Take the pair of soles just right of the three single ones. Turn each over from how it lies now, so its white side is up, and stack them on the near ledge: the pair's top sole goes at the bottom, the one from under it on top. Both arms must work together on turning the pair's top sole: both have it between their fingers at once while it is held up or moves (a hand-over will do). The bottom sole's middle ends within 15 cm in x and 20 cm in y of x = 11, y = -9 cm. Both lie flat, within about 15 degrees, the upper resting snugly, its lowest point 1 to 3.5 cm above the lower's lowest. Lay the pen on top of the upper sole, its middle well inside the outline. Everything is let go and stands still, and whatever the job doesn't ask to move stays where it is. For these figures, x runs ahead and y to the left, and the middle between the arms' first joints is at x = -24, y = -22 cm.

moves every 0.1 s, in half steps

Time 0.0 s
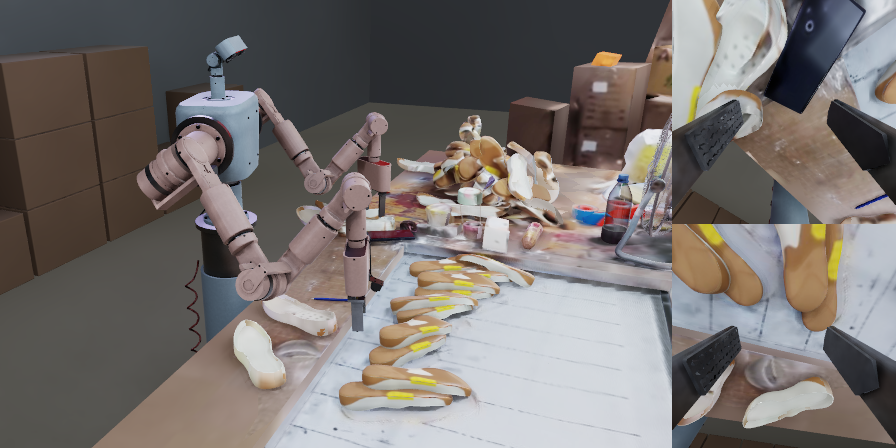C520 R514680590504600498490499400082e466648576 L534685798501600500559500419081e488651779

L508500497502502498500e500500500
L531498491505506493500e504498500
L560494474509512489500e508494499
L584490453512516485500e510490497
L599488431514522478500e512488495
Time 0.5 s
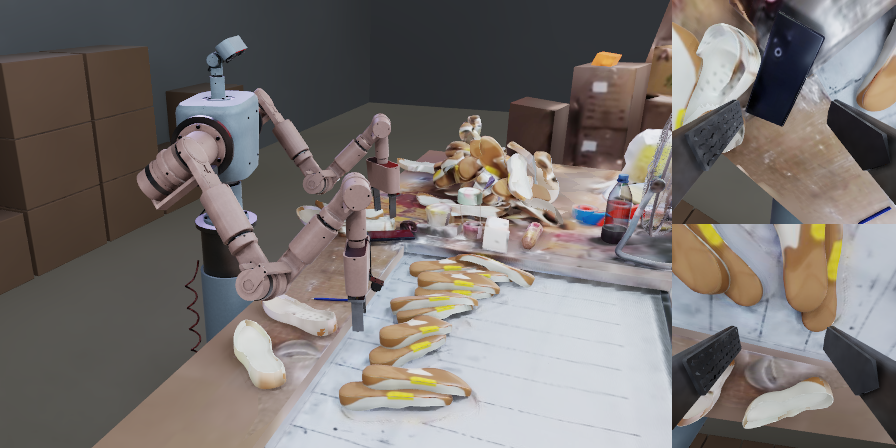C520 R514680590504600498490499400082e466648576 L547683790510599507552501415081e489649778

L609488408514526476500e513486491
L609492384513528474500e515482488
L600496363511530473500e515482486
L585502346509532475500e515480486
L568512340508530477500e514478484
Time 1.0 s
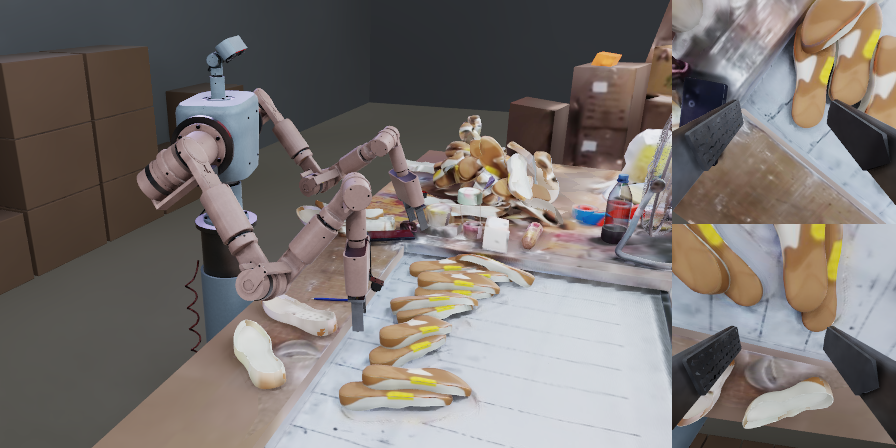C520 R514680590504600498490499400082e466648576 L572682757534593511530500405081e493645775

L550522342508530479500e512478483
L531532350506528481500e510480483
L514538366502524484500e508482483
L504542385503520488500e506484483
L498542406503516490500e506484483
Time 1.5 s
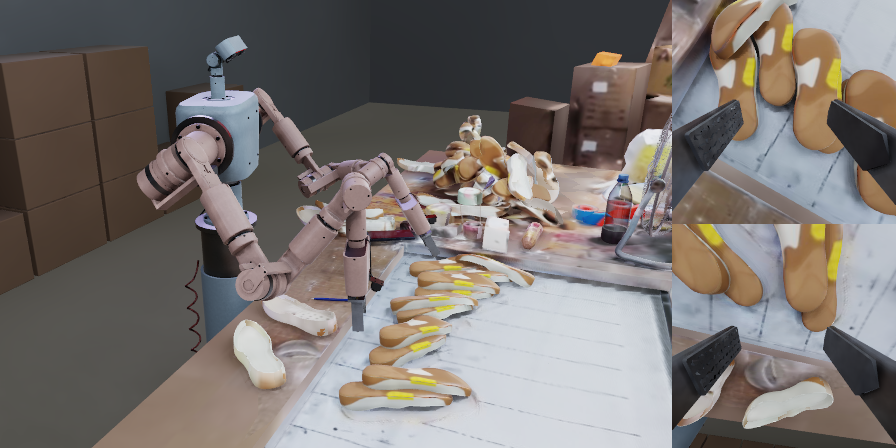C520 R514680590504600498490499400082e466648576 L577690724548588506512500401081e495640771

L496536428501514492500e505488487
L497528452502510496500e503492492
L499518474500506498500e502494496
L501508488e500500500
L502504498
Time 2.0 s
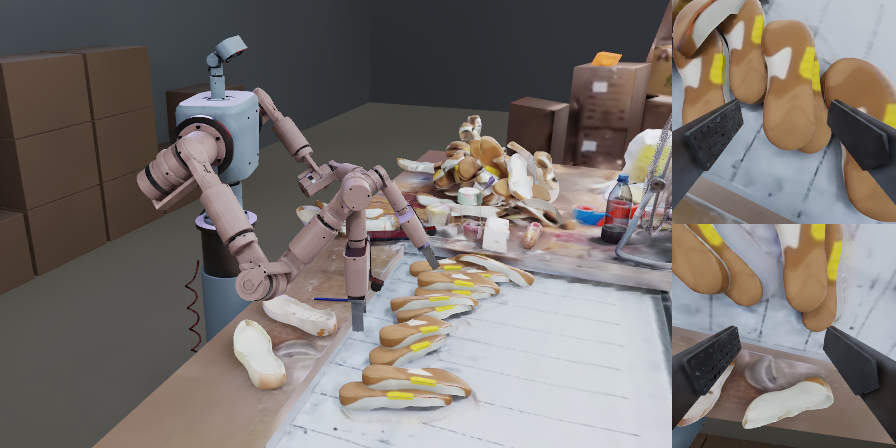C520 R514680590504600498490499400082e466648576 L576696712552586502505500400081e496638768

hold
hold
hold
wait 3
L504510498
L508520497
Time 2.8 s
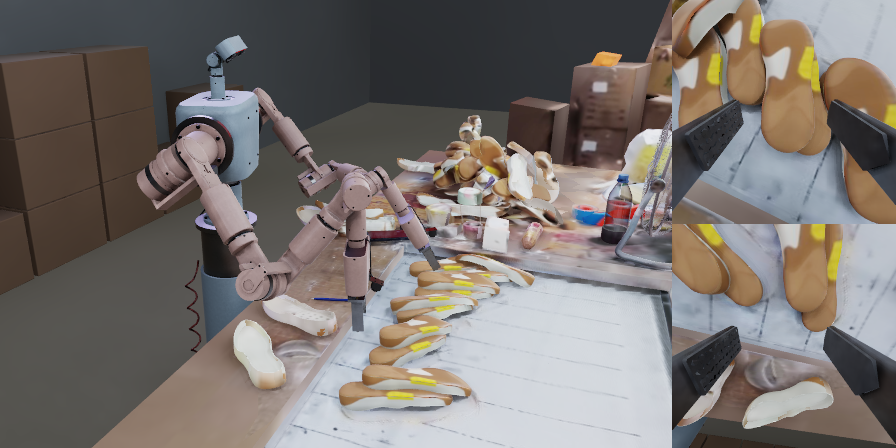C520 R514680590504600498490499400082e466648576 L577697712552586502505499400081e496638768

L508524497
L508524497498502498500
L508524495
L508524495
L508524497
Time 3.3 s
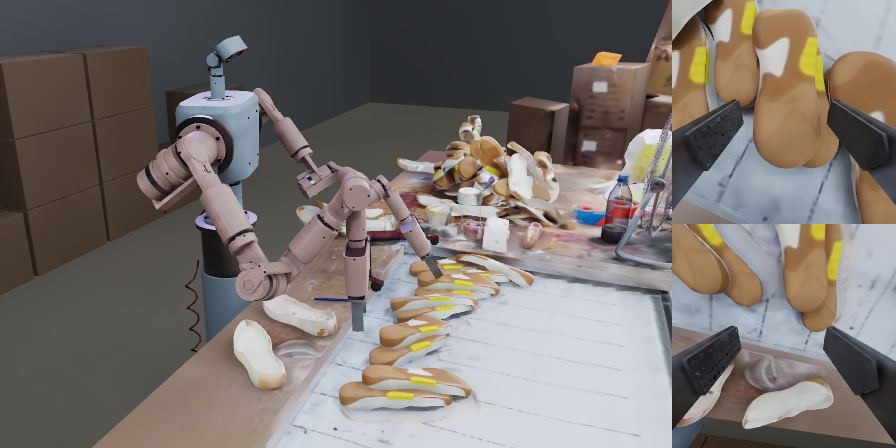C520 R514680590504600498490499400082e466648576 L579703712552585501504498400081e495639768

L508524497
L504524498
L502524498e500502504
L500526500
L500526500
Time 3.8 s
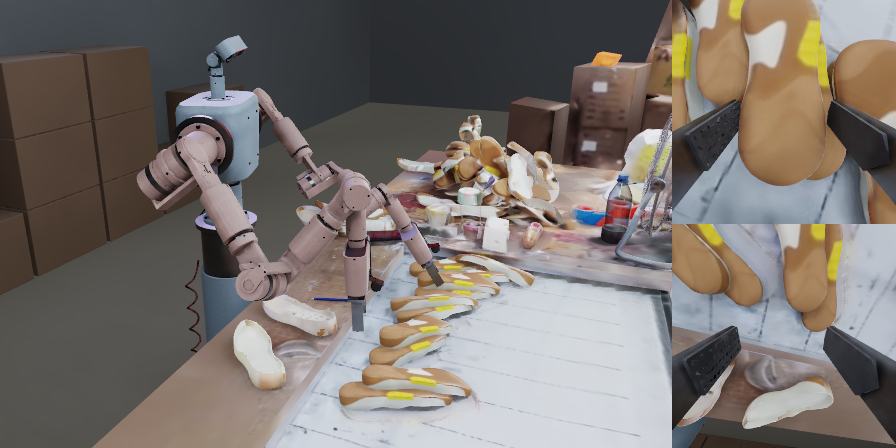C520 R514680590504600498490499400082e466648576 L580710711552585500504498400081e495639767

L500516500498500500492
L500506500498500500492
L500500500500500500485
L500500500500500500485
L500500500500500500485
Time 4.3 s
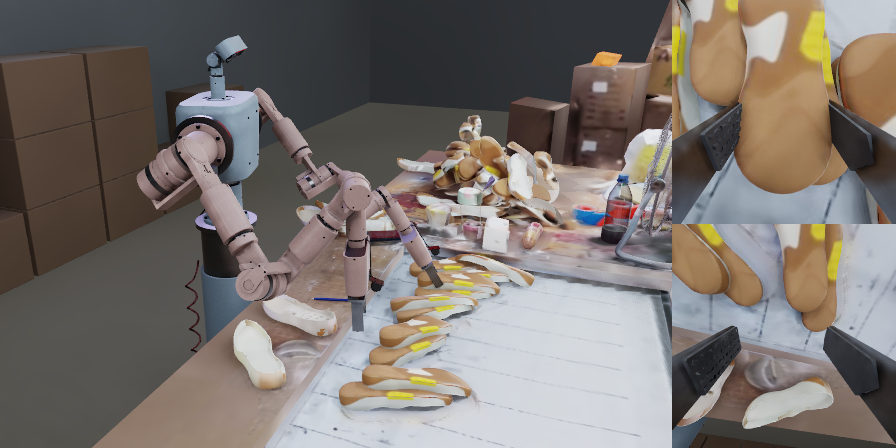C520 R514680590504600498490499400082e466648576 L580711711552585500504498400067e494639767

L500500500500500500485
L500500500500500500485
L500500500500500500492
L500500500500500500492
L500488500500500500492
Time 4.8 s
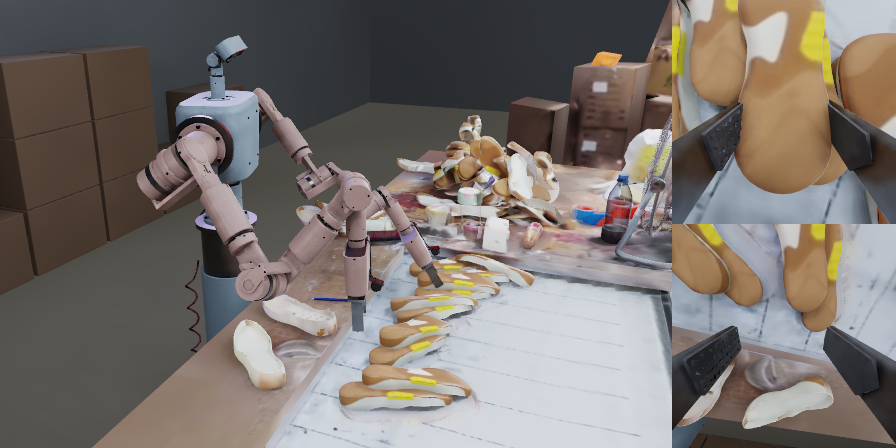C520 R514680590504600498490499400082e466648576 L580711710552585500503498400067e494639767

L500478500
L500472500
L502470500
L502470500
L502468500
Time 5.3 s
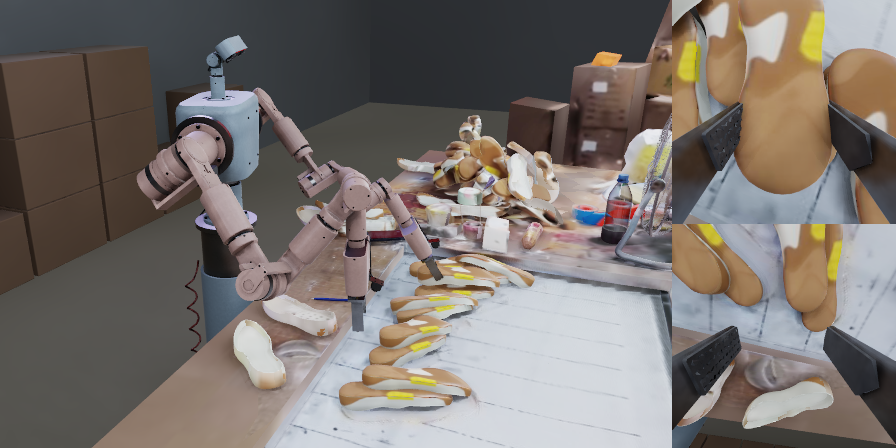C520 R514680590504600498490499400082e466648576 L580704710552585500504497400067e496638768

L500470500
L500470500
L502470500
L502470500
L502482500
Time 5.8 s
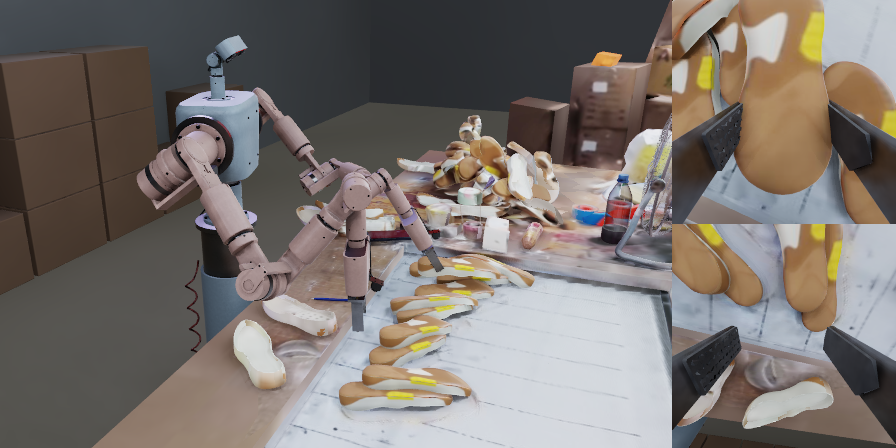C520 R514680590504600498490499400082e466648576 L580697710552585500504497400067e497636768

L500494500
hold
hold
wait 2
L500492496492496503490e502496502
L498468484473482511490e511488509
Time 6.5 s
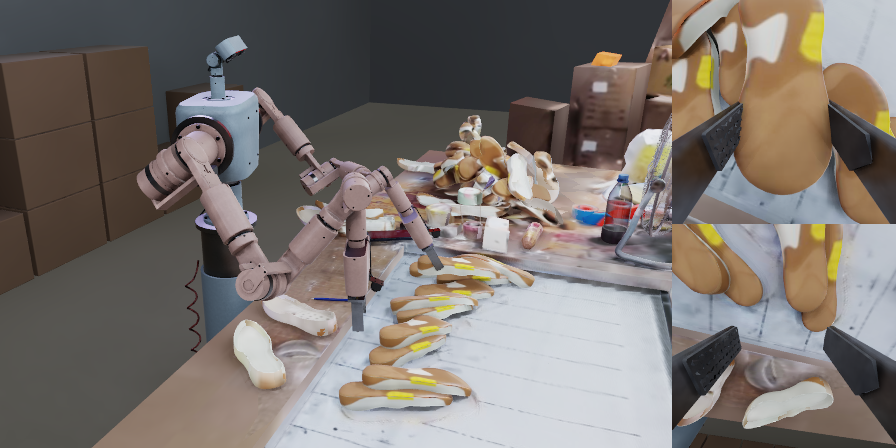C520 R514680590504600498490499400082e466648576 L579696709550587497507492401067e498635769

L499430468450468519490e520476516
L499384452430458527490e527468523
L496338442417456533490e531462527
L494300440413460535490e529458529
L493278452417466533490e527458527
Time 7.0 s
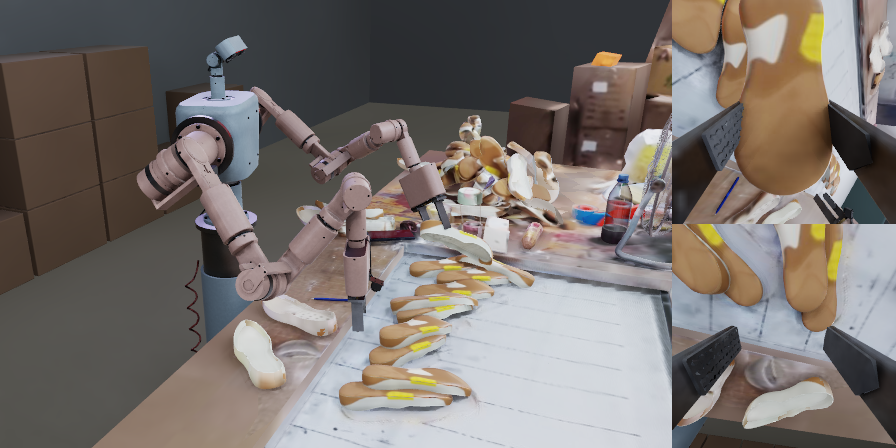C520 R514680590504600498490499400082e466648576 L577659696534582454550443435067e504627774

L489282467426476528490e523462524
L484318484442486520490e516472520
L487384495465494510490e509484513
L496452500486498503490e505494506
L500490500
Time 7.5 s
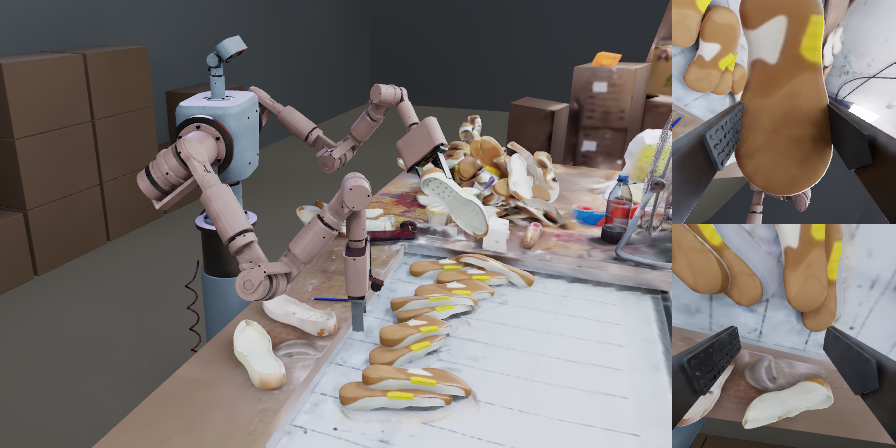C520 R514680590504600498490499400082e466648576 L575627693530565430564432464067e507622778

hold
hold
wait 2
R507502507502500500500e500502504
R523504532512502495500e503504514
R547508565523506490500e507508525
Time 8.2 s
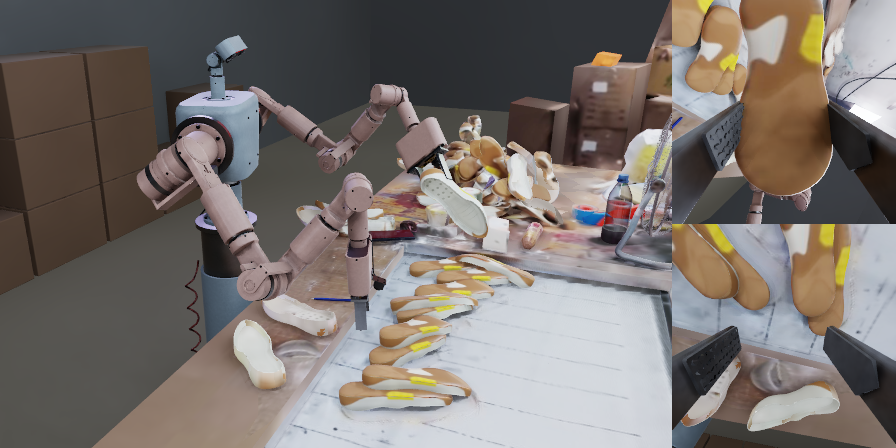C520 R518681594507600503490504401082e466648578 L574628693530566431564433464067e507622778

R569508599535510486500e510512539
R584502630545514487500e514512553
R595490655555518486500e515514563
R601472674565524487500e513514571
R604454686572528493500e512512577
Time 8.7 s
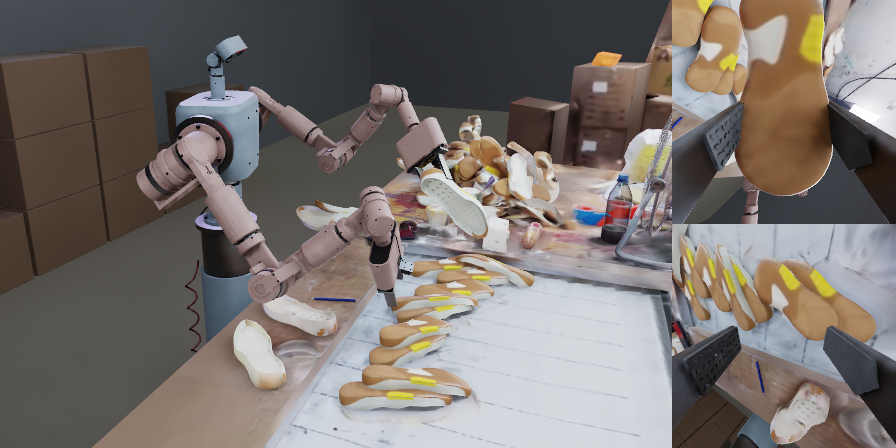C520 R542677631523586546475551417082e469651592 L574628693530566431564433464067e507622778

R604434686578532498500e511510581
R601414674581534504500e509508584
R597404657584536511500e505504584
R592400633582536518500e502502580
R585404606579534522500e500500576
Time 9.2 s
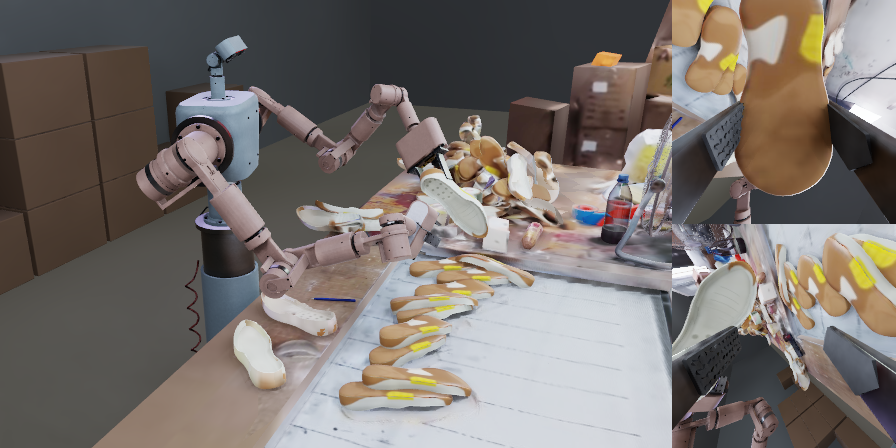C520 R568655671541539582451586484082e471652612 L574628693530566431564433464067e507622778

R579414580573532523500e497498571
R569432559563528524500e496496561
R555450541551522523500e497494549
R541466526538514518500e500494536
R524480516523508512500e500496522
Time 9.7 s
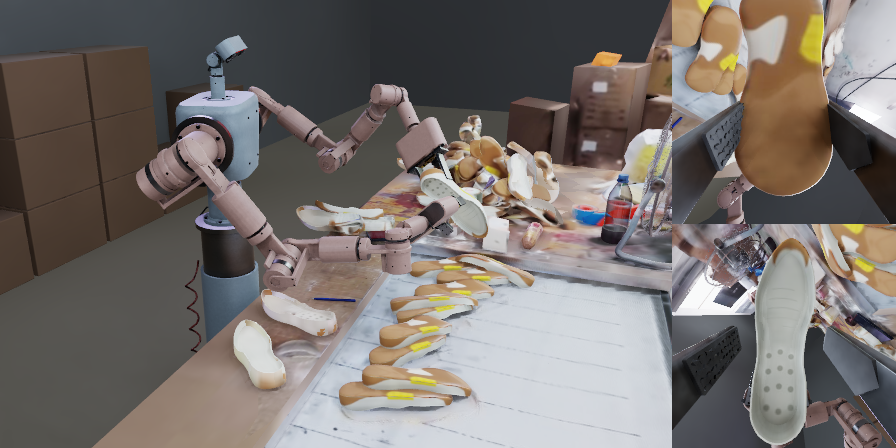C520 R582641682553510584438572531082e471651624 L575628693530566431564433464067e507622778

R509492507509504505500e499500510
hold
hold
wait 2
R499498510
R500496518
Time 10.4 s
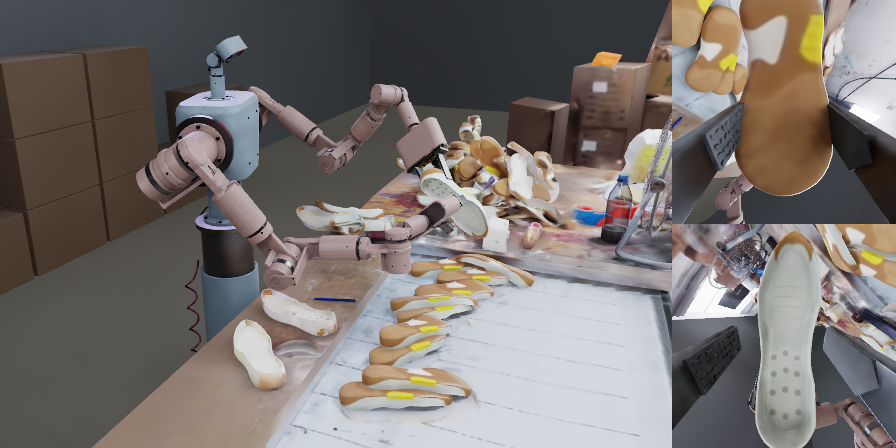C520 R583640684555507583437569536082e471651626 L575628693530566431564433464067e507622778

R499496514 Le511494529
R499496514 Le514492537
R500496516e499504488 L503502506
R500496516e498504484
R501498510
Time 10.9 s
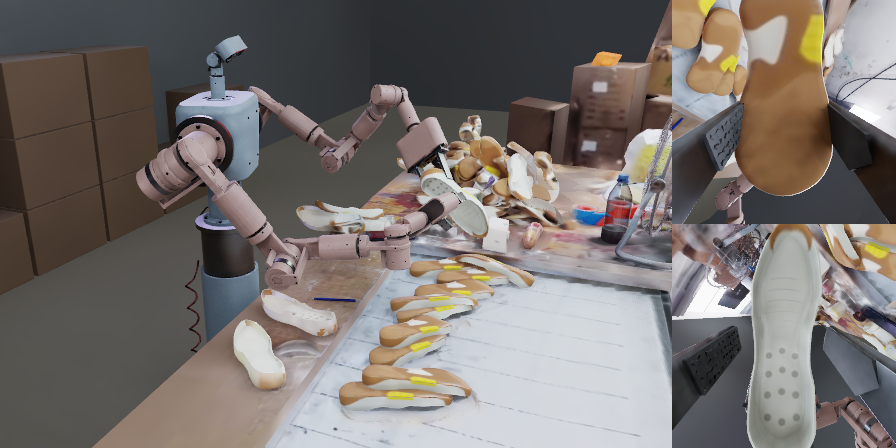C520 R583639688555507583437569536082e470652626 L575628694530566431564433464067e509621782

R501496512 Le512488535
R501496512 Le514486537
R501496512 L502500504
R501496510e501502488
R501496510e500502484
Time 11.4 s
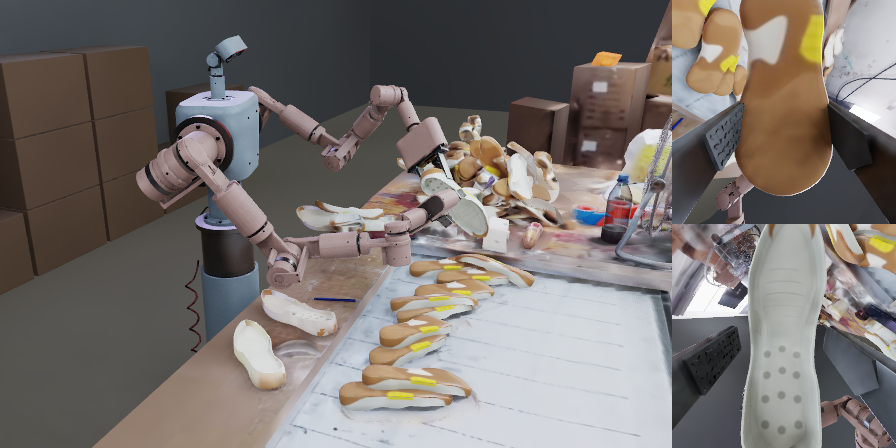C520 R583638691555507583437569536082e470651626 L575628693530566431564433464067e510619786

R503500506
R501498506 Le509490525
R501498506 Le509490525
R501496506
R501498506
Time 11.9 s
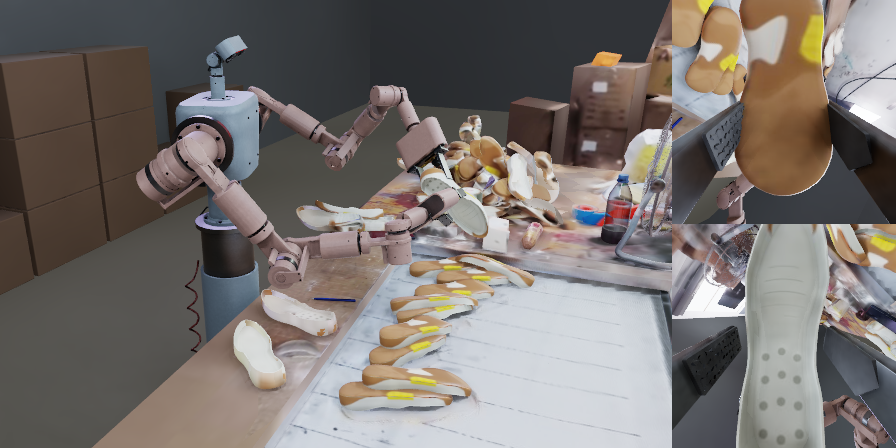C520 R584637692555507583437569536082e471651625 L575628693530566431564433464067e511618788

R500498504e502500484
R502498504e502500482
R502500502
R500498504 Le504494516
R500498504 Le506494515
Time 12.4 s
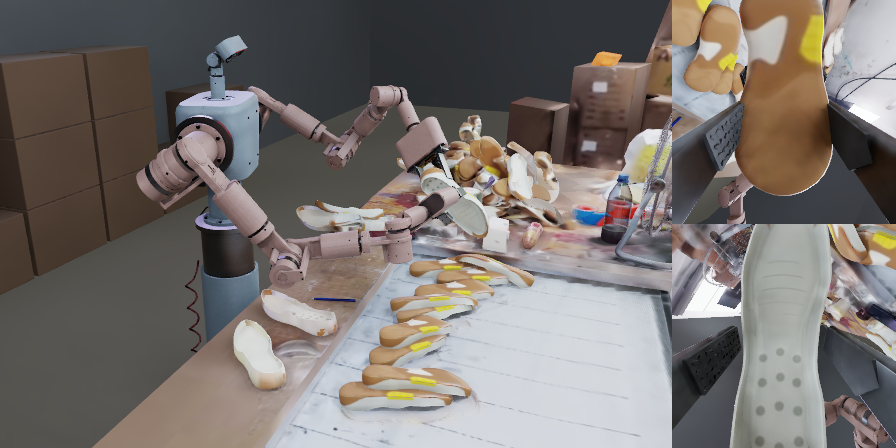C520 R584637693555507583437569536082e471651623 L575628693530565430564432464067e511617790

R501498506
R501498506
R500498504e503498488
R502498504e502500484
R502498504
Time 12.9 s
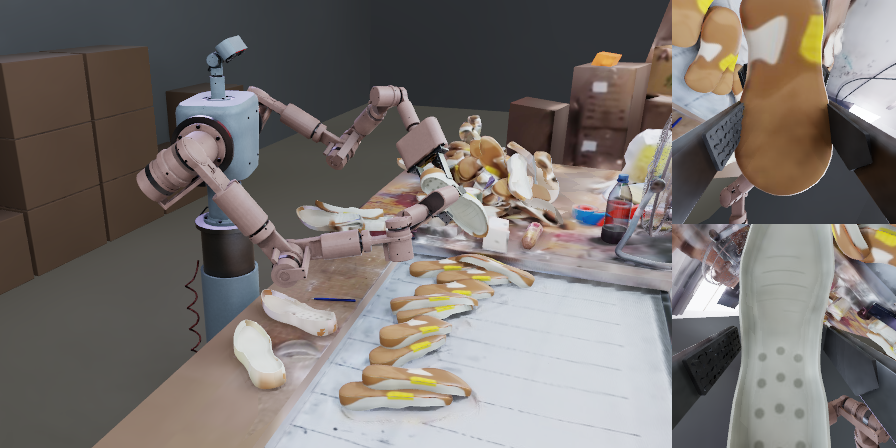C520 R584636694555507583437569536082e471651622 L575628693530566431564432464067e512617790

hold
R500500500500500500492
R500500500500500500492
R500500500500500500485
R500500500500500500485
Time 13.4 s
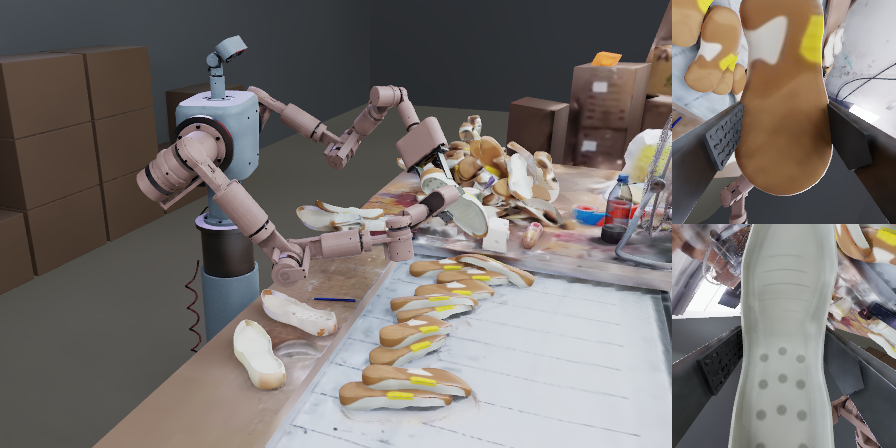C520 R584636694555507583437569536068e471651622 L575628693530566431565433464067e512617790

R500502500500500500485
R500500500500500500485
R500500500500500500485
R500500500500500500492
R500500500500500500492
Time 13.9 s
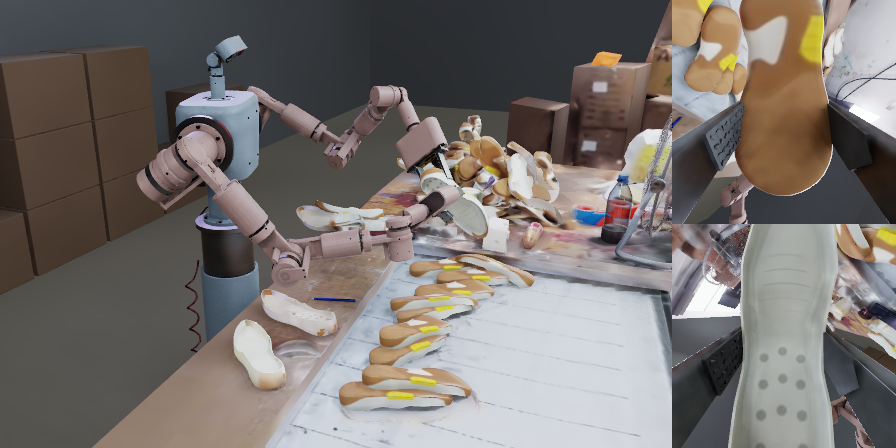C520 R584636694555507583437569536065e471651622 L575628693530566431565433464067e512617790

R500500500500500500492
hold
L500500500500500500516
L500500500500500500516
L498500500500500500507
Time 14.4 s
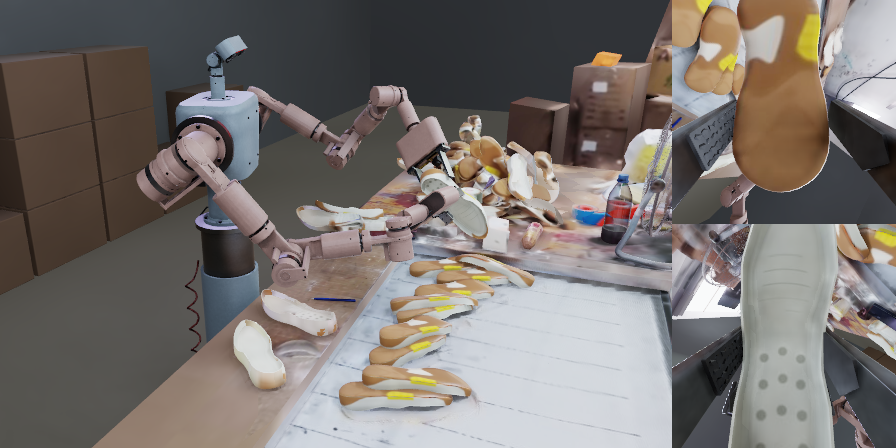C520 R584637694555507583437569536065e471651622 L575627693530565430564432464081e512617791

hold
hold
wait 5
L505500510496500500500e499508506
L516496535486498505500e495524525
L531490569473496509500e489544547
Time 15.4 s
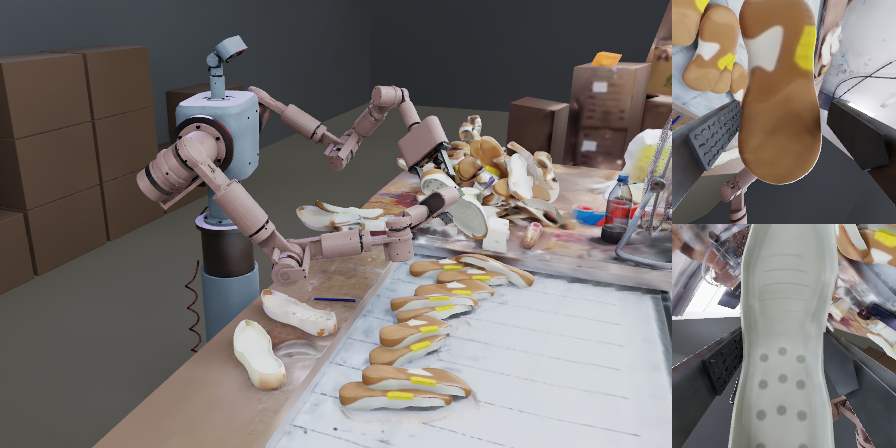C520 R584637695555507583437569536065e471651622 L576627696529563428565432466081e511619793

L545482606463492508500e479560567
L555478637458488506500e470568576
L554476655460484500500e466564576
L548474656463482496500e461558570
L536478635473484493500e466544556
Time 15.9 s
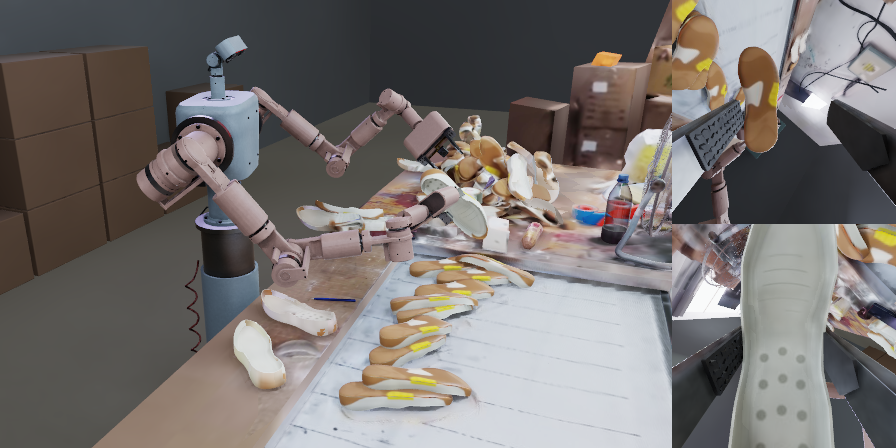C520 R584637695555507583436568536065e471651622 L589619732538533414566425500081e504635811

L521486590483488496500e477526535
L508494537494494499500e492510515
L503500508
hold
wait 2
R491506509496496496490e498500502
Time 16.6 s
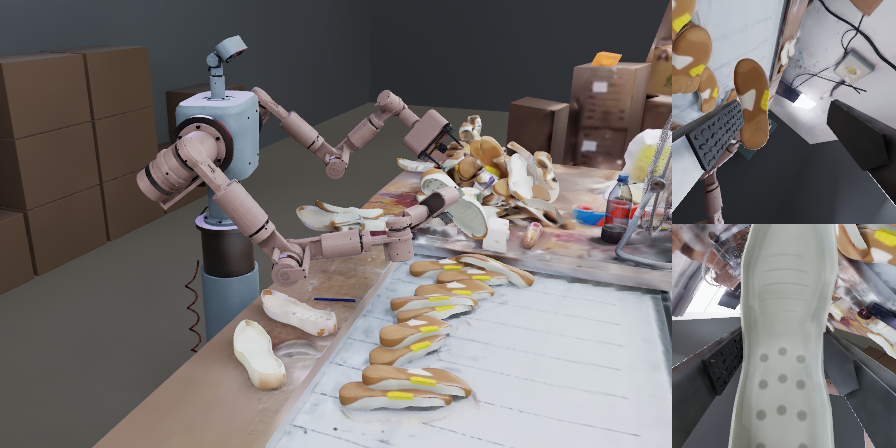C520 R584637695555508583437569535065e471651622 L591618740542529414565424506081e501638815

R470524535483490492490e496504504
R439550567468480485490e491508507
R405572594453470475490e485512510
R376596603442462468490e479516512
R356614602434454461490e477516514
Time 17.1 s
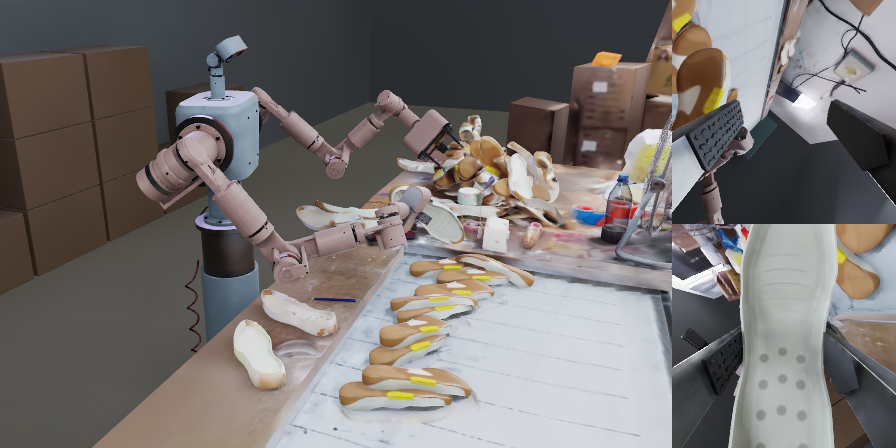C520 R562655715537532587451587489064e468653624 L591618740542529414565424506081e501638815

R342628589429446455490e476516517
R338630569427442451490e474516517
R342628545426440449490e471518515
R353618519428440447490e471518513
R369602500434442447490e471518511
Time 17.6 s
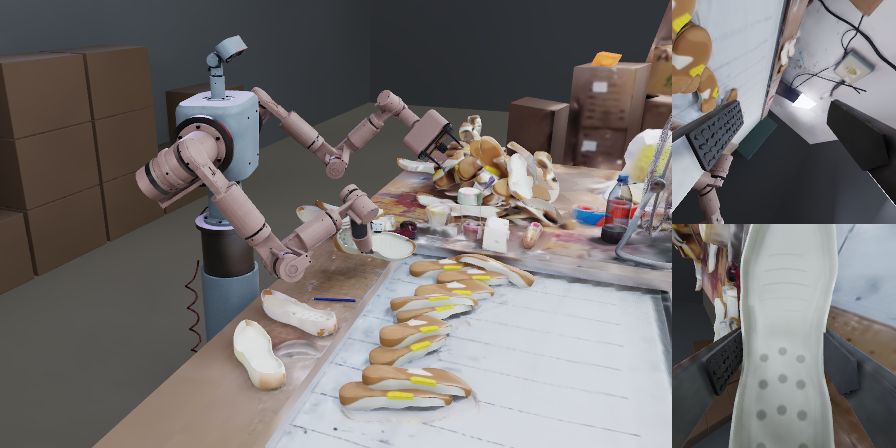C520 R522687726520573566515564424064e462657628 L591618740542529414565424506081e501638815

R390580487440442446490e471518511
R409560479446448449490e473516511
R427540477453456455490e477512508
R443524478462462460490e481510508
R458510482470468467490e485508506
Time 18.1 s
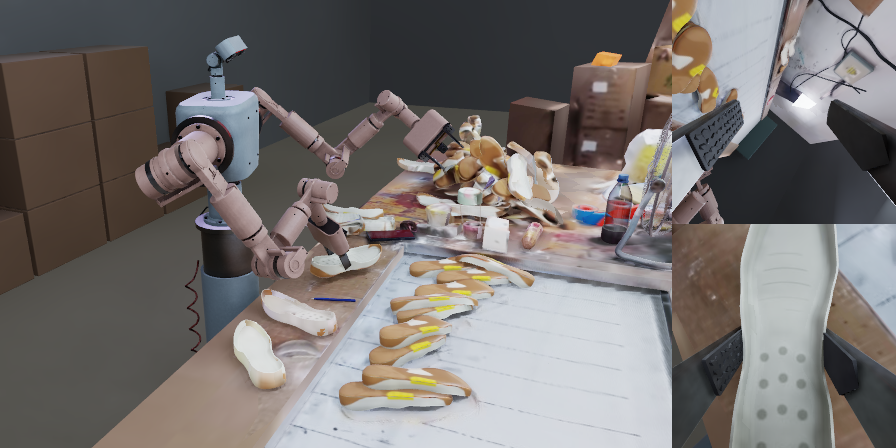C520 R503699721531586540565512425064e456661630 L591618740542529414565424506081e501638815

R472504487479478476490e488506505
R485500493489488487490e494502505
R494500499495496494490e498500502
hold
hold
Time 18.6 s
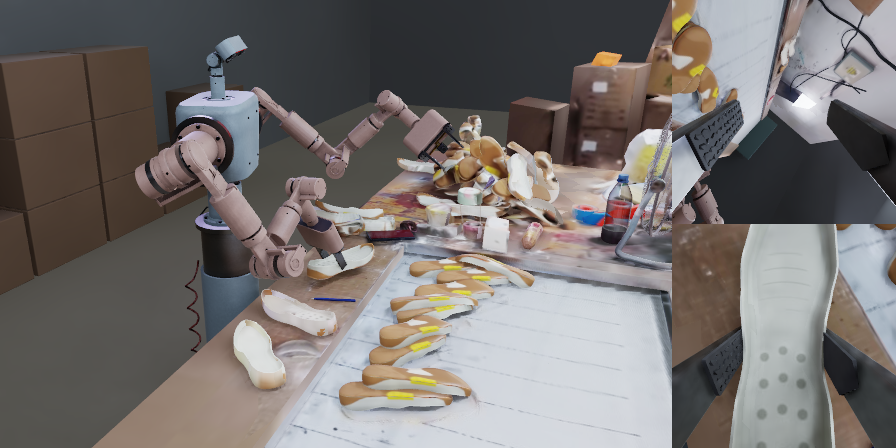C520 R500700719536586536571500430064e454662630 L591618740542529414565424506081e501638815

hold
hold
R500508500
R500518500
R498522498
R498522498e508498485
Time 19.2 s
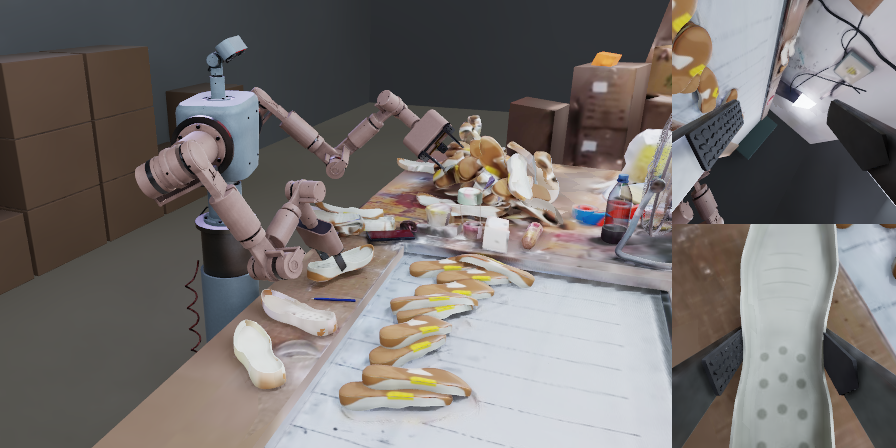C520 R499702720536586537571500430064e453662629 L591618740542529414565424506081e501638815

R500518498e514494484
R502512498
R500510498
R500510500
R500506500500500502518
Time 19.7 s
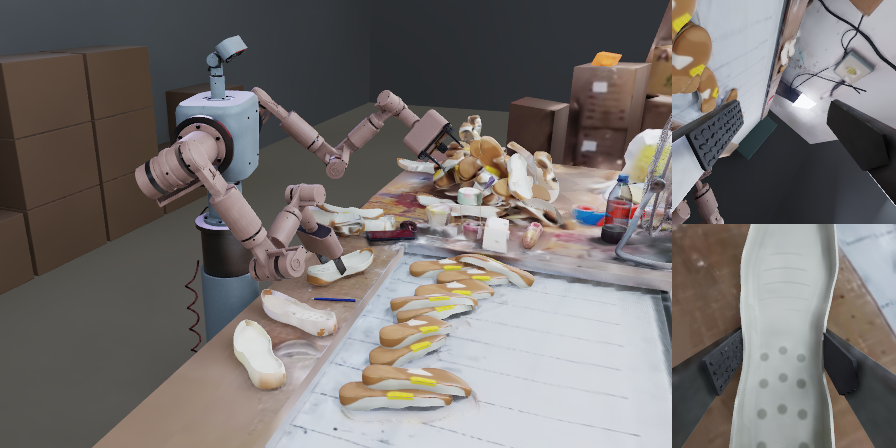C520 R499705720536586537572500430069e455662627 L591618740542529414565424506081e501638815

R500502500500500502518e510494495
R500502500500500500509e510494495
hold
hold
hold
R500488500
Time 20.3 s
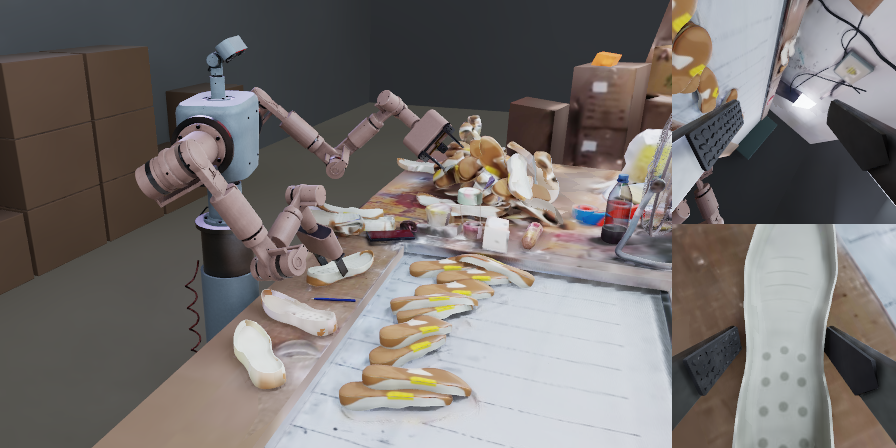C520 R499705720535586537572500430081e456661627 L591618740542529414565424506081e501638815

R500478498
R502474498
R502470500
R500468502e526478501
R500470502e530476501
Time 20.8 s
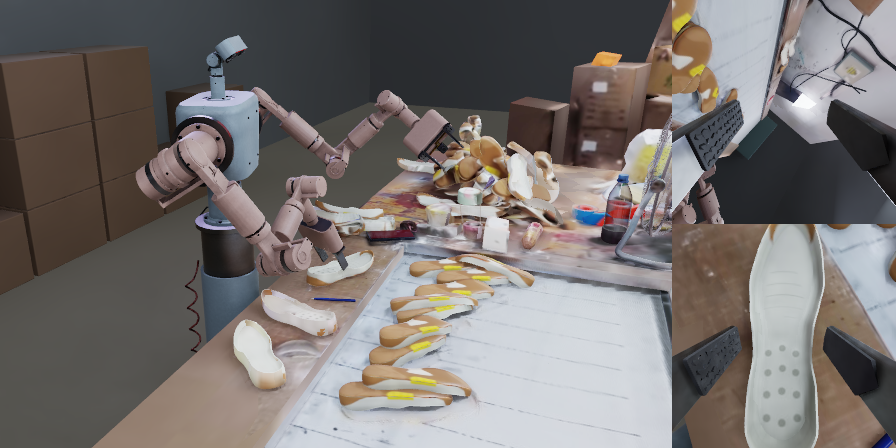C520 R499699719535586536571501430081e459659627 L591618740542529414565424506081e501638815

R502470500
R502472500
R500484502
R500494502
Re508494497
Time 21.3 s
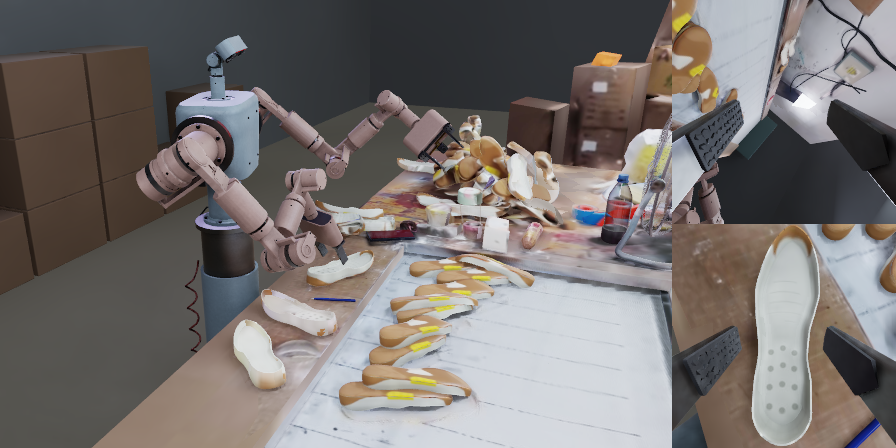C520 R499694720535586536571500430081e462656628 L591618740542529414565424506081e501638815

hold
hold
hold
hold
R520500502502506498500e502498502
R575498506508518495500e501496508
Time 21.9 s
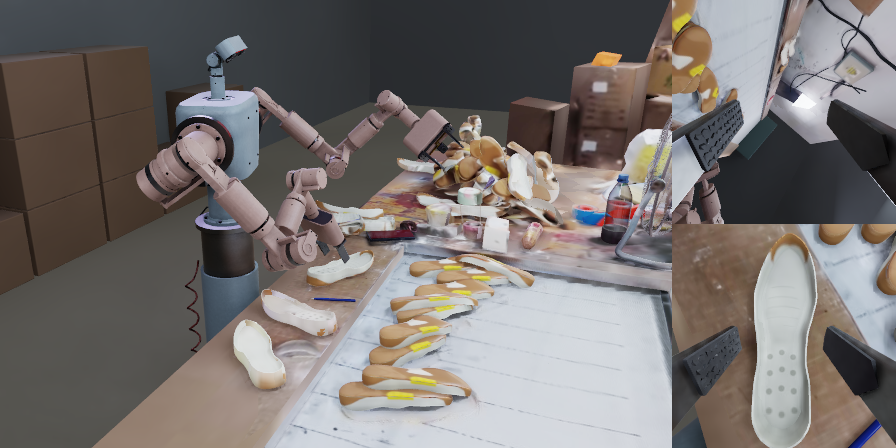C520 R503694720538585537569501428081e463655629 L591618740542529414565424506081e501638815

R643496505513532491500e502494518
R692500488515544486500e501492526
R713510462512550485500e501490530
R707526438508548485500e503488530
R679538423505542485500e503488528
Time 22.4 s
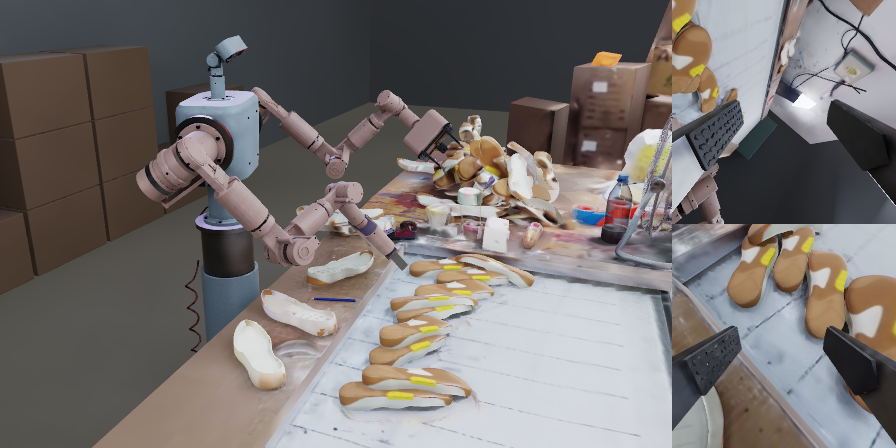C520 R553697711561575525537502407081e463653634 L591618740542529414565424506081e501638815

R639544423501532488500e502490524
R594542436499522492500e502492518
R550530461500514496500e501494512
R517512486e501498506
hold
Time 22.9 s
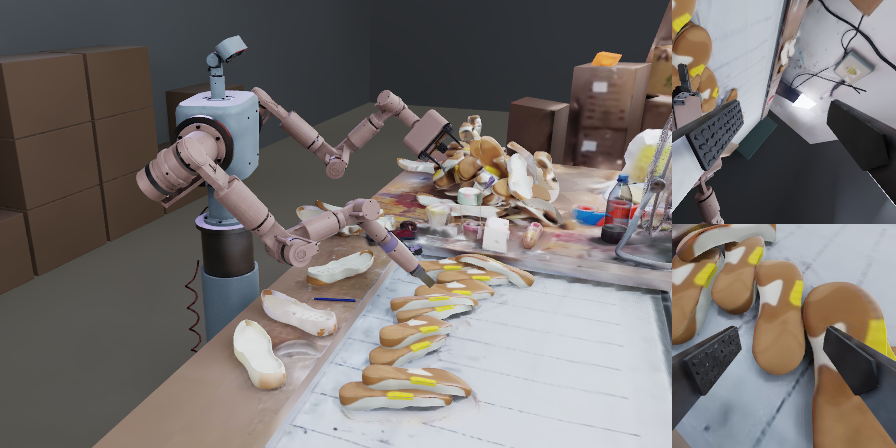C520 R570704700568572516523500403081e464652638 L591618740542529414565424506081e501638815

hold
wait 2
R504510502
R507518505502500502500
R507522505
R507522505504500502500e513492489
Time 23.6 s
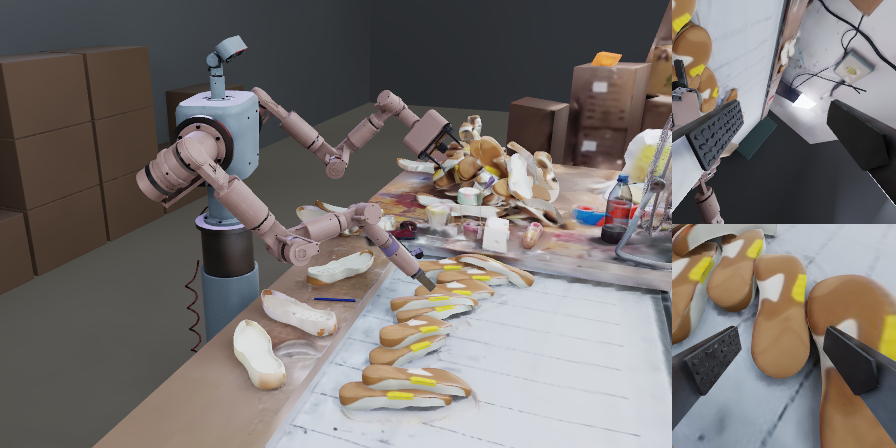C520 R571708701567572517522502403081e464651639 L591618740542529414565424506081e501638815

R505522506e515492486
R508520501502500500500
R506520503
R504524504
R502526502
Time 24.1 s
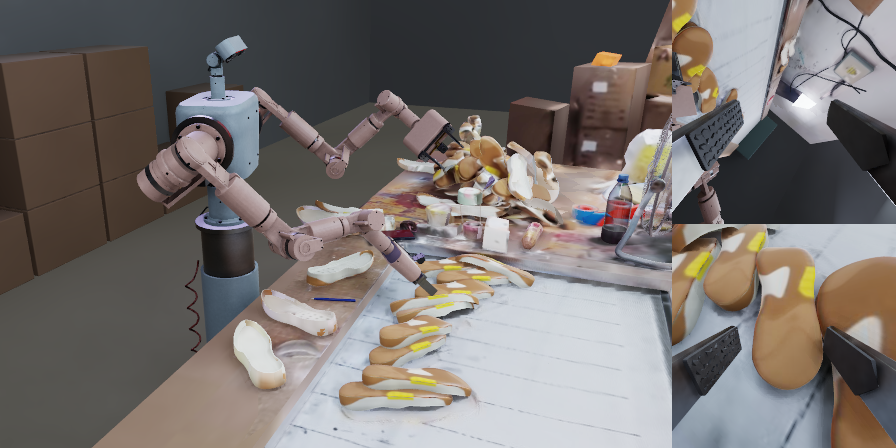C520 R573712703568571519523504403082e466649638 L591618740542529414565424506081e501638815

R500524498e509494493
R498526498e509494491
R500526496
R498518498500500502492
R500506498502500500492
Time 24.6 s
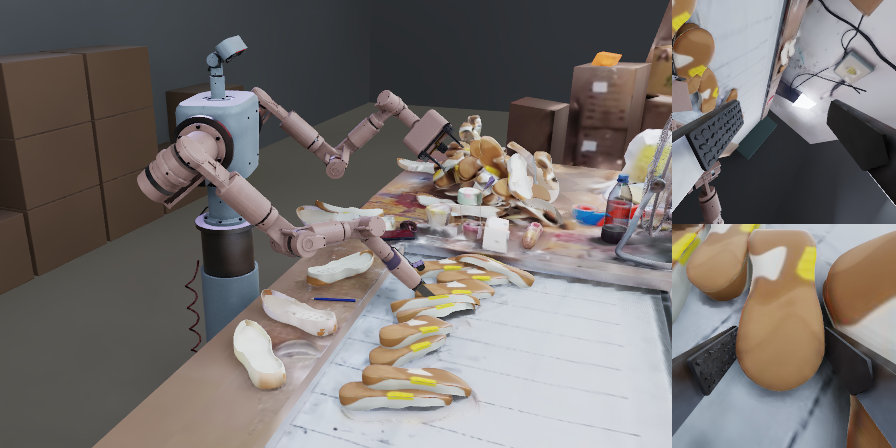C520 R572718703567572518523504403076e467648638 L591618740542529414565424506081e501638815

R500500500502500500485
R500502498500500500485
R500500498500500500485
R500500500500500500485
R502500500500500500485
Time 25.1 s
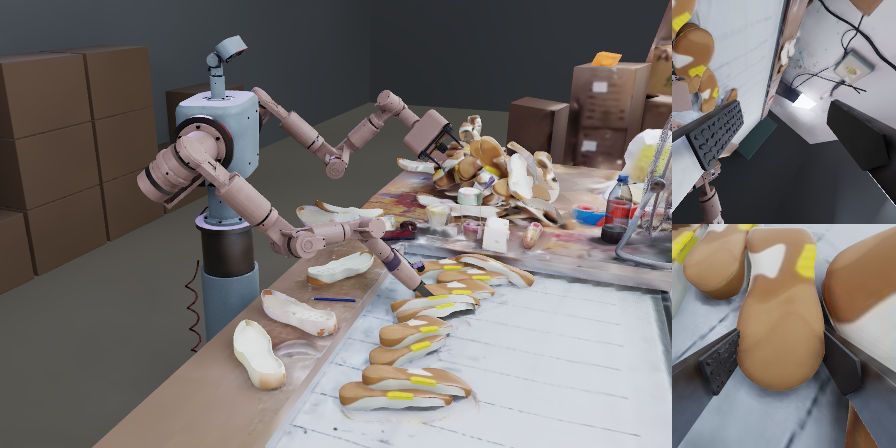C520 R572718702567572519522504403067e467648637 L591618740542529414565424506081e501638815

R500500500500500500492
R500500500500500500492
R500490500500500500492
R500476500
R500472500
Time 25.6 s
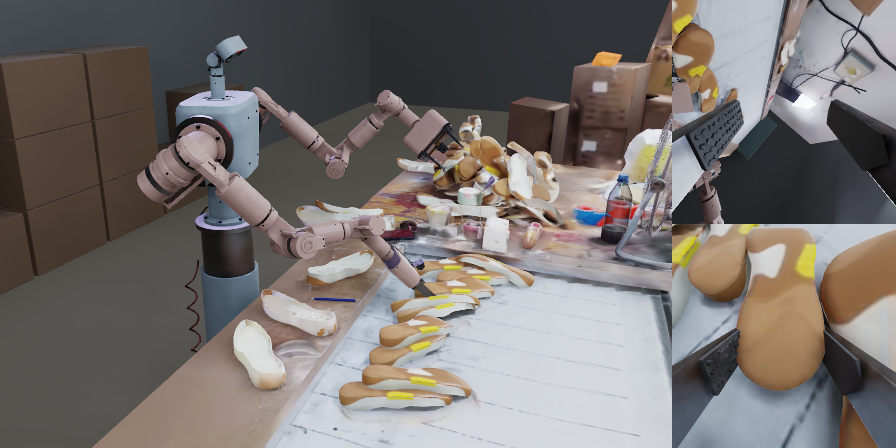C520 R572716702567572518522505403067e467648637 L591618740542529414565424506081e501638815

R502470500
R500470500
R500470500e515488486
R502470500e517486486
R504474500
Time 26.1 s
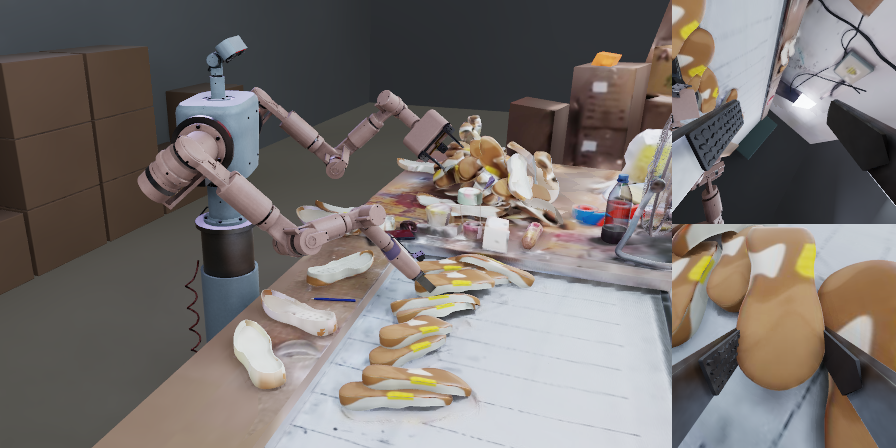C520 R572709702567572519522505403067e469647634 L591618740542529414565424506081e501638815

R502476500
R502474500
R502470500
R500468500
R502468500e517484490
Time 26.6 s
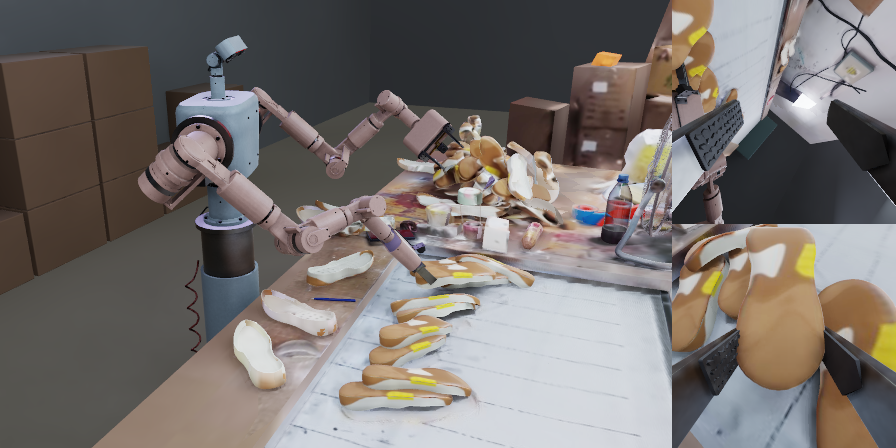C520 R572702702567572519522505403067e471646633 L591618740542529414565424506081e501638815

R502478500e517482490
R504488500
R502496500
hold
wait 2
R502494500502504502490e502496504
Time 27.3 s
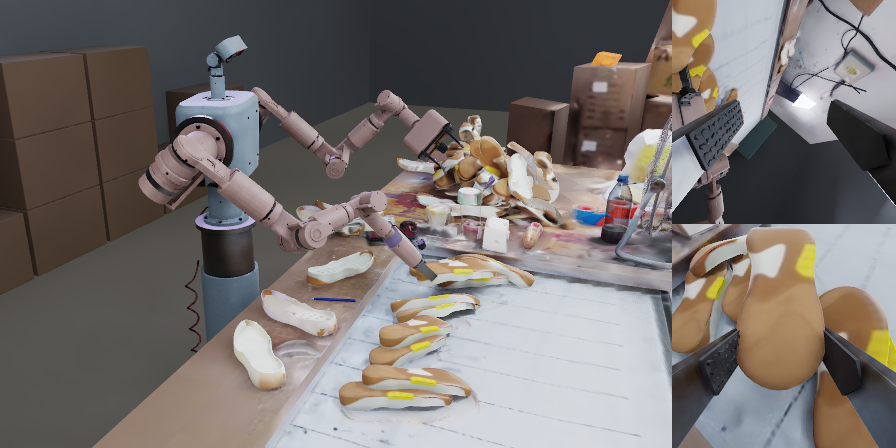C520 R572700702567572518522505402067e473643632 L591618740542529414565424506081e501638815

R512476495513514509490e511486505
R521452492528528517490e521472508
R527424493543538526490e529458509
R526400501556544532490e533448511
R523374512564548538490e537436512
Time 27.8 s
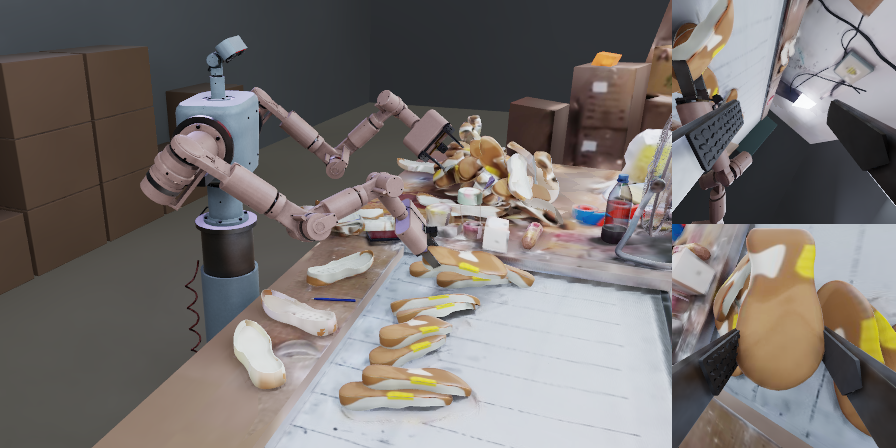C520 R577683701556579526486540409067e479634634 L591618740542529414565424506081e501638815

R515350525571546541490e538428514
R504324538575540544490e536422514
R493308545577534546490e533418513
R481294548575526544490e529420511
R472294543569516541490e523424510
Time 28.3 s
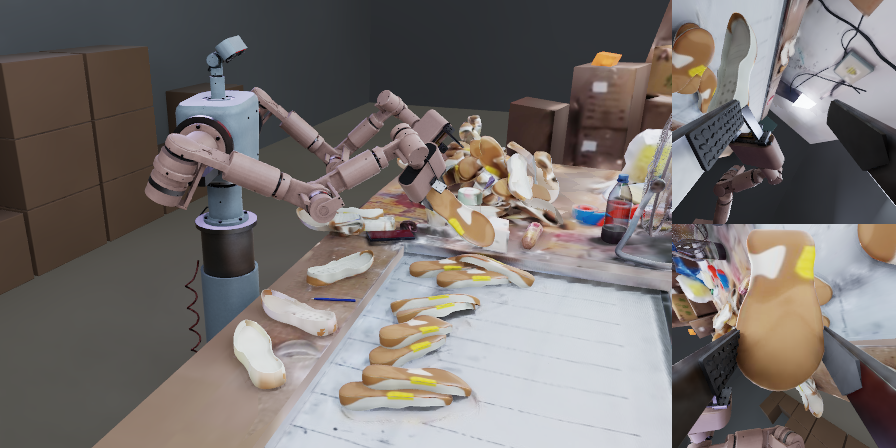C520 R575637711538569561437568462067e487616637 L591618740542529414565424506081e501638815

R465304534562508536490e519432506
R464328524551502529490e513444505
R471368513538500520490e508458503
R481418508523500512490e504476502
R492468503508498503490e502490502
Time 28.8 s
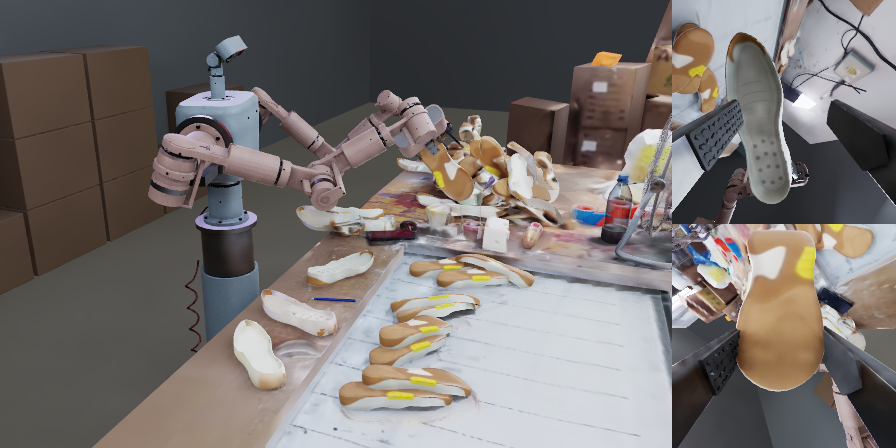C520 R568605716528551582423563487067e490604638 L591618740542529414565424506081e501638815

R498494500
hold
hold
hold
L491502495494504505500e499504490
L472504479481514512500e495512468
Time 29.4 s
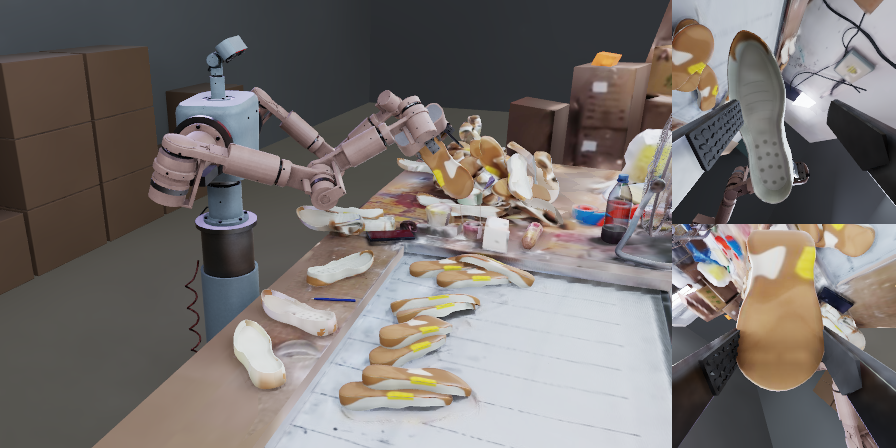C520 R568604716527550582423563487067e490604638 L590618740541528413565425507081e501638814

L448502461466524518500e490522443
L431494451456530519500e486526427
L431486453457530517500e485522429
L451484469469520509500e489512451
L478490486486508503500e494508477
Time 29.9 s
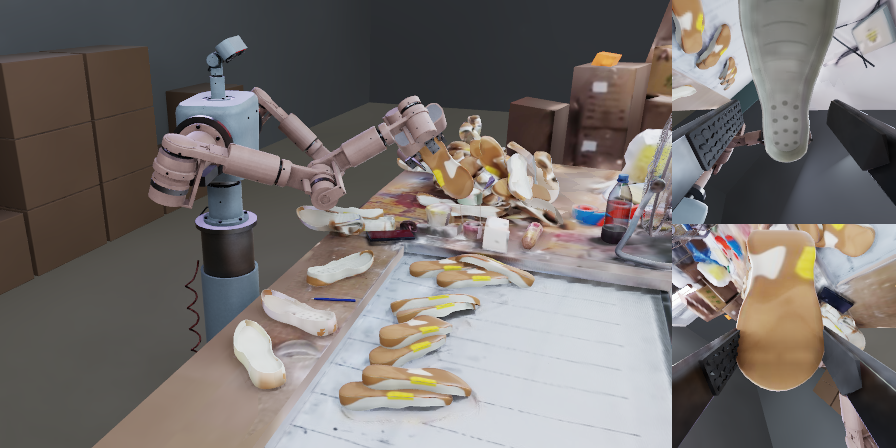C520 R568604716527550582423563487067e490604638 L576616730517502401577437512081e499642800

L494498497
hold
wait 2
L505502489
L508502481
L505502487
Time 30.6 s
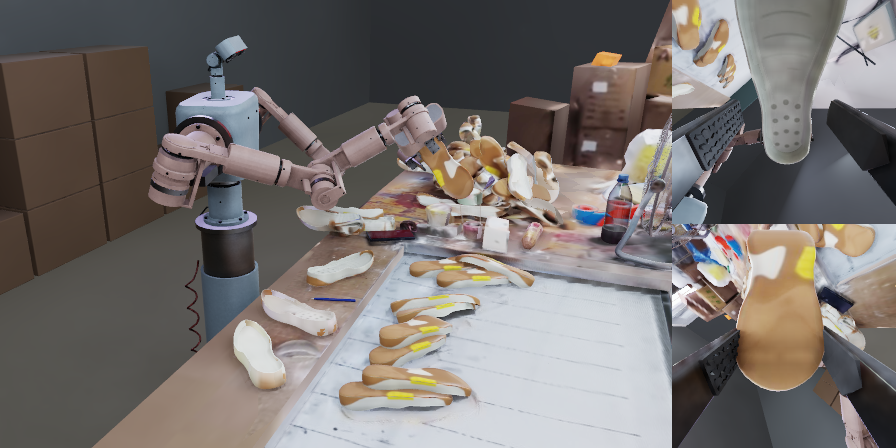C520 R568604716527550582423563487067e490604638 L576616728516501401577437512081e499642798

Re506504477 L505500487
Re507504473 L507502485
R504502496 L507502485
L505502485
L505500485
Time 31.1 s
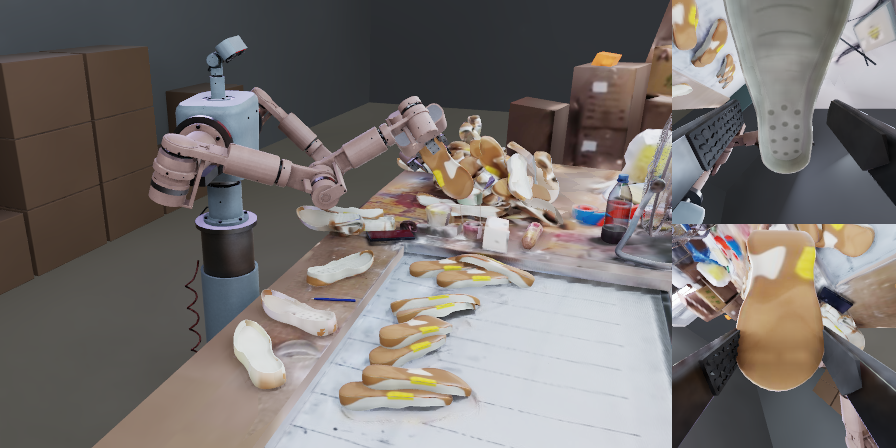C520 R568604716527550582423563487067e491604635 L577617724516501401577437512081e499642796

Re505502473 L503500488e501502508
Re507502471 L503500490e499502510
R502500496 L503504492
L503502492
L501500490
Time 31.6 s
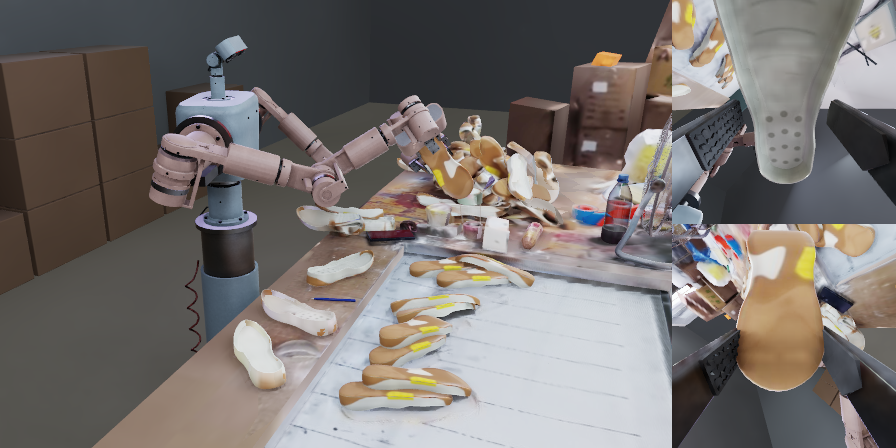C520 R568604716527550582423563487067e491604633 L578617722516501401577437512081e499641797

L501500492
Re504500477 L501500492
Re505500475 L501502494
L502500496e499504512
L502500496e499504514
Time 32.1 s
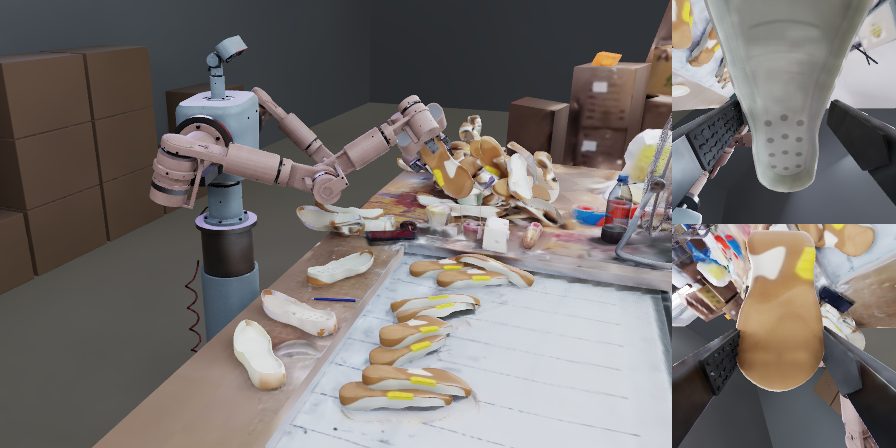C520 R568604716527550582423563487067e492604630 L578616719516500401577437512081e499641797

L502502496
L500502496
L500500496
Re504498479 L502502496
Re504498477 L501502494
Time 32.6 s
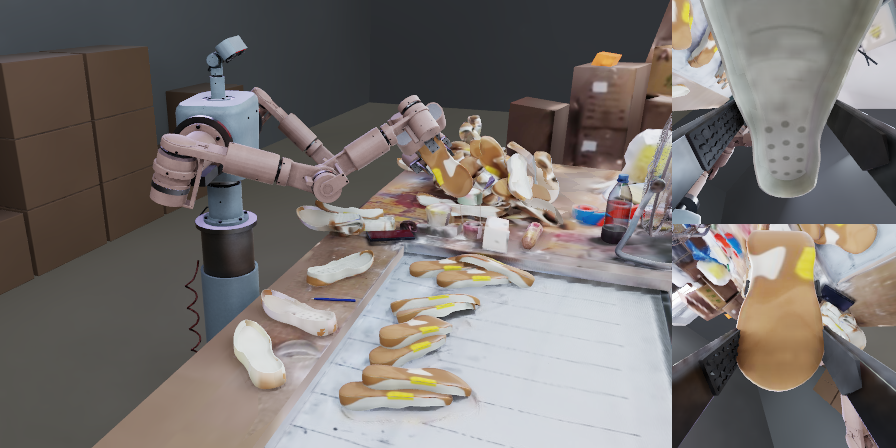C520 R568604716527550582423563487067e492603628 L578617719516501401577437512081e499641797

L501500494
L502500496
L502500496e499502510
L502500496e499502512
L500502498
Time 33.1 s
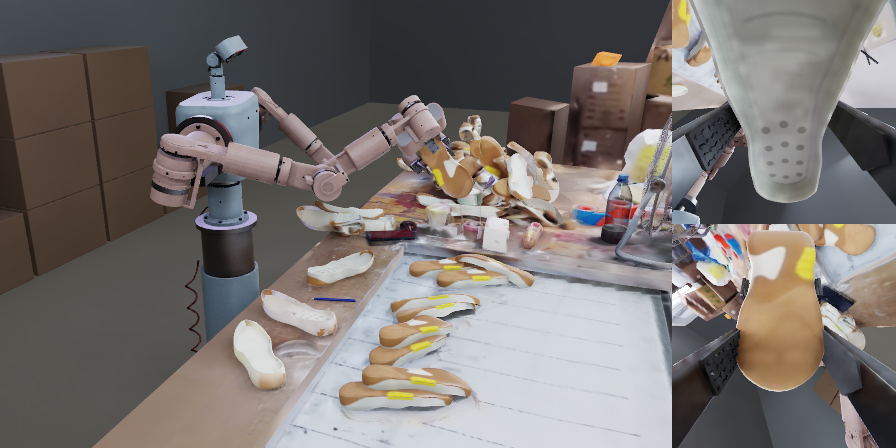C520 R568604716527550582423563487067e493603627 L578617717516500401577437512081e500641798

L500502500500500500492
Re503498488 L500502500500500500492
Re503498488 L500500500500500500485
L500500500500500500485
L500500500500500500485
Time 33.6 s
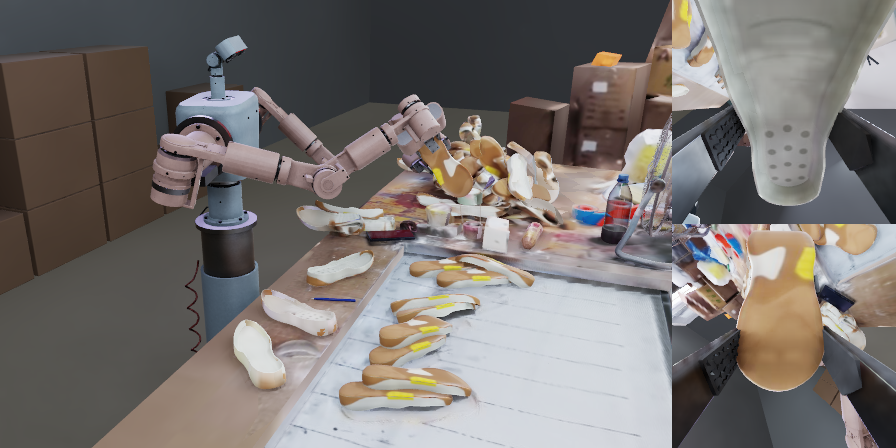C520 R568603716527550582424563487067e493603626 L578617717516500401577437512067e500641798

L500500500500500500485
L500500500500500500485
L500500500500500500492
L500500500500500500492
L500500500500500500492
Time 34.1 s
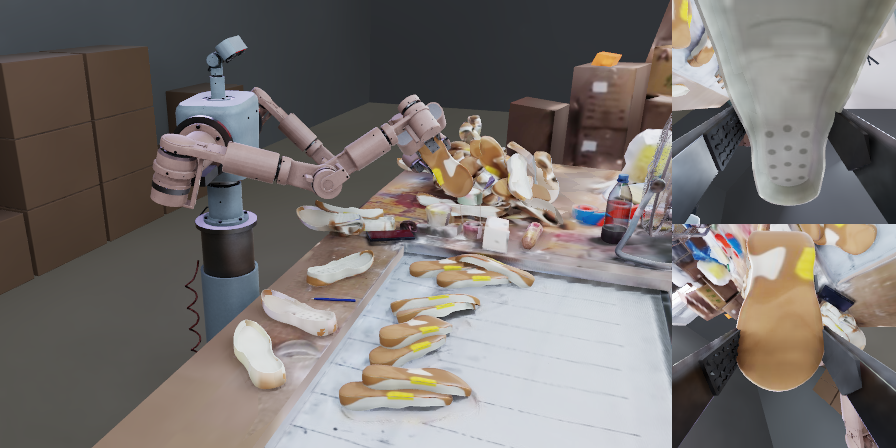C520 R568603716527550582424563487067e493602626 L578617717516501401577437512066e500641798

hold
R500502500500502500516
R500500500500502500516
R500500500500500500507
hold
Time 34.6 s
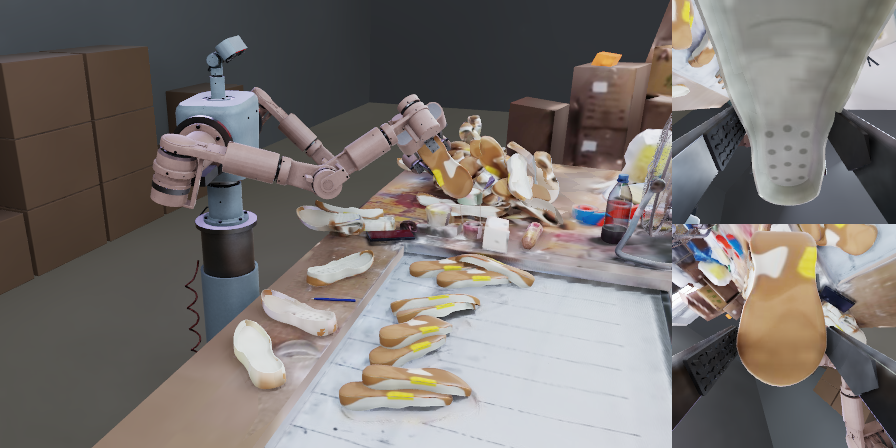C520 R568603716528550582424563487081e493603625 L578618717516501401577438512066e500641798

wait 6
R510506465491500491500e503500476
R527520391471502469500e508506423
R531536334453502459500e506508383
R521536355458500468500e502504399
R511518429478500486500e499500450
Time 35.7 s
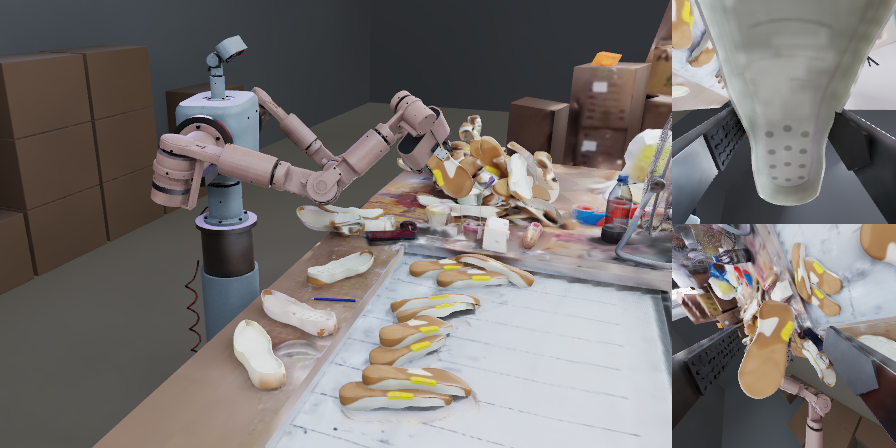C520 R573610690540562567439573469081e494604607 L578618717516501401577438512066e500641798

R502504482496502496500
hold
hold
hold
hold
L493506493502502502490e500502498
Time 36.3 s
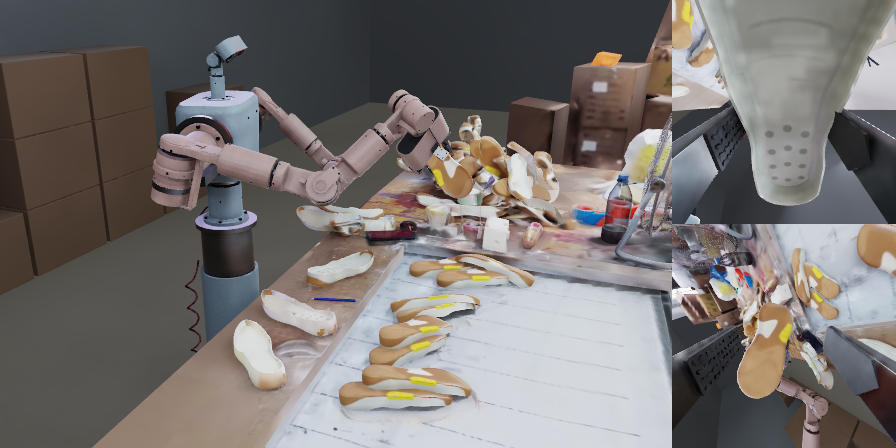C520 R573609689541562567440574468081e494604606 L578618717516501401577438512066e500641798

L474522479510508503490e500502498
L447544459521514506490e500502498
L422566446531522509490e500504496
L399588440539526510490e501502494
L381606442547528511490e499504492
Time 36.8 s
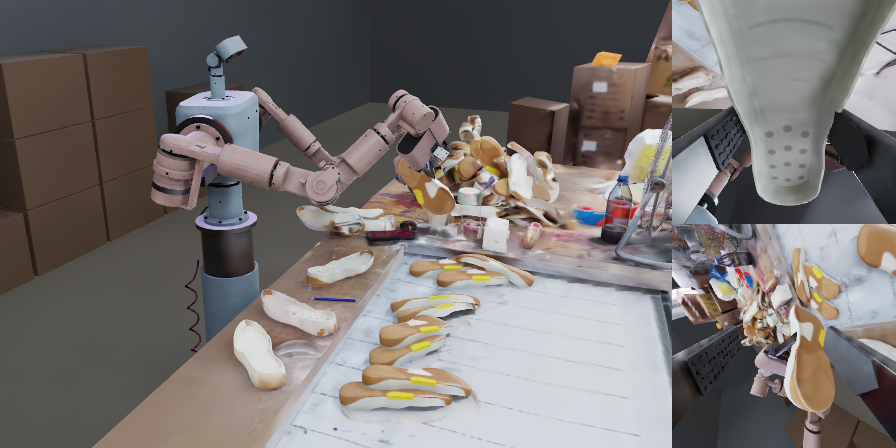C520 R573609689541562567440574469081e494604606 L564631707502523403581443488065e500642798

L366620454555530510490e499504490
L360628470561528510490e501502486
L362630488565526507490e498504484
L366628508565524503490e498504482
L376618525564518497490e496508482
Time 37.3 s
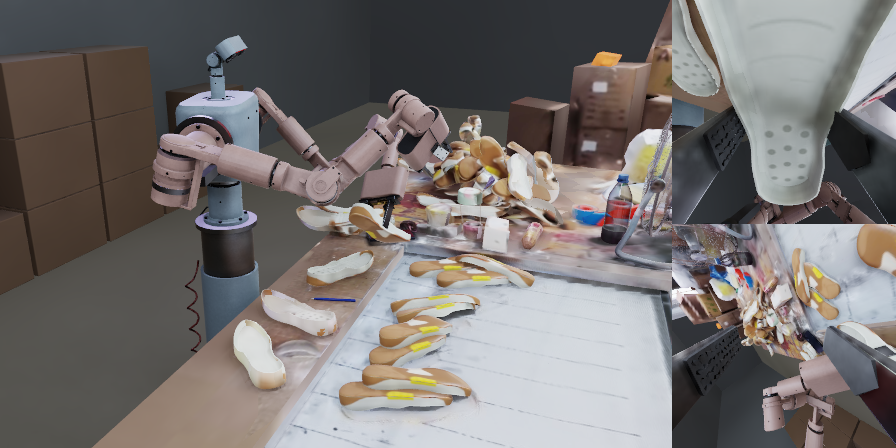C520 R573609689541562567440574469081e494604606 L526666703477573436577474442065e500643794

L388608540562514494490e494508483
L400592547555514488490e494508483
L419576551549510487490e494508483
L435560549543508485490e494506481
L448546546535506484490e494506483
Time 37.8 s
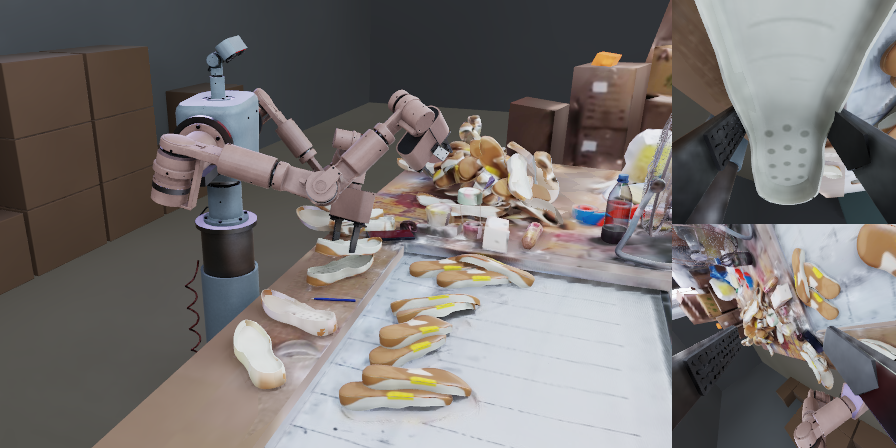C520 R573609689541562567440574469081e493604606 L504687715482596477571497430065e498644789

L460532536527506485490e495506486
L473522527519504488490e495504490
L486512516511502493490e497502494
L495504507e498502498
hold
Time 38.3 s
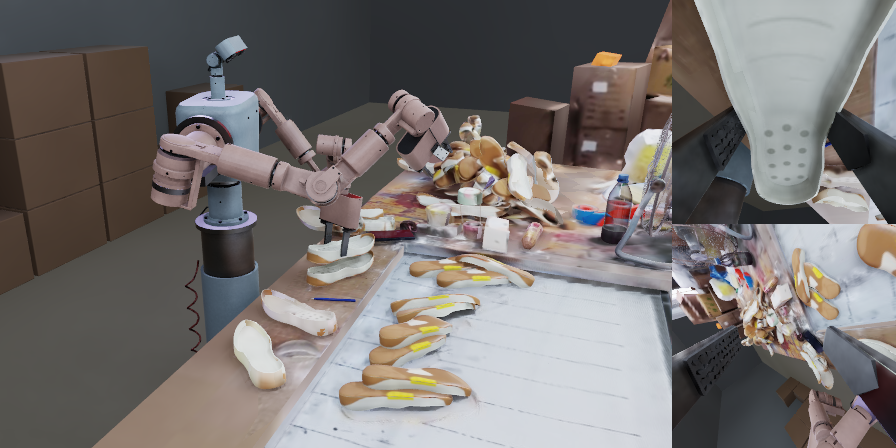C520 R573609689541562567440574469081e493604606 L499691720488599490570501428065e497645787

hold
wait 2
L500510498
L500522498
L500526498
L500526498e471532491
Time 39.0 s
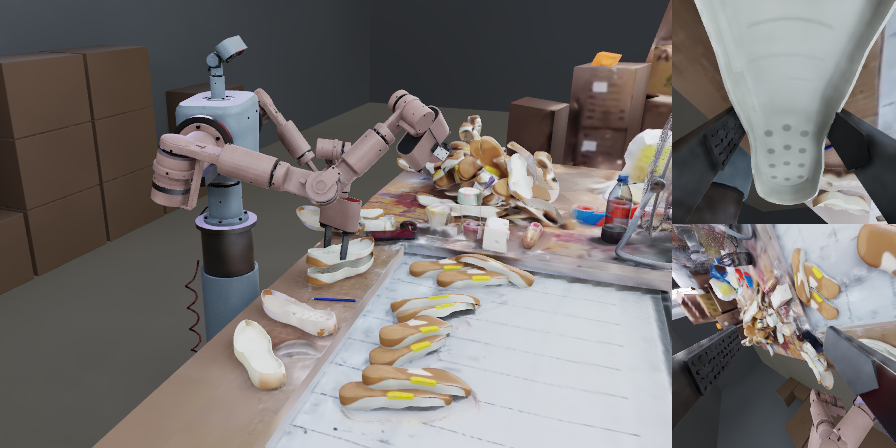C520 R573609689541562567440574469081e493604606 L499694719489599490569500428065e496647787

L498526496e466536485
L493524493
L496520496
L500516500
L500514500e479520494
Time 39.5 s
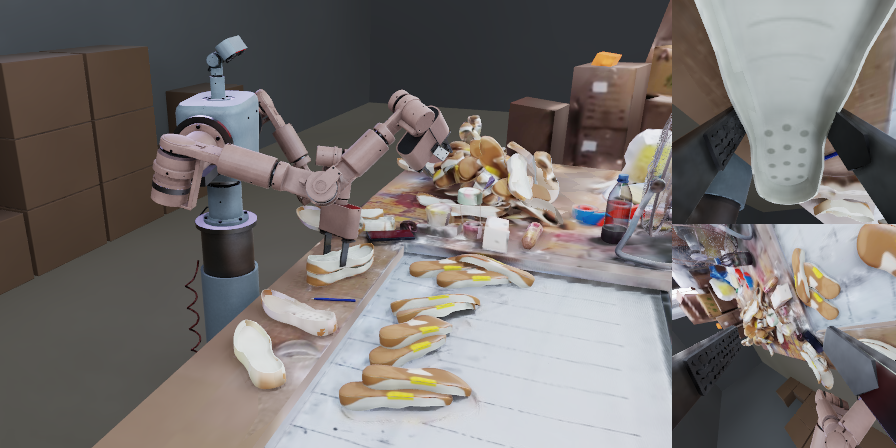C520 R573609689541562567440574469081e493604606 L499700719489599490569500428065e491652786

L500512500e477520490
L496506498498500500517
L498502498498500500517
L500500500500500500508
hold
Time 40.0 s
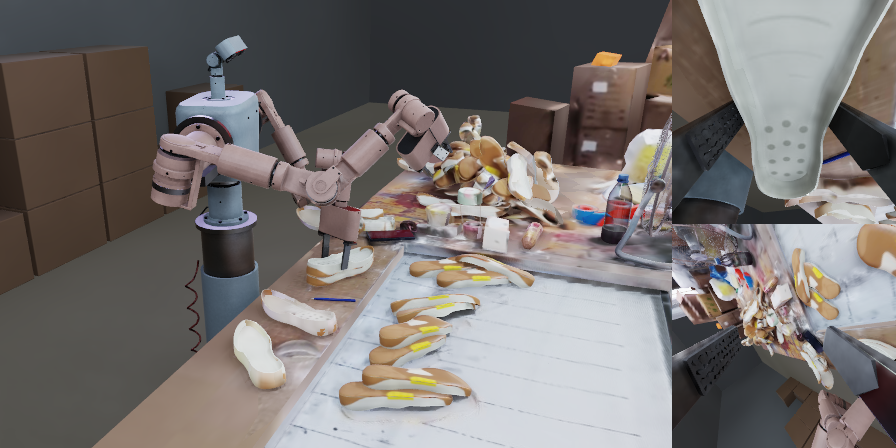C520 R573609689541562567440574469081e493604606 L498701718488599489569500428081e489654785

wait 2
L500490500
L500478500
L502472500
L502470498
L500470498
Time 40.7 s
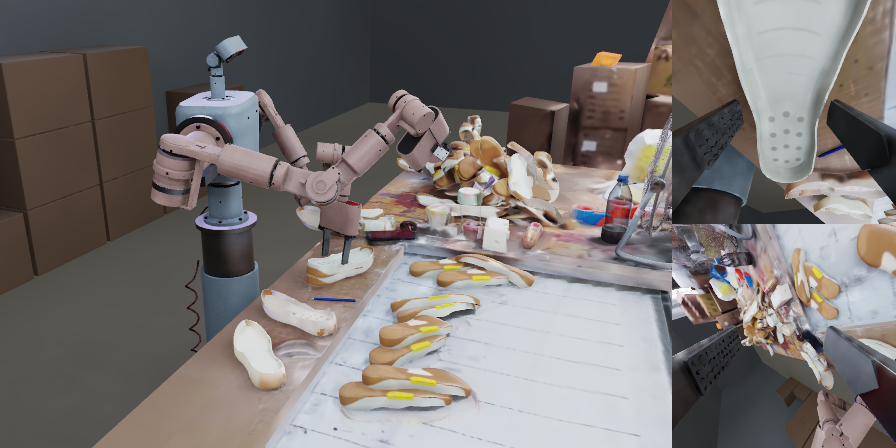C520 R573609689541562567440574469081e493604606 L499696719489599490569500428081e490652783

L500470500
L500470500
L500472498
L500484498
L502494500
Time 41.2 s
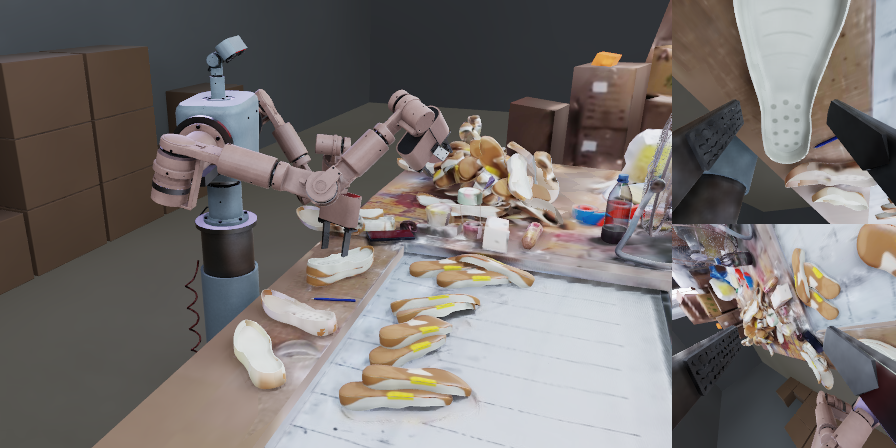C520 R573609689541562567440574469081e493604606 L498690719489599489569500428081e492649782

hold
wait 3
L514500523e506498517
L553500581504500504500e522492560
L596490649507498505500e538480611
L621470694e542466648
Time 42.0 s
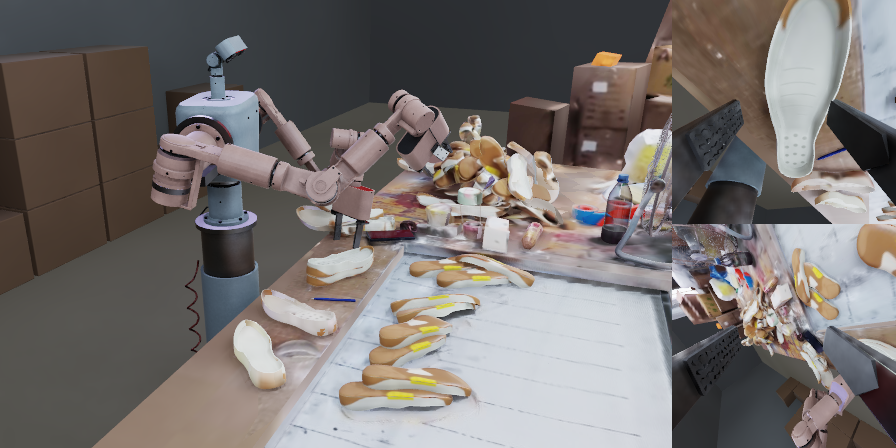C520 R573609689541562567440574469081e493604606 L511688738486599491568503427081e496647795

L618450707500496498500e533454657
L595442681495496494500e518452637
L559454619497496494500e507464590
L526478552e504482538
L505494512
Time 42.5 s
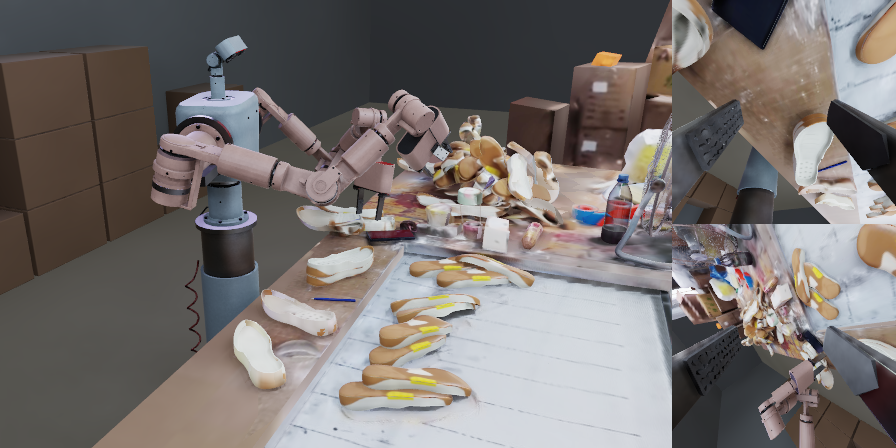C520 R573609689541562567440574469081e493604606 L528678770489599490570501428081e501639819

hold
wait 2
R494510505496498500500e500500502
R479536512488494501500e498504504
R458570522478490500500e496514504
R437602529468484499500e494522505
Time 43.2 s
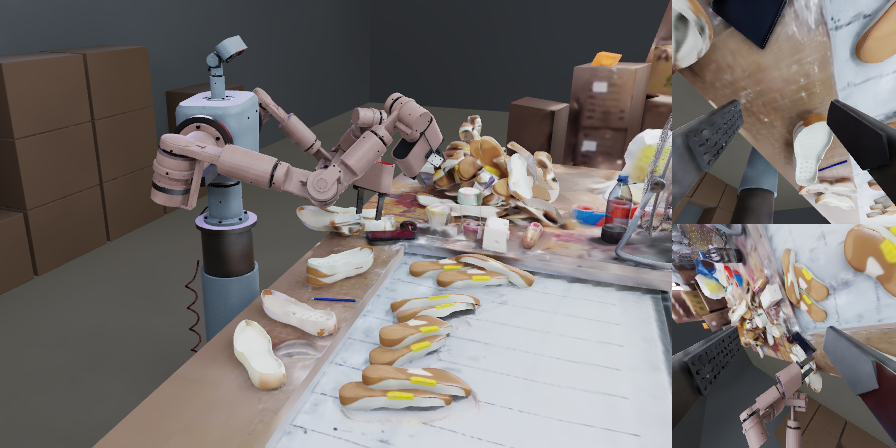C520 R567619692538569561442569457081e493606607 L527678770489599490570501428081e501639819

R415632529460478500500e492528505
R396652525456476501500e492530505
R381666512450472501500e490534505
R371670497448468499500e491534507
R363666482448466499500e490534503
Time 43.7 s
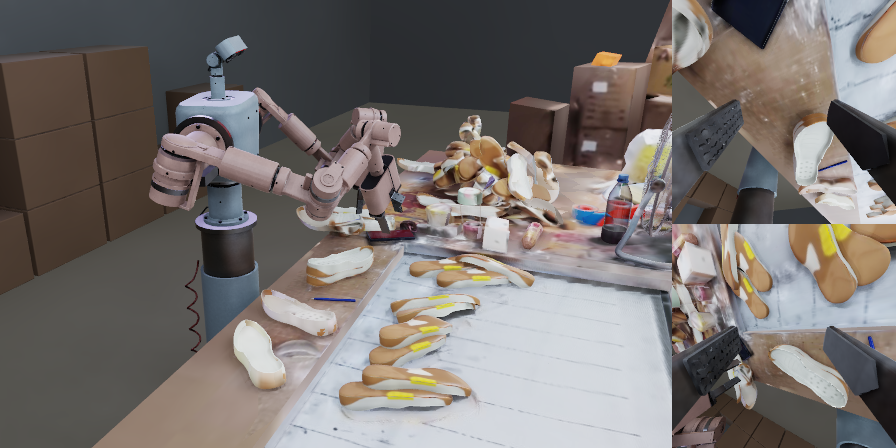C520 R538660694526590534457543420081e491614608 L527678770489599490570501428081e501639819

R360660464450464499500e490532501
R366644450454466499500e490528499
R377626440458468500500e490526501
R393604437464470500500e492522501
R411580441470474499500e494516501
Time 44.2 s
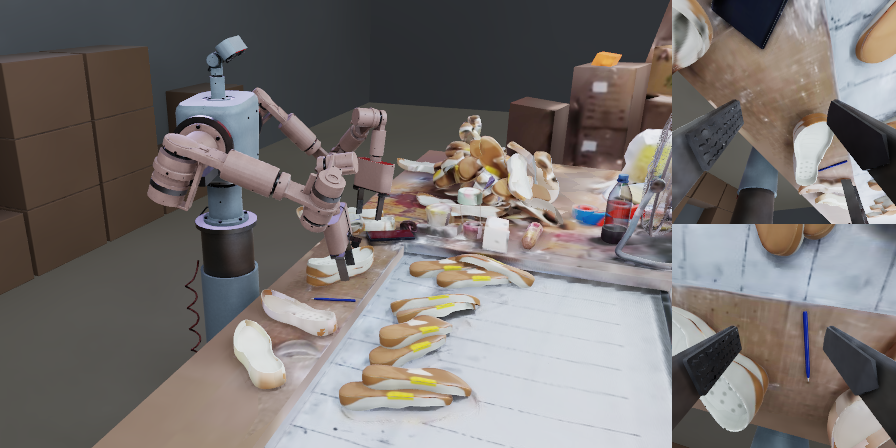C520 R507692681521598505483508402081e489620608 L527678770489599490570501428081e501639819

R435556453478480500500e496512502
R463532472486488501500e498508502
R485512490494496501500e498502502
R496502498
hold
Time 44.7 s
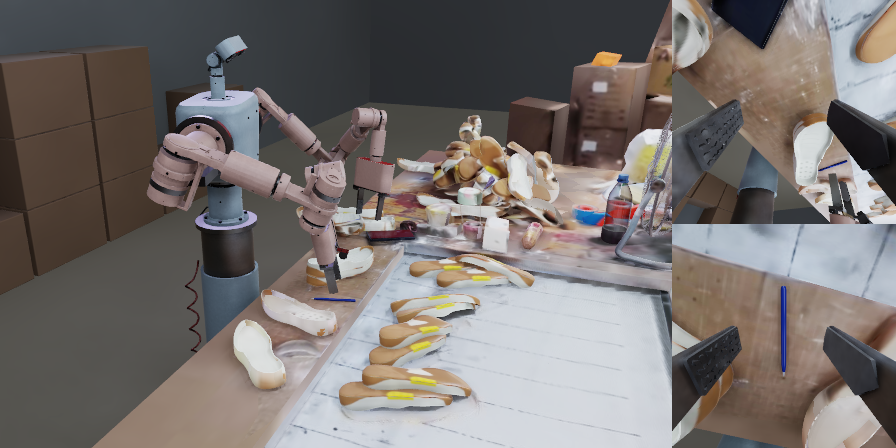C520 R500698676520598498490500400081e488621608 L527678770489599490570501428081e501639819

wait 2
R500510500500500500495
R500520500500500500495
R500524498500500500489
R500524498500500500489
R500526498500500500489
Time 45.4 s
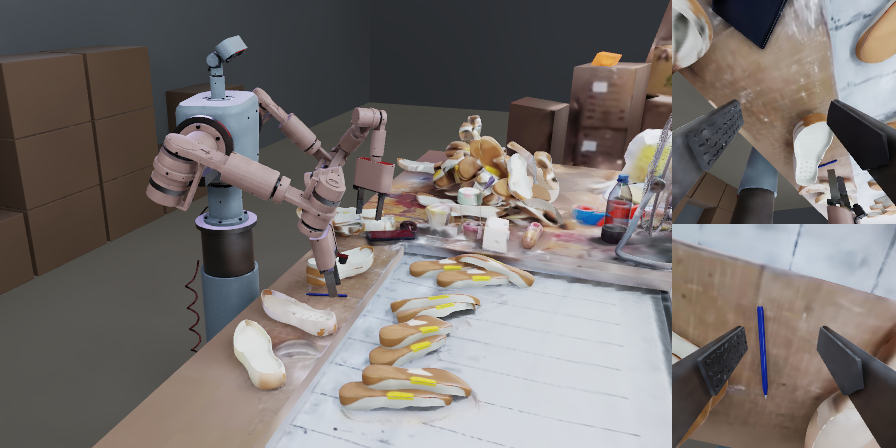C520 R499703676521598498490500400067e487624608 L527678770489599490570501428081e501639819

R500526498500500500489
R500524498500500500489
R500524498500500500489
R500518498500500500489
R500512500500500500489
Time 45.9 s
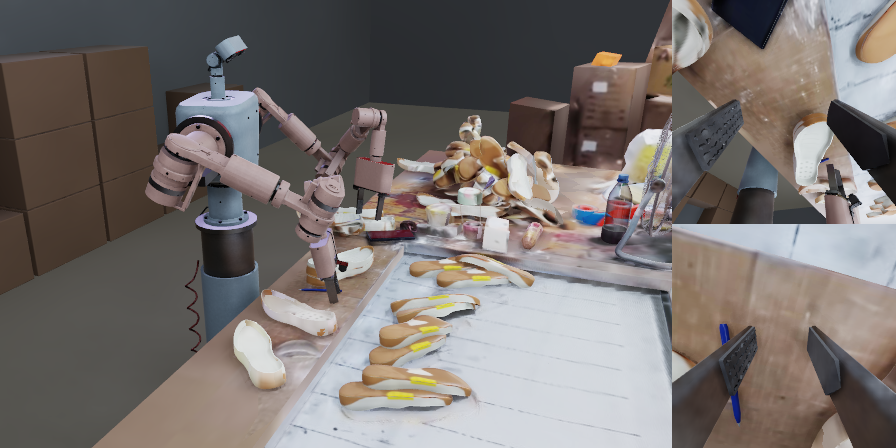C520 R500708676521598498490501400047e486627607 L527678770489599490570501428081e501639819

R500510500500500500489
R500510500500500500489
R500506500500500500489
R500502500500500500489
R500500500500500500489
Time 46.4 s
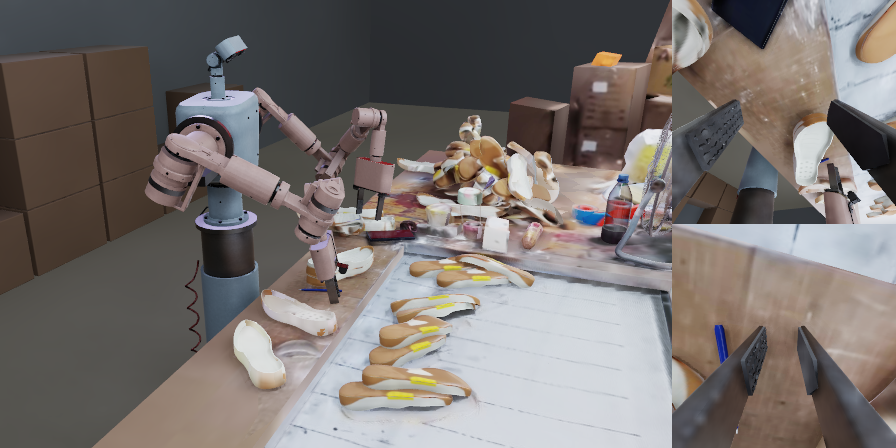C520 R500710676521598498490501401027e486628607 L527678770489599490570501428081e501639819

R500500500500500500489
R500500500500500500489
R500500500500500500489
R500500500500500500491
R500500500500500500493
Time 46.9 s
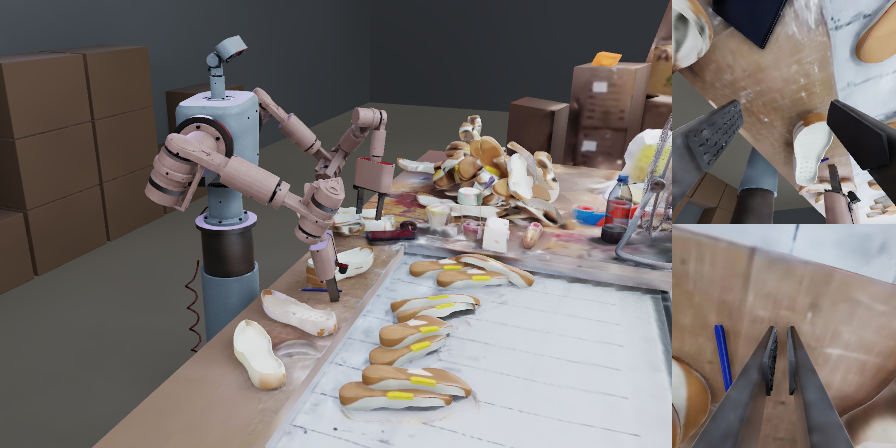C520 R500710676521598498490501401009e486628607 L527678770489599490570501428081e501639819

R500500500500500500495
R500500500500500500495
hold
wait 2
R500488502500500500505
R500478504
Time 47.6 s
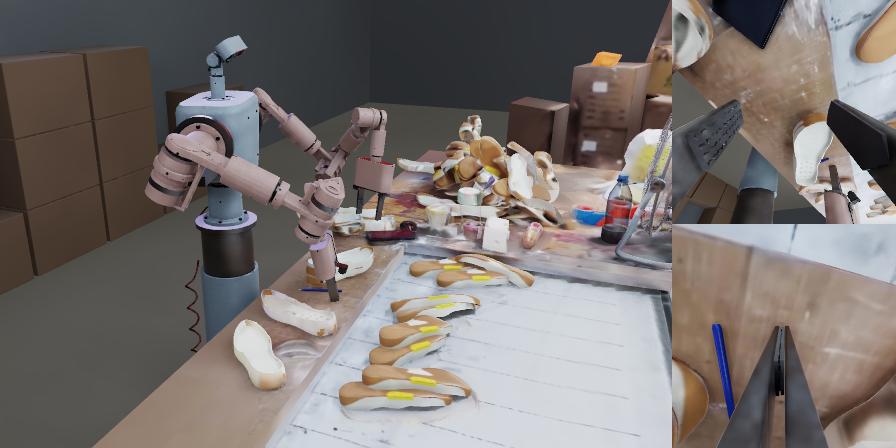C520 R499709675521598498490500401000e486627607 L527678770489599490570501428081e501639819

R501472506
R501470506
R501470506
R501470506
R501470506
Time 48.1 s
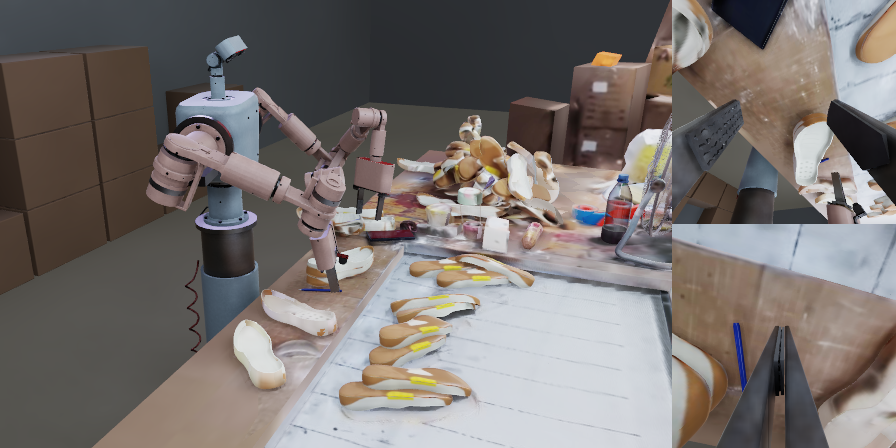C520 R500702676521598498490500401000e487623609 L527678770489599490570501428081e501639819

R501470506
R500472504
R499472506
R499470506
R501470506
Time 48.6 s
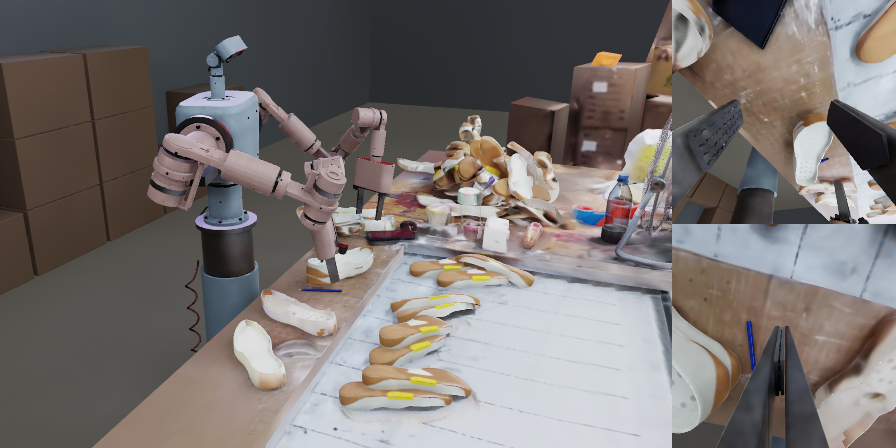C520 R499694678521598498490500401000e489620611 L527678770489599490570501428081e501639819

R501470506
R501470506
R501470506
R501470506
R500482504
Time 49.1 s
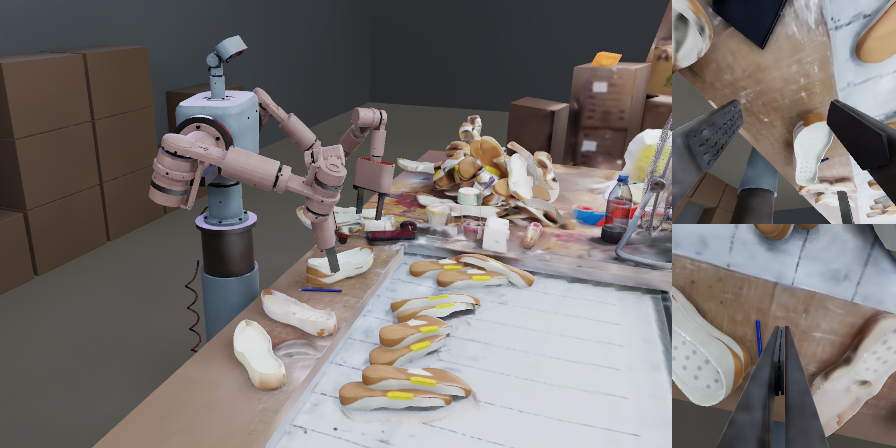C520 R500687679521598498490500401000e490616612 L527678770489599490570501428081e501639819

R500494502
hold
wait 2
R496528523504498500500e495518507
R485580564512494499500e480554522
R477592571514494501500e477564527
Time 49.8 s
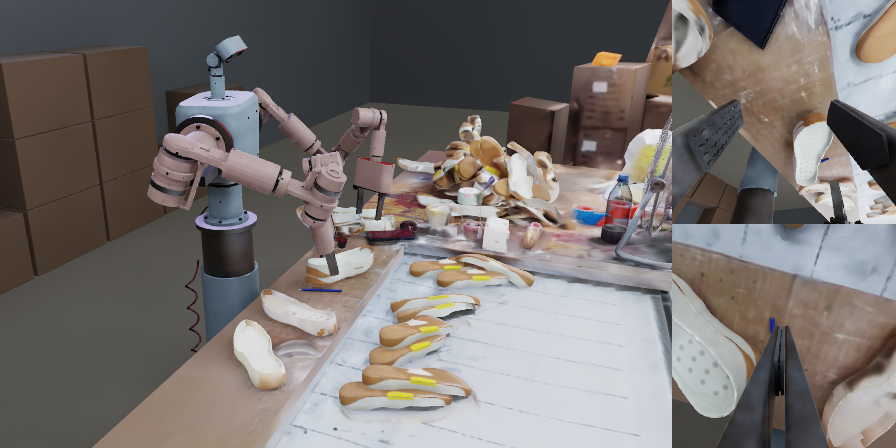C520 R498696687522598504492506400000e489620615 L527678770489599490570501428081e501639819

R480550538506496501500e486536516
R493514509
hold
hold
hold
R500510502500500500522
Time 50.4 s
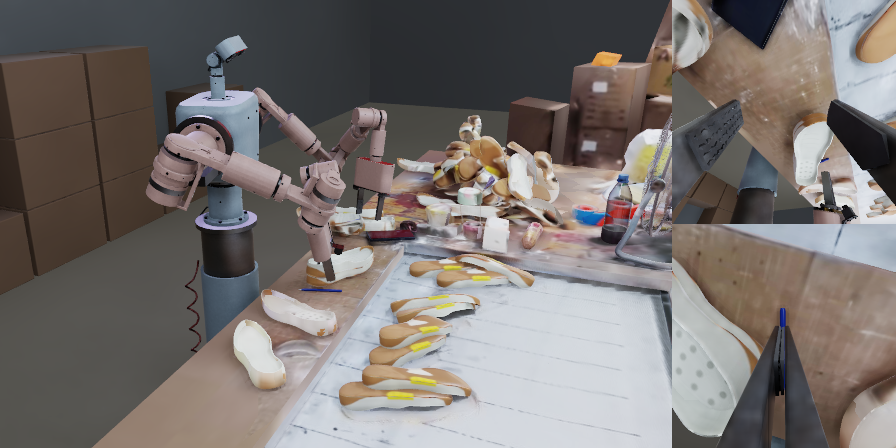C520 R497700690521598505493507400006e487625616 L527678770489599490570501428081e501639819

R500520502500500500522
R498526502500500500509
R498528500
R498526502
R498526502
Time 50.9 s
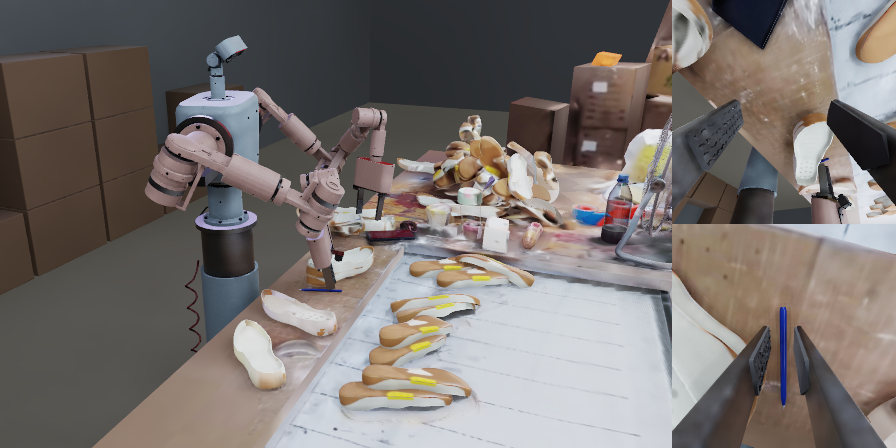C520 R497706691522597505493507401021e485627617 L527678770489599490570501428081e501639819

R498520502
R498514500
R500510500
R500510500
R500506500500500500495e494514499
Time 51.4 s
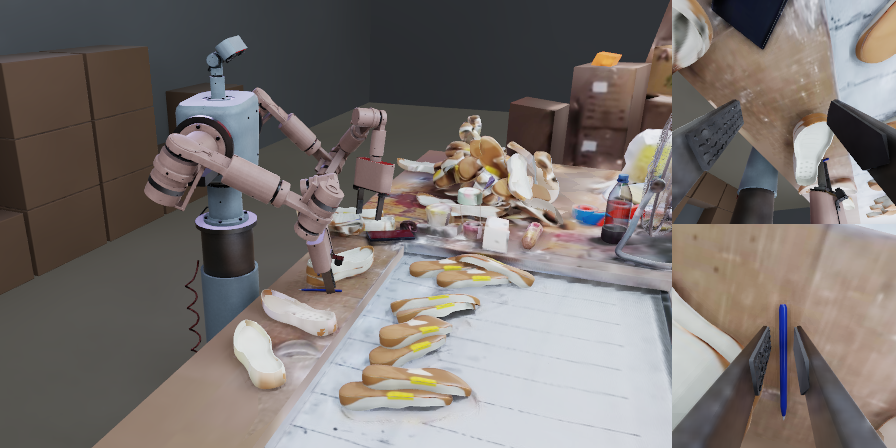C520 R496709691522597505493507400020e485629617 L527678770489599490570501428081e501639819

R500502500500500500495e494512497
R498502500500500500490
R498502502502500500491
R500500502502500500493
R500498500502502502495
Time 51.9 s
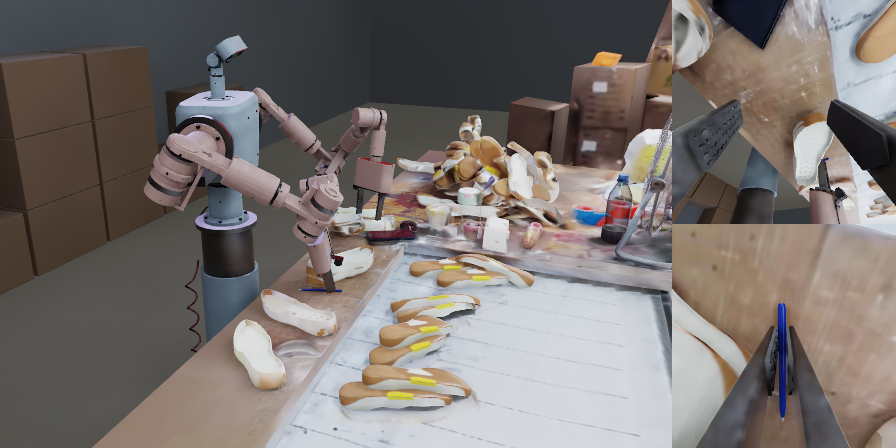C520 R496709691522597506494507400007e484631617 L527678770489599490570501428081e501639819

R500498498500502500495
R500500498500500500495
R500500498500500500495
R500488500500500500505
R500478500
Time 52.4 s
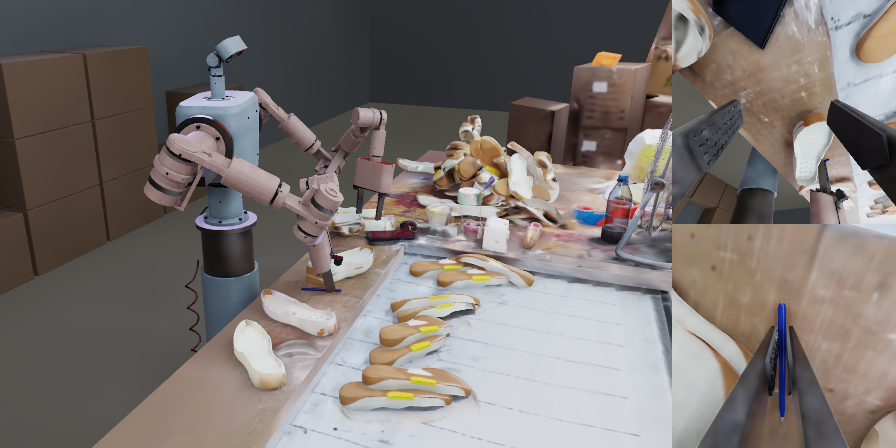C520 R496708690521598505493507400007e484630616 L527678770489599490570501428081e501639819

R502472500
R504470498
R504470498
R504470500
R504470500
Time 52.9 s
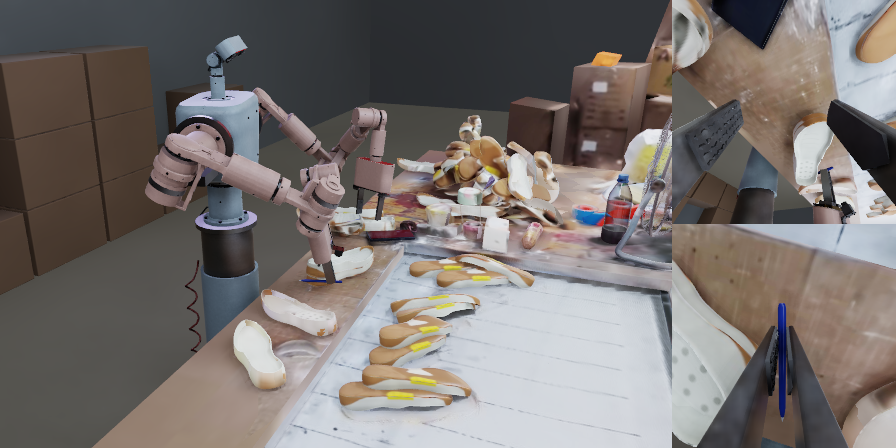C520 R497701690521598505494507400007e486626616 L527678770489599490570501428081e501639819

R502470500
R502472498
R502476500
R504476502
R504472502
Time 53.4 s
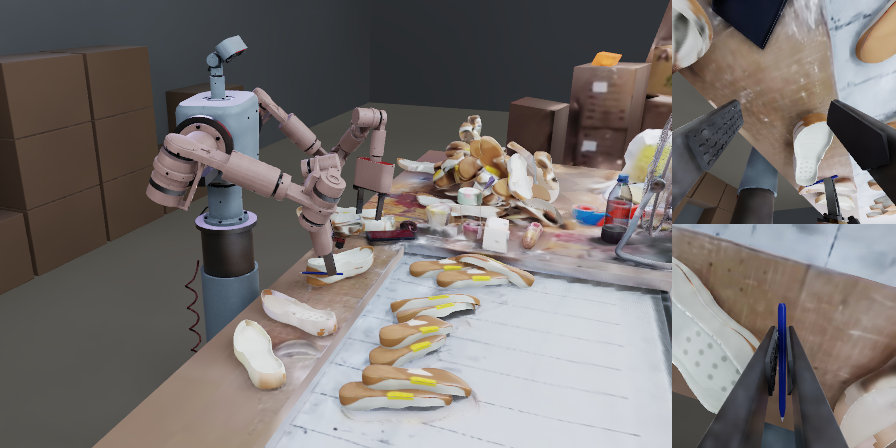C520 R497694690521598505493507400007e487623617 L527678770489599490570501428081e501639819

R504470502
R502470502
R502470504
R504470504
R504472504
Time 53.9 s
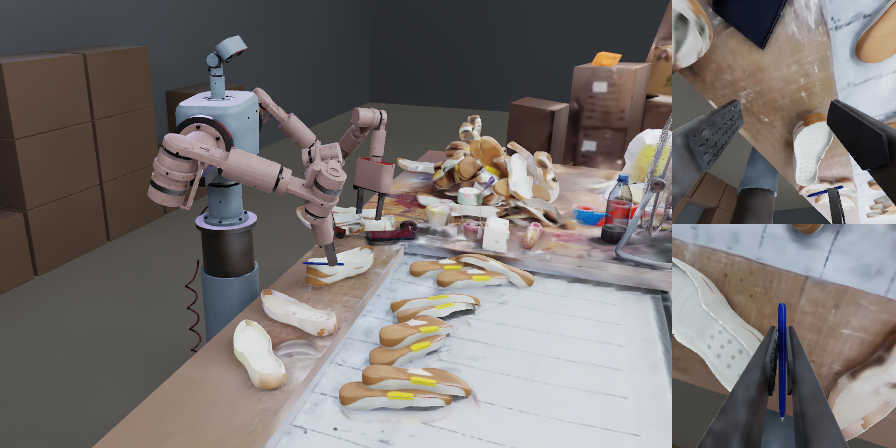C520 R498687690521598505493507400007e489619618 L527678770489599490570501428081e501639819

R502478502
R500490500
hold
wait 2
R502500502e500500502
R505498510500496502500e499500506
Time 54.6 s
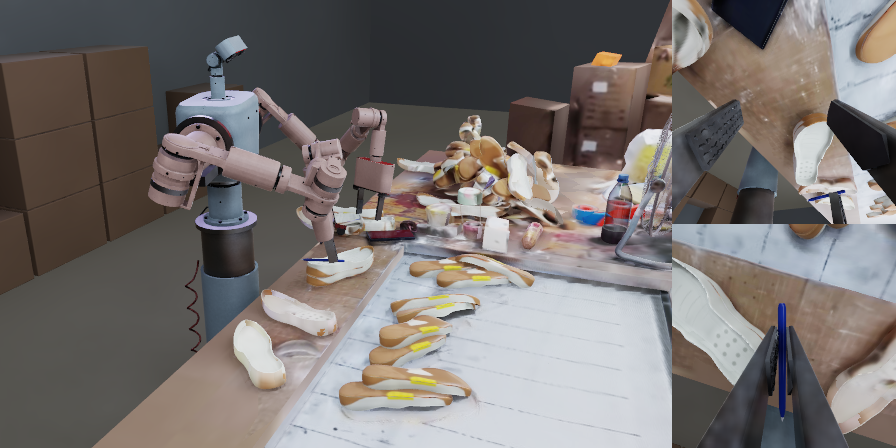C520 R498684691521598506494507400007e489617619 L527678770489599490570501428081e501639819

R508498519500490504500e499502510
R511498527502488504500e497504514
R512498535502484504500e496506519
R514496541503480506500e495508525
R515496545503478508500e493508527
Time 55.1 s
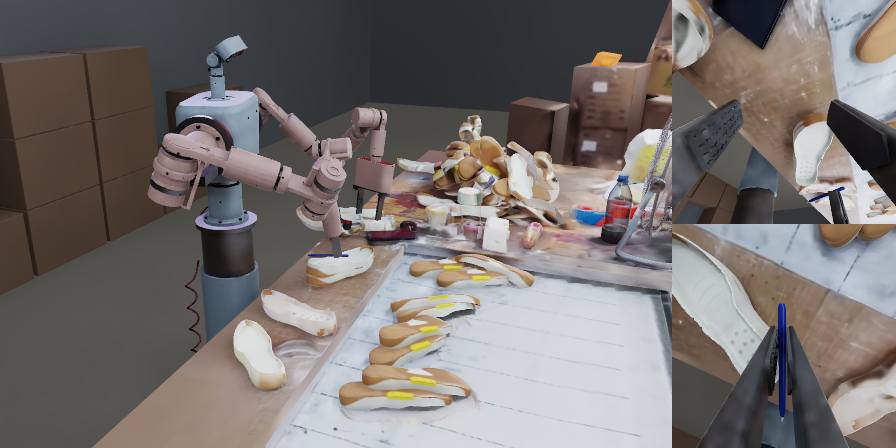C520 R502683699516598510510508401007e488618623 L527678770489599490570501428081e501639819

R515498547505478508500e493508529
R515500549507474507500e491510529
R515500549507472507500e491510531
R513502549507472509500e489508533
R511504547507472509500e490506535
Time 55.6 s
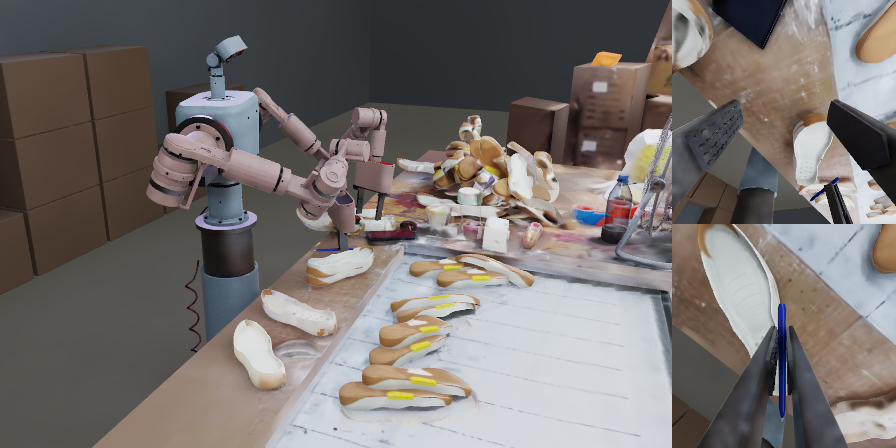C520 R506684711506598517535514407007e486620631 L527678770489599490570501428081e501639819

R509506545509472509500e489506533
R505508544509472507500e489506531
R500508540509474507500e489506531
R498510536509474507500e489506529
R497510532509476507500e489504525
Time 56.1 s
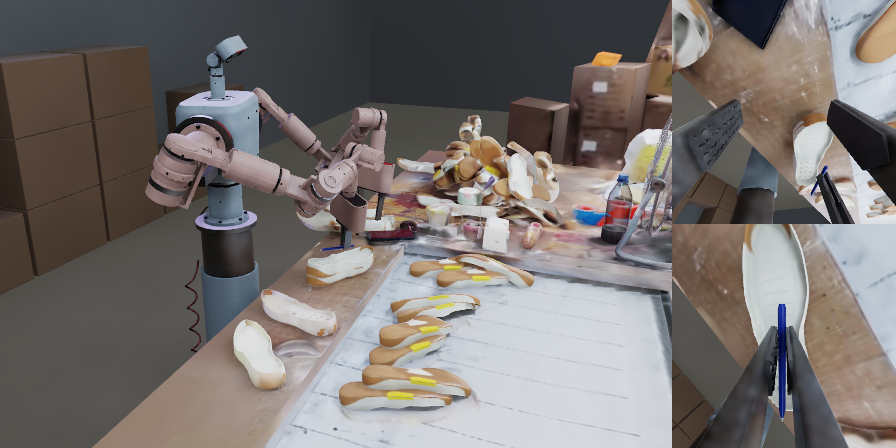C520 R507686721494597525557524421007e483622638 L527678770489599490570501428081e501639819

R495510527509480507500e490504523
R492510523509482505500e492504517
R494510519506486503500e493502515
R495508515504490504500e495500513
R497504508502494502500e497500508
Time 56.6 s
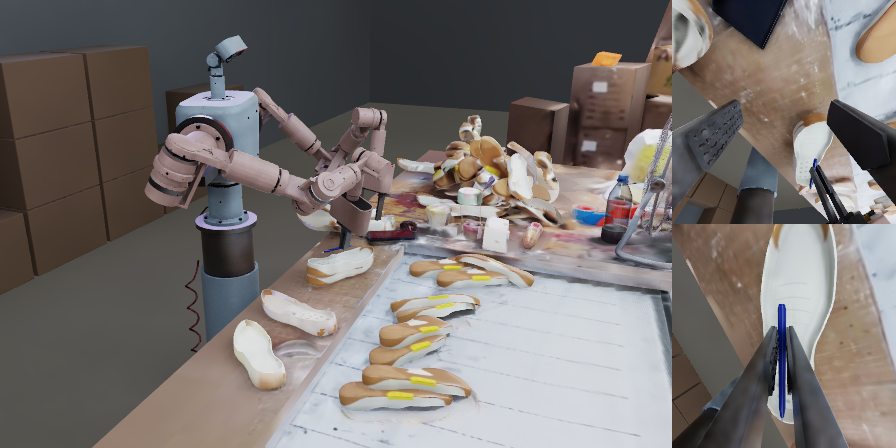C520 R506688725487595529566530431007e482622642 L527678770489599490570501428081e501639819

R498500504e498502502
R498500500
hold
hold
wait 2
R500510500
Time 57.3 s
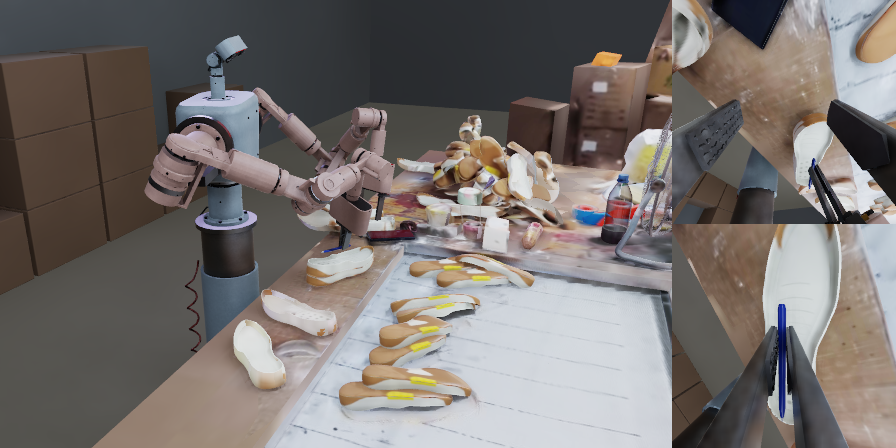C520 R506688726487595529567530432007e481622643 L527678770489599490570501428081e501639819

R500518500
R500522500
R500524500
R500524500
R500524500
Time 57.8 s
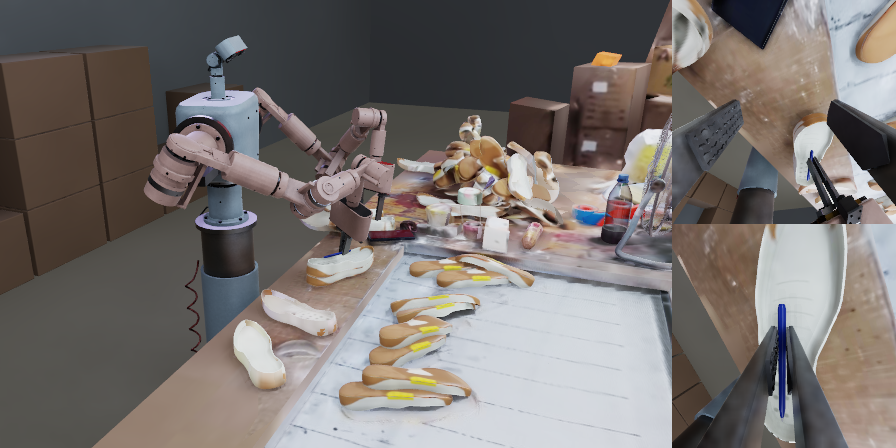C520 R506693726487595529567530432007e480625643 L527678770489599490570501428081e501639819

R500520500
R500516500
R500512500
R498512500
R498506500500500500518e503496494
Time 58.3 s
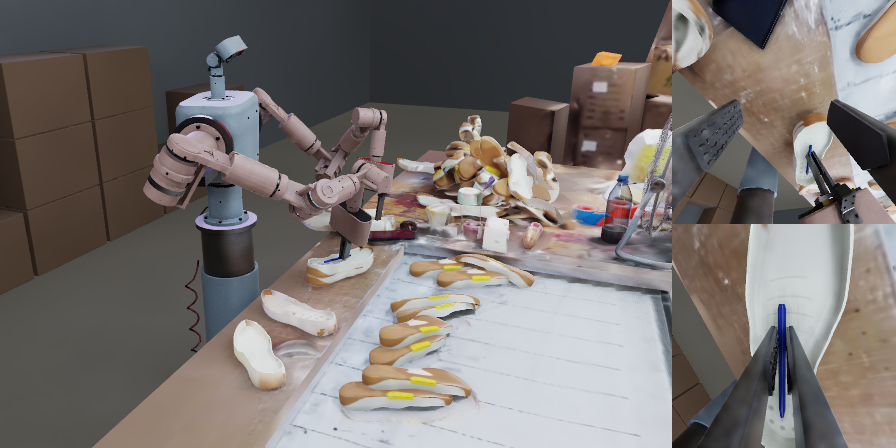C520 R506697726487595529567531432012e480626643 L527678770489599490570501428081e501639819

R500502500500500500518e505492493
R502500498500500500508
hold
hold
hold
R500488500
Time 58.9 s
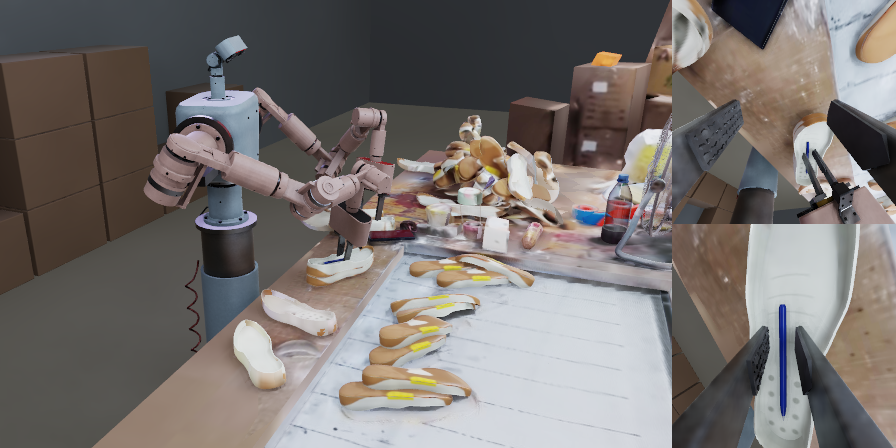C520 R505697726486595529567531432024e480625642 L527678770489599490570501428081e501639819

R500476500
R500472500
R498472498500500500540
R498472496500500500540
R495472494500500500522
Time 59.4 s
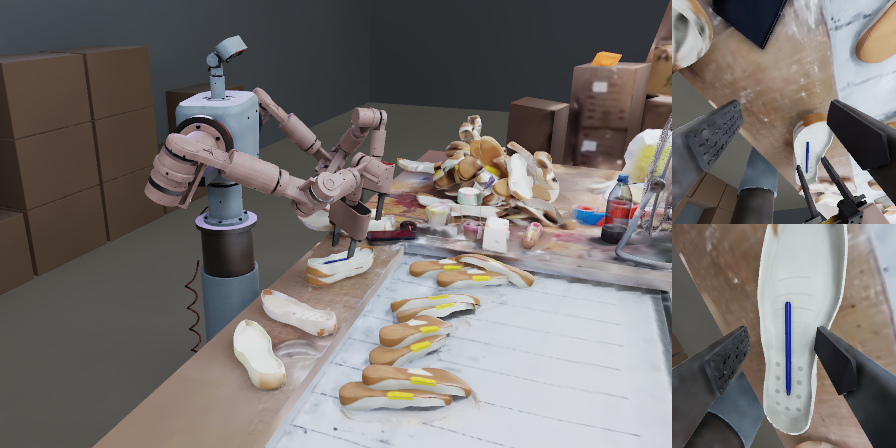C520 R505691726486595529566530432063e482623642 L527678770489599490570501428081e501639819

R495470494500500500506
R495470494
R497472494
R497472494
R495474494e511482487
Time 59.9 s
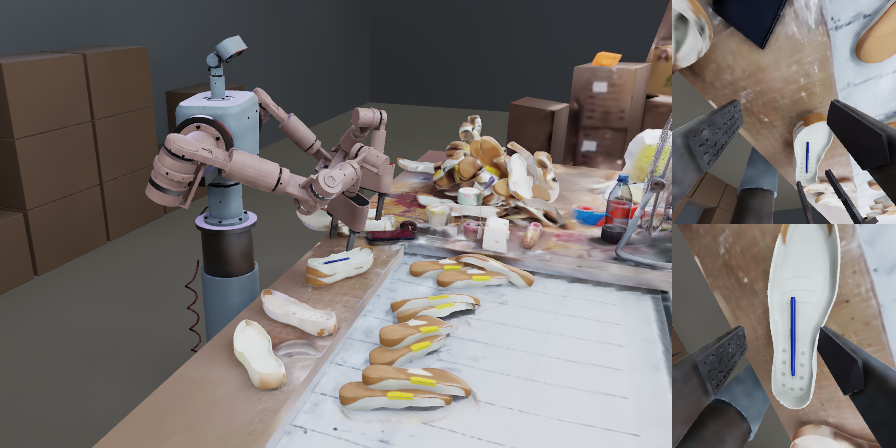C520 R503683724486595529566531432069e483621640 L527678770489599490570501428081e501639819

R498484496e509486489
R502496498
hold
hold
hold
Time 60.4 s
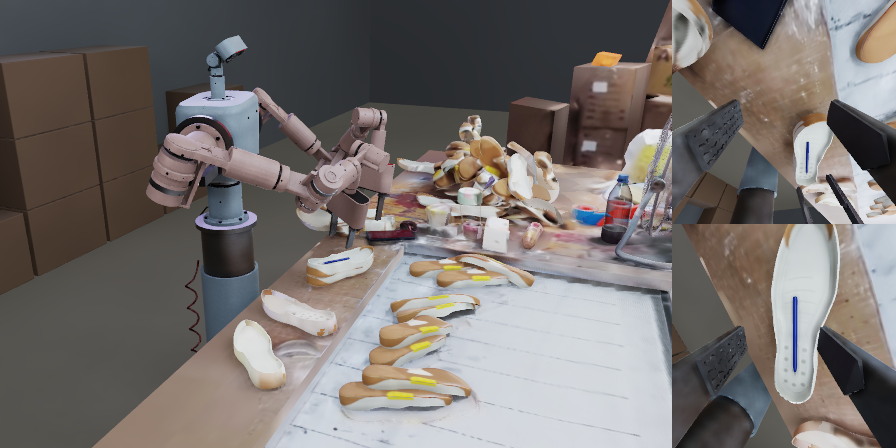C520 R503682724486595529566531432069e484619639 L527678770489599490570501428081e501639819

hold
hold
hold
hold
hold
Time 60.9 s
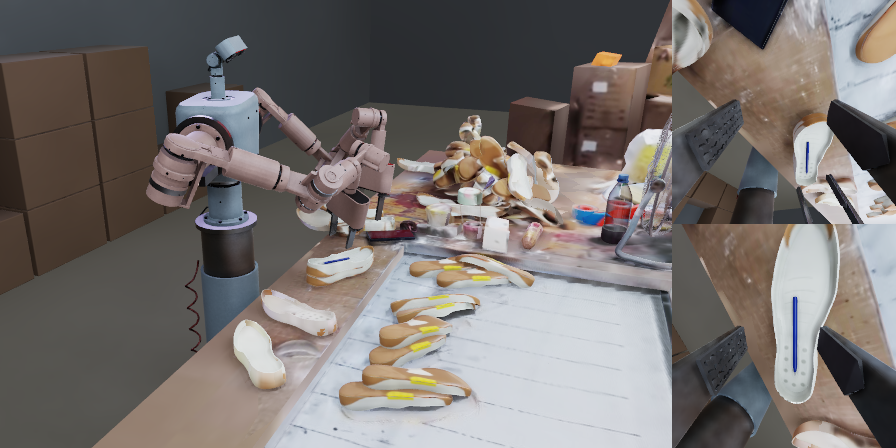C520 R503682724486595529566531432069e484619639 L527678770489599490570501428081e501639819

hold
hold
hold
hold
hold
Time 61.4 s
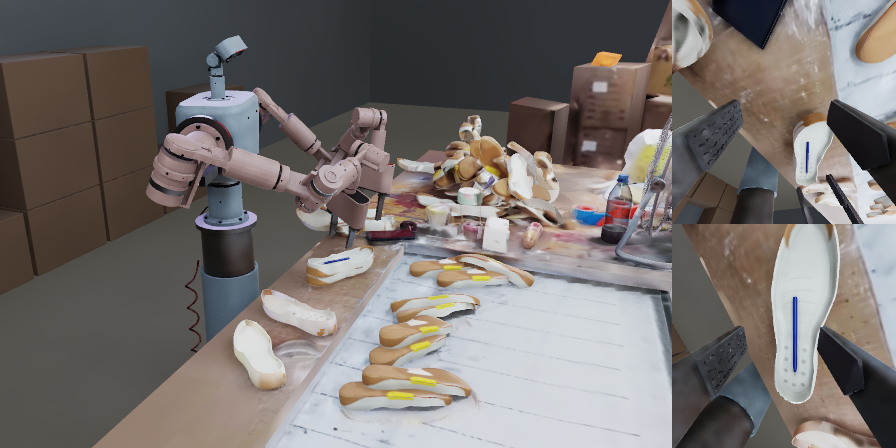C520 R503682724486595529566531432069e484619639 L527678770489599490570501428081e501639819

done
